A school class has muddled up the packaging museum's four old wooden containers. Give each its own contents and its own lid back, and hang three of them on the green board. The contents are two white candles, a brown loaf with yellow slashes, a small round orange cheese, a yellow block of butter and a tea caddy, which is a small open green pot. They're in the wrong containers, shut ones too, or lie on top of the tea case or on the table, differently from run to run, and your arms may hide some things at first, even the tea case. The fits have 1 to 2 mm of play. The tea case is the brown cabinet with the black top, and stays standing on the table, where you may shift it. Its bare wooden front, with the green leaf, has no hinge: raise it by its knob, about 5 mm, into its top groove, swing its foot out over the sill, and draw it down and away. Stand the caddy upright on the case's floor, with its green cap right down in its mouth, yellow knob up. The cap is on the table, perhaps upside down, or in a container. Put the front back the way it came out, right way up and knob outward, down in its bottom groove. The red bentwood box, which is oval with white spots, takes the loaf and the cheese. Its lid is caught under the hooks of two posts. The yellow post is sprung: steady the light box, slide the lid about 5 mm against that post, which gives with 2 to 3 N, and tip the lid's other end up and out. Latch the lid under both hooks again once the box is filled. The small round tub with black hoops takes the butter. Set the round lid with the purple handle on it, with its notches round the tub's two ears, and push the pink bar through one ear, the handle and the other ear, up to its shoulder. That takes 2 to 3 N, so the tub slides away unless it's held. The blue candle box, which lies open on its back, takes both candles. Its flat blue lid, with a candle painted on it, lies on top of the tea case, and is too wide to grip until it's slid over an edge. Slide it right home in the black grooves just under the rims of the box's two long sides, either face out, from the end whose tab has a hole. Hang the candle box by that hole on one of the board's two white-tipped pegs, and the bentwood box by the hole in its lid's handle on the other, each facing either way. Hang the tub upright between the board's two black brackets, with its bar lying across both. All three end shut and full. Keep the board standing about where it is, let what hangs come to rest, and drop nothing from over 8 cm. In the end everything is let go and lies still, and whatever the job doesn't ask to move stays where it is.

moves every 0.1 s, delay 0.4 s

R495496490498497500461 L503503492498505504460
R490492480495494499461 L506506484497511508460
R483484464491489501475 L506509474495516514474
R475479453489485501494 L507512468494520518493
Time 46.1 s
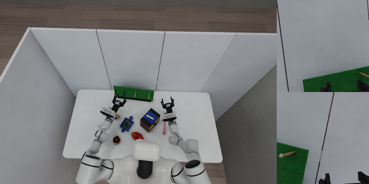C559 R558799416489506599596476512062e581750304 L469791416535506594593507465062e432757294

R469479444487482501500 L507511465495522519500
R466482440486481500500 L506512466494523520500
R466489438486481499500 L509510467494523520500
R467494437486480499500 L509508468495523519500
R468503437485480498500 L510509467495524519500
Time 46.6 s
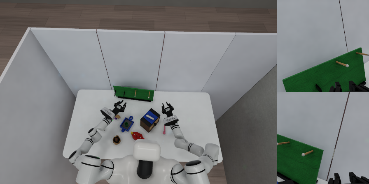C559 R551793400473520594591474532024e603742296 L475796403555524580578519440023e417749294

R470509439486481497500e514474494 L510509468495524519500
R471524445488483498500e505496489 L511508468495523518500
R476538451488486499500 L511508468495523518500
R481549457489487498500 L512508467495524518500
R482553461490488498500 L513507468495524518500
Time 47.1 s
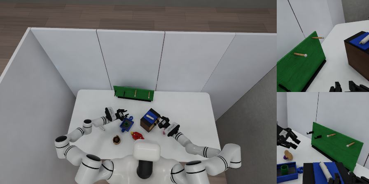C559 R536791368445544571573483566024e619724290 L481804385570554547539527412023e404726309

R487550468491491498500 L513508468494524518500
R487543472493492499500e471545456 L514508468494525518500
R491529482496494501500e475535463 L515508468494524516500
R495517490495500503500 L514509469495522515500
R499508497 L510507477496516512500
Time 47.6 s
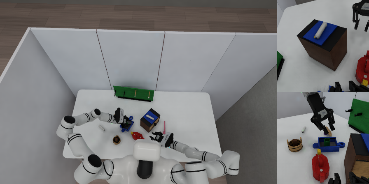C559 R524815342433560543551496586024e617732281 L487811364557582507487517402023e417706329

R499503498 L508504485497511507500
L504502494499505503500
L502501498
hold
hold
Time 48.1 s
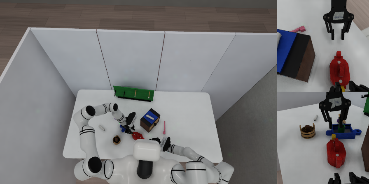C559 R522823336430562537546500589024e610742273 L492814352536592484456501410023e437700339

hold
R491499505 L507505496
R484498510 L514508492
R487497507 L511506493
R488499505 L509507494
R487502506 L508509496
R487502508 L509509495
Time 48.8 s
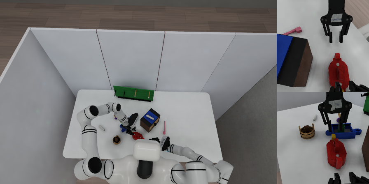C559 R520824337431562537548501588024e610742275 L495816350534592482454500411023e441700340

R490502505e495502511 L507507496
R495501503e497502505 L504504498
R496502503 L502504499
R495503504 L502506499
R494504504 L502507498
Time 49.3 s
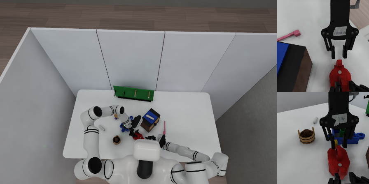C559 R513824341430562537547501588024e608743284 L500820348534592482454500411023e445704340

R495504503 L502507498
R495503503 L502507498
R497501503 L501504499
R499500502 L499502499
R500500501501500500475 L499501500501501500477
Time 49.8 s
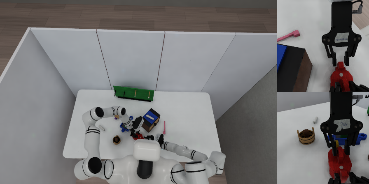C559 R511826342430562536547500589024e606744286 L501822347534592482454500411023e446705340

R500499501501500500475 L499501500501501500477
R500500500500500501488 L499500500500500500490
R500500500500500501489 L500500501500500500491
R500500500499501500489e502497507 L500500501500500500492
Re503495509 L500500500500500500492
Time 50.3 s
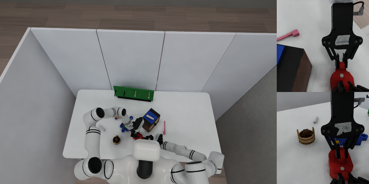C559 R510827342430561537546499589012e605745286 L502824347534592482453500412010e447707340

hold
hold
hold
hold
hold
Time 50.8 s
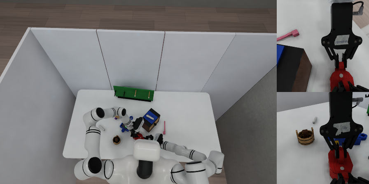C559 R510827342430561537547501588012e605745287 L502823347534592482453500412010e447707340

L498500501
L497500502
L495499502
L494499503
L496500502
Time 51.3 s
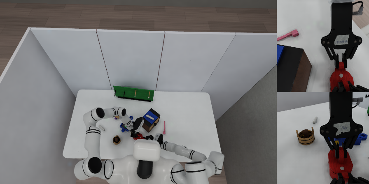C559 R510827342430561537547500588012e605745286 L501824347534592482453500412010e447707340

L498500501
L498500502
L498500501
L498500501
hold
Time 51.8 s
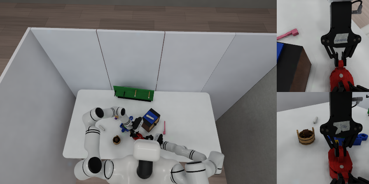C559 R510827342430561537547500589012e605745286 L500823347534592482453500412010e445707340

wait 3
L499500500501501500491
hold
L499499501499501498491
L499498501497501496491
L499498501497499495491
L499499501497499495492
L499500501498499497492
hold
hold
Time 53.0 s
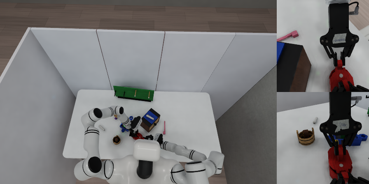C559 R510826342430561537547500589012e605745286 L500822347538590480452500412010e443708340

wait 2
L499500501499501497492
L499498501497501493492
L500498501496499493492
L502498500496498494491
L504499498496499494491
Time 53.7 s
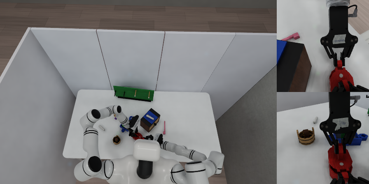C559 R510826342430561537547500589012e605745286 L499822347542588477451501413010e440712338

L507499497496499494491
L508498496496499494491
L509497496496499493491
L509496496496499493491
L510496495496500493491
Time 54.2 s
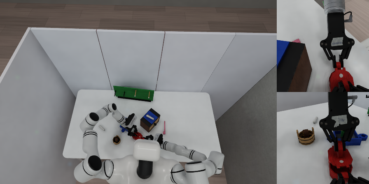C559 R510827342430561537547500589012e605745286 L500821347552580472452500412010e439719336

L508497496497500495491
L507499497
L506493499
L505487499
L504485501
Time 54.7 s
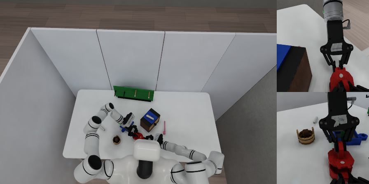C559 R510827342430561537547500589012e605745286 L501819346560574468452500412010e440725334

L504486501
L505491501
L505495501
L505497500
L505497500
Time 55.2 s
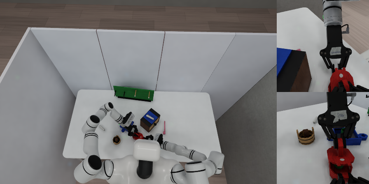C559 R510827342430561537547500589012e605745286 L501816346560573468453500412010e439723335

L505497500
L505497500
L504498501
L503499501
L502500499
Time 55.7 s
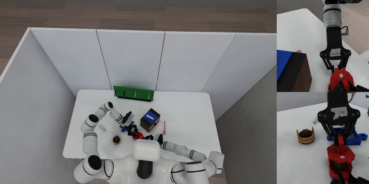C559 R510827342430561537547500589012e605745286 L501815346560573468453500412010e438721335

L502500498
hold
hold
hold
hold
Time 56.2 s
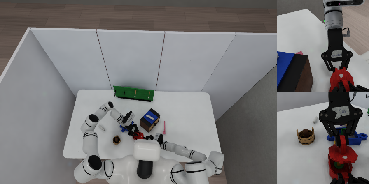C559 R510827342430561537547500589012e605745286 L502814346561573468453501412010e437720335

hold
L491491499501497502491
L482481498501495503491
L463476496501493505492
L453475494502490506492
L445483492502490507492
L442491491502490507492
L441498491502489507492
L442499490501489507492
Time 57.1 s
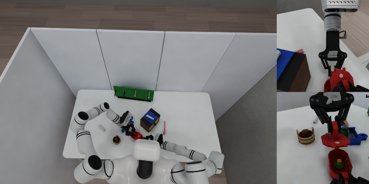C559 R510827342430561537547500589012e605745286 L492805344560576475463499407010e423708332

L442500490501489507492
L442501490501489507492
L442501489501489507492
L442501490501489507492
L443506490501488507492
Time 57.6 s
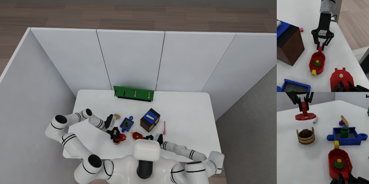C559 R510827342430561537547500589012e605745286 L465803339554583488481498402010e404693320

L444511490501488507492
L453525490501490506492
L460537492501491506492
L473543492500493504492
L480543493500494503492
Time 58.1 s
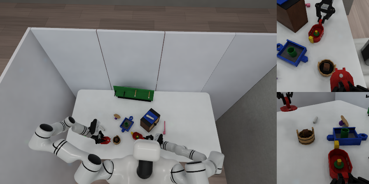C559 R510827342430561537547500589012e605745286 L437805333545589499501499400010e396689307

L488532495500496501492
L492521495500498501492
L496510497
L499504498
hold
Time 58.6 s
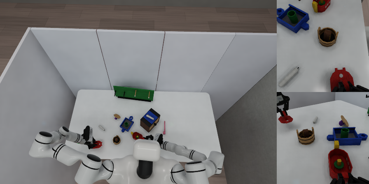C559 R510827342430561537547500589012e605745286 L423823330538592505512501401010e393698303

hold
hold
hold
L499503499
L500506499
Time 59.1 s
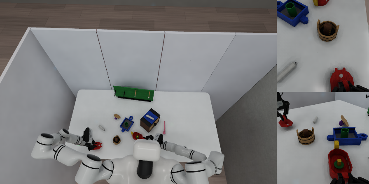C559 R510827342430561537547500589012e605745286 L422827330538592506513501401010e392702302

L501508499
L500506499
L500506499
L500507500
L501506499
L501502499
hold
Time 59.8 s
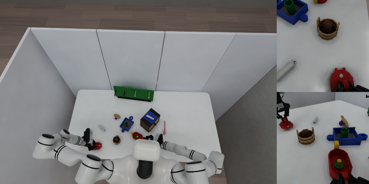C559 R510827342430561537547500589012e605745286 L422830330538592506513501401010e393705303

L500500499500500500514
L500500499500500500514
L500500499499500500511
hold
hold
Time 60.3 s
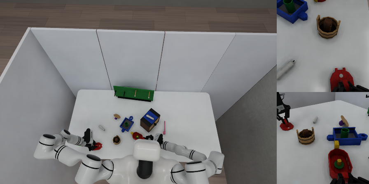C559 R510827342430561537547500589012e605745286 L422831330538592506513501401010e393706303

hold
hold
hold
hold
hold
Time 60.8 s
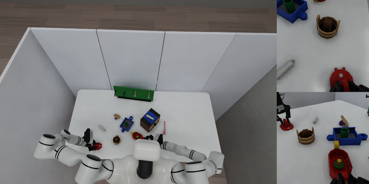C559 R510827342430561537547500589012e605745286 L422831329538592505513500401022e393705303

hold
L496491500
L492482500
L500473503501502501500
L511468506501504502500
L532468510502508503500
L547469515502511505500
L560473517502514505500
L561478519503516505500
L565487517503516505500
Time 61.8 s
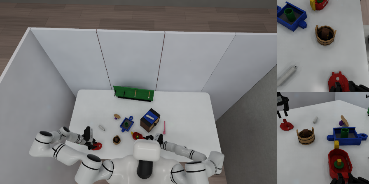C559 R510827342430561537547500588012e605745286 L426819330535594503509500400022e397694308

L565493517503516505500
L566499515502517505500
L565504515502516505500
L563511514502515505500
L560517512501514506500
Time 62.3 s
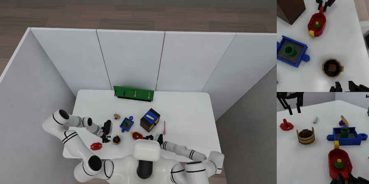C559 R510827342430561537547500588012e605745286 L453811338526597499489501401022e415682326

L552519510501513505500
L546518509501511503500
L530513505500506503500
L520509503500504502500
L509504501
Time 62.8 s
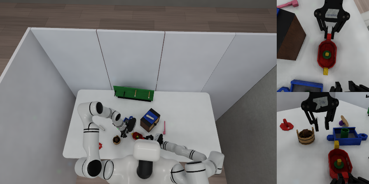C559 R510827342430561537547500588012e605745286 L483816347515599495465501406022e450685339

L504501500
hold
hold
hold
hold
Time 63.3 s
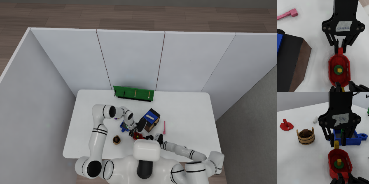C559 R510827342430561537547500588012e605745286 L494821350511599495457500410022e463692339

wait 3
L507506496
L513511493
L509509494
L506509497
L505511498500501500500
L505511497
L504510497
L502506498
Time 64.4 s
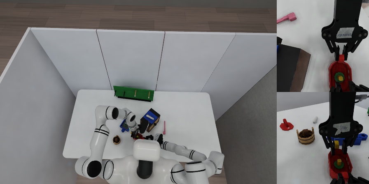C559 R510827342430562537547500588012e605745286 L498824348511599494456500410022e466695339

L500505499
L500507500
L500508499
L499508499
L499507500
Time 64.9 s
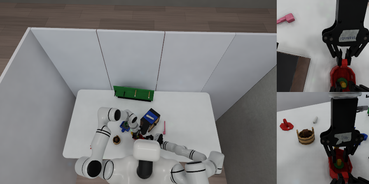C559 R510827342430562537547500588012e605745286 L500828347512599494455500411022e468699338

L499504500
L498502500
L498501501500500500478
L498500501500500500478
L498500500501500500490
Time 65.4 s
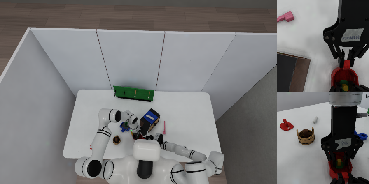C559 R510827342430562537547500588012e605745286 L501831347512599494456500410022e469702338

L499500501501500500492
L499500501500500501492
L499500501500500500492
hold
hold
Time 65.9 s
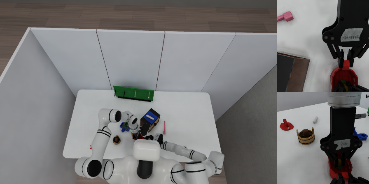C559 R510827342430562537547500588012e605745286 L501831347512599494456500410009e469702338

hold
hold
L500489500
L499477500
L496464509500498500492
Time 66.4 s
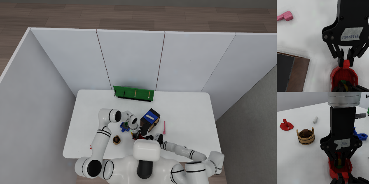C559 R510827342430562537547500588012e605745286 L501831347512599494455500411009e468700338

L491456516500496500492
L484454525501494500492
L480456528501492500492
L473475536501490499492
L469493541501489499492
L468513537500488500492
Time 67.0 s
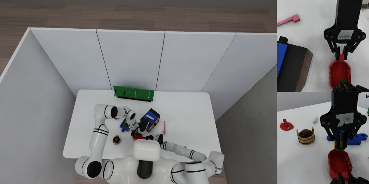C559 R510827342430562537547500588012e605745286 L497817350511599494459499409009e464691339

L474525531500490500492
L483525518499493500492
L490518510499496500492
L498508504
L500503500
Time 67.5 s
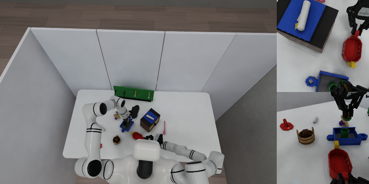C559 R510827342430562537547500588012e605745286 L481812370512599498476501403009e452690340

L502501498
L502501498
L502501498
L502501499
hold
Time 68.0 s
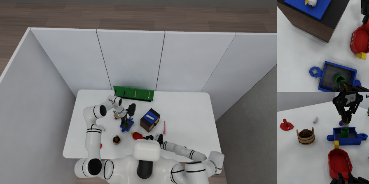C559 R510827342430562537547500588012e605745286 L478817372512599498480500402009e450697341

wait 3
L500505499
L500509500
L500508500
L500507500
L500507500
L499506500
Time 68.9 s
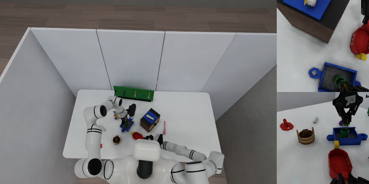C559 R510827342430562537547500588012e605745286 L478819372513599497480500402009e451698341

L499504501
L500503501
L500503501
L499504501
L499504501
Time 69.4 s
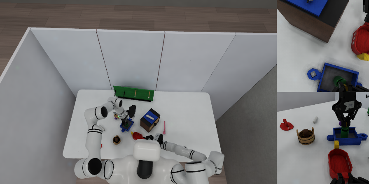C559 R510827342430562537547500588012e605745286 L478822371513599497480500402009e451702341

L499504500
L500502500
hold
L499500501500500500514
L499500501500499500514
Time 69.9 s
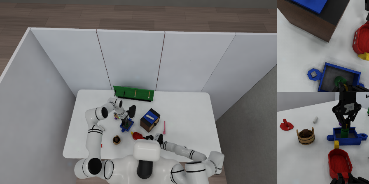C559 R510827342430562537547500588012e605745286 L478823372513599497480500402009e451703341

L499500500500500500511
hold
hold
hold
hold
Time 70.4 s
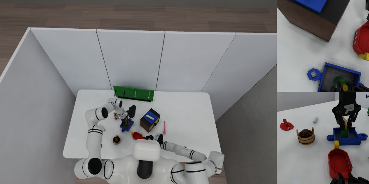C559 R510827342430562537547500588012e605745286 L478824372513599497480500402021e451703341

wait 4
L499490501
L498481501
L495480496504491495509
L492484489506483490509
L486491480507479487505
L487498480508476486500
L485501476507476486500
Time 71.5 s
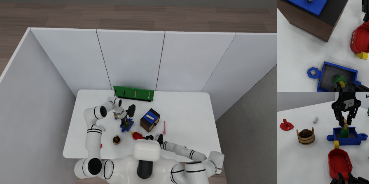C559 R510827342430562537547500588012e605745286 L478819372516599501485503401025e446698340

L486501477507476485500
L486501477507475485500
L485502477507475485500
L486503476507475485500
L484504475506474485500
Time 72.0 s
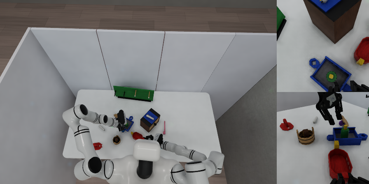C559 R510827342430562537547500588012e605745286 L473816363533591524523517404030e426692334

L485504474505474485500
L486505474505474485500
L487505474506475484500
L486506474506475485500
L485507476506476487500
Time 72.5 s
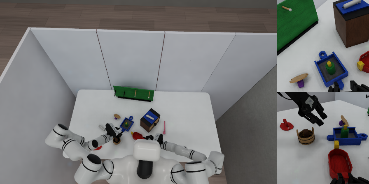C559 R510827342430562537547500588012e605745286 L467816353538572557569519430030e402715311

L489505478506477486500
L492505484504484490500
L495505488502490495500
L498502495501495498500
L501502497
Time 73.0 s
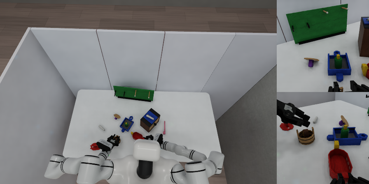C559 R510827342430562537547500588012e605745286 L461816342526553581595504468030e399735282

hold
hold
hold
L502506503
L503511506
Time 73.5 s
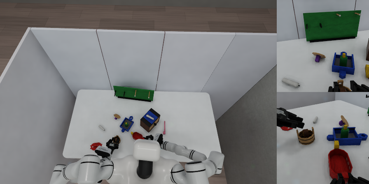C559 R510827342430562537547500588012e605745286 L459817339520550584597500476030e403740274

L503508506
L502507504
L501508502
L502508502
L503507502
L502505502
L502505502
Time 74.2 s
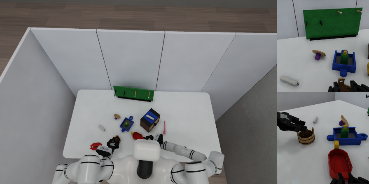C559 R510827342430562537547500588012e605745286 L460822341520551584597500477030e405743274

L502506501
L502505501
L501502501
hold
L502500501501500499470
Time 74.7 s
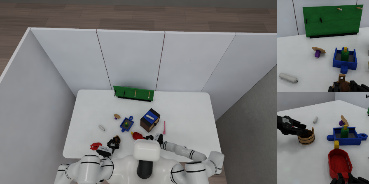C559 R510827342430562537547500588012e605745286 L460825341520550584597500477030e406744275

L502500501501500499470
L501500500500500500484
L501500500500500500484
L500500500500500500484
hold
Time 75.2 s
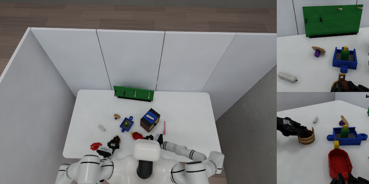C559 R510827342430562537547500588012e605745286 L460825342520550584597500477017e407745275

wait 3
L500489500
L500478500
L505475501492494496490
L511477502484489494490
L521476502482488490490
L522479503481487489490
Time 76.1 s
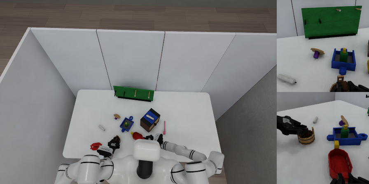C559 R510827342430562537547500588012e605745286 L461822341521550584597500476017e406744275

L524485506481487490490
L528489508482487490490
L528491509482487490490
L528492511482487490490
L525488506482488491490
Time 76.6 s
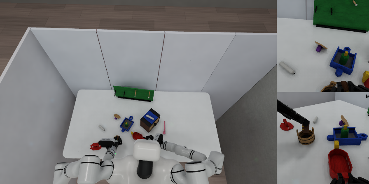C559 R510827342430562537547500588012e605745286 L466814342511572569599485499017e405742278

L521484500482488491490
L521489501482488491490
L521495504481487492490
L521500504481486492490
L521502504481487492490
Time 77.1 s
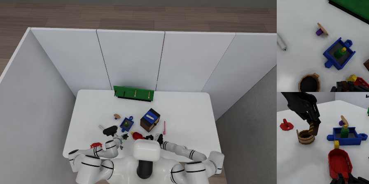C559 R510827342430562537547500588012e605745286 L478810343513591539590473534017e419750296

L520506503480487492490
L520508504480487492490
L521511503480487492490
L521513502480486492490
L521515502479487492490e513492517
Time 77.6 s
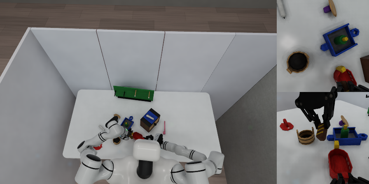C559 R510827342430562537547500588012e605745286 L487810345521597512575476561017e429750307

L520516502479487492490e513489518
L512512505485489495490
L508509502490492497490
L507503500495497497490
L503501500
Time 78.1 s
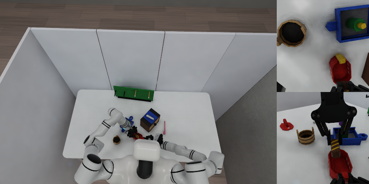C559 R510827342430562537547500588012e605745286 L498817346538591484555492583017e437748315

L502499500
L502499500
hold
hold
L501507499
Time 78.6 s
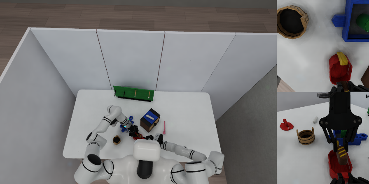C559 R510827342430562537547500588012e605745286 L500820347544587476547500588017e440746319

L501514500
L500511499
L499510499
L500511500
L499511499
L500509499
L499508500e498496504
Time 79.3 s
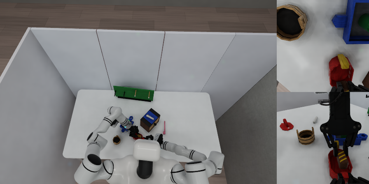C559 R510827342430562537547500588012e605745286 L501823347545586477547500588017e441746318

L499508500e498496504
L497508502
L498507501
L500503499
hold
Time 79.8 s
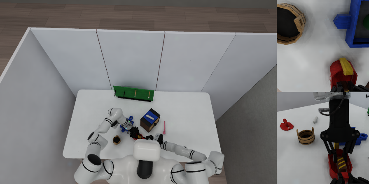C559 R510827342430562537547500589012e605745286 L501828347545586476547500588017e442746319

L500501500500500501514
L500501500500500501509
L500501499500500500506
L499501500
hold
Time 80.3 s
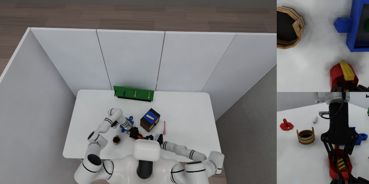C559 R510827342430562537547500589012e605745286 L501830347544586477547500588018e442746319

hold
hold
hold
hold
hold
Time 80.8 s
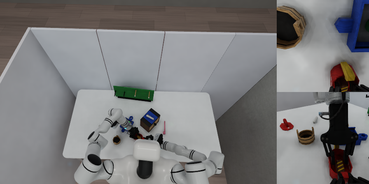C559 R510827342430562537547500589012e605745286 L501830347544587477547500588026e441745319

L496491502
L492483505
R500500502500505500490 L482472509502500502500
R501500505501509503490 L475465510504500504500
R499500502501506499490 L483478508504501503500
R500501501499509498490e465531435 L478474508506501504500
R501500504499513497490e450536421 L468461509507500507500
R509502511497520498490e444529427 L456460516511501509500
R513501514498521499490e449517448 L451466517513501510500
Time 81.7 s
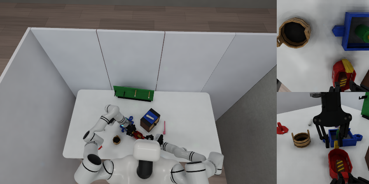C559 R511826344432559542553501585012e601748280 L494818350541589479547499588026e434742320

R504499507499514501490 L444481517514501512500
R501499504500510501490 L440492518514501513500
R501499503500506501490 L439502517514500513500
L439506517514500513500
L447509513511500511500
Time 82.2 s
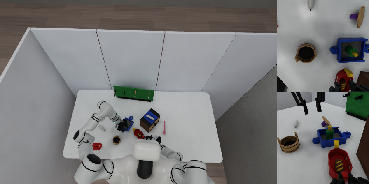C559 R511827346443562555569499572012e586756258 L476802355528596493548492587026e423738319

L455510511510500510500
L470507506507500507500
L481505502504500504500
L490502502
Re504500503 L495501500
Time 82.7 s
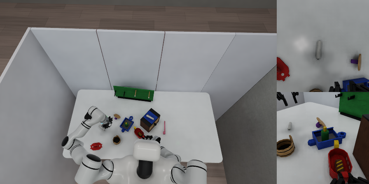C559 R511827346447561558574500568012e580757253 L447804363506599516552483584026e411736310

Re504500503
hold
hold
hold
hold
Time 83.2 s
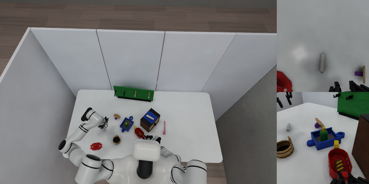C559 R511827346447561559574501567012e581757254 L440805364501598521553482583026e408736305

hold
hold
R500500500500500500514
R500500500500500500513
R500501500500500500510
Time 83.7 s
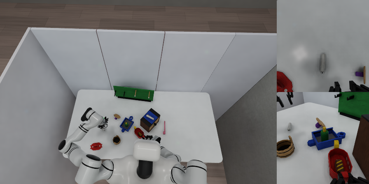C559 R511826346447561559574500567012e581757254 L440805364501598521553482583026e408736305

hold
hold
hold
hold
hold
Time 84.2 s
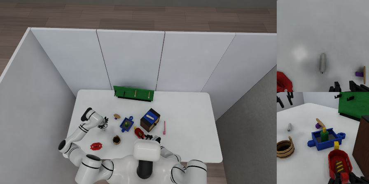C559 R511826347447561559574500567023e582757254 L440805364501598521553482583026e408736305

hold
R505494494
R510488488
R515491482
R517496479
R528498494503498502500
R536494512506497505500
R547494529510495504500
R547494536511493505500
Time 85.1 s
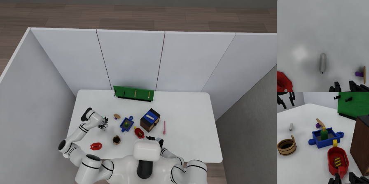C559 R516824341447561559574500567023e588753253 L440805364501598521553482583026e408736305

R544495535511492504500
R535495529510493503500
R523497519507495502500e494502513
R514498512504497501500e495506501
R508499508
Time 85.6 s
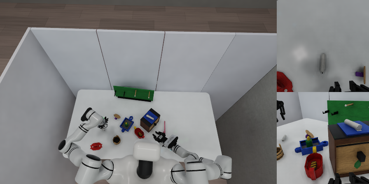C559 R536819355435544562570503571023e612739282 L440805364501598521553482583026e408736305

R503500503
hold
hold
hold
R493496506
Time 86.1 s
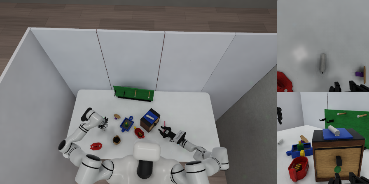C559 R543818361431538562567500575023e611738290 L440805364501598521553482583026e408736305

R487493512
R489493509
R491497508e497505496
R491499509e496507495
R492498512
R493499508
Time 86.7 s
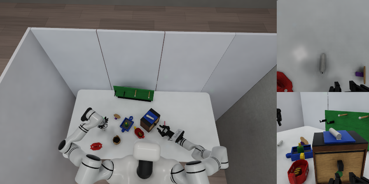C559 R540817363431538561567500575023e610738291 L440805364501598521553482583026e408736305

R494499504
R496501504
R495502505
R495502506
R496502506e495506498
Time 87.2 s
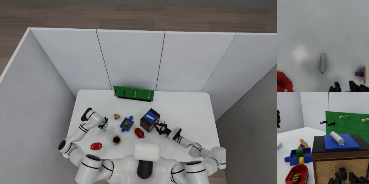C559 R536816367431538561566500575023e609740291 L440805364501598521553482583026e408736305

R496502505e495506496
R500501504
hold
R501501499500500500476
R501501499500500500476
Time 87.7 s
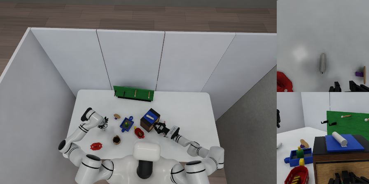C559 R533817369430538561566500575023e607741292 L440805364501598521553482583026e408736305

R500501499500500500488
R500501499500500500488
R500501500500500500488
hold
hold
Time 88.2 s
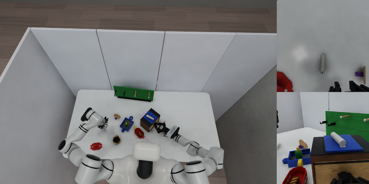C559 R533817369431537562566500575012e606742291 L440805364501598521553482583026e408736305

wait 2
R500499500
R500497500
R500496500
R500495500
R501495500499500499490
R501496500498500498490
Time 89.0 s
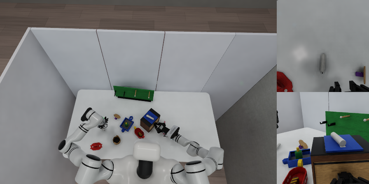C559 R533817369431538561566500575012e606742291 L440805364501598521553482583026e408736305

R501497501498500497490
R501497501497500497490
R502497500497500497490
R502498500497500497490
R501501500
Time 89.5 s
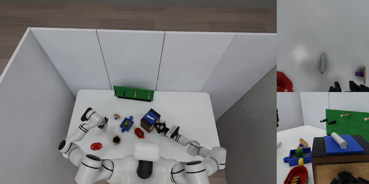C559 R533816369432541560566500575012e608740291 L440805364501598521553482583026e408736305

R500504501
R501507501
R500507500
R500505500
R501504499
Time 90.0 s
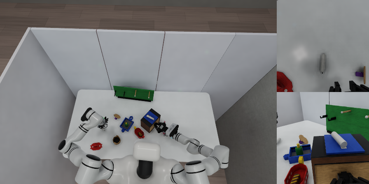C559 R534816369434547559566500575012e610737292 L440805364501598521553482583026e408736305

R505504496
R508504493
R509503491e504499490
R509502492e505499489
R509501494
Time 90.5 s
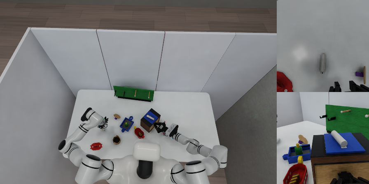C559 R534817369433545559566500575012e610738292 L440805364501598521553482583026e408736305

R510499494
R510497493
R506497496
R501498499
hold
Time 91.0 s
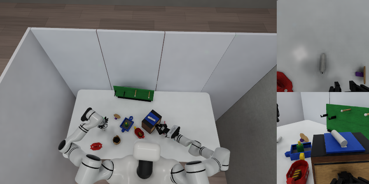C559 R537817365433546558566500575012e611737289 L440805364501598521553482583026e408736305

hold
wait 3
R504490496
R509482491499500499490
R518486488493500491490
R521490487488498485490
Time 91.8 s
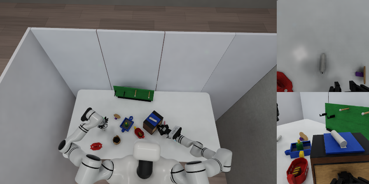C559 R539817365434547558566500575012e614735288 L440805364501598521553482583026e408736305

R520492487487497483490
R519495487486496482490
R520498486485496482490
R522499487486496481490
R526502486486496479490
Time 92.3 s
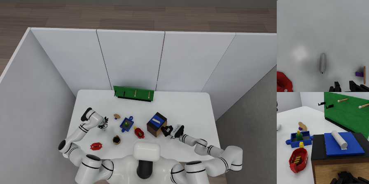C559 R548813359442564551566499575012e620721290 L440805364501598521553482583026e408736305

R527501487486496479490
R527502487485497480490
R527503487485498480490
R528508487485498480490
R529512486484498479490
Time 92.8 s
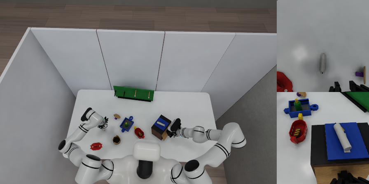C559 R559813352470592526561498580012e613696312 L440805364501598521553482583026e408736305

R527517487484498480490e474525523
R523520490486497481490e472535521
R521525488486499482490
R520528488486498482490
R500500500500500500490
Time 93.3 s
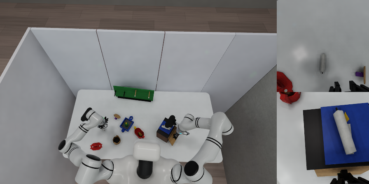C559 R572816345502600501557498582012e602694323 L440805364501598521553482583026e408736305

R500500500500500500490
R503495502498499498490
R498500500
R498498504
hold
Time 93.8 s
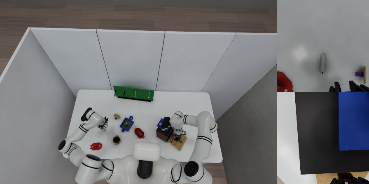C559 R579824342521597488554499584012e591705329 L440805364501598521553482583026e408736305

hold
hold
hold
hold
hold
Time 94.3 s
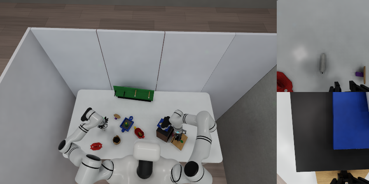C559 R580823342523596486554499584012e590705329 L440805364501598521553482583026e408736305

hold
L509500496501507499500
L517499492503514499500
L526499485506521499500
L531499482508527499500
L534499480507528499500
L533499482507528499500
L534499482508528498500
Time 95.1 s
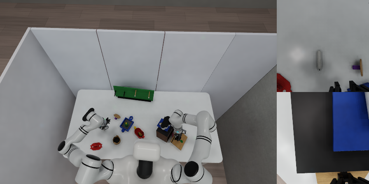C559 R579823342523596486554499584012e590705329 L447805362506597526568478570026e407737302

L534499482508527498500
L534499481507528499500
L534498481508528499500
L534498481508527498500
L534499481507527498500
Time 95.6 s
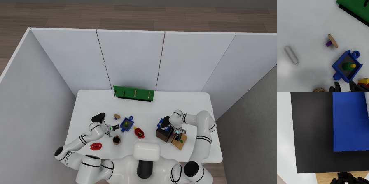C559 R579823342523596486554499584012e590705329 L463805354521593532592470527026e404738296

L534499482507528499500
L534498482508528499500
L534498483508528499500
L534499482507528499500
L535498483507528498500
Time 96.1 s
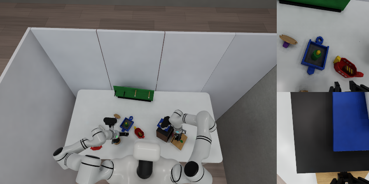C559 R579823342523596486554499584012e590705329 L482804345539588529591469473026e403736295

L535498483507528498500
L535498484508528499500
L536498483508528499500
L537498482507528498500
L537498482507528498500
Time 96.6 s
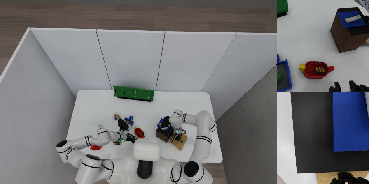C559 R579823342523596486554499584012e590705329 L500803335552584516563475426026e406734304

L537498483508528499500
L537498482508528499500
L535497482507527498500
L533498483507526499500
L525499489505519499500
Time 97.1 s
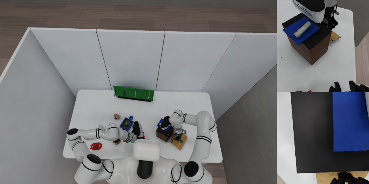C559 R579823342523596486554499584012e590705329 L520803326558582497511489401026e419731321

L517499491503512500500
L508500496501505500500
L504499497
hold
hold
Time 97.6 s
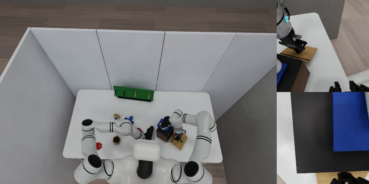C559 R579823342523596486554499584012e590705330 L533802320555582484473499404026e433728331

hold
R506492495 L492500504501499501500
R512484491 L483501509502498503500
R527484489498494495490 L466502518503497505500
R539488488497488490490e513500492 L456502524504496506500
R547493487495484486490e509510494 L448503529504494508500
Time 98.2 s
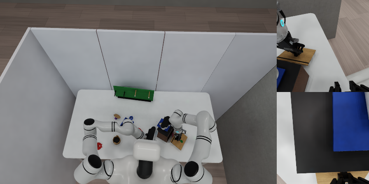C559 R580822342523596486554499584012e590705329 L534802319555582483471500404026e434728331

R547498484494483485490 L445503530505494508500
R547505486494482484490 L443503530505494508500
R549509484493482484490 L442503530505494508500
R543519484493484486490 L442502530505494508500
R538527485494487487490 L442503530504494509500
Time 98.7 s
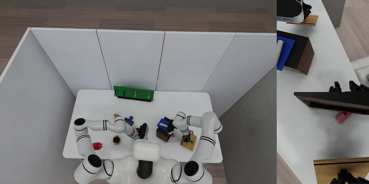C559 R597816338540591489536495593012e596704327 L515803329547588491477503403026e423722329

R525523488496492491490 L442503529504494509500
R516516490497496495490 L442502530505494508500
R508508496499498498490e505516488 L441502530505494508500
R503502497e507511488 L441503530505493508500
R500501497 L442503529504493508500
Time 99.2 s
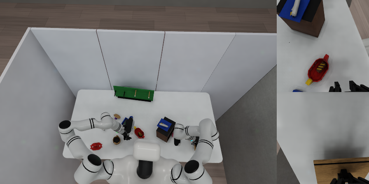C559 R621825333566575498505499600012e597719322 L483804344533594503485508401026e408712322

R499501498 L443502528504493508500e490485491
L450501525504494507500e492487493
Re506511488 L456501522504495507500
Re507514485 L471501514502496505500
R499502496 L481501508501498503500
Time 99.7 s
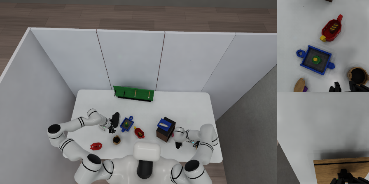C559 R623827333567574498504499600012e598726318 L454805357519597513493515401026e400706315

L490501503
R502499502 L495501501
hold
hold
hold
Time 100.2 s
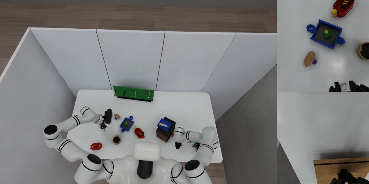C559 R622827332567574498504499600012e600728315 L441806364511598517497518402026e399703313

hold
hold
hold
R500503499
R500506499
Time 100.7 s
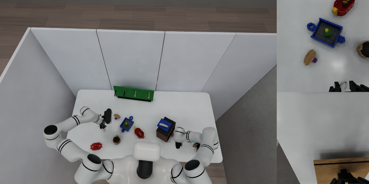C559 R623827333567574498503499600012e600729314 L440806364511598517497518402026e399703313

R500508498
R501507498e500514488
R501506498e500516486
R500508495
R500507498
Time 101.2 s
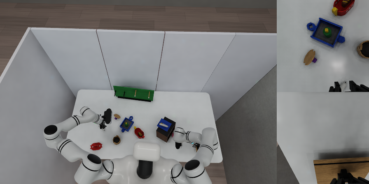C559 R623829332567574498504499600012e599731313 L440806364511598517497518402026e399703313

R500503500
hold
R500500500499500499514
R500500500499500499512
R499500501500499500510e500503497
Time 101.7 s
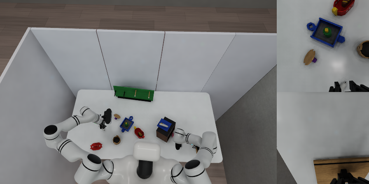C559 R623832332567574498504499600012e599735310 L440806364511598517497518402026e399703313

Re501502496
R499501498
hold
hold
hold
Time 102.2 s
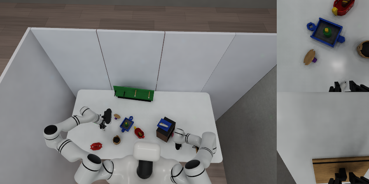C559 R623832332568573498503500600023e599735310 L440806364511598517497518402026e399703313

hold
hold
hold
R493492500
R487485501
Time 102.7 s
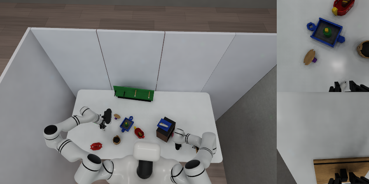C559 R623832332568574498503500600023e599735310 L440806364511598517497518402026e399703313

R481481504
R479479504
R478478504
R479478503
R479478503
R479478504
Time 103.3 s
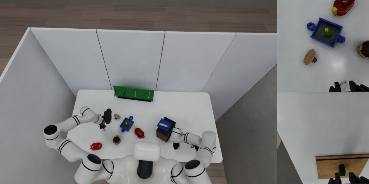C559 R618826331568573498503500600023e598734311 L440806364511598517497518402026e399703313

R478480506502501506500
R478482507504503511500
R486489510508506518500
R490498511510508525500
R495501510511510527500
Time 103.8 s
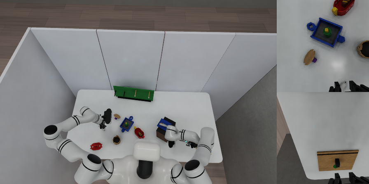C559 R606814332565576497504500600023e599730314 L440806364511598517497518402026e399703313

R495500511511510527500
R495500511511510527500
R496499512511511526500
R497499511510512526500e518484452
R499500512511512526500e511490456
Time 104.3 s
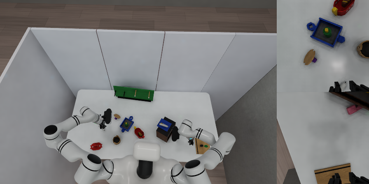C559 R600812336532595502518492598023e613721304 L440806364511598517497518402026e399703313

R502500513511512525500
R502500511510512526500
R502501512509512525500
R503503510508513524500
R501502506505510517500
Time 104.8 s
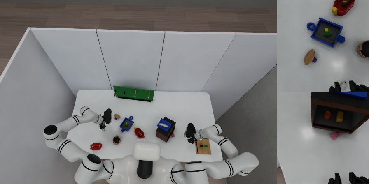C559 R594812341478596518539492592023e624717279 L440806364511598517497518402026e399703313

R502503503502507511500
R499500503502503506500
hold
R499499502
hold
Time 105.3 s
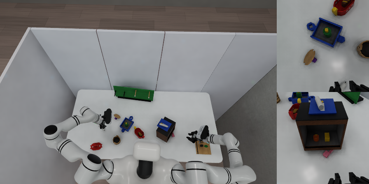C559 R593813345449579533554499584023e622725270 L440806364511598517497518402026e399703313

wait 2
R493499508501500501500
R486500515502499503500
R474501526504499505500
R467502532505500506500
R466501533505500506500
R471501529504499506500
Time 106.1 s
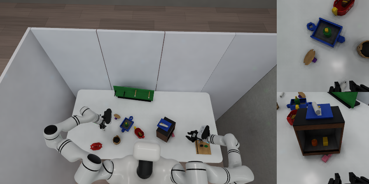C559 R592813347448578535556500583023e620728271 L440806364511598517497518402026e399703313

R479501521503499504500
R487501513502500503500
R495501506
R498500502
hold
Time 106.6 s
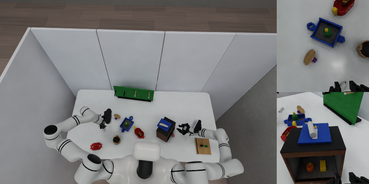C559 R576813362440569540555499584023e616735280 L440806364511598517497518402026e399703313

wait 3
R496504503
R493508505
R493509504
R495508503
R496507503
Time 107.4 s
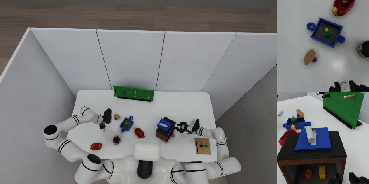C559 R574813364438567541555499584023e614737282 L440806364511598517497518402026e399703313

R496506502
R496506502
R496506502
R497506502
R499504501
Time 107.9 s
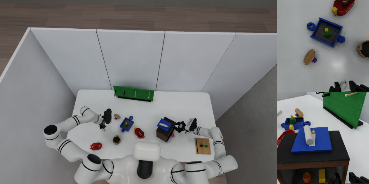C559 R570817367438567541555499584023e611739285 L440806364511598517497518402026e399703313

hold
R500501499499500499476
R500501499499500499476
R500500499500500499489
hold
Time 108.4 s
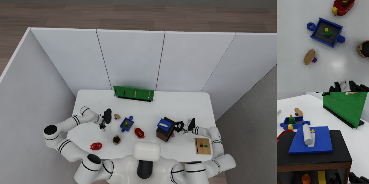C559 R569819368438567541555499583023e610740286 L440806364511598517497518402026e399703313

hold
hold
hold
hold
hold
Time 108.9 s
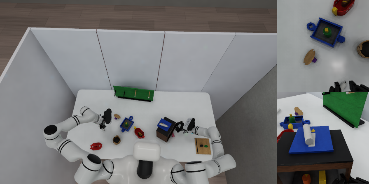C559 R569819367439568541555499583004e611740286 L440806364511598517497518402026e399703313

hold
R500499501499500499496
R499498501497500497496
R495498503498502498496
R492499505500503499496
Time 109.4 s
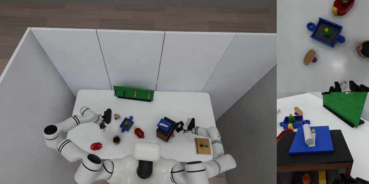C559 R569819367439568541555499583004e611740285 L440806364511598517497518402026e399703313

R490499505500505500496
R488500504500506500496
R487500504501506501496
R487500504501506501496
R487500504501507501496
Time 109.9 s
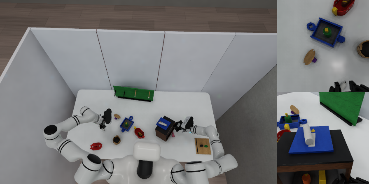C559 R567818369444571543560500580004e612739284 L440806364511598517497518402026e399703313

R486499504501507501496
R487500503501506502496
R487500503502505502496
R492500502501503501496
R492500501502502502496
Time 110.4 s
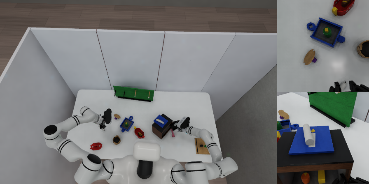C559 R563819371449570550570500572004e612740280 L440806364511598517497518402026e399703313

R493501501503504503496
R493503501504504504496
R494503501505503504496
R497504500504504504496
R498503500503504504496
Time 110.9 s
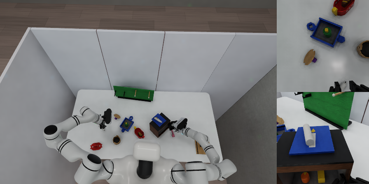C559 R559819372452567556576500565004e610743277 L440806364511598517497518402026e399703313

R500503500502503504496
R501503500502502503496
hold
hold
hold
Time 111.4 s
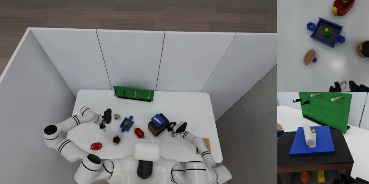C559 R557821372451560563578499563004e605748271 L440806364511598517497518402026e399703313

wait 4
R500500500500500500520
R500500500500500500520
R500500500500500500515
hold
hold
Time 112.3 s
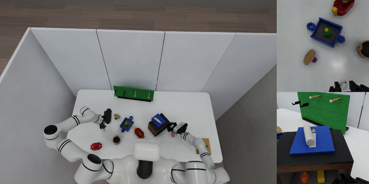C559 R557821372450558564579500561006e603749270 L440806364511598517497518402026e399703313

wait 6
R504494493
R509489487
R512489472501500501506
R511490462503500502506
R507500451504500503500
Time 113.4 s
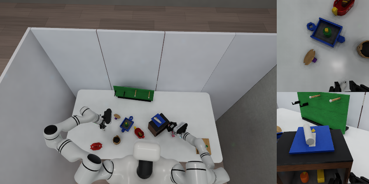C559 R558820371450558564579500561022e602749267 L440806364511598517497518402026e399703313

R502507447506501505500
R490518477503502505500
R482525510500502503500
R481515520
R489510513
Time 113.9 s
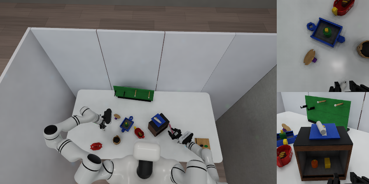C559 R562817351447551567578497563028e600748254 L440806364511598517497518402026e399703313

R496505507
R498502503
hold
hold
hold
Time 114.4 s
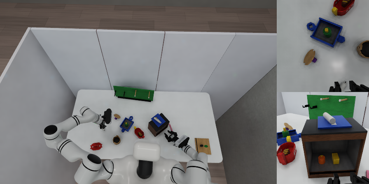C559 R556825355447550568579500562028e592753254 L440806364511598517497518402026e399703313

hold
R495500506
R490499512
R485498515500499501500
R484497517
R485501516500498500500
R486503515
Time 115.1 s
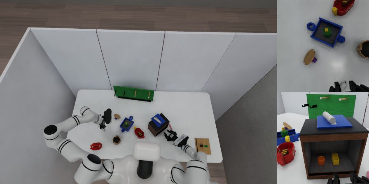C559 R554826358447550568579500561028e591754257 L440806364511598517497518402026e399703313

R491503509
R493504507
R494506507
R494505508
R496504506
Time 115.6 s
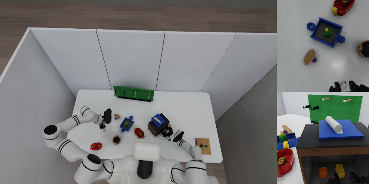C559 R547826365445550567578500563028e590756263 L440806364511598517497518402026e399703313

R498502504e504499506
R498502504e504499506
R497505503
R496504505
R496502505
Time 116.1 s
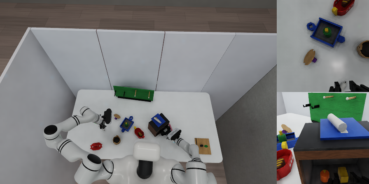C559 R545828368445550567578500563028e589757267 L440806364511598517497518402026e399703313

R499501503
hold
R501499500500500501472
R500499500500500501472
R500500500500500500484
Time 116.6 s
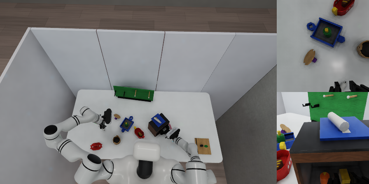C559 R543829370445550567577500563028e589757269 L440806364511598517497518402026e399703313

R500499500500500500484
R500499500500500500484
hold
hold
hold
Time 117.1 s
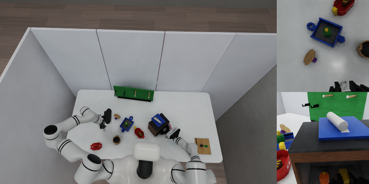C559 R543829370445550567578500563016e589757269 L440806364511598517497518402026e399703313

hold
R505495493
R511490486
R515487481
R515486479
R515485478
R515484477
R496487471501498500490
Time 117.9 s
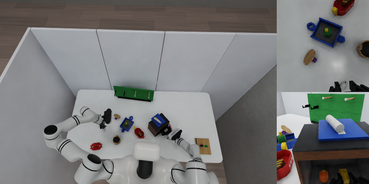C559 R546826366445550567578500563016e591755265 L440806364511598517497518402026e399703313

R478490465500497500490
R465492463500496500490
R463492464501496500490
R460493464500496501490
R460493465500496501490e489491477
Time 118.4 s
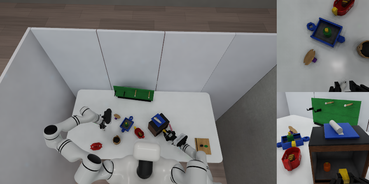C559 R548820351444550566576500565016e595750251 L440806364511598517497518402026e399703313

R456494470500495501490
R454496473500494501490
R453497490500494501490
R454499505500494501490
R455500521502493500490
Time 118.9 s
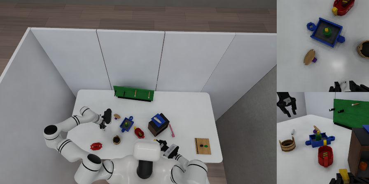C559 R531817334439550562571499571016e591747239 L440806364511598517497518402026e399703313

R457506528501493500490
R457512518501493500490
R455518505501493500490
R459520510500494500490e488514539
R465518522499496501490e490513549
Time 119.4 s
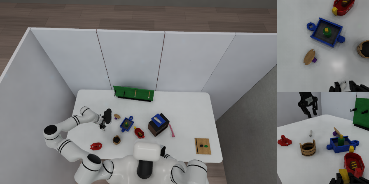C559 R509818333433551554563500578016e589751246 L440806364511598517497518402026e399703313

R476513520500496500490
R484510512
R494505507
R498501502e502500506
Re504499505
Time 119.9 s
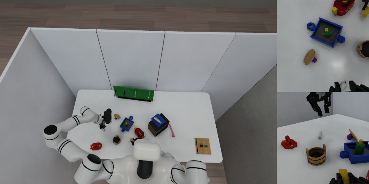C559 R487826340427550547554500584017e582759265 L440806364511598517497518402026e399703313

hold
hold
hold
R500503501
R500506500
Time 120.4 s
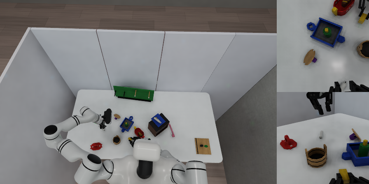C559 R486827342427550546554500584017e579760269 L440806364511598517497518402026e399703313

R501508500500500501490
R501507500
R502507500e496501500
R501507500e497501502
R501507499
R500503500
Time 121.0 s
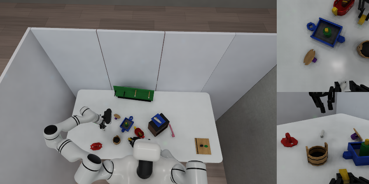C559 R486829342426549546552499585017e576761268 L440806364511598517497518402026e399703313

hold
R500500500500501501514
R500500500500501501513
R500501500500501500510e503500502
Re504500503
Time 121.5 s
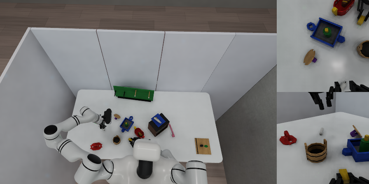C559 R486832342426549546553499585017e574761268 L440806364511598517497518402026e399703313

hold
hold
hold
hold
hold
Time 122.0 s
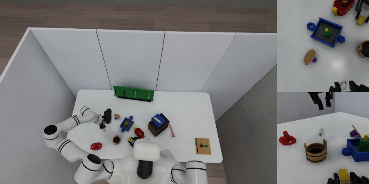C559 R486832342426549547553499585028e575761268 L440806364511598517497518402026e399703313

hold
hold
R508495495 L508503496499503501500
R515490490 L515506492499506502500
R524478492499501499500 L531512485497511502500
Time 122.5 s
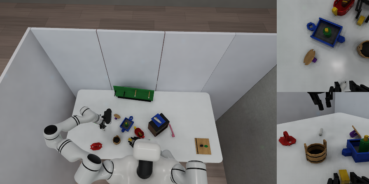C559 R486832342426549547554499584028e577761268 L440806364511598517497518402026e399704314

R529468496497502498500 L540516480496514503500
R533456501499502495500e577448583 L549519476496517504500
R535453500499501494500e555441571 L552520474495519505500
R536452501496502494500 L554520473495519505500
R536450504496503495500 L552520476496519504500
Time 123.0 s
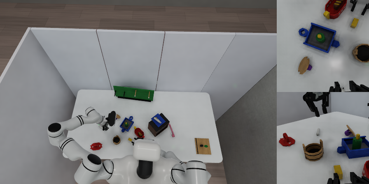C559 R494826340428551548557503582028e588756271 L447809360509599514487515402026e403706318

R540454506496505495500e528446512 L545517478496516504500
R545461508495506495500e526445501 L537514482496513504500
R551473512494508495500 L526510488498509502500
R557485513494508493500 L517507491499506501500
R560494513493509493500 L507503496499503501500
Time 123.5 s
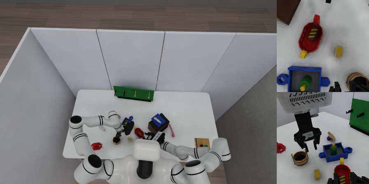C559 R514804343438561549564503577028e613727300 L472819349503600503456504410026e422716331

R560497513493509493500e507455490 L503501498
R560503514493509492500e503463492
R560506515494509493500
R559511514494508493500
R560517512492509493500
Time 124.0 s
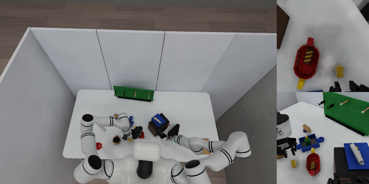C559 R542795349453574548575505566028e621700300 L481823345500600500446500416026e433720335

R551516511494508494500
R544514510495506494500
R529510507496504496500
R518506507498503498500
R507502504
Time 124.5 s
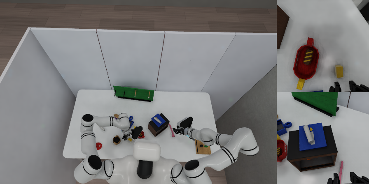C559 R575802357473586544586501551028e620687300 L481823344500600500446500416026e434720335

hold
R498500501
hold
hold
hold
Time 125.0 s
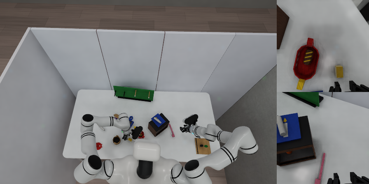C559 R584805359478588541588500547028e620687301 L481823344500600500446500416026e434720335

hold
L506507497
L511513494
L509510494
L506510496
L504512497
L504512496500499500500
L503510496
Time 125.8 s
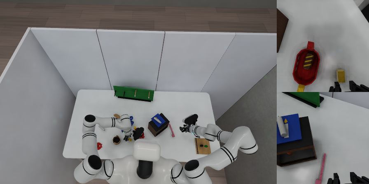C559 R583805359478588542588500547028e620687301 L484826343500600500446500416026e436722334

L502506497
L501506498
L500507500
L499508499
L499508499
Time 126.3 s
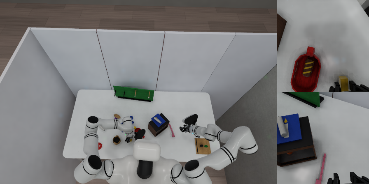C559 R583805359478588542588500547028e620687301 L486831342500600500446500416026e439725334

L499507499
L499504499
L499502499
L500501499500500500475
L500501499500500500475
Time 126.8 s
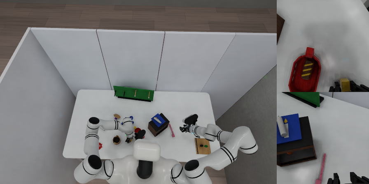C559 R583805359478588542588500547028e620687301 L486834342500600500446500416026e440727333

L499501500500500500485
L500501500500499500485
L500501500500499500485
hold
hold
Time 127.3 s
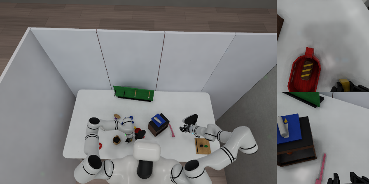C559 R583805359478588542588500547028e620687301 L486834342500600500446500416017e440727333

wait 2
L499489499
L499478500
L491464502500506500490
L481457503501510500490
L467462504501516500490
L457470503501521500490
L452490502501520500490
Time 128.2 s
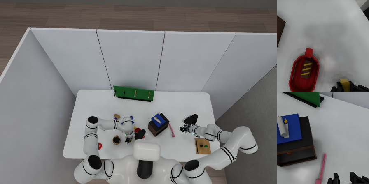C559 R583805359478588542588500547028e620687301 L486829341500600499445499416017e437724333

L453506501501520500490
L463511500500513501490
L477509500500507501490
L490504501500503500490
L495501500
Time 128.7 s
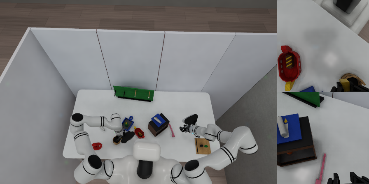C559 R583805359478588542588500547028e620687301 L468816341501600500419501441017e422712332

hold
hold
hold
hold
hold
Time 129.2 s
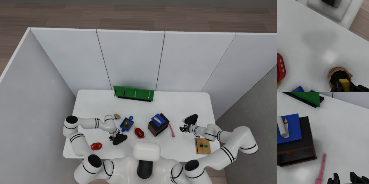C559 R583805359478588542588500547028e620687301 L460819340500600500414500449017e416712329

hold
L500507500
L500514500
L501518498
L502518498
L501512498
L501510498
L501510499
L501510498
L501509498
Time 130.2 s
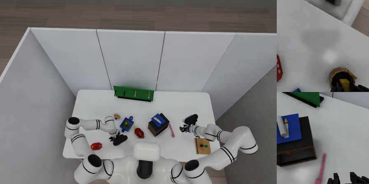C559 R583805359478588542588500547028e620687301 L460826341500600500414500449017e417715328

L501508498
L501508499
L501508499
L501506498
L501503498
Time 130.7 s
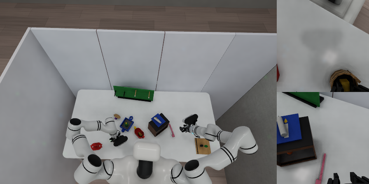C559 R583805359478588542588500547028e620687301 L460830340500600500414500449017e418718328

hold
L501501499500501500514
L501501499500501500508
L501501499500501500505
hold
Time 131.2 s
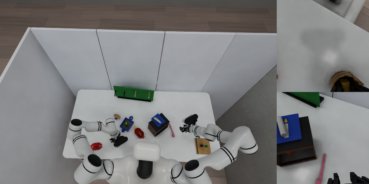C559 R583805359478588542588500547028e620687301 L460832340500600500414500449017e418720327

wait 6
R493506500506499497500 L500489500
R485512499511499494500 L500479500
R469521496515496495500 L498470504501497499500
R459528497517490495500 L496466506501495499500
R456533492510483501500 L487471517502484498500
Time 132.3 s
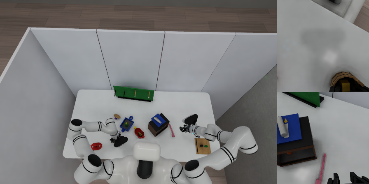C559 R583806360480587545586494550028e620694297 L461831339500600500413500450024e418718327

R459533492503477505500 L480478526503473496500
R472528496499475508500 L474482529503469495500
R476523497496475511500 L474483528503469494500
R485517499495477510500 L474483529504469495500
R487515498494479510500 L474483528503469495500
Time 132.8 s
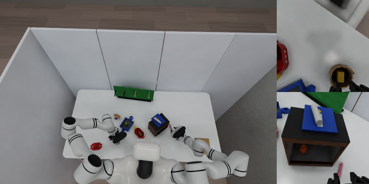C559 R566818358472577558574479564028e622721283 L458818343504600502423504436024e412711326

R491511499495484507500 L476484527503470495500
R495508500497490504500 L475485526503471495500
R497504501499495502500e493514500 L482488518502479496500
Re499510492 L486492513502486498500
R500497504 L494496506501493499500
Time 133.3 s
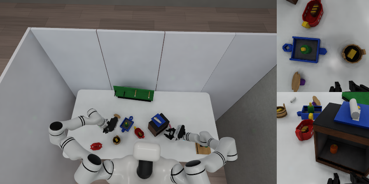C559 R555828355438572533544497590028e616723299 L447810357510599511469514406024e402704318

R500498501 L497498502
hold
hold
hold
hold
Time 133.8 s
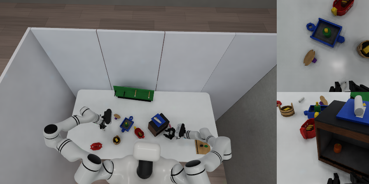C559 R554829355435571528538499592028e612727301 L440806364511598518497518402024e399702314

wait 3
R493500504
R486500507
R479500509
R478500508500498500500
R478500509
R480500509e492507505
R487500505e495507500
R488498507501499501500
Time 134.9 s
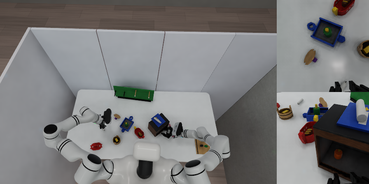C559 R547829358434570527538500592028e611728303 L440806364511598518497518402024e399702314

R489500506
R488500506
R492501504
R493501503
R494501504
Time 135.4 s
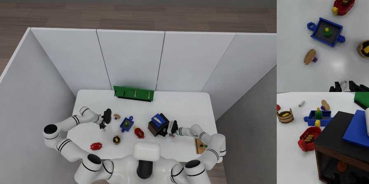C559 R540829361434570526537500593028e608730306 L440806364511598518497518402024e399702314

R493502504
R493502504e495506500
R494502503e496506499
R497499504
hold
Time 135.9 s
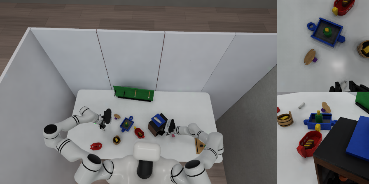C559 R536829362434570526536500593028e605730308 L440806364511598518497518402024e399702314

R501501500500499500471
R500501500500499500471
R500501501500500500481
R500501501500500499481
R501500501500500499481
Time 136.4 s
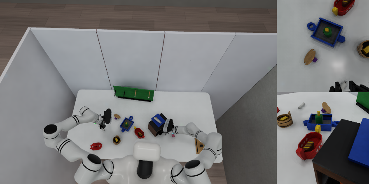C559 R534829363434570526536500593023e604732308 L440806364511598518497518402024e399702314

R501501500
hold
hold
hold
R508495496
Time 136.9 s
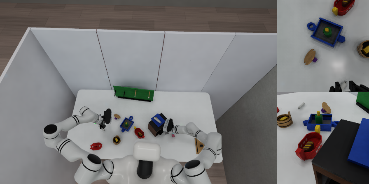C559 R534829364434570526536500593019e604732308 L440806364511598518497518402024e399702314

R516489493
R522488490
R523488488
R525488488
R525488489
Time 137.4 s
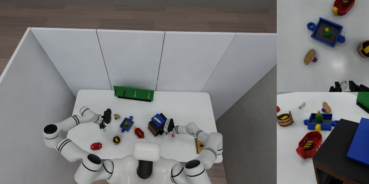C559 R538828363434571526536499593019e607730307 L440806364511598518497518402024e399702314

R523487490
R522484490
R520480491
R519478491e513485484
R513467494e514477485
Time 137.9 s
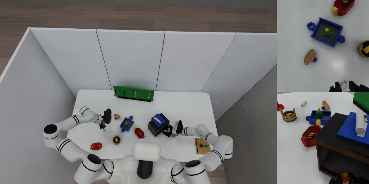C559 R550823357435571525535499594019e614724301 L440806364511598518497518402024e399702314

R509457496500502502490
R499449499501502501490
R493447499500503500490
R473457502501505501490
R458470504501507501490
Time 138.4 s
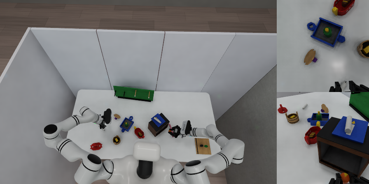C559 R560811354435571526536500593019e621715295 L440806364511598518497518402024e399702314

R446484501500507501490
R444494503501507500490
R442498502500507501490
R442498501500507501490
R444499501500507500490
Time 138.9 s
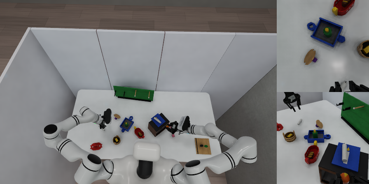C559 R550792356438571534548500588019e623698295 L440806364511598518497518402024e399702314

R444500500499507500490
R443501501499507500490
R442501502500508501490
R450515502500507501490e456544522
R460531501500506501490e466556507
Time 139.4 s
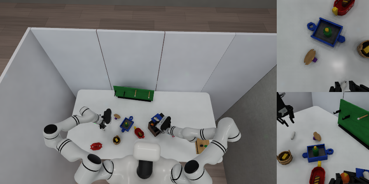C559 R521791359446571545563499578019e606699318 L440806364511598518497518402024e399702314

R480545501499506501490
R491551499499503501490
R501553498498503500490e500548476
R501549497e501545472
R501534498498503501490
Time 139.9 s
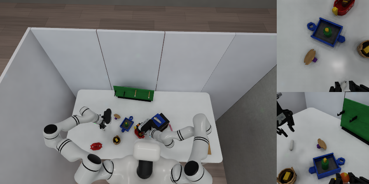C559 R500800360450570552571499570019e587716328 L440806364511598518497518402024e399702314

R501522499
R499510499
R499504498e503508492
R499500498e503506493
hold
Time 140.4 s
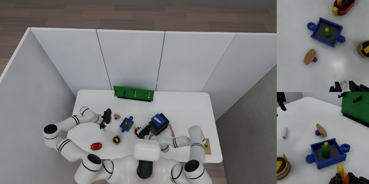C559 R499822360452570553574499568019e585735319 L440806364511598518497518402024e399702314

hold
R499499499
hold
hold
hold
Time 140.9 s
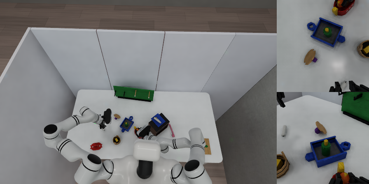C559 R499823360453571553574499567019e585738317 L440806364511598518497518402024e399702314

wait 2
R500504500
R500507500
R501508501
R501507500e503514484
R501507500e504516481
R500507501
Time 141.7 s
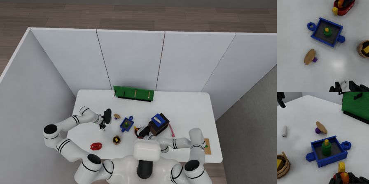C559 R499824359452571552574500567019e586739315 L440806364511598518497518402024e399702314

R501506502
R500503501
Re501505494
R500500500501500500514e501505494
R500500500500501500508
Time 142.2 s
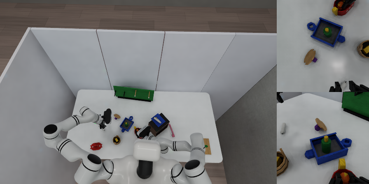C559 R499828359452571552574500568019e586743311 L440806364511598518497518402024e399702314

R500500500500500500505
hold
hold
hold
hold
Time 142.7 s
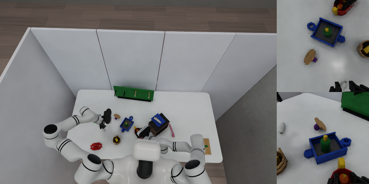C559 R499828360452571552574500567027e586744309 L440806364511598518497518402024e399702314

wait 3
R504493495
R509487490
R501474493500496500513
R492464500500493500513e510478516
R473468516501486501508e495472530
R461481528500482501500
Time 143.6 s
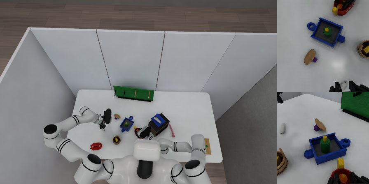C559 R501826359452570553574499567026e587743310 L440806364511598518497518402024e399702314

R468504529502486500500
R479523522502490500500
R488527509499494499500
R493516508500496499500
R495507502
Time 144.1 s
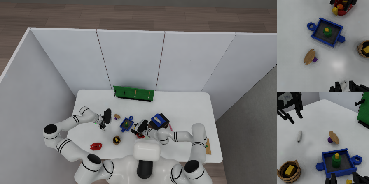C559 R489815365441570541557500582038e585731322 L440806364511598518497518402024e399702314

R498503500e499504498
hold
hold
hold
hold
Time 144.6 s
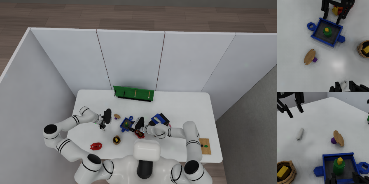C559 R485823368439571537551499586038e577731324 L440806364511598518497518402024e399701314

hold
R493503504
R487505508
R489503506
R492504505
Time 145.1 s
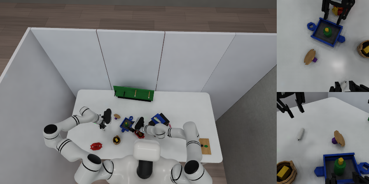C559 R485823368439570537552500586038e576732324 L440806364511598518497518402024e399701314

R492506506
R491506505
R493505504e490506497
R495503502e494505497
R496503503
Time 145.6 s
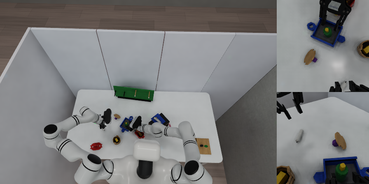C559 R480825370439571537552500586038e570733325 L440806364511598518497518402024e399701314

R496504503
R495505503
R495505502
R497503501
hold
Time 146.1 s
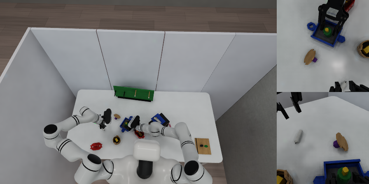C559 R478828372439571537552500586038e565734324 L440806364511598518497518402024e399701314

R499499500500501500461
R499499500500501500461
R498499499500500501473
R499500499500500500473
R501500500500500500473
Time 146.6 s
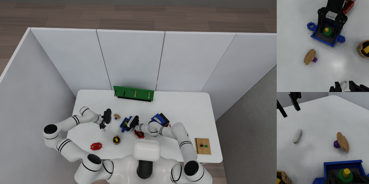C559 R476829373440571537552500585033e563735324 L440806364511598518497518402024e399701314

hold
hold
hold
hold
R500490501
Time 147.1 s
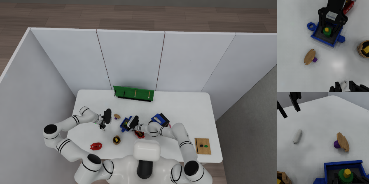C559 R476829373439570537552500585027e563734324 L440806364511598518497518402024e399701314

R500479501
R499464501
R498454499
R498448499
R498446499
R498445500
R498445500
R499445500e508462506
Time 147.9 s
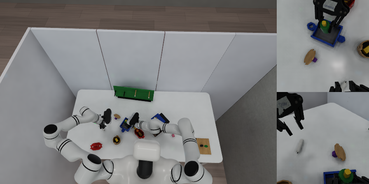C559 R477814373440571537552500585027e570725329 L440806364511598518497518402024e399701314

R499446500501500500490e507461503
R498445500
R499445500
R510448499
R519452496502501499490
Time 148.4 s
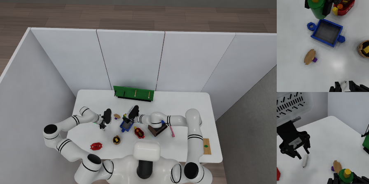C559 R477784373440571537553501585027e576702333 L440806364511598518497518402024e399701314

R534470492
R544485488501501500490
R553498486e547493475
R552499485499502500490
R551500486499503501490
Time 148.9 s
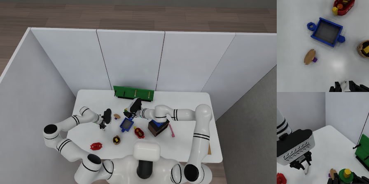C559 R482762371440570538553499585028e582683331 L440806364511598518497518402024e399701314

R551500486
R553502486
R553501487499503500490
R554500488499504500490e521485458
R553500488499504500490e536515449
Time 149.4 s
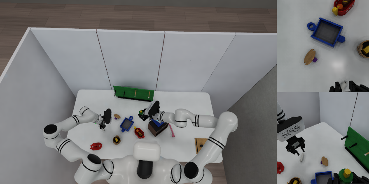C559 R511759365441570540555499584028e604677315 L440806364511598518497518402024e399701314

R554500488499504501490
R556500488499504502490e528524441
R551514491500504501490
R543526493500504501490
R524541495498504502490
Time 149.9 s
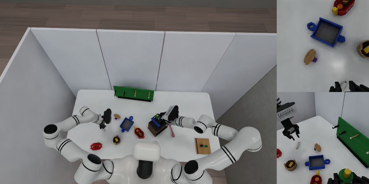C559 R537760358442571540556499583028e618675295 L440806364511598518497518402024e399701314

R511549500499503501490
R502553499
R500554499e501551501
R499554500e497555498
R499553500499502502490
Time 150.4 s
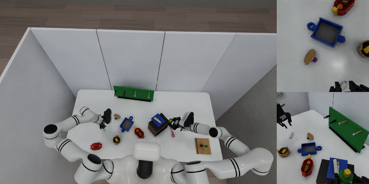C559 R554772356443570543559499581028e626689280 L440806364511598518497518402024e399701314

R500550500
R501548499
R500534500
R500522500
R500510501
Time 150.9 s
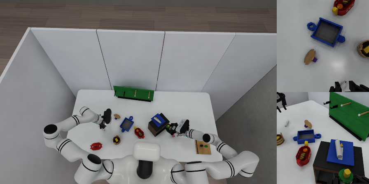C559 R554799356443570543559498581028e626713280 L440806364511598518497518402024e399701314

R501504500
R501500501
hold
hold
R496505504
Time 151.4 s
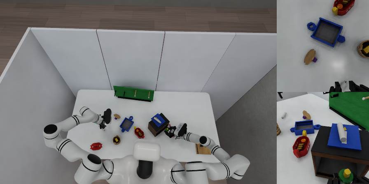C559 R554812355443570543560499580028e622725279 L440806364511598518497518402024e399701314

R492510507
R489512508
R490513508
R489513509
R489514509
R489513509
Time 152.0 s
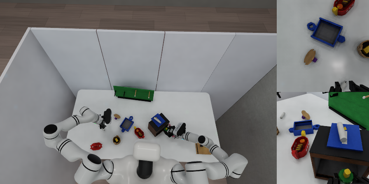C559 R552815357443570543560500580028e620727281 L440806364511598518497518402024e399701314

R490513508
R494508506
R495507504
R495507505
R494506505
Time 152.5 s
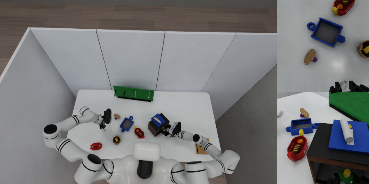C559 R547821361443570543561500580028e616733286 L440806364511598518497518402024e399701314

R495505504
R495505503
R496506504
R496506504
R497503503
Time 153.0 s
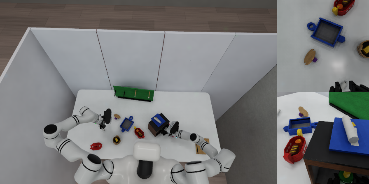C559 R544825363443570543561500579028e613736288 L440806364511598518497518402024e399701314

R498501502
hold
R499499501500500500514
R499499501499500500513
R499499501500500500510
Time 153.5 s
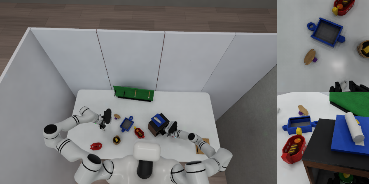C559 R542827364443570543560500580028e611738289 L440806364511598518497518402024e399701314

Re499502498
hold
hold
hold
hold
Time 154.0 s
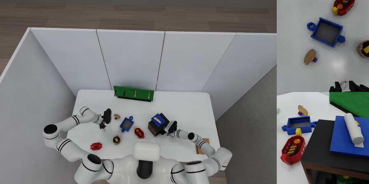C559 R542827365444570543560499580039e611738290 L440806364511598518497518402024e399701314

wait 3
R506493495
R511487491
R516483488
R517480487
R517478487
R517478486
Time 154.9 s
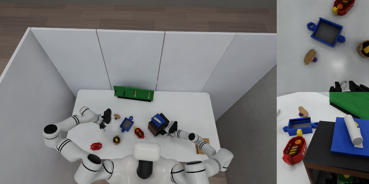C559 R543825364443570543561500579039e612737288 L440806364511598518497518402024e399701314

R508470479498500498483
R500463473497500496483
R490460471498497495490e516450503
R490472477499497496500e507477491
R487465475498499496500
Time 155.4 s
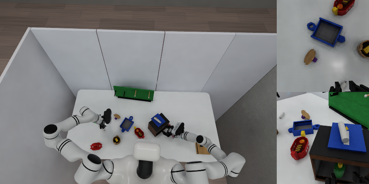C559 R551814357444571543562501579036e620727281 L440806364511598518497518402024e399701314

R486462482493500492500
R483463493491499489500
R486478522492499487500
R487492542492499488500
R494500552495499491500
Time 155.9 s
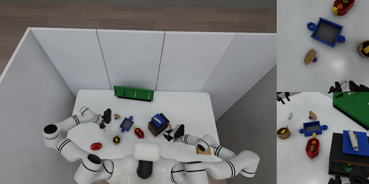C559 R549797344451578538563502578023e625709283 L440806364511598518497518402024e399701314

R500505549496500493500
R503505535497502495500
R501502523499501497500
R501502509
R501501503
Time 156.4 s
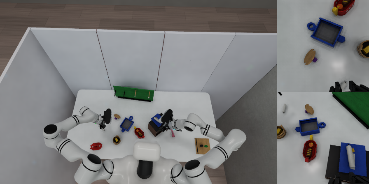C559 R542791360468591525562501578023e615706308 L440806364511598518497518402024e399701314

hold
hold
hold
R494504506
R488508511
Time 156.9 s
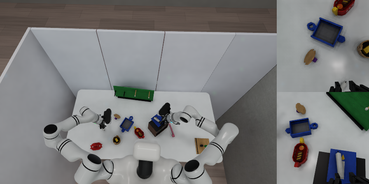C559 R542792365470592525563500578023e610707315 L440806364511598518497518402024e399701314

R491505509
R493506507
R493508507500501500500
R492509506
R494507506
R497504504
R498504504
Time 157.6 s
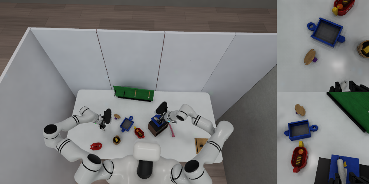C559 R538795369471592524563500577023e606709318 L440806364511598518497518402024e399701314

R498505503
R498506503
R498507503
R499506503
R500502502
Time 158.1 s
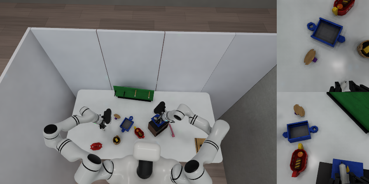C559 R536798370471592524564500577023e603711320 L440806364511598518497518402024e399701314

hold
R500500501500500500477
R500500501500500500477
R500500501500500500487
R500500500500500500487
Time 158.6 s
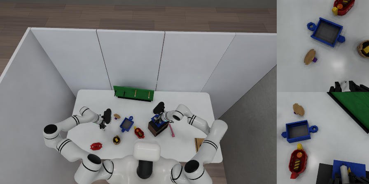C559 R535800371471592524564500577023e602713320 L440806364511598518497518402024e399701314

R500500500500500500487
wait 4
R499489500
R499478500
R483479493501492500490
R467486483501484500490
R454494475500480500490
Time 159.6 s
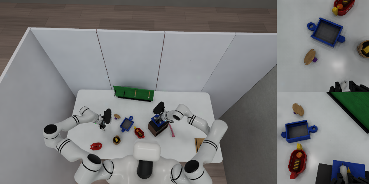C559 R535800371471593524564500577013e602713321 L440806364511598518497518402024e399701314

R452498474500479500490
R451501472499478500490
R452501473499478500490
R455511476500480499490
R458521477500481499490
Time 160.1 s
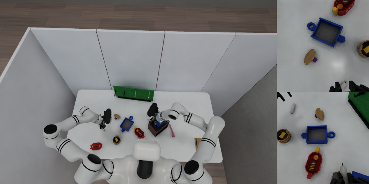C559 R519793362465592516541500591013e595710326 L440806364511598518497518402024e399701314

R466535481500485500490e469527503
R474544486499489500490e472533497
R479550486498491499490
R480550488499492500490
R482548489500493500490
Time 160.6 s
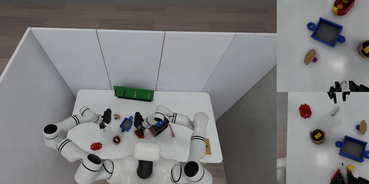C559 R498799350462593504508499600013e580714331 L440806364511598518497518402024e399701314

R484545490499494499490
R488532493499495499490
R493521496
R497510499
R500504500
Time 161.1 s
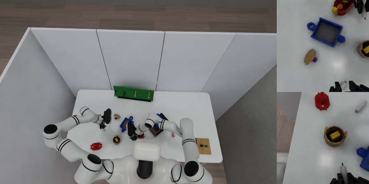C559 R486825342463593496488500599013e566729327 L440806364511598518497518402024e399701314

R501501501
hold
hold
hold
R500504500
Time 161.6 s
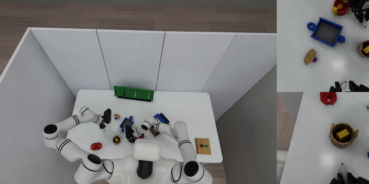C559 R484830341463593495487500599013e560733325 L440806364511598518497518402024e399701314

R501507500
R502508501
R501506501
R500506500
R500507500
R501506500
R501503500e499496503
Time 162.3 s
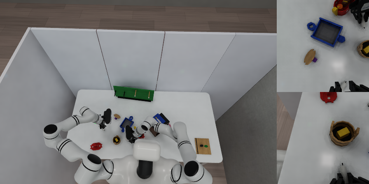C559 R485832342463593495486500599013e560734324 L440806364511598518497518402024e399701314

Re500495504
R503501503501499499514
R503501502501499500508
R503500502500500500505
R501500501
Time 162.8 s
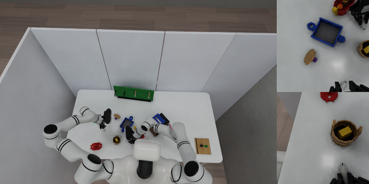C559 R484834341463593494487501599013e559734324 L440806364511598518497518402024e399701314

hold
hold
hold
hold
hold
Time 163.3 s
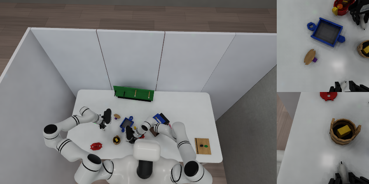C559 R485835342463593495487500599021e559733324 L440806364511598518497518402024e399701314

hold
R504490500
R508481500
R518470503501500499500
R526463503502500498500
R535456505503500498500 L507504495499499501500
R539453504503501497500 L515507491498498501500
R542453505503502497500 L530512482496499501500
R541453505503501497500 L538516477495497502500
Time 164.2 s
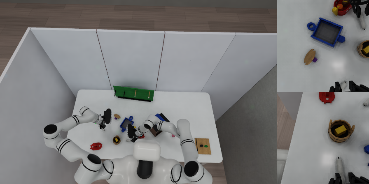C559 R490826343464593495488500599021e567728327 L440806364511598518497518402024e399702314

R547460506503502497500 L547519471494497502500
R552467507503503496500 L550521470494498503500
R559481507503504495500 L551521469494498503500
R560490509504504495500e538490476 L551521469494497503500
R563498507503504495500e536495472 L543518474494498502500
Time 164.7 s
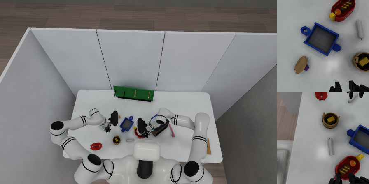C559 R513801347469595502491495600021e588711328 L453812356506599512506511401024e407708321

R562500508503504496500 L537515477495499502500
R563504508503505495500 L523511485497498502500
R561507508503505495500 L517507490
R560513508504505496500 L506503496
R561517508504506496500 L503501498
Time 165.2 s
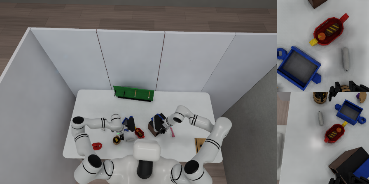C559 R541796351478597508496490599021e605703320 L474821344501600502512502401024e423719331

R554517506502505496500
R546515505502504496500
R531510504502503498500
R520507502
R508503501
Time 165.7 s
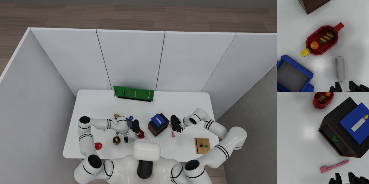C559 R572801357486598516501484599021e617701307 L480824341500600500513500401024e430722332

R503501500
hold
hold
L505507500499499500500
L511514499
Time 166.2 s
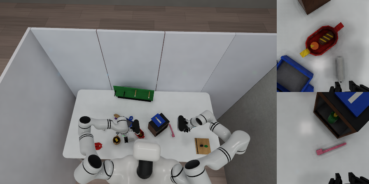C559 R584806359490598518504482598021e620702303 L480824341500600500513500401024e430723332

L510510498
L507509498500499500500
L505511500
L505512499
L504510499
L502506498
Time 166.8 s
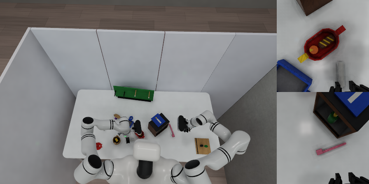C559 R584806359489598518504482598021e620702303 L482828341500600500514500401024e433725332

L501506498
L500507499
L500508499
L500508499
L500506499
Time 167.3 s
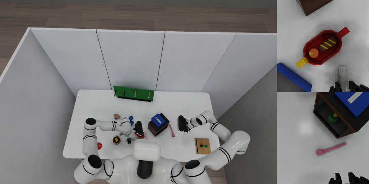C559 R584805359489598518504482598021e620702303 L484832341500600500515500401024e436728332

L500503499
hold
L500500499500500500477
L500500499500500500477
L500500499500500499488
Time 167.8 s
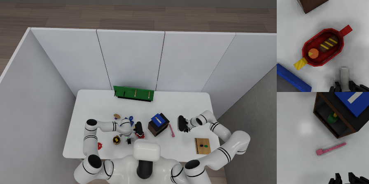C559 R584805359489598518504482598021e620702303 L484835341499600500515500401024e437729331

L500500499500500500488
L499500500500500500488
hold
hold
hold
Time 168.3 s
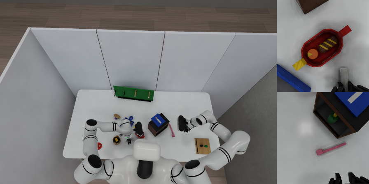C559 R584805359489598518504482598021e620702303 L484835341500600500515500401013e436729331

hold
L500490500
L500480500
L499470512502492501490
L496465522504485502490
L495469531505481503490
L494475533505478503490
L493485535506477503490
L493493534506477503490
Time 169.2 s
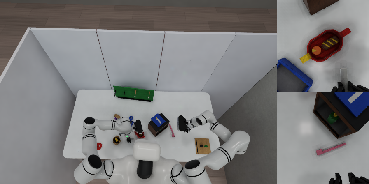C559 R584805359489598518504482598021e620702303 L483826343499600501524501403013e435725333

L494502533505477503490
L495508531505477503490
L495516530505477503490
L497522529505479502490
L498520520503484502490
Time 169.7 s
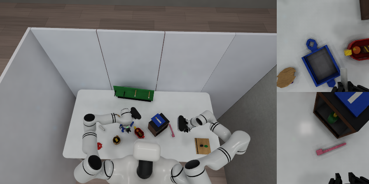C559 R584805359489598518504482598021e620702303 L478818359491599508561512421013e438721335

L500514512502490501490
L503507506501495500490
L502502502
L503499500
L503499500
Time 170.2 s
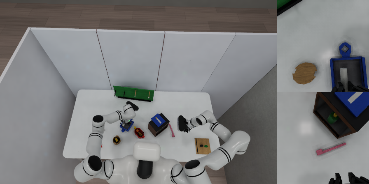C559 R584805359489598518504482598021e620702303 L474827372482598510583520448013e448725335

L503499500
L502500500
hold
hold
hold
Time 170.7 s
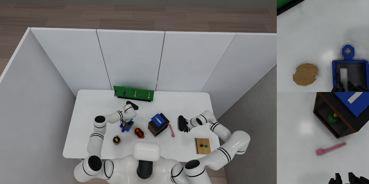C559 R584805359489598518504482598021e620702303 L474828373482598510585521451013e450726335

L501505500
L501508500
L500509499
L498508500
L498508499
L498508500
L498508499
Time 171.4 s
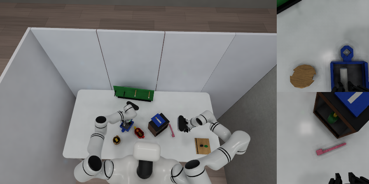C559 R584805359489598518504482598021e620702303 L475830373483598510585520451013e451727334

L498506499
L498504499
L498502500
L498501500500500501514
L498501500500500501509
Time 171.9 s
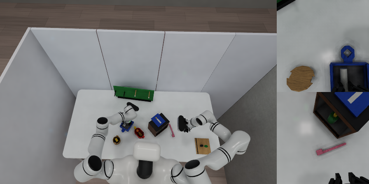C559 R584805359489598518504482598021e620702303 L475833373483598510585520451013e453728333

L499500500500501500506
hold
L498500501
hold
hold
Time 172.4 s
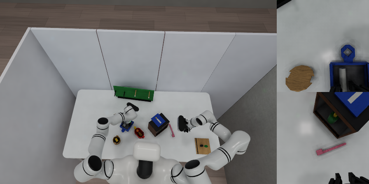C559 R584805359489598518504482598021e620702303 L475834373482598510585520451022e453729333

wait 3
L502490499
L503479498500499500500
L491474497502488499505
L480473496503478497505
L467479495503474496500
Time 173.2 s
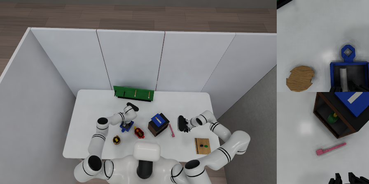C559 R584805359489598518504482598021e620702303 L475833373482598510585520451022e451728333

L464484495504472496500
L462491493504471496500
L464495493504471495500
L463498493503470496500
L463500493503470496500
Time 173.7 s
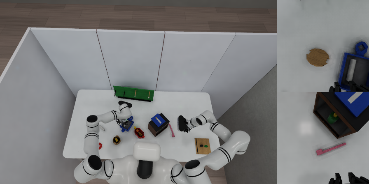C559 R584805359489598518504482598021e620702303 L465821370484598509598517488026e436724333

L464503493503470496500
L463506493503470496500
L465508494504471496500e474510475
L466509493504472496500e476511474
L475509492502479496500
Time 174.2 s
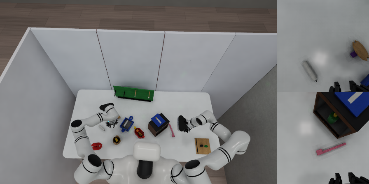C559 R584805359489598518504482598021e620702303 L449820366487599508592509538026e420724327

L482506496501486498500
L492502499501493499500
L498500500
hold
hold
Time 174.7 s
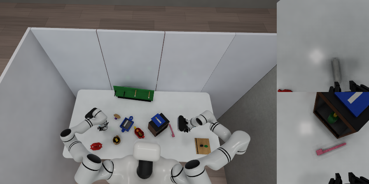C559 R584805359489598518504482598021e620702303 L434824362490599508566501575026e409727316

hold
L495506506
L489511510
L493509506
L497509504
L498511505
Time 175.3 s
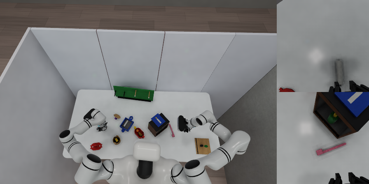C559 R584805359489598518504482598021e620702303 L431825363490599509563500577026e409728315

L497511504
L499509503
L501506501
L502506500
L502507500
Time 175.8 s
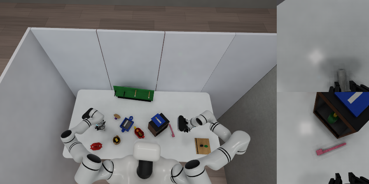C559 R584805359489598518504482598021e620702303 L427830366489599509563500578026e410729315

L501508500
L501508501
L501506500
L502503500
L502501500
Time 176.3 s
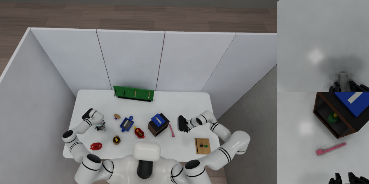C559 R584805359489598518504482598021e620702303 L427833367490599508563500578026e411731315

L501501500500501500474
L501501500500501500474
L501501500500500500487
L501500500500500500488
L501500500500500500488
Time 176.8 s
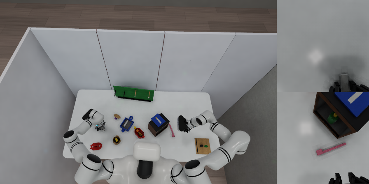C559 R584805359489598518504482598021e620702303 L426835367490599508563500578014e412731315

L501500500500500500488
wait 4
L501491500
L501481500
L506472502500508501490
L513469503500515503490
L523476505500520503490
L527484505500523504490
L531492504500523504490
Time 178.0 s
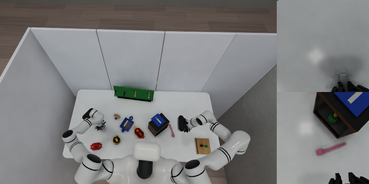C559 R584805359489598518504482598021e620702303 L428829366490599508566501575013e412729317

L535497503500523503490
L536499503499523503490
L536499503499524504490
L536499504500523504490
L536499504500523503490
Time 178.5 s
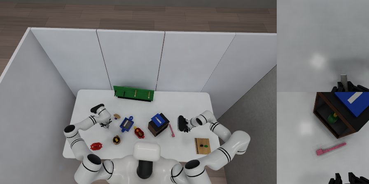C559 R584805359489598518504482598021e620702303 L441822368487598512588506547013e415725322

L535499504500523503490
L535499504500523504490
L535501504500523504490
L535502504500523503490
L532506503500522503490
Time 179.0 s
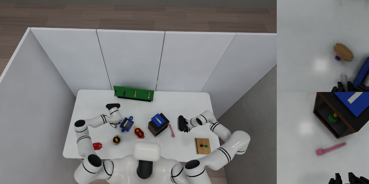C559 R584805359489598518504482598021e620702303 L459822370487598516599512506013e426726329

L531510503500522504490
L523511502500517503490
L517509502500512502490
L506505502500506501490
L503501501
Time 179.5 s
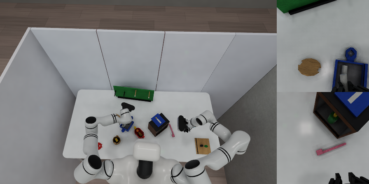C559 R584805359489598518504482598021e620702303 L476824373488597521591519464013e439726333

hold
hold
hold
hold
hold
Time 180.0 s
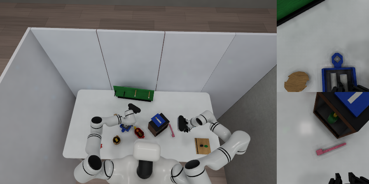C559 R584805359489598518504482598021e620702303 L482827374489597522585521451013e445727334

L499503500
L499506500
L499509500
L500507499
L500506499
L500507499
L499507499
L499504499
hold
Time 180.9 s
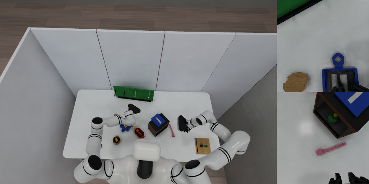C559 R584805359489598518504482598021e620702303 L482829374489597522585521451013e446728333

L500501499500500500514
L500501499500500500508
L500501499500500500506
hold
hold
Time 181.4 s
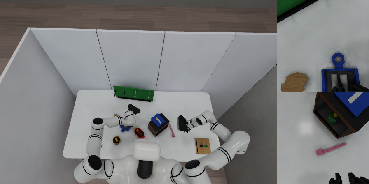C559 R584805359489598518504482598021e620702303 L481831374489597522585521451014e446729333

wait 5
R507503495499501495500 L501490498
R514506489497501491500 L502480496
R522511479495500486500 L485472496500501499500
R530514474494501482500 L469470495500501498500
R534517467492500478500 L449472495500500498500
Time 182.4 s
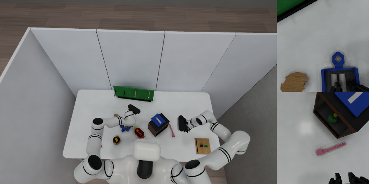C559 R585806358493598519505482598021e619703304 L482830373489597522585521451022e443728333

R538518465491500476500 L442474494499500496500
R537519463491500476500 L437474494499500496500
R539518465491501476500 L437474494500500496500
R533516469492501480500 L444477494
R528512476494501483500e486533502 L450481495500499498500
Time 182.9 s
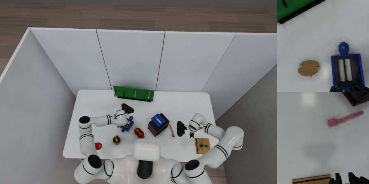C559 R601812348524597510504488599021e616705308 L469818369494597521584517449022e428721331

R518508484496500488500e492529496 L467486498
R511507486497501493500 L476491500
R505504494498501497500 L491495500
R502501498 L496497500
hold
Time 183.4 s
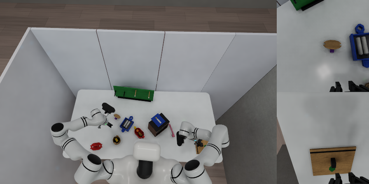C559 R619819334557582500503498600021e608717314 L444807364500598520584511447022e403709318

hold
hold
hold
hold
hold
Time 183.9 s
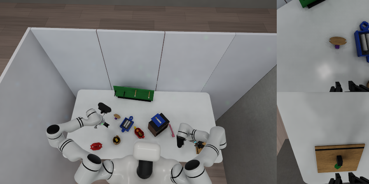C559 R621821332561579498504500600021e606722313 L440806364500598521585511448022e400706315

hold
R499510500
R498518500
R499514498
R502512498e500515489
R504513499e500517487
R502514495
R502511498
R502507499
R503505499
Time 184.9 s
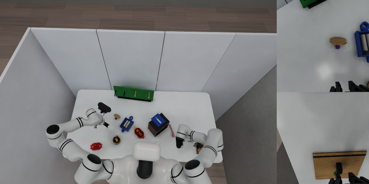C559 R621827332561579498503500600021e604727311 L440806364500598521585511448022e400706315

R505505499e502507491
R505506498e502508490
R504507496
R504506499
R503503500
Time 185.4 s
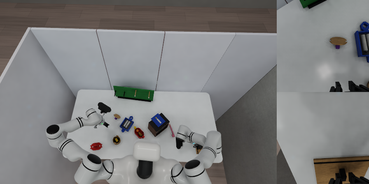C559 R622831332561579498503500600021e604731309 L440806364500598521585511448022e400706315

hold
R500501499501500500479
R500501499501500500479
R500501499500500500489
R500501499500500501488
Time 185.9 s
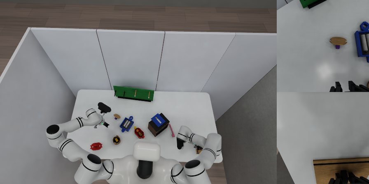C559 R624833332561579498504500600021e604733307 L440806364500598521585511448022e400706315

R500501499500500501488
hold
hold
hold
hold
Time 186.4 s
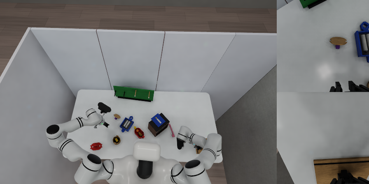C559 R624833332561579498504499600012e604733307 L440806364500598521585511448022e400706315

R499490499
R499479499
R495464503503502504490
R488455508506505508490
R480453512509507513490
R473455514511508516490
R468468515512509518490
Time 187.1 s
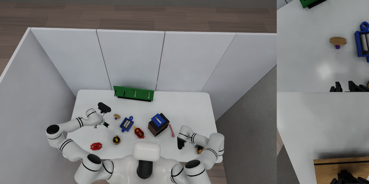C559 R623827331559580497505500600012e607729306 L440806364500598521585511448022e400706315

R465481516512509519490
R462491515512510520490
R462496516512511520490
R461498515512511520490
R461498515512511519490
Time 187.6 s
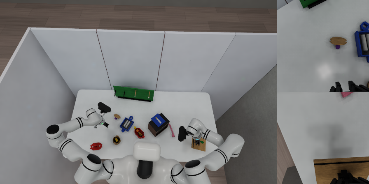C559 R609809335534594503522489597012e619714300 L440806364500598521585511448022e400706315

R460498514511510520490
R459498514511510520490
R460499513512511520490
R459499513512510520490
R460503512511510520490
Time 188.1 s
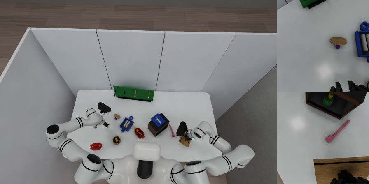C559 R588807342500598519546483587012e623715288 L440806364500598521585511448022e400706315

R461507513511511520490
R464517511511511521490
R466524510511511521490e478529472
R478524506507510515490e484519485
R485519503504506510490
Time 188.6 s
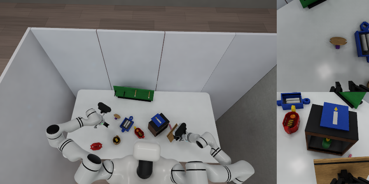C559 R564808349468584543569489572012e621727271 L440806364500598521585511448022e400706315

R493510502502503505490
R500505500
hold
hold
hold
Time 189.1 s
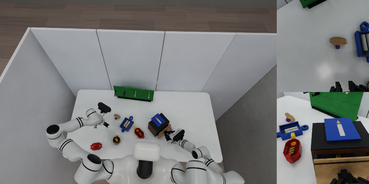C559 R553817352455569557579500562012e614737262 L440806364500598521585511448022e400706315

hold
R498503503500502500490
R496506507500504500490
R496503505500503500490
R497501505500502500490
R496501506500502500490
R497500505
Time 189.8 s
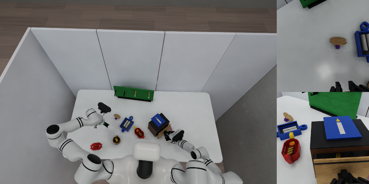C559 R552819353457569558580500559012e612739261 L440806364500598521585511448022e400706315

R498500504
R498500505
R496499504
R497499501
R498499501500498501490
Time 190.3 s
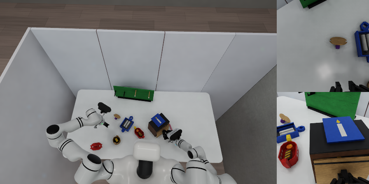C559 R550820355459569559582500557012e608744261 L440806364500598521585511448022e400706315

R498499502500496501490
R500500504500496499490
R500500504500497499490
R500499502
hold
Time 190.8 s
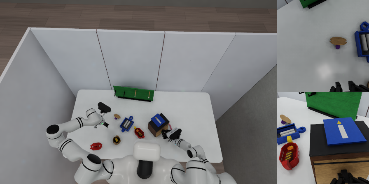C559 R549819356457569559581501559012e608744262 L440806364500598521585511448022e400706315

hold
hold
hold
hold
R499498501
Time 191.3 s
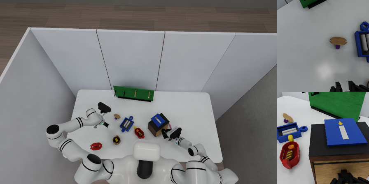C559 R549819357455569557579500561012e610742266 L440806364500598521585511448022e400706315

R499496501
R499494500
R499494500
R500494500
R500494500
R500496499
R500498499
hold
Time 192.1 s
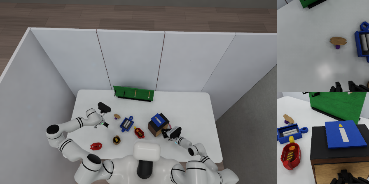C559 R548818357455569557579500562012e610742265 L440806364500598521585511448022e400706315

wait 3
R500500501502501501490
R500501501503500502490
R499502501504500503490
R500501502504500503490
R500501502504500503490
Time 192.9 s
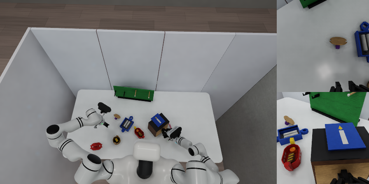C559 R549816357455568558579500561012e611741265 L440806364500598521585511448022e400706315

R500501503504500502490
R500501502
hold
R501501501
R501503501
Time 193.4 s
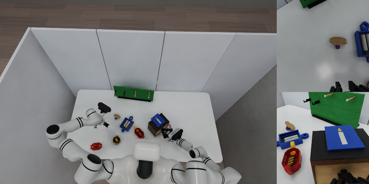C559 R548816357452562562579501561012e613738266 L440806364500598521585511448022e400706315

R501504501
R501504500
R501502500
hold
hold
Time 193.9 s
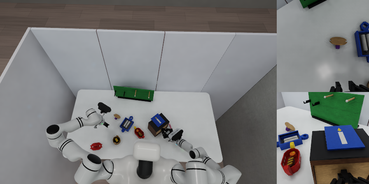C559 R548817358451561562579501561012e614738268 L440806364500598521585511448022e400706315

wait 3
R500500500501500500514
R500500500500500500512
R500501500500500500510
hold
hold
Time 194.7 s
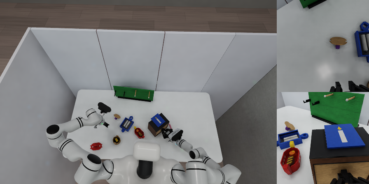C559 R548818358451561563579500561013e615737269 L440806364500598521585511448022e400706315

hold
hold
hold
hold
hold
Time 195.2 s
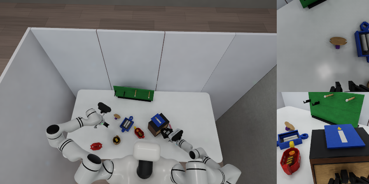C559 R548818358451561563579500561023e615736268 L440806364500598521585511448022e400707314

hold
R505493494 L496500494504495502523
R510487487 L493500487509490505523
R525484489494502497500 L490502473512487509514
R538483495489505494500 L490502466515484510500
R552479506486508491500 L492510462517485506500
R557481509483508489500e520470525 L492518463519484503500
R552482512486506489500e521465535 L488523448517485497500
R544485510488505490500 L487522439517488492500
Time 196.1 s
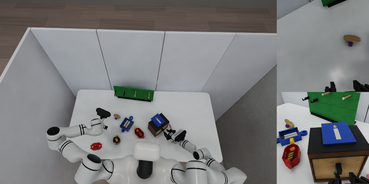C559 R555814354455566559580501560023e618732266 L434805359484592536591528469044e399712311

R532491506491504493500 L481523436513490486500
R521493505495502495500 L481524441510493481500e473477422
R510497501497501498500 L478530454506497484500e481473443
R504499501 L480538462502499487500
L486529477502501492500
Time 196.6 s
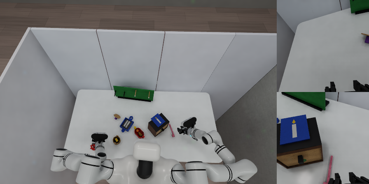C559 R580806358474586544588501548023e624720275 L429811340474574562596529507044e400734290

L490519485501501496500
L496509493
L500504497
L502501499
hold
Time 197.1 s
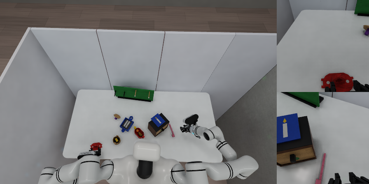C559 R584805359478588541588500547023e625717278 L423824322490570570599501514044e394727268

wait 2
L501503508
L499505515
L500502515
L500504512
L500506511
L499505512
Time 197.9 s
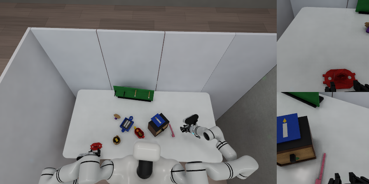C559 R584805359478588541588500547023e625717278 L421827323490571570599500514044e395728268

L500504510
L500503507
L500503506
L500504507
L500504508
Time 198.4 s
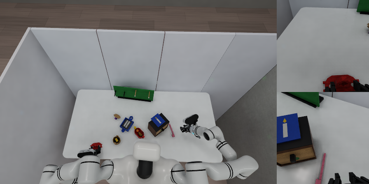C559 R584805359478588541588500547023e625717278 L421829327490571570599500514044e395729272

L500504507
L500503505
L500501503
L500500502500500500460
L500499502500500500460
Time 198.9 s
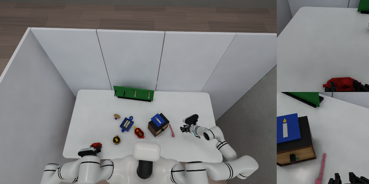C559 R584805359478588541588500547023e625717278 L421831330490571570599500514044e396731273

L500499502500500500470
L500499502500500500469
L499499501500500500469
hold
hold
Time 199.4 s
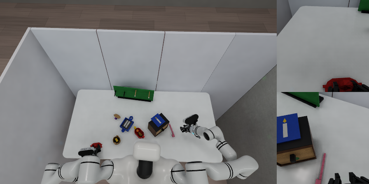C559 R584805359478588541588500547023e625717278 L421832331491571570599500514032e396731274

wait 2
L500489500
L501478500
L514472504501505502490
L529471507501510503490
L541472510501513502490
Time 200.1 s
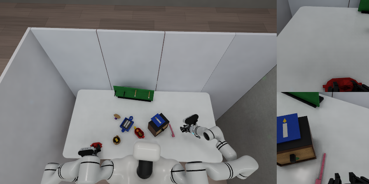C559 R584805359478588541588500547023e625717278 L421831331491571570599500514032e396730274

L545474512502514502490
L549478512502515503490e504507509
L552482512501515503490e507512511
L555488513501515502490
L556492515502516502490
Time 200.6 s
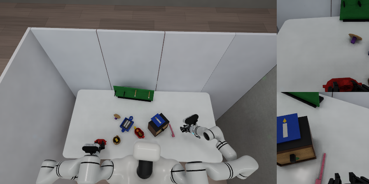C559 R584805359478588541588500547023e625717278 L436816336500569572600506495032e394727279

L556496515502516502490
L556498515502516502490
L557499515502517503490
L557501515503517503490e525515528
L557503515503517503490e527513526
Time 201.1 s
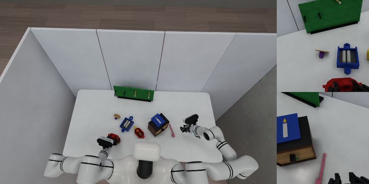C559 R584805359478588541588500547023e625717278 L459811343514569571594513469032e398732287

L556506513502517503490
L553505513502516503490
L549505513502515503490
L536504509502511502490
L524502506501507501490
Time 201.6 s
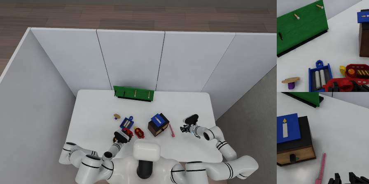C559 R584805359478588541588500547023e625717278 L489813352532568566577522440032e411739304

L511502502500503501490
L505500501e501503498
Le499503496
L500502498
hold
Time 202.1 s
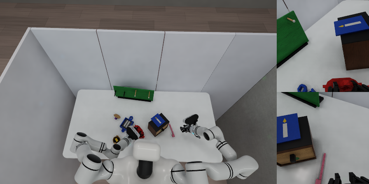C559 R584805359478588541588500547023e625717278 L503815356540569561565526429032e420739315

hold
L500505499
L500510499
L500512499
L500511499
L500507499
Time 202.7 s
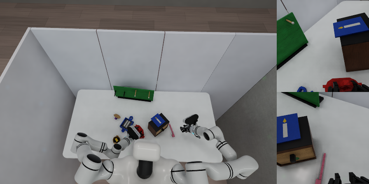C559 R584805359478588541588500547023e625717278 L504815357540568561565526429032e421740315

L500506499
L500507499
L500506499
L501504498498500499490
L502502497497500497490
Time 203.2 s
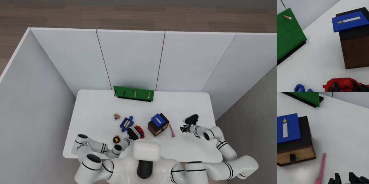C559 R584805359478588541588500547023e625717278 L504819356540568561565526429032e422742313

L501502498497500497490
L500502499497500498490
hold
hold
L499499502
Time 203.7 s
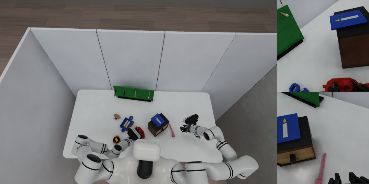C559 R584805359478588541588500547023e625717278 L506821355543569559565521427032e421742313

L499500502
hold
hold
hold
L499499501502500501490
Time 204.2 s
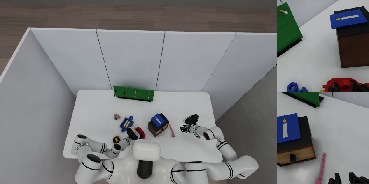C559 R584805359478588541588500547023e625717278 L506822355543570557566519427032e421742313

L498498502503500502490
L498499501503500503490
L499498501503500502490
L500491500
L500486499
L500484501
L500485502
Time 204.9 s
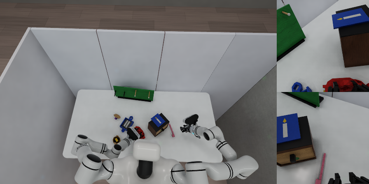C559 R584805359478588541588500547023e625717278 L504821357540568561565525429032e421742313

L500491501
L499496501
hold
hold
hold
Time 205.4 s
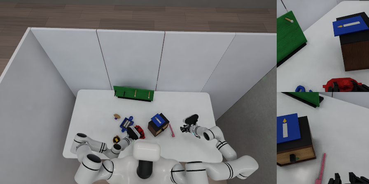C559 R584805359478588541588500547023e625717278 L504815356541568561565525428032e420740314

hold
L501504499
L502509498
L502512496499499501490
L502512496
L502508496
L502507496
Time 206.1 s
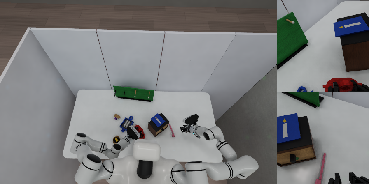C559 R584805359478588541588500547023e625717278 L504816357540568561565526429032e421740314

L502507497
L502506497
L502504496499499498490
L504503495497499497490
L503504495496500497490
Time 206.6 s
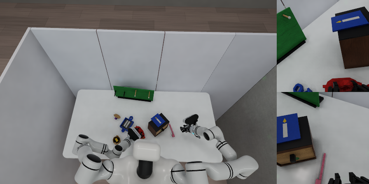C559 R584805359478588541588500547023e625717278 L505820356539569561565526429032e422743313

L503502497497500497490
hold
hold
hold
hold
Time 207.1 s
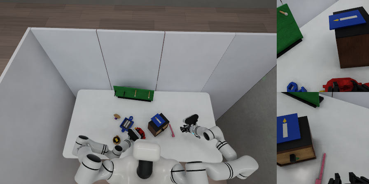C559 R584805359478588541588500547023e625717278 L506821354542569559567521428032e422743312

L498501501
L497500504501500501490
L496499506
L496499506
L496498506503501502490
L496498505504500503490
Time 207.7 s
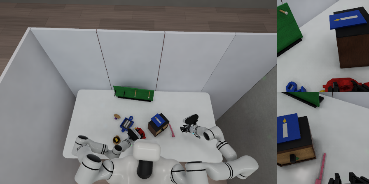C559 R584805359478588541588500547023e625717278 L506822354542569559567520428032e422743312

L498492503502500502490
L502485499
L502482501
L501484501501501501490
L501491501
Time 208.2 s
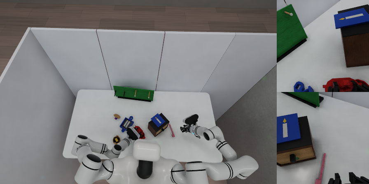C559 R584805359478588541588500547023e625717278 L503821357539569561566525429032e421742313

L502496501
hold
hold
L501504498
L502508497
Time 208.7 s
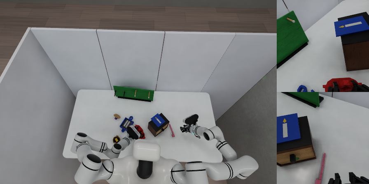C559 R584805359478588541588500547023e625717278 L504815357539569561566525429032e421740315

L504512494
L504511494
L503507495
L503506496500499499490
L504506496
L503507495
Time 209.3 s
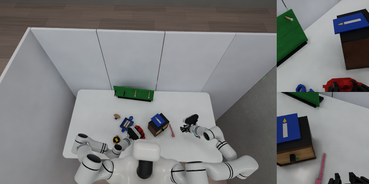C559 R584805359478588541588500547023e625717278 L504818356539569561565526429032e422742314

L503504495498500499490
L504503495497500498490
L504502496496500497490
L503502497497500497490
hold
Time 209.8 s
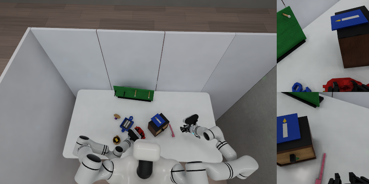C559 R584805359478588541588500547023e625717278 L505821355539568562566526430032e423744312

hold
hold
hold
L498499501501500501490
L497498503503501502490
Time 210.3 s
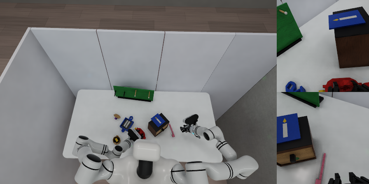C559 R584805359478588541588500547023e625717278 L507822353542569559567520429032e422744312

L498498503503501503490
L498499502502500503490
L501492500
L502485498
L502483500
L501485501
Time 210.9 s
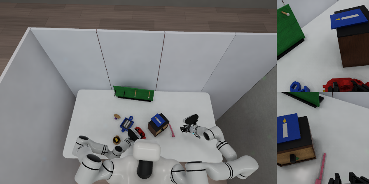C559 R584805359478588541588500547023e625717278 L505821355539569561567524429032e422744312

L501491501
L500496501
hold
hold
hold
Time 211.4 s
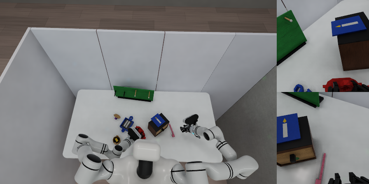C559 R584805359478588541588500547023e625717278 L505815354539569561566525429032e422742314

hold
L501504499
L502509499501499500490
L502512497
L502512496499498500490
L502508497
L503506497
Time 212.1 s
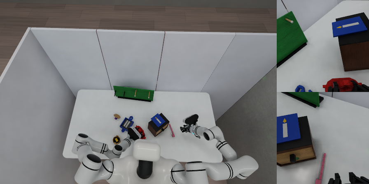C559 R584805359478588541588500547023e625717278 L505816355539568562566526430032e422742314

L501507498
L501507497499499499490
L503505496498499498490
L504503495497500497490
L504502496497500497490
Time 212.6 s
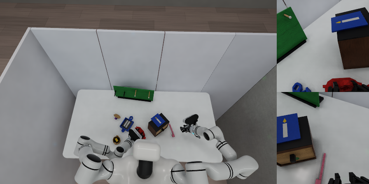C559 R584805359478588541588500547023e625717278 L506820355537568563568526431032e424745312

L501503497497500497490
L501502498
hold
hold
hold
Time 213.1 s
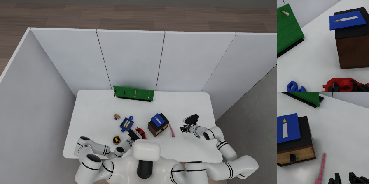C559 R584805359478588541588500547023e625717278 L507821353540569560569521430032e424745311

hold
L498500501501499502490
L497499502503499503490
L499498501503500502490
L500498500502501502490
L500494500
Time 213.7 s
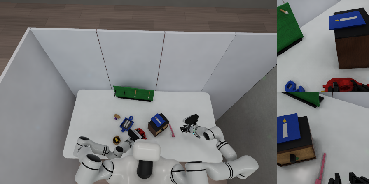C559 R584805359478588541588500547023e625717278 L506822354539569560569521431032e424745311

L502490498
L502487501
L501487502
L501489501
L501491499
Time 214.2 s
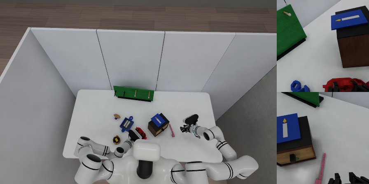C559 R584805359478588541588500547023e625717278 L506820354537569562569525432032e424745311

L501495499
L501497500
hold
hold
L502503504501499501490
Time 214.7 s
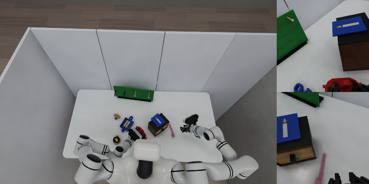C559 R584805359478588541588500547023e625717278 L506815354537569562569525432032e424744313

L503507507
L505510506500499500490
L506511506500498499490
L505509502
L504507498
L502505493
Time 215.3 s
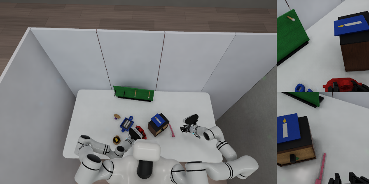C559 R584805359478588541588500547023e625717278 L506817356536569563569526433032e425745313

L502503490499499500490
L502502489
L503502489
L502501495
L502501501
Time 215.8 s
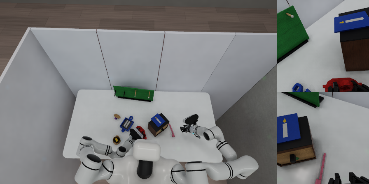C559 R584805359478588541588500547023e625717278 L507820356535568564571526434032e427747311

L502500504
L502500505499500499490
L502500506
L501500507
L502500504
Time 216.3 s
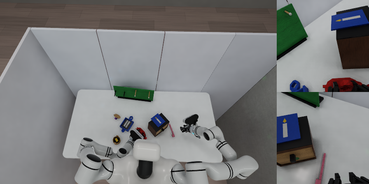C559 R584805359478588541588500547023e625717278 L507821355534569564571525434032e428748310

L502500502499500499490
L502500498499500498490
L501500496499500498490
L501502494
L501501494498500499490
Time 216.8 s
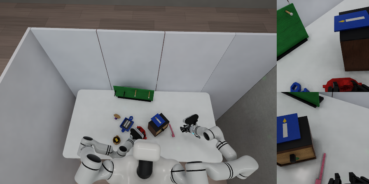C559 R584805359478588541588500547023e625717278 L508821357535569563571523434032e428747312

L501501494
L500501494
L500500494
L500500494
L501500494500501499490e496503493
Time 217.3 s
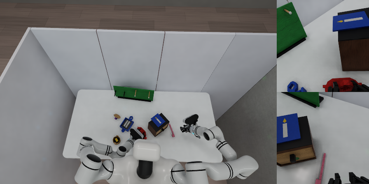C559 R584805359478588541588500547023e625717278 L509822355537569562572521434032e427747311

L502501493e496503493
L501501495
L501500497
L502499498
L502500498
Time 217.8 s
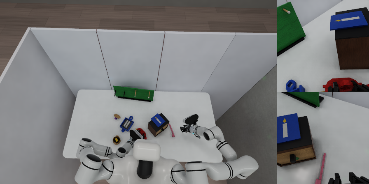C559 R584805359478588541588500547023e625717278 L508822353537569562572521433032e426748309

L502500498
L502500498
hold
hold
hold
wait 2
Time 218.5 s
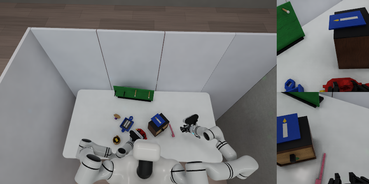C559 R584805359478588541588500547023e625717278 L509822352538569561572520433032e426748309

hold
L500500501499499499490
hold
L500500503
L499501503499500499490
L499500504
L498501502498500499490
L498501500
L498501499498499498490
L498502499498499498490
L499502499497500497490
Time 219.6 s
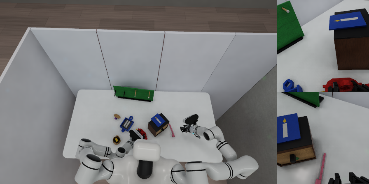C559 R584805359478588541588500547023e625717278 L509822352539570560572518433032e426748309

L499503499496500497490
L498503499497500499490
L498503499
L498503499
L498503499
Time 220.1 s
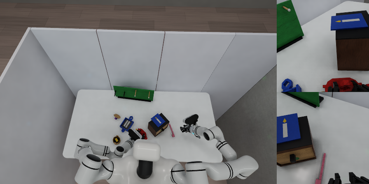C559 R584805359478588541588500547023e625717278 L509822353542570558573512433032e424747309

L498503499
L498503499
L498503499
L498503499
L498502499501499502490
L499501499502499504490
L500500500502499503490
L500500502502500502490
L500500500502500502490
L500500498502500502490
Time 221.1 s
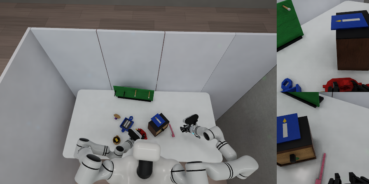C559 R584805359478588541588500547023e625717278 L509822352540570559573515433032e424747309

L501499498
hold
hold
hold
hold
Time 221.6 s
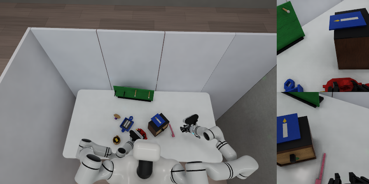C559 R584805359478588541588500547023e625717278 L509822352538569561572520434032e426748309

hold
L500500502
L500500504
L500500505
L500500507500499501490
L499500507
L500500507
L500500506501499500490
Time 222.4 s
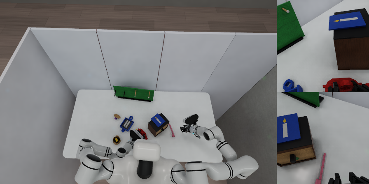C559 R584805359478588541588500547023e625717278 L509822352538569561572519433032e426748309

L500500506
L500500506
L500500506
L500500507500498500490
L499500507
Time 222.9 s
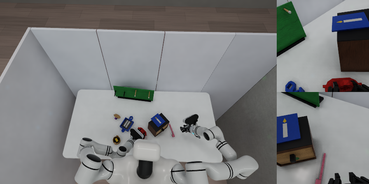C559 R584805359478588541588500547023e625717278 L509822355537569562573520434032e427748310

L500501506
L500501506500498500490
L499501506
L499501506500498500490
L498501504
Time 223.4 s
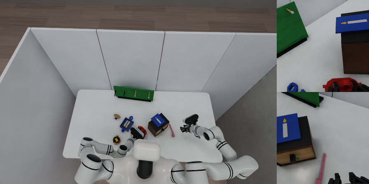C559 R584805359478588541588500547023e625717278 L510821357536569562574520435032e428748311

L499501501500498501490
L499501499
L499501497
L499501495
L499501494
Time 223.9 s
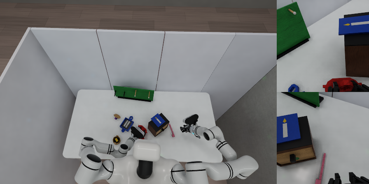C559 R584805359478588541588500547023e625717278 L510821359535569563575519437032e429748311

L499501494
L499501495
L499501495
L499501495
Re500500500 L500501496e501500501
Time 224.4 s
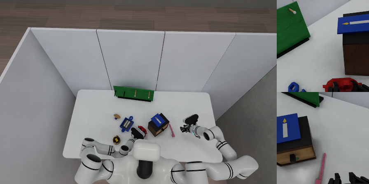C559 R584805359478588541588500547023e625717278 L510821357534569564576520438032e430749310

Re500500500 Le503496507
L500499498500499500490
Re500500500 Le503496507
L501500497
Re500500500 L501499499e502496506
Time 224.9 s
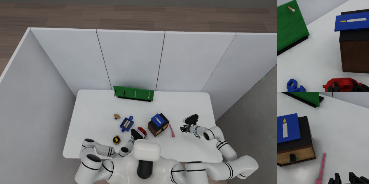C559 R584805359478588541588500547023e625717278 L510822355534569564576519438032e430749310

Re500500500 Le503494509
L500499499
Re500500500 Le502496506
L499500499
Re500500500 Le502496506
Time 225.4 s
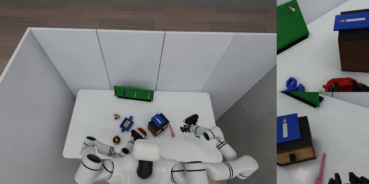C559 R584805359478588541588500547023e625717278 L510822354533570564577519439032e432748313

Re500500500 Le504494509
L500499499
Re500500500 Le503496506
hold
hold
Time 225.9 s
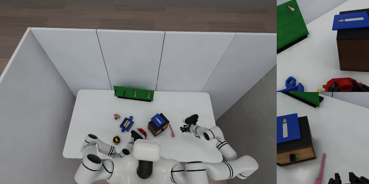C559 R584805359478588541588500547023e625717278 L510822353533570564577519439032e434747315

hold
hold
hold
hold
hold
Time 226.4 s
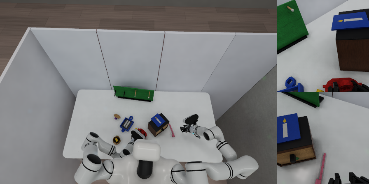C559 R584805359478588541588500547023e624718279 L510822353533569564577520439032e435745317

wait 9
R490502497498499501500
R481505493496498503500
R465509488493495506500
R456512484490494507500
R449514482488494508500
R446515480487494509500
R445515479487493509500
R446515480487493509500
R453513483489494508500
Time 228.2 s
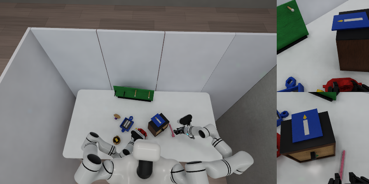C559 R569809353468590529585514551023e622721285 L510822353533569564577520439032e435745317

R461512486490495506500
R474508490493497504500
R483505494496498503500
R493503497
R498501499
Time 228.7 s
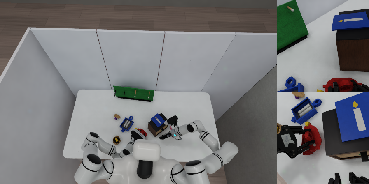C559 R541817341452588502574540554023e613730297 L510822353533569564577520439032e435745317

hold
hold
hold
L500500505
L500499510
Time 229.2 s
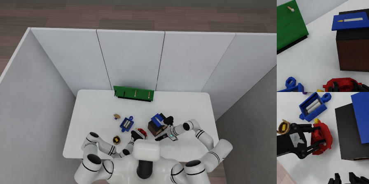C559 R537818339450586498572543554023e610732300 L510822353533569564577520439032e435745318

L501498514
L501498513
L501498513
L501498513
L500496511
L500495509
L499496499500502500490
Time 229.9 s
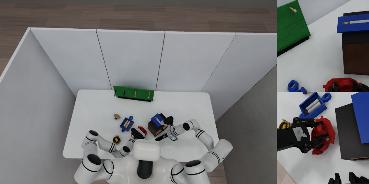C559 R537818339450586498572543554023e610732300 L510821358533570564577519439032e435743319

L498496489501505500490
L496499484501506500490
L495501484500505500490
L494501486501507501490
L494501488501509501490
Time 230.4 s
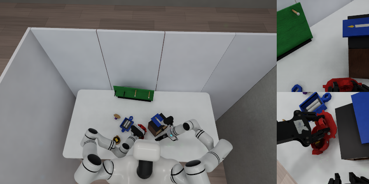C559 R537818339450586498572543554023e610732300 L509819359535569563575520437032e433741321

L495501494500505501490
L495500498501507501490e486493499
L495500498502512501490e481488500
L493501500501507501490
L493502500501507501490
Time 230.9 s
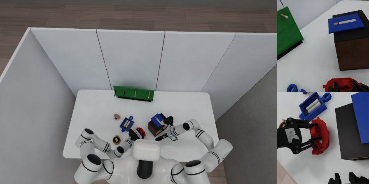C559 R537818339450586498572543554023e610732300 L507820353541569560567522429032e427738321

L495502497502511501490
L493505499501507501490
L497506499
L500504499
L501502498
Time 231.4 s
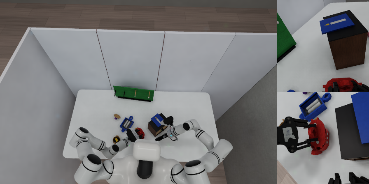C559 R537818339450586498572543554023e610732300 L506820352550568554554524420032e422735321

L502501498
L502501498
L502500498
L502500498
hold
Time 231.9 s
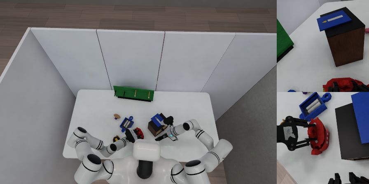C559 R537818339450586498572543554023e610732300 L504821352551568553551525418032e420733321

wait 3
L500500499501503501490
L500500499501504501490
L498500500501504501490
L498500501501504501490
L498500502
L498500503
L499500502
L499500502
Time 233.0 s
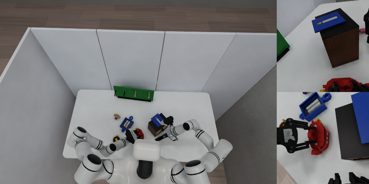C559 R537818339450586498572543554023e610732300 L505821350554568550546526415032e419732321

L499500502
hold
hold
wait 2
L499500500
L499500499
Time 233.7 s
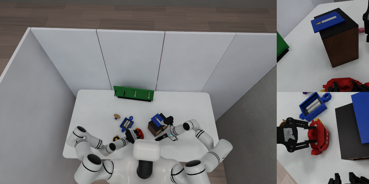C559 R537818339450586498572543554023e610732300 L505821351554568550545526415032e419731321

L500500498498501499490
L502501496496501499490
L501501498497500499490
L502501498497500498490
hold
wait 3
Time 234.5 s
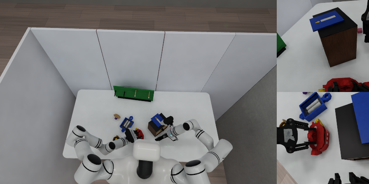C559 R537818339450586498572543554023e610732300 L506822349556569545545521413032e419730322

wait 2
L500500500498500499490
L500501501497500499490
L499501501497500499490
L500501501496500498490
L500501501496501498490
L499501501497501498490
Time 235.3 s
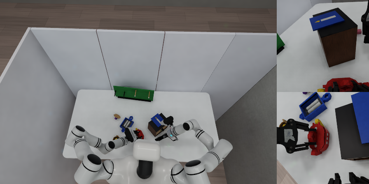C559 R537818339450586498572543554023e610732300 L505822349557570544545518413032e418730322

hold
hold
hold
hold
L500501500497500499490
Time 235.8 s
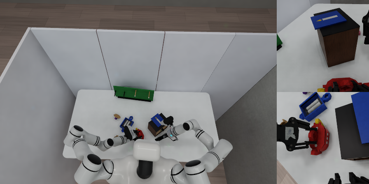C559 R537818339450586498572543554023e610732300 L506823350559570540545513412032e416728321

L499502500495500498490
L499502501495500498490
L499503501494500498490
L499503501494501498490
L499503501495501498490
L499501501
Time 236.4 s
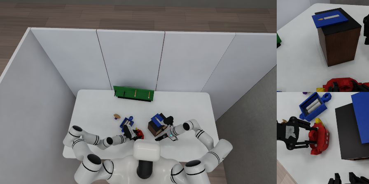C559 R537818339450586498572543554023e610732300 L505823350561570537545507411032e415728321

hold
hold
hold
hold
hold
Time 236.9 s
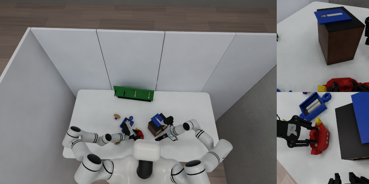C559 R537818339450586498572543554023e610732300 L505824350563571532545500411032e414728320

hold
L500490500
L500479501
L499475516501494500490
L498477530501488500490
L497481539501485500490
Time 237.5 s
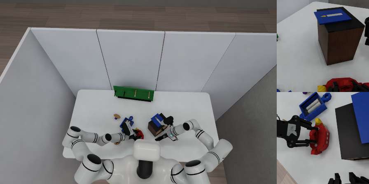C559 R537818339450586498572543554023e610732300 L505823350563571531545499411032e414726321

L497484542501484500490
L497485544501483501490
L499484544501483500490
L501484543501483500490e518494511
L499485543501483500490
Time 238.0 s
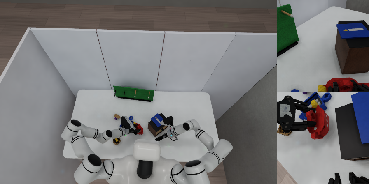C559 R537818339450586498572543554023e610732300 L502814363556571543561499421032e416718327

L500485543501483500490
L499486543501483500490
L501484544502483500490
L500485543501483500490
L501485542501483500490
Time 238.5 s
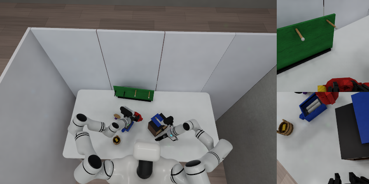C559 R537818339450586498572543554023e610732300 L498807386538572559584500446032e425713333

L500485542501484500490
L502488530501489500490
L503491520501493500490e515503501
L503497508500497500490e507505500
L502500502
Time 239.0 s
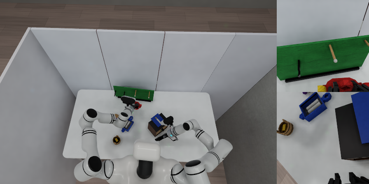C559 R537818339450586498572543554023e610732300 L494800410514572568598500480032e439709339

L501502499
L501501498
L501501498
L501501499
hold
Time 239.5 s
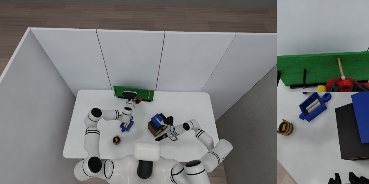C559 R537818339450586498572543554023e610732300 L494797415510571570599500486032e444709340

hold
hold
hold
L501501501
L502501502501500500490
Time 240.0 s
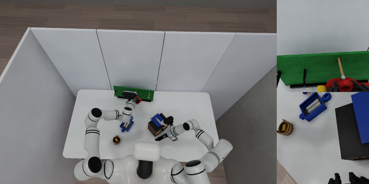C559 R537818339450586498572543554023e610732300 L495797415510571570599500486032e445709340

L501501504
L501501506
L500500505
L501499506
L502499507
L501499505
L501500505
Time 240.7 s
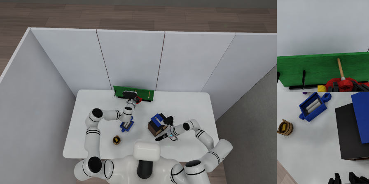C559 R537818339450586498572543554023e610732300 L495798417510570570599500486032e446710340

L501500507
L501499505
L501499505
L502500507
L501499506
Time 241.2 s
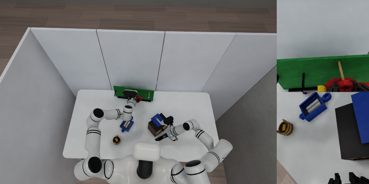C559 R537818339450586498572543554023e610732300 L495798419510570570599500486032e447710340

L501499505
L501499506
L501499505
L502499506
L502500507
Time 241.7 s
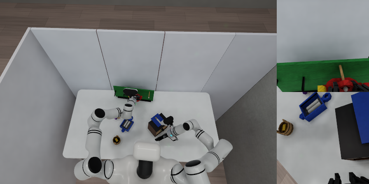C559 R537818339450586498572543554023e610732300 L496798422510570570599500486032e448710340

L501499505
L500499502
hold
hold
hold
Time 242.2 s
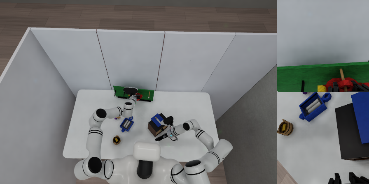C559 R537818339450586498572543554023e610732300 L496798424510570570599500486032e450711340

L501501501
L501503501
L500504500
L500505500
L499504500
L499502499
L499501499500500500515
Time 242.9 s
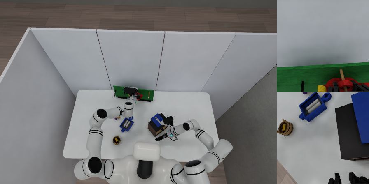C559 R537818339450586498572543554023e610732300 L497798425510570570599500486032e451711340

L499501499500500500515
L499501500500500500513
L498501500
hold
hold
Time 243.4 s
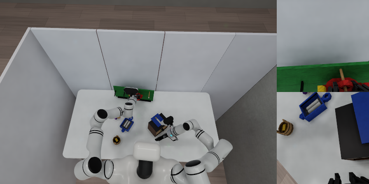C559 R537818339450586498572543554023e610732300 L497799425510570571599501485038e451712339

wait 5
L498493493
L497485486
L487485477499509495481
L477489472498518490481
L457497469498522488488
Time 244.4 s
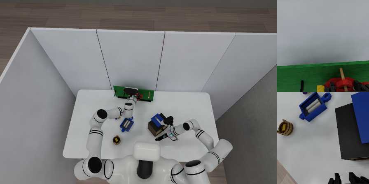C559 R537818339450586498572543554023e610732300 L496799424510570571599501486046e448711339

L453499467498525487500
L445503462499521490500
L442500463503517492500
L444509462504512494500
L444518463505508497500
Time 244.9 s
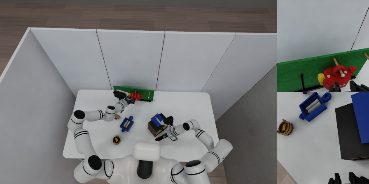C559 R537818339450586498572543554023e610732300 L486794408545566560587484453027e419707330

L455535468505504501500
L463548474505499503500
L475555476504497504500
L477559479504495505500
L482552483504496504500
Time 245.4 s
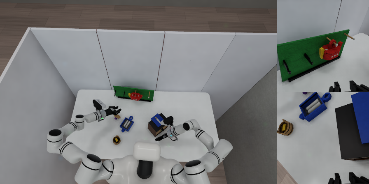C559 R537818339450586498572543554023e610732300 L463798390562558553573485433027e399715309

L485545484503496503500
L490530490502497501500
L495520492501498500500
L499508498
L501503499
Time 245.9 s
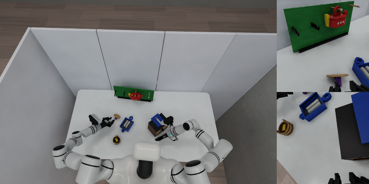C559 R537818339450586498572543554023e610732300 L448826379553558562576500435027e402735295

L502499501
L502499501
L502499501
hold
hold
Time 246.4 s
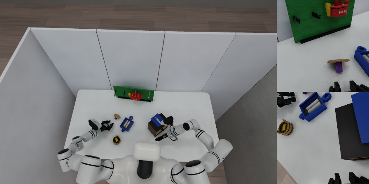C559 R537818339450586498572543554023e610732300 L447831377551558563577500437027e406740293

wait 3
L506499507
L512498513
L511497510
L510500509
L509503509
L510502510
L507502508
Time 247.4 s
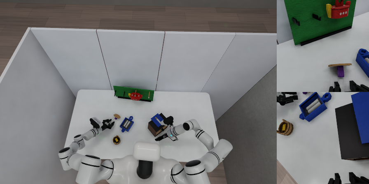C559 R537818339450586498572543554023e610732300 L449831380551558563577501437027e407741295

L504501505
L504502503
L505503503
L506504504
L506504505
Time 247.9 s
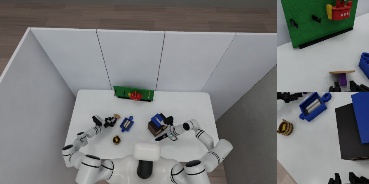C559 R537818339450586498572543554023e610732300 L453832384551558563577501437027e410742299

L504503504
L503501502
hold
L501500500499500500474
L501500500499500500474
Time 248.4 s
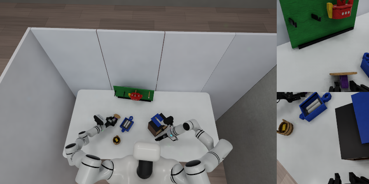C559 R537818339450586498572543554023e610732300 L455833386551558563577501437027e412743301

L500499501500500500487
L499499501500500500488
L499500500500500500488
hold
hold
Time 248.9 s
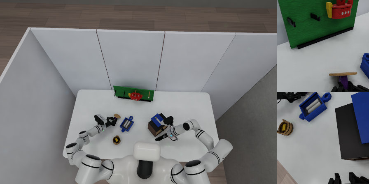C559 R537818339450586498572543554023e610732300 L455834386552558563577500437013e413744301

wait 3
R505498501501494496500 L500489500
R511495503501488493500 L500479500
R518493506503481489500 L499480500505505507490
R523493507503477485505 L498486500509510514490
R524493508503475484500 L499491501510511516490
R524494509503475485500 L498495503511512517490
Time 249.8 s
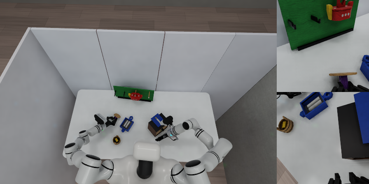C559 R538817340454589494569540561023e608730304 L456829387552558563577500437013e410741301

R525497508503475485500 L499498502511512517490
R524499508503475484500 L499498502512512517490
R523501507503475484500 L500498502512512517490
R523503507503475485500 L499498502511512517490
R523507507503475485500 L500498502511512517490
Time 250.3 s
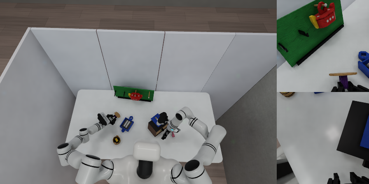C559 R550814344484598487542519589028e601721318 L455825388547562563557533425013e405736299

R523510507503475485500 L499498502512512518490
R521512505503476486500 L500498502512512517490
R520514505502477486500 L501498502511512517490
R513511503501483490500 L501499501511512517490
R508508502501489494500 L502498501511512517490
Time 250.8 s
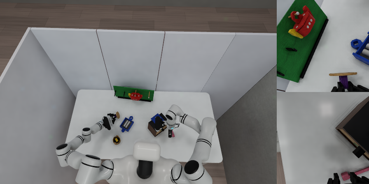C559 R563817349517598495500505600028e592718325 L455824389540563566522563426013e404736298

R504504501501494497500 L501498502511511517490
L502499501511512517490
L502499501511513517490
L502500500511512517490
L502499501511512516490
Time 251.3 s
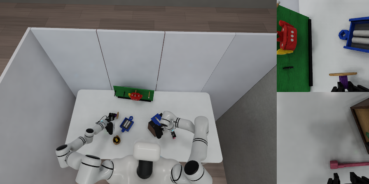C559 R570821351532595504476504597028e587719327 L454823390535563570486577438013e404737297

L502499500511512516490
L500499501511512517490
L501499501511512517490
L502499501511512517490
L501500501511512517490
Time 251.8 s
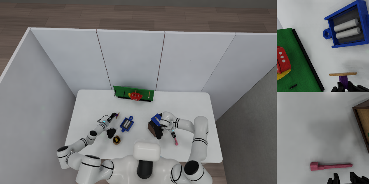C559 R570822351532595505475504597028e586720327 L454822392531559575444575464013e405739296

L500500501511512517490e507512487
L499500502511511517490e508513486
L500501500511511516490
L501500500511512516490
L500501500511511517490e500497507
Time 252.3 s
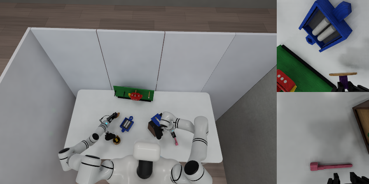C559 R570822351532595505475504597028e586720327 L454821393530553579416554495013e407742293

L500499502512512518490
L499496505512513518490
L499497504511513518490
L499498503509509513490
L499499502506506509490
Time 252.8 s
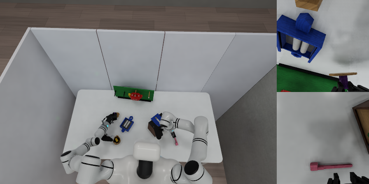C559 R570822351532595505475504597028e586720327 L455821393532547582406524523013e409744292

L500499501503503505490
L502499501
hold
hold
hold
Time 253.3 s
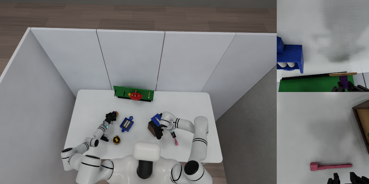C559 R570822351532595505475504597028e586720327 L454820394534544583407500538013e408743295

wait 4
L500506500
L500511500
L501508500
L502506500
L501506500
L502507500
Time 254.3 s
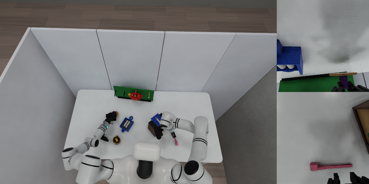C559 R570822351532595505475504597028e586720327 L454822394533544583407499538013e410744295

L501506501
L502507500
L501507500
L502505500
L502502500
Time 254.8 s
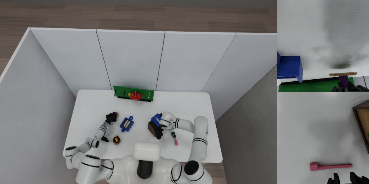C559 R570822351532595505475504597028e586720327 L454825395533544583407499538013e412745297

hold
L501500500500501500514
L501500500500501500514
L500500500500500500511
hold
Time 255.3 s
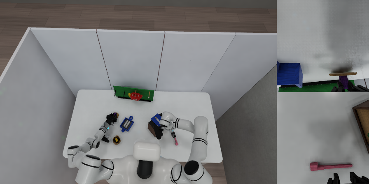C559 R570822351532595505475504597028e586720327 L454828395533544583407499538013e414746299

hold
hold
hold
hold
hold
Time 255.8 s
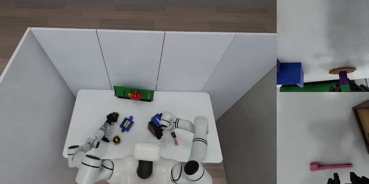C559 R570822351532595505475504597028e587720327 L455828395534544583408499538026e413745298

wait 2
R503500490 L496495491
R505500480 L492490483
R510500468498500500500 L490473484498496495500
R511499463 L492457489496492491500
R509500470498500499500 L497447495494488485500
R506500479 L501450497493487481500
R504500491 L505467497495492486500
R503500496 L501482499495490487500
L500487500492484482500
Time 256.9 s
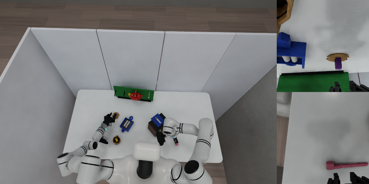C559 R573821339532595504475504597028e593720324 L451815389530545584405508530026e405742287

Re503505496 L503491499491483479500
Re503506496 L503494500492483479500
L501497500491482478500
L503498500491482478500
L502497501492482479500
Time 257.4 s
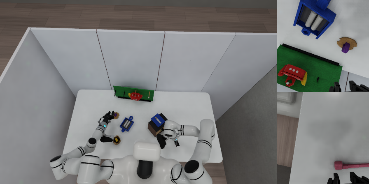C559 R574821336532595504475505597028e594720323 L451803388523547585409541502026e400737283

L503497500492483478500
L503498500491483478500
L502498499491482478500
L503497500491482478500
L503498500491483478500
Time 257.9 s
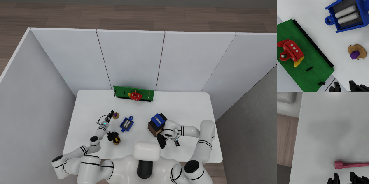C559 R574821335532595503475505597028e595721322 L450803387514552584438571466026e402739284

L502497501491483479500
L502497500491482479500
L502497501492482479500
L503498500491482478500
L502498500491482478500
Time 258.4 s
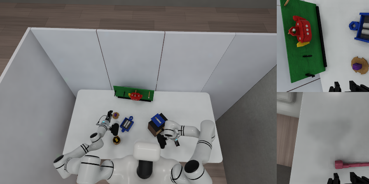C559 R574821335533595503475505597028e595722322 L450803386510561578488579440026e404741285

L502497501491483479500
L502498500491483479500
L500498501491482479500
L500503500491482478500
L500506500491482479500
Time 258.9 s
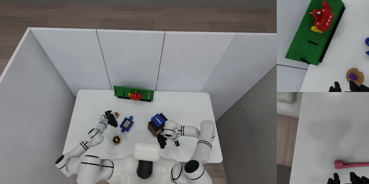C559 R574821335533595503475505597028e595722322 L450803385512570570545559433026e406743285

L500521499491482479500
L500535500491482479500
L499546498492486483500
L499547500494490488500
L500536499496493492500
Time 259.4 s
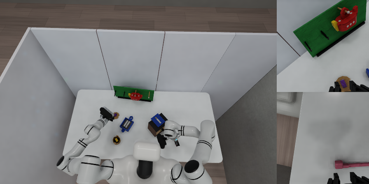C559 R574821335533595503475505597028e595722322 L451805385518574565580527447026e408745285

L501522500498496495500
L503508501
L501502501
L503499502
L502499501
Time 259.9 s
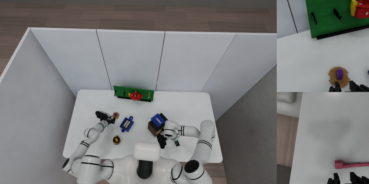C559 R574821335533595503475505597028e595722322 L450825384524575562593500463026e413750283

L502499501
L502499501
L502499501
hold
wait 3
R496509498 L504501508
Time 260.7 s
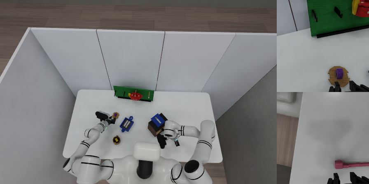C559 R574821335533595503475505597028e594722322 L450826384524575562593500464026e414750285

R493517497500499500500 L507502516
R495513496 L506501513
R498511497 L504503511
R499513499 L504505511
R499514497e499513492 L505505511
R500511498e501513492 L504504509
R499506497 L502503505
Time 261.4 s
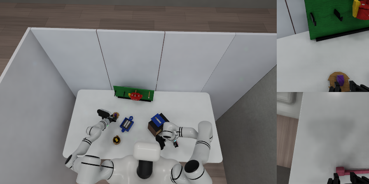C559 R573827335533594504474505596028e593726321 L453827390524575562593500463026e416750289

R500505499 L502503503
R501506500 L502505503
R502507500 L502506504
R502507500 L502506504
R502506500e503507493 L502505503
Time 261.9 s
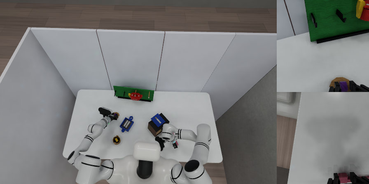C559 R572831334533594503474505596028e592730319 L454828393524575562593500463026e418750293

R501504499e503506494 L501503501
R500501498
R500500500501500501472 L500500500499500500474
R500500500501500501472 L500500500499500500474
R500500499500500500481 L499500500500500500487
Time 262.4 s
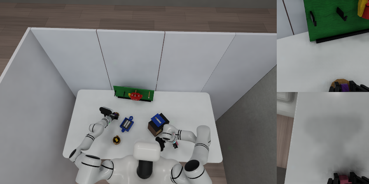C559 R573834334533594504474505596028e592732318 L455831395524575562593500463026e419751296

R499500499500500500481 L498501500500499500488
R499500500500500500481 L498501500500499501488
hold
hold
hold
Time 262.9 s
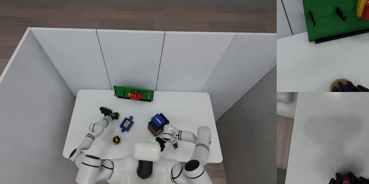C559 R573834334532595504474505596019e592732317 L455830395524575562593500463013e419751296

hold
R500489500 L500489499
R500479499 L499477499
R485479494506503507490 L499466488505506503490
R470483487510505514490 L499462475510512507490
R460489477511505519490 L500467462510517509490
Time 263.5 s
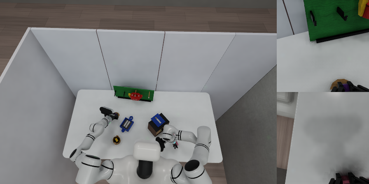C559 R573834334532595504474505596019e593732317 L455830395524575561593500464013e419751295

R458493477513507520490 L501470458510519510490
R457496474510507521490 L499480458507522508490
R457496476509506522490 L500488459503524507490
R461496493507506523490 L493495465500524508490
R462496505504505524490 L496498468498525507490
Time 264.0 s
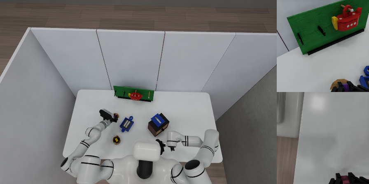C559 R561825329513598517484485598019e602731310 L458814384529570565584514447014e409745284

R467494509503504524490 L492500478498521506490
R484498500500502513490 L490498491499513504490
R485498496500502513490e508497477 L496499485497516502490e500503494
R472496483499502521490e510497463 L500502475495521501490
R485499484498502513490 L500504484495512500490
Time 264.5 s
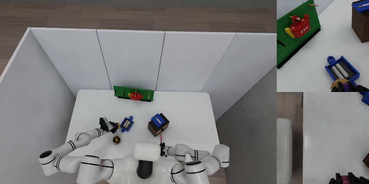C559 R539823325474592529504471596019e612735292 L461810362549573548551521416014e392722287

R500502493 L499502497
L501499502
L501499501
hold
hold
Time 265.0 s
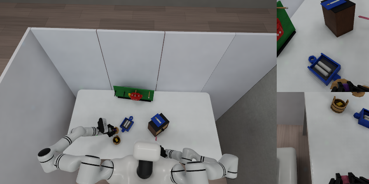C559 R529821319452583528513475596019e617733281 L460811354557577530526517405014e392720289

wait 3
R499500507500500501490 L501501494498506499490
R498499513500500503490 L501503487496513499490
R488497501500500509490 L501505483493518499490
R480497485500501514490 L502505480492521498490
R472497480498501520490 L502504481492521498490
R468496486497501524490 L502505480492521498490
R468497490497501525490 L502504486494516499490
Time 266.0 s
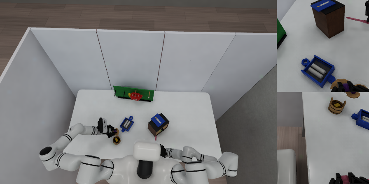C559 R527820322447580528514476596019e617732282 L461812349562577515509512401014e394722294

R467497490497500525490 L502502491495511499490
R460500492497500524490 L502501495498506499490
R453503494498500523490
R450508500499500516490e457540497
R451513506500499508490e456535494
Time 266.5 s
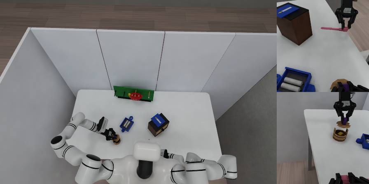C559 R511818314419553525524490597019e613737280 L462813340564575485476501403014e401725307

R465509512500502504490
R478506509
R490504503
R496500501
hold
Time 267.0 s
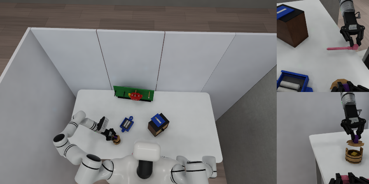C559 R490821313409533524525499597019e598751282 L462813340564575484475501403014e403726309

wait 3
L499503500
L499506500499500501490
L500506500
L501506500
L500507500
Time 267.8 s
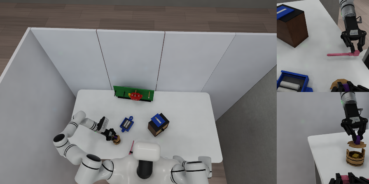C559 R486822314409532524526499597019e594754282 L462814340565575484475501403014e403726309

L499506500
L500503501
hold
L499501501
L499502501
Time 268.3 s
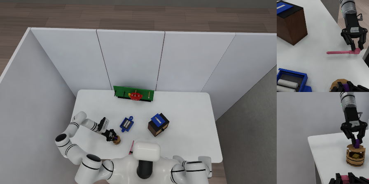C559 R486822314409532524526499597019e594754282 L462817340564575483475500403014e404728310

L500503500
L500503500
L499503500
L499503500
L500504500
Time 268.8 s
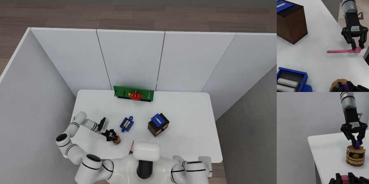C559 R486822314409532524526499597019e594754282 L462818340564575483475500403014e405728310

L500506501
L500507501
L500507500
L500507500
L500507500
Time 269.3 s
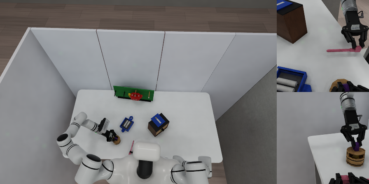C559 R486822314409532524526499597019e594754282 L462820340564575483475500403014e406730310

L500504500
hold
hold
hold
L508500502
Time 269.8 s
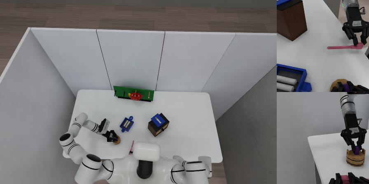C559 R486822314409532524526499597019e594754282 L462823340564575483475500403014e408731311

L517500505
L524500507
L525500508
L525500508
L525500508
L525500508
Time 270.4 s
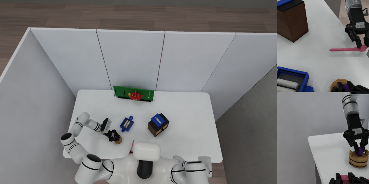C559 R486822314409532524526499597019e594754282 L467823342564575483475499403014e410732313

L525500508
L525500508
L525500508
L525500508
L525500508
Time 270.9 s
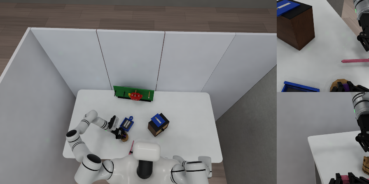C559 R486822314409532524526499597019e594754282 L480823346564575483475499403014e416733318

L525500508
L525500508
L521500507
L517500506
L509500504
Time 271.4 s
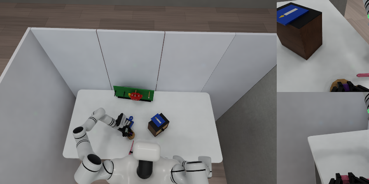C559 R486822314409532524526499597019e594754282 L492823351564575483475500403014e424734322

L504500502
hold
hold
R501500505
R501500509
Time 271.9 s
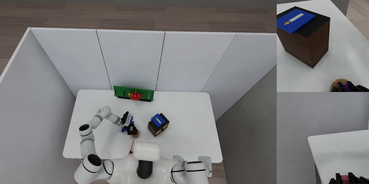C559 R486822314409532524526499597019e593754282 L499823353564575483474500403014e430735325

R502501507
R502501505
R501500507500499499490
R501500508e499501498
R502500508e499502494
R504501510
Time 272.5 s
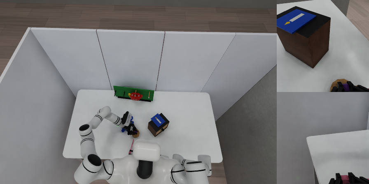C559 R486822317408532524526499597019e593754284 L499823353564575483475499403014e430735325

R503501507
R501501502
hold
hold
hold
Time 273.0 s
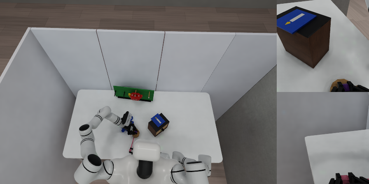C559 R486822320409533524525499597019e593754284 L499823353564575483475500403014e430735325

hold
hold
R501500501
hold
R502500502
R502501503
R502501502
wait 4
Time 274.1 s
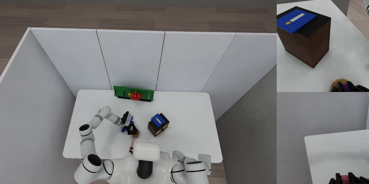C559 R487822321409533524525499597019e593754285 L499823353564575483475500403014e430735325

hold
R501500501
R502500502
R502501503
R503501505
R502501505
R502500505e497502498
R502501506e497502498
R502500508
R502501506
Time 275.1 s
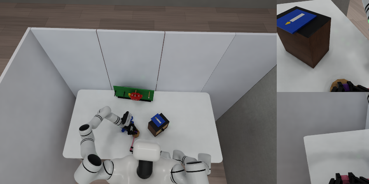C559 R488822323408533524525499597019e593753286 L499823353564575483475500403014e430735325

R502500506
R502500507
R502501508
R502501507
R502500507
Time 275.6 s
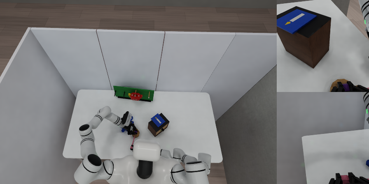C559 R489822326409533524525499597019e592753286 L499823353564575483475500403014e430735325

R502500507
R502500508e496502500
R502500507e495502500
R502500509
R502501508
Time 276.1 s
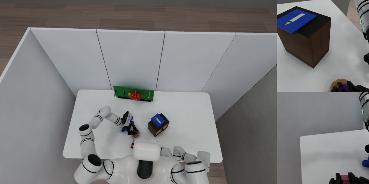C559 R489822329408533524525499597019e592753288 L499823353564575483475500403014e430735325

R503500509
R503500508
R503500509
R503501509
R502501509
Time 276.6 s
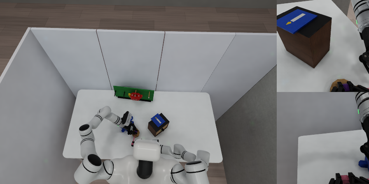C559 R490822332408533523524499597019e591753290 L499823354564575484475500403014e430735325

R502501508
R502500508
R503500508
R503500509
R502501507
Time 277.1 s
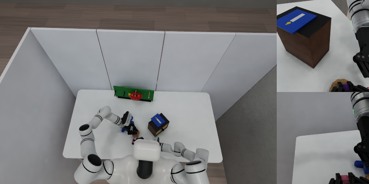C559 R491822336408533523524499597019e590753292 L499823353564575483475500403014e430735325

R502501507
R502500506
R502500506
R502500506
R501500505
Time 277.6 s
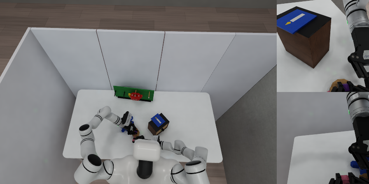C559 R492822339408533523524499597019e589752294 L499823353564575483475500403014e430735325

R501501503
hold
hold
hold
R501501502
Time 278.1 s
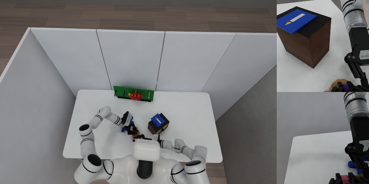C559 R492822341408533523524499597019e588752296 L499823353564575483475500403014e430735325

R501500502
R501500503
R501500503
R501500503
R501500502
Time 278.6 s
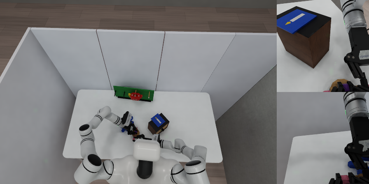C559 R492822341408533523524499597019e588752296 L499823353564575483475500403014e430735325

R501500502
R501500502
R500500502
hold
hold
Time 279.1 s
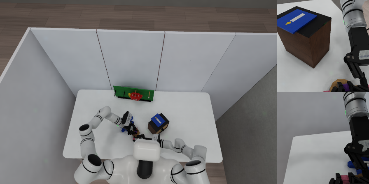C559 R493822341408533523524499597019e588752296 L499823353564575483475500403014e430735325

hold
hold
R501500501500500501514
R501500501500500501508
R500500501500500500505
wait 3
R506498497
R510497496
R511497496
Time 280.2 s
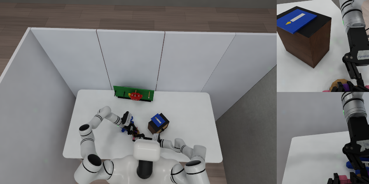C559 R493822342408532524525499597027e587752296 L499823353564575483475500403014e430735325

R509498497
R504498497
R503497496
R504497495
R506498495
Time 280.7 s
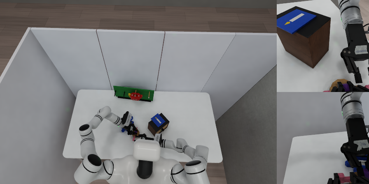C559 R497821342409533524525499597027e590751296 L499823353564575483475499403014e430735325

R505497495
R503498496
R500499497
R499500497
R499500497
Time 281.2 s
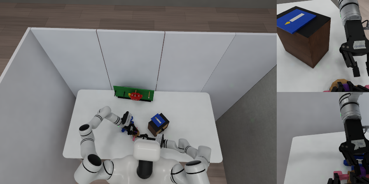C559 R499820341408532524525499597027e593750295 L499823353564575483475500403014e430735325

R499500497
R498500497
R498500498
R499499498
hold
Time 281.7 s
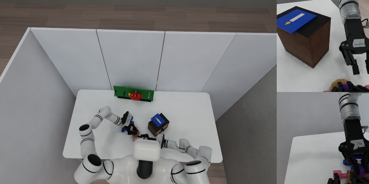C559 R500820341408532524525499597027e594750295 L499823353564575483475500403014e430735325

hold
hold
hold
R509495499501504497500
R517488497502508494500
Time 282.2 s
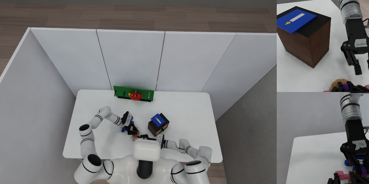C559 R499819340408532523524499597027e595749293 L499823353564575483475500403014e430734325

R529476494504513490500 L499489500
R538468492505517486500 L499478500
R545463491505520484500 L493472511500493500490
R548461492506522484500 L487471520500485501490
R554469497503521484500 L482472527501481500490
R559477502499519485500 L481474529502480500490
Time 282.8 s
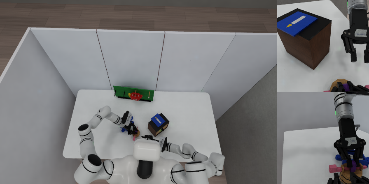C559 R512814339420545541541489591027e607743278 L499819353564575483476499403014e426732324

R561488510496515485500 L481479530501479500490
R560495514494512486500 L482481529501480500490
R559499520492506487500e531460547 L481486529501479501490
R558501524490502488500e533445565 L481488529501479501490
R559503529489497487500 L482493528501480501490e489493492
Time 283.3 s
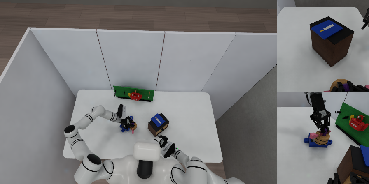C559 R538802338452560564562472574027e616730256 L493806365566575504507499400014e413725320

R558505531488496489500 L482496529501479501490e492494495
R552502531491496491500 L484498528500479500490
R546501527492496492500 L483499528501480500490
R532501518494498494500 L484498530501480501490
R523499514497498495500 L485498529501481501490
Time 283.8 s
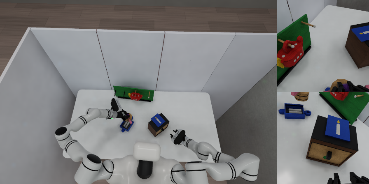C559 R566804349471580552562474574027e626707279 L483800381559575530546499411014e405719317

R509501505498498498500 L486497530502482501490
R503499504 L486498529502481501490
R500499502 L487500528501480501490
R499499502 L487502526500480500490
R500499502 L485504526499479500490
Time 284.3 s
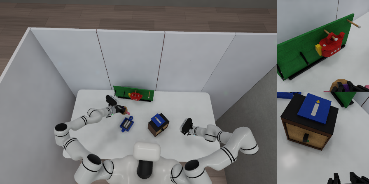C559 R583805359478588541555477580027e620687300 L472800398540575552580499440013e406715319

L485504526499479500490
Re504505493 L490502522499483501490
Re505507492 L494501517500488501490
L498500509500494500490
hold
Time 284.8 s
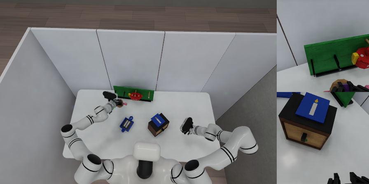C559 R583805359478588541555477580027e620687301 L464800412519575564596500472014e412722321

hold
hold
hold
hold
hold
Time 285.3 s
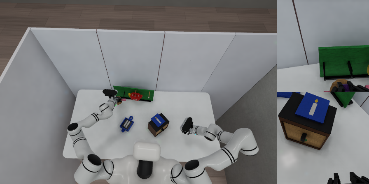C559 R583805359478588541555476580027e621688299 L461800418509575566599500486014e418725324

hold
L501500506
L503501513
L504500517
L504500517
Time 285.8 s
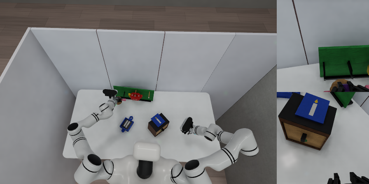C559 R583805359478588541555477580027e621688299 L461800418509575565599500487014e418725325

L503500517501500500490
L503500516
L502501510
L501503507
L501506506
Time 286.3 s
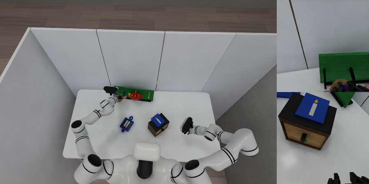C559 R583805359478588541555477580027e621688299 L462800424509575565599500487014e423725328

L501504504
L501505501
L501507501
L500506500
L500505500
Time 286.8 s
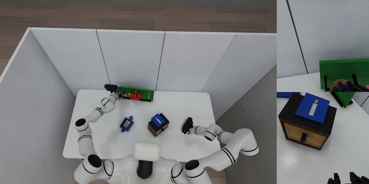C559 R583805359478588541555477580027e621688299 L462802429509575566599500487014e427725330

L500506500
L500506500
L500504500
hold
hold
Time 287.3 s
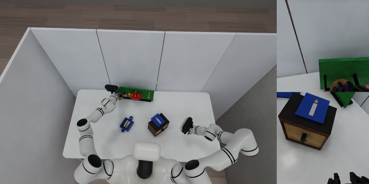C559 R583805359478588541555477580027e621688299 L463804430509575566599500487014e429726330

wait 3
L500500500501500500514
L500500500501500500512
L499501499500500500509
L498501499
hold
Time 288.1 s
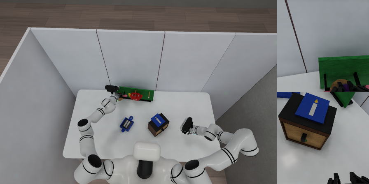C559 R583805359478588541555477580027e621688299 L463805430509574566599500487014e429726330

hold
hold
hold
hold
hold
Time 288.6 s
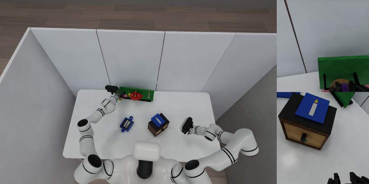C559 R583805359478588541555477580027e621688299 L463805430509574566599500486024e429727330

R490494504500502501485 L498492493
R481488509499503502485 L497484486
R462481517499504505491 L490486470498500500500
R452476523498506506500e494508516 L484492457496499501500
R440480527498506507500e489516525 L476501446494498501500
R437486530498508508500 L475504442493498501500
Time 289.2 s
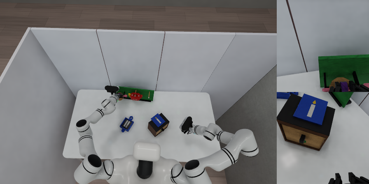C559 R580803361478589541558478578013e620690301 L462802426509574566599500487024e424726327

R436493530498507508500 L472506439493497501500
R438497530498507507500 L474505440494498501500
R444499527498507506500 L474506439493498501500
R449498525499506506500 L474505439493497501500
R465499518499504504500 L476504447494497501500
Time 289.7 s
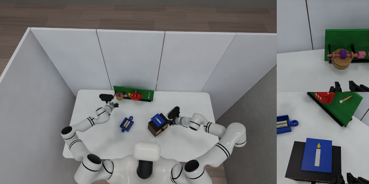C559 R555796371473588540571490570012e614695310 L454802402506580559600500491024e410725317

R478499512499502502500 L479504453494498501500
R492499506 L486502469496499501500
R497498502 L491502480498499500500
L496501491
L498500497
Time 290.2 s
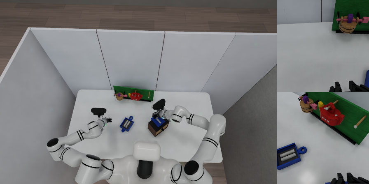C559 R531795382469587539579500562012e600703324 L443805372503587549600500495024e397723302

L501499501
L501499502
L501499501
hold
hold
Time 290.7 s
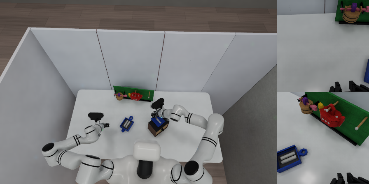C559 R529795382469587539579500561012e598704325 L440806365502588547600500496024e394721296

hold
R500504500
R500509500
R501512499
R502513498
R502512499
R502511498
R502507499
R501504499
R503502497
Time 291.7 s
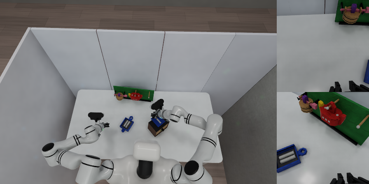C559 R529799383469587539579500562012e598706325 L440805365502588547600500496024e394721296

R506502493
R507502491
R507502490
R507502490
R507502490
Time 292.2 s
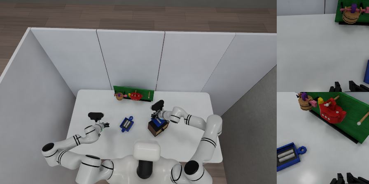C559 R530801381469587540579500561012e599707324 L440805365502588547600500496024e394721296

R507502490
R507502490
R507502490
R507502491
R507502491
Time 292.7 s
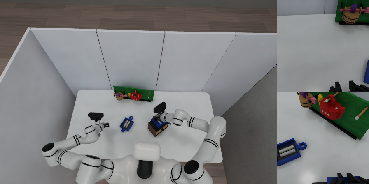C559 R533801377469586540579500561012e603707322 L440805365502588547600500496024e394721296

R507502490
R505502493
R502502497
R500493500
R499485501
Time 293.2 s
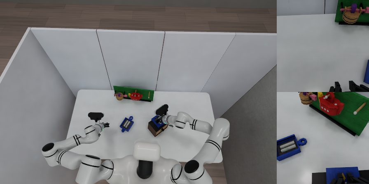C559 R536801374469586540579500562012e605706319 L440805365502588547600500496024e394721296

R498482504
R498485503
R499492502
R500497501
hold
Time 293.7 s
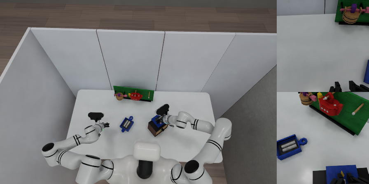C559 R537797373469587539579501561012e606703319 L440805365502588547600500496024e394721296

hold
hold
hold
R496503505495500496500
R492506510490500492500
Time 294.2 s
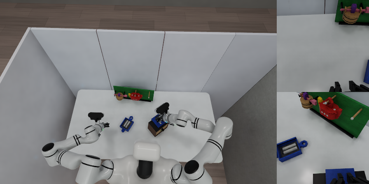C559 R536794374469587539579500561012e605701320 L440805365502588547600500496024e394721296

R490505517489500490500
R492507517488501490500
R495505514491501493500
R496505511494501495500
R497507507495501496500
R496506505496501497500
R498506505496501497500
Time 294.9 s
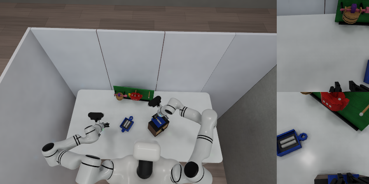C559 R532797379483596521578500562012e588699331 L440805365502588547600500496024e394721296

R498503504497501498500
R499504502
R500506500
R500508499
R502506500
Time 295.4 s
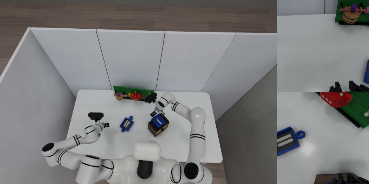C559 R531800381489598514579500562012e577702334 L440805365502588547600500496024e394721296

R502503500
R502501500
hold
hold
hold
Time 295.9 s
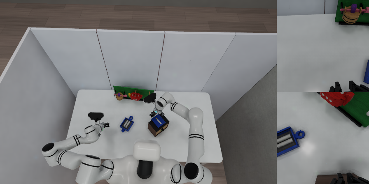C559 R530802381489598514579500561012e576703334 L440805365502588547600500496024e394721296

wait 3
R501501498
R503501496
R504501494
R504500494
R504500494
R504500494
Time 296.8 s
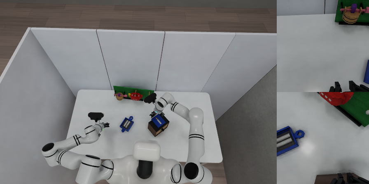C559 R531802380489598514579500561012e577703334 L440805365502588547600500496024e394721296

R503500497
hold
hold
hold
R502500497
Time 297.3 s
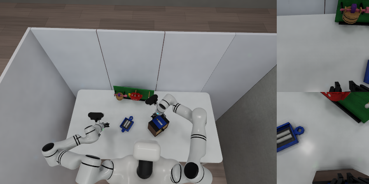C559 R533802378489598514579500561012e580702333 L440805365502588547600500496024e394721296

R504500494
R505500492
R505500492
R505500493
R505500493
R505500493
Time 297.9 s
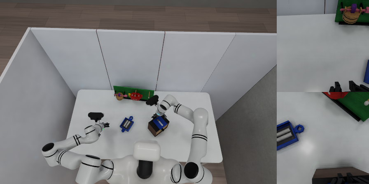C559 R534802376489598514579500561012e582702333 L440805365502588547600500496024e394721296

R505500492
R503500495
hold
R499492502
R498484503
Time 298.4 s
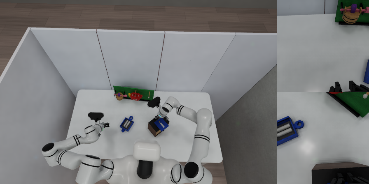C559 R537802373489598514579500561012e586701332 L440805365502588547600500496024e394721296

R496481504
R497483503
R498490501
R498496501
R498499500
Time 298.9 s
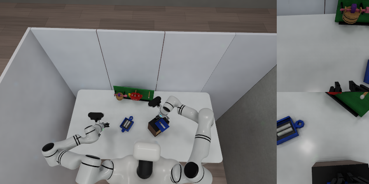C559 R537799373489599514579500561012e586699331 L440805365502588547600500496024e394721296

R498499500
R498499500
R498499500
hold
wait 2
R500499493501504505505 L508505498496504501508
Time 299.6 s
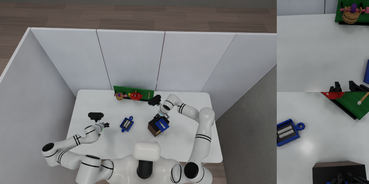C559 R537795373489598514579500561012e589697330 L440805365502588547600500496024e395721298

R500498485503508511505 L515510495492507503508
R504497476504512517500 L526515493489512505505
R503495469504515522500 L534519490485517505500
R503495466505517523500 L540521490483518505500
R502494465505517523500 L539521493483518507500
R500495465504516524500 L538520492485517506500
R502496468504517524500 L534518493487515505500
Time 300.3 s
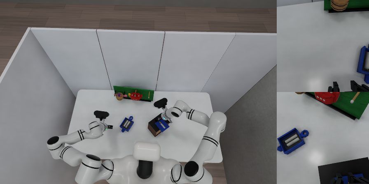C559 R537794367473594521586514549016e601697322 L448811361504594533598502482032e400721306

R502497472504517524500 L522513494490510504500
R502497475504518524500 L515508498494505502500
R504498480504519525500 L505504499498502501500
R505499482504519525500
R508505486504519524500
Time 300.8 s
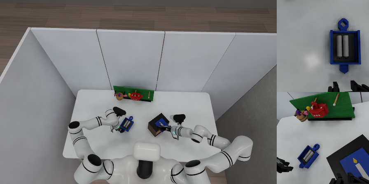C559 R539791353446574541584548524016e623706293 L466822356501600504588501453032e419724326

R508508487504518524500
R509512490504518523500
R509515493504518523500
R509518495505518523500
R509520496505518523500
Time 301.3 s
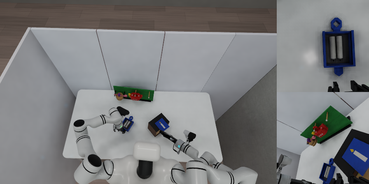C559 R542790345438539568556583504016e621723262 L469823355500600500587500450032e424725328

R509520497504516522500e453545489
R508519497504515520500e449541493
R510514499503513514500
R504510498502508509500
R502505499501504504500
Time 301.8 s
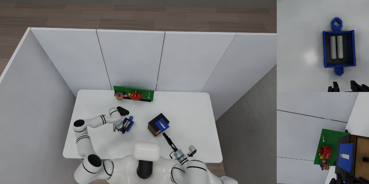C559 R546798343451509587515599498016e607742255 L468823355500600500587500450032e424725328

R500502499
hold
hold
R498499507 L504507506
R495499514 L507513511
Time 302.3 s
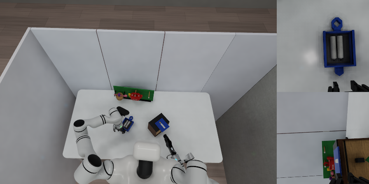C559 R549802343463500593500600500016e593752254 L468823355500600500587500450032e424725329

R495498511 L508509508
R496498510 L507509505
R496500511 L506511504499501500500
R495498511 L506511503
R496499509 L506509503
R498499506 L505506502
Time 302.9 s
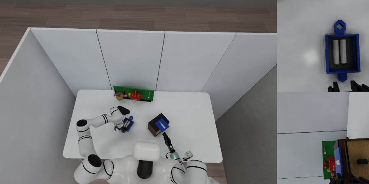C559 R547802347463500593500600500016e593753256 L469827359500600500587500451032e428727329

R498499505 L504505500
R498500505 L503506499
R497499506 L503507499
R497499506 L502508499
R498499504 L502507499
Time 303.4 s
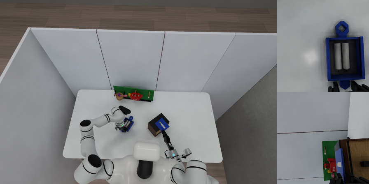C559 R546802351463500593500600500016e592754258 L470831360499600500587500450032e431729330

R499499502 L502504499
L502501499
R499499501500500500483 L502501499500501500468
R500500501500500500483 L502501499500501500468
R500499500501500501493 L502500499500500500480
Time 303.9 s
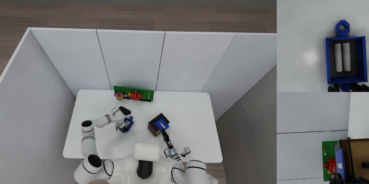C559 R545802353463500593500600500016e592754259 L470834360499600500587500450032e432730329

L502500499500500500479
L501500499500500500479
L501501499
L501500500
L501500500
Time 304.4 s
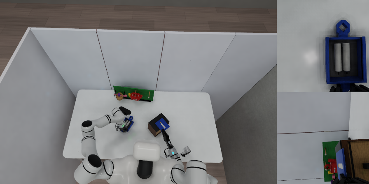C559 R545802354463499593500600500004e592754259 L470834360499600500587501450022e432730329

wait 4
R499493492500497500496 L501490499
R498485484500495500496 L501479499
R491485478499487499496 L503472501501509500490
R480488475499480499496 L506470500501518500490
R478489476500477499496 L509472497500522499490
R476489476501476500496 L508475497501523500490
R478490477501477499496e517488515 L507477497501523500490
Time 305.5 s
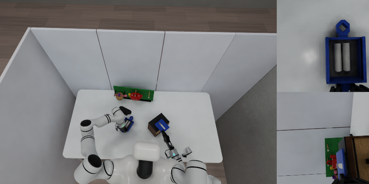C559 R544798349457499590499600501004e596752258 L471830359499600499585500448022e431728330

R478492476500477498496e514489514 L508478495500525500490
R489493487500485499496 L508477496501524500490
R491494492501490500496 L509477496501523500490
R495498494501495499496 L508477496501524500490
L509477497501524500490
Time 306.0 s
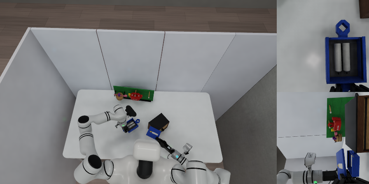C559 R531793335423500564500600500004e608744265 L476817356500600499556499417022e430720333

L509477497501523500490
Re497502492 L509477496501523500490
Re497502491 L508477496500524500490
R502499504 L509477496500523500490
L507482499501516500490e504494502
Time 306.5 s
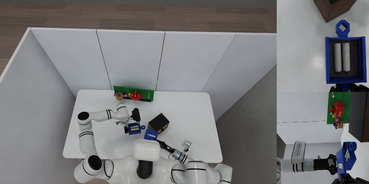C559 R528791332416500554500600501004e611742270 L480807353499600499514500401022e432713336

L505487499501512500490e502497501
L502494499500506500490
L502498500
hold
hold
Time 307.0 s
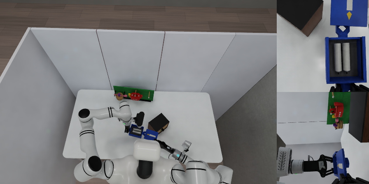C559 R528791332416500554501600501004e610742268 L484797351499600500476500403022e434708338

hold
hold
R497500501
R495501502499499501496
R495500502
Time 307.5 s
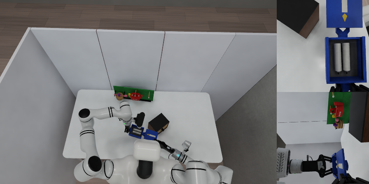C559 R528791332416500554501600501004e610743268 L485796350499600499473499404022e435708338

R495501502
R494502502
R495500501
R497500501
R499500500
hold
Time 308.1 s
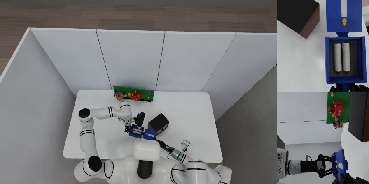C559 R526791333415500553500600499004e609743268 L485796351499600500473499404022e435708338

hold
hold
hold
R500500501
R501499501
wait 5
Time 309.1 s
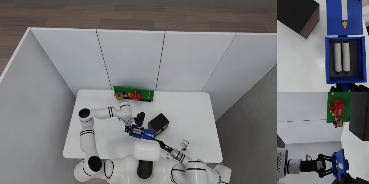C559 R525791333415500553500600500004e609744269 L485796351499600500473499404022e435708338

hold
R499500501
R497500501
R496500501
R496499501
R497500502
R497500502
R496500502
R496500502
R494499502
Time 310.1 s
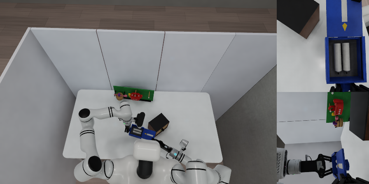C559 R524791333415500553500600500004e609744269 L485796351499600500473499404022e435708338

R493499503e495505497
R494499503e495505497
R495500503
R493500502
R494500501
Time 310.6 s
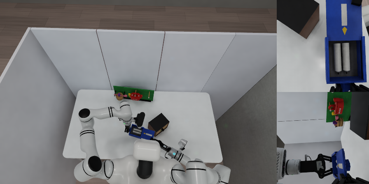C559 R521791334415500553500600500004e608745269 L485796350499600500473499404022e435708338

R494499502
R494500502
R494499502
R494499502
R493499502
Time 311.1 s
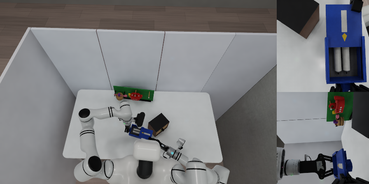C559 R519791335415500553500600499004e607746269 L485796351499600500473499404022e435708338

R494499502
R497499501
hold
hold
hold
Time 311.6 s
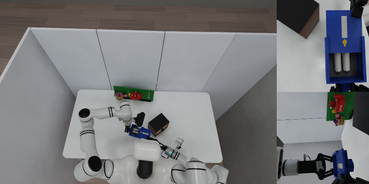C559 R516791336415500553500600499004e606747269 L485796351499600500473499404022e435708338

R499500500501500501514
R499500500500500501508
R500501500500500500505
hold
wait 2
R506500496
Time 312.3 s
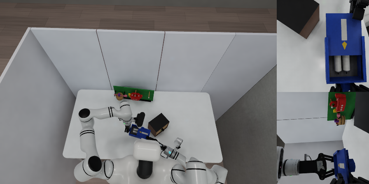C559 R515791336415499553499600500012e605747269 L485796351499600500473499404022e435708338

R512500491
R516499494500502499500
R516496498499504499500
R505493503500504500500
R495495506
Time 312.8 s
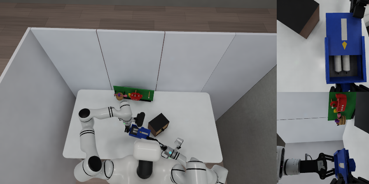C559 R518790335415499553499600501012e606746268 L485796351499600500473499404022e435708338

R488496507
R486497507
R484497506
R484497506
R484496506
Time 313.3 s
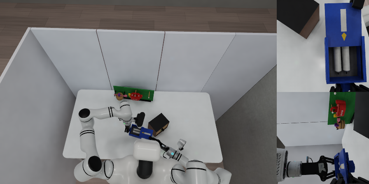C559 R520789335418500557501600500012e607745265 L485796351499600500473499404022e435708338

R484496506
R488496505
R491497504
R493497503
R494497502
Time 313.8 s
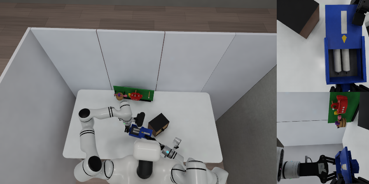C559 R512789338418501557501600500012e605747266 L485796351499600500473499404022e435708338

R497497502
R498496501
R503496499
R507496498
R508497497
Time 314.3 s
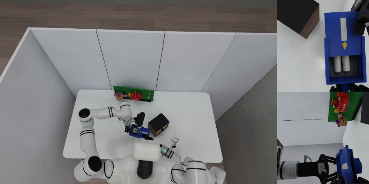C559 R508789339418501557501600500012e603749267 L485796351499600500473499404022e435708338

R507498498
R507499498
R507499497e501498493
R508499497e501498493
R507499499
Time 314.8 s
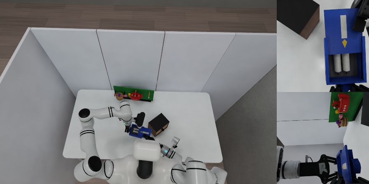C559 R511788338418500557500600501012e604748267 L485796350500600499473499404022e435708338

R504500500
hold
hold
hold
hold
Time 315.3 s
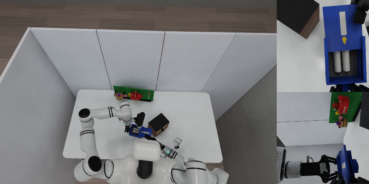C559 R513788337418500557500600501012e605747265 L485796351499600500473499404022e435707338

R500501499499500499500
R500503498498500497500
R499503497499500497500
R499502497499500497500
R499502498
R499501498
R499501499500499499488
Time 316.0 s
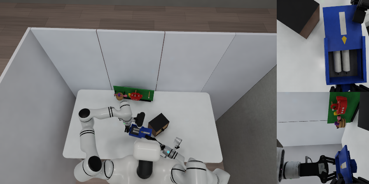C559 R514789337418502557502600499012e606746265 L485796351499600500473499404022e435707338

R499501499500499499488
hold
R498499499
hold
hold
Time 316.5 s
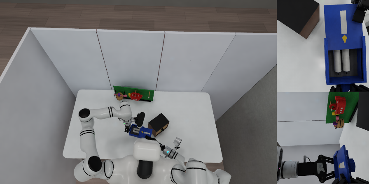C559 R514789337418504557505600499004e606745264 L485796351499600500473499404022e435707338

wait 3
R497500500500501500496
R494500501
R495500501500502500496
R495500502
R494500502
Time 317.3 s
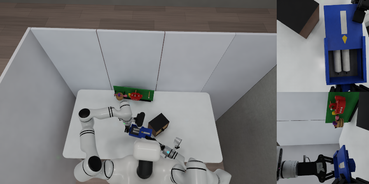C559 R513789337418505557505600499004e606745264 L485796350499600499473499404022e435707338

R496500502
R496500502
R494500503
R495500502
R498499501
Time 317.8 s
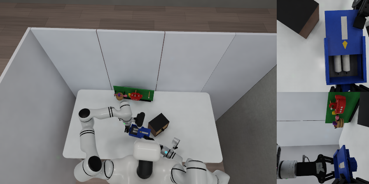C559 R510790337419505558505600499004e605747263 L485796350499600499473499404022e435707338

hold
hold
hold
R500500500500500500514
R500500500500500500509
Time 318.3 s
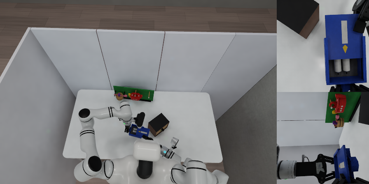C559 R509790338419505558505600499004e604748263 L485796350499600500473499404022e435707338

R501500501500500500506
hold
hold
hold
R508500497
R516500495
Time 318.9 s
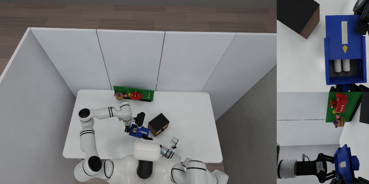C559 R509789338418505558505600499013e604747263 L485796351499600500473500404022e435707338

R512501496
R510501496
R511500496
R512501496
R510501497
R508501497
R508501497
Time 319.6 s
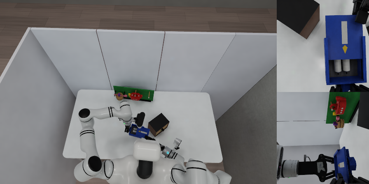C559 R514789336418505558505600499013e607745262 L485796351499600500473500404022e435707338

R508501497
R508501497
R505500498
R503501499
hold
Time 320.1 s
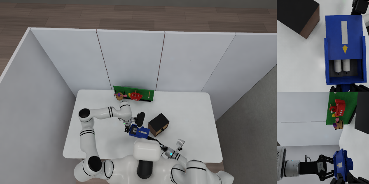C559 R518789335418505558505600499013e608743262 L485796351499600500473499404022e435707338

hold
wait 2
R500500503499500500487
R500500506499498501487
R499499506
R497500506
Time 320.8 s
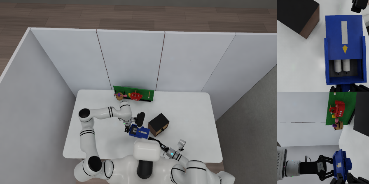C559 R520789334418505558505600499013e609742262 L485796351499600500473499404022e435707338

R495499506501498500500
R496499505
R495500503
R493500503
R493499503
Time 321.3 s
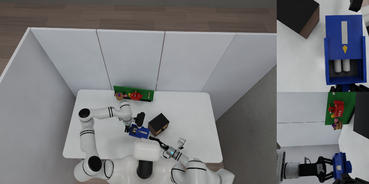C559 R519789336417505556505600498000e609743264 L485796351499600500473499404022e435707338

R492498502
R492498502
R493498502
R492498503
R491498503
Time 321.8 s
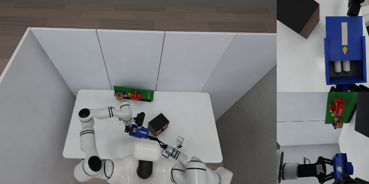C559 R517789338417505555505600498000e608744266 L485796351499600500473499404022e435707338

R492498502
R493498502
R492498503
R492498503
R493498503
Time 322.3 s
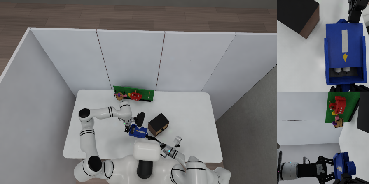C559 R514789338417505555505600498000e607745266 L485796351499600500473499404022e435707338

R492498503
R493498502
R493498502
R494499502
R494498502
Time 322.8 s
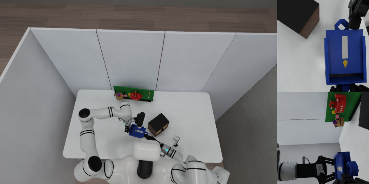C559 R510790340417505555505600498000e606746267 L485796351499600500473499404022e435707338

R495498502
R496498501
R497498501
R498498500
R499498500
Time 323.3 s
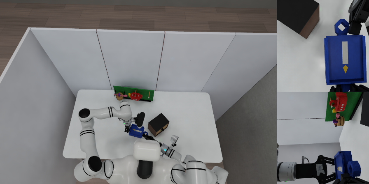C559 R508790340417505555505600498000e605747267 L485796351499600500473499404022e435707338

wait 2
R506498497
R513498493
R511500495
R510500495
R511500494
R511500494
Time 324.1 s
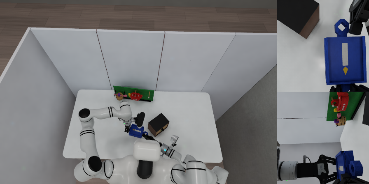C559 R509788340417504555505600499000e605747267 L485796351499600500473499404022e435707338

R509501495
R507501496
R507501496
R507501496
R507501496
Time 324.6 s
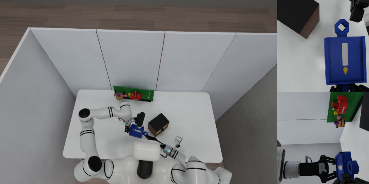C559 R515788338417504555505600499000e608744266 L485796351499600500473499404022e435707338

R505502496
R503502497
R502502498
R501502499
R501502499
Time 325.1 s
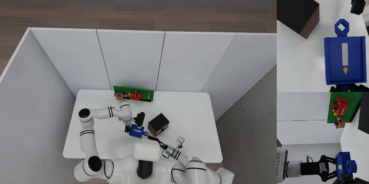C559 R518787336417504555505600499000e609743265 L485796351499600500473499404022e434708338

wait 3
L504502504503495495490
L508504509505491490490
L509505513506488486490
L510506515507485484490
L510507514508485484490
L511507513507485484490
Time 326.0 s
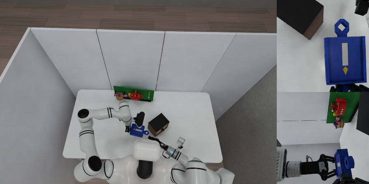C559 R518788336417504555505600499000e610742264 L487797352506600504479505402022e430710336

L512507513507485483490
L512508514507485483490
R499497508497502495540 L513508510506486483490
R499494515494505489540 L514508510507486483490
R498485525492507483529 L515508511507485483490
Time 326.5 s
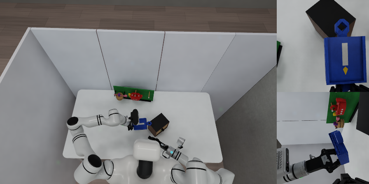C559 R518788336417504555505600499000e610742264 L492799361528593523508521403022e418718328

R498483530490508478509 L515509509506485483490
R496480533490509477500 L515508510506485482490
R496482534490509477500 L514509511506484482490
R495484542490508479500 L514509512506484482490
R494485548491508479500e466517606 L514509511505485482490
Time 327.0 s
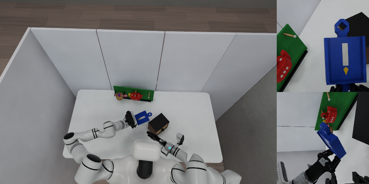C559 R518788343425528560525596487038e613738265 L498802370544576547541530414022e413736311

R494477535491508477500e449499619 L510507508503488487490
R493470516490507476500 L507505504502491491490
R494472519490507475500 L505501502501496495490
R495477531490508475500 L502502500
R497483532490509477500
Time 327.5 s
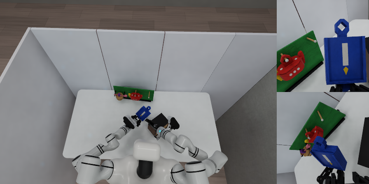C559 R518783362455566561557573463038e601742292 L504806378548554569569524432022e423755287

R497485529490509478500
R499490520492507484500 L501498501
R499493512495505490500e472469508 L501498501
R499497505497502495500e488482504
R500497504 Le496498504
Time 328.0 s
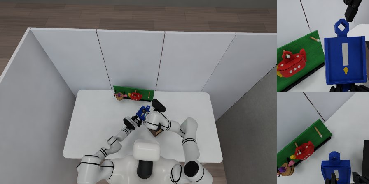C559 R516773375498586550574535443038e566725329 L506807379547551572574521436022e429758281

Le496498503
hold
hold
hold
hold
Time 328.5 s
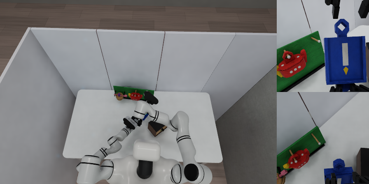C559 R516771380513589545574521437038e554713333 L506807379547550572575520437022e428758282

hold
hold
R504505505
R508511511
R508508509
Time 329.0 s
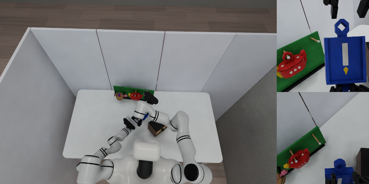C559 R516771380513588545575521437038e554713333 L506807379547551572574521437022e428758282

R506508507
R504509508
R506510508
R504509506
R503506503
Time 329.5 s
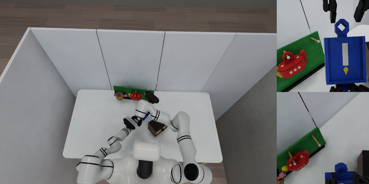C559 R517774383512588545575521438038e555714333 L506807379547551572574521437022e428758282

R502505502
R502506503
R502508504
R502508504
R502506502
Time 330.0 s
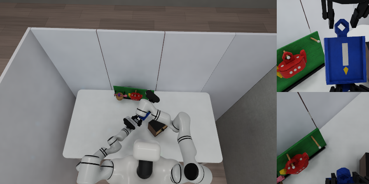C559 R519777386513588545575521437038e556716332 L506807379547551572574521437022e428758282

R501503501
Re502496501
R501501500500500501461e503496501
R501499502500500500461
R500500501500501500472
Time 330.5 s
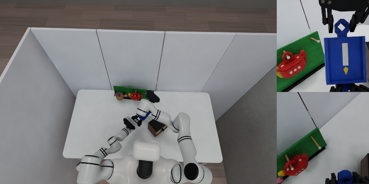C559 R519780387513589545575521437038e557717332 L506807379547551572574521436022e428758282

R501500500500501500472
R501500500500500500472
hold
hold
hold
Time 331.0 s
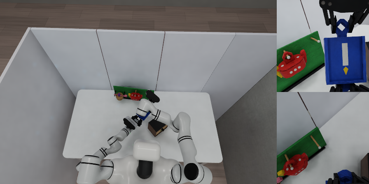C559 R519780387513589544575521437028e557716332 L506807379547551572574521437022e428758282

hold
L500500500500500500514
L500500500500500500511
L500500500500500500509
hold
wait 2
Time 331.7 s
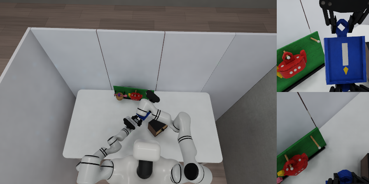C559 R520780387513589544575521437028e557716332 L506807379547550572574521436031e428758281

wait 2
L495496493
L491491487
R501505507503496497490 L482490483
R501509514506492494490 L477489481498499501500
R501514517507489491490 L461496486492496503500
R501516519508487490490 L448501492488495504500
R502517519509487489490 L439503497487495506500
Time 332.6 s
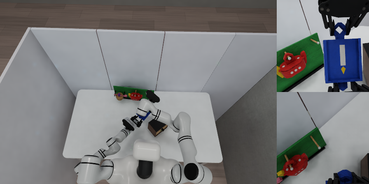C559 R520780388513588546576521438028e557716332 L504804375548550572574521436032e424756280

R502517519509488489490 L438503498486495507500
R501517519509487489490 L437502499486495507500
R503517519509487489490 L436501500487495507500
R503517518508488489490 L435502500487495507500
R503517519508488489490e500505498 L435502501486495507500
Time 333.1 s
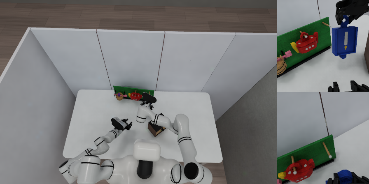C559 R520787398515577562590516459028e558721331 L482803368541565564578511439032e408744280

R502513515506490492490e500503499 L443501503489496507500
R503509511505493494490 L451500504491496506500
R501504506503497497490 L467501501494497504500
R500503500 L476499504497497503500
L490500501e500489505
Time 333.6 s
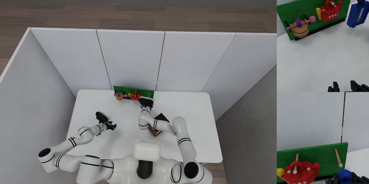C559 R521794408512563577598504482028e558725329 L453805364530583546583501444032e392719290

L495500501e500493504
hold
hold
hold
R501500503
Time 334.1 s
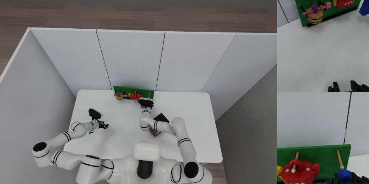C559 R521796410511560579599500486028e558726328 L441805364525588540585500447032e390708293

R502500506
R502500505499500500490
R501500505
R501499508
R501499505
R501500504
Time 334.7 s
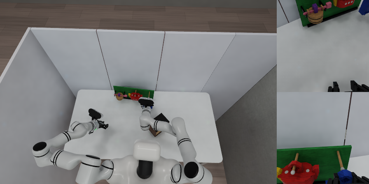C559 R521796412511560579599500486028e558726328 L440805364525588540585500447032e390707294

R500500506
R501500504e498493503
R500500504e498493503
R501498507
R502499505
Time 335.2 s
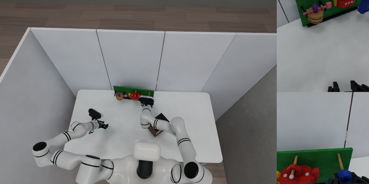C559 R522796415511560579599500486028e557725329 L440805364525588540585500447032e390707294

R501500505
R501500506
R500500504
R500500504
R500500506
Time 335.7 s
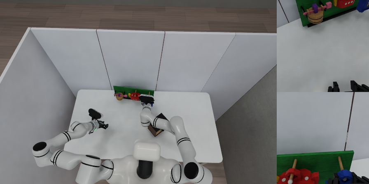C559 R522796417511560579599500486028e556724329 L440805364525588540585500447032e390707294

R501500505
R501500504
R500501505
R500500504
Re498495502
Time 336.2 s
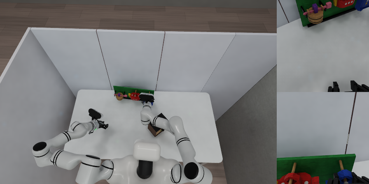C559 R523796420511560579599500486028e555723329 L440805364525588540585500447032e390707294

Re499495502
R501498502
hold
hold
hold
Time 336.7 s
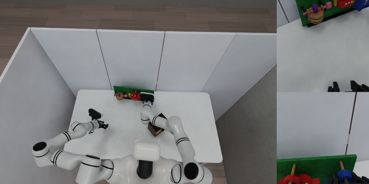C559 R523796421511561579599500486028e554723329 L440805364525588540585500447032e390707294

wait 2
R500502500
R500504499
R500505499
R499505499
R500503499
R500502499
R500501500500500500514
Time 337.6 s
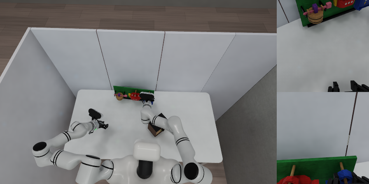C559 R523797421511560579599500486028e553723329 L440805364525588540585500447032e390707294

R500501500500500500514
R500501499500500500512
hold
hold
hold
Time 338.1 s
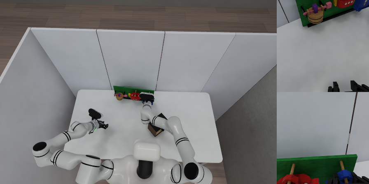C559 R523797421511560579599500486039e553723329 L440805364525588540585500447032e390707294

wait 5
R498494492
R497487484
R499483477
R503482472499499500500
R522490464494498501500
R539497459491497501500
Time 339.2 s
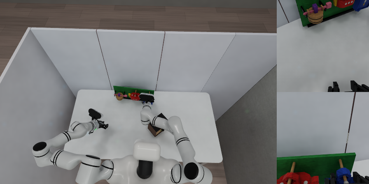C559 R523796419511560579599500485041e556722330 L440805364525588540585500447032e390707294

R551499457491498501500
R549500455490497501500
R549500455490497501500
R549499456491497501500
R549503455490498501500
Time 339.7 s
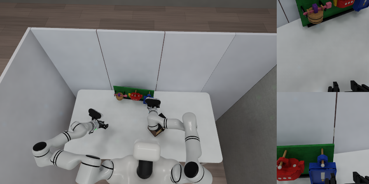C559 R534791402509567574599500488041e574716331 L440805364525588540585500447032e390707294

R549506455490498501500
R548514457491498502500
R547523458491498501500
R542525463492499501500
R536523469493499501500
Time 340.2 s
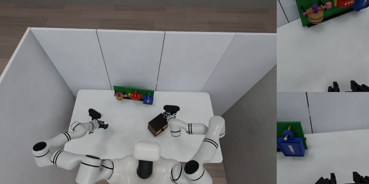C559 R562793377504580559600500493041e605705319 L440805364525588540585500447032e390707294

R525516479495499500500
R518510488e509504482
R507504496e506506488
R503501499
R500499502
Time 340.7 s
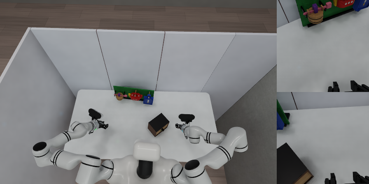C559 R581803361501587549600500496041e619699304 L440805364525588540585500447032e390707294

hold
hold
R500499502
hold
hold
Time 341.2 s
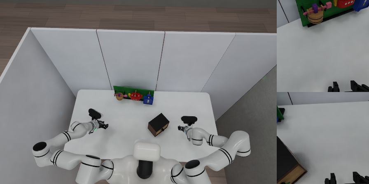C559 R584805359502588548600500497041e621700300 L440805364525588540585500447032e390707294

hold
hold
hold
hold
hold
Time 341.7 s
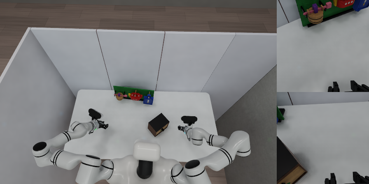C559 R584805359502588548600500496041e621700300 L440805364525588540585500447032e390707294

hold
hold
hold
hold
hold
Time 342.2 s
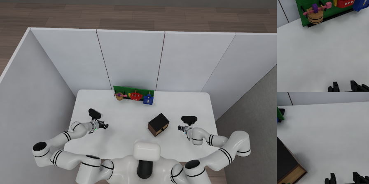C559 R584805359502588548600500496041e621700300 L440805364525588540585500447032e390707294

done
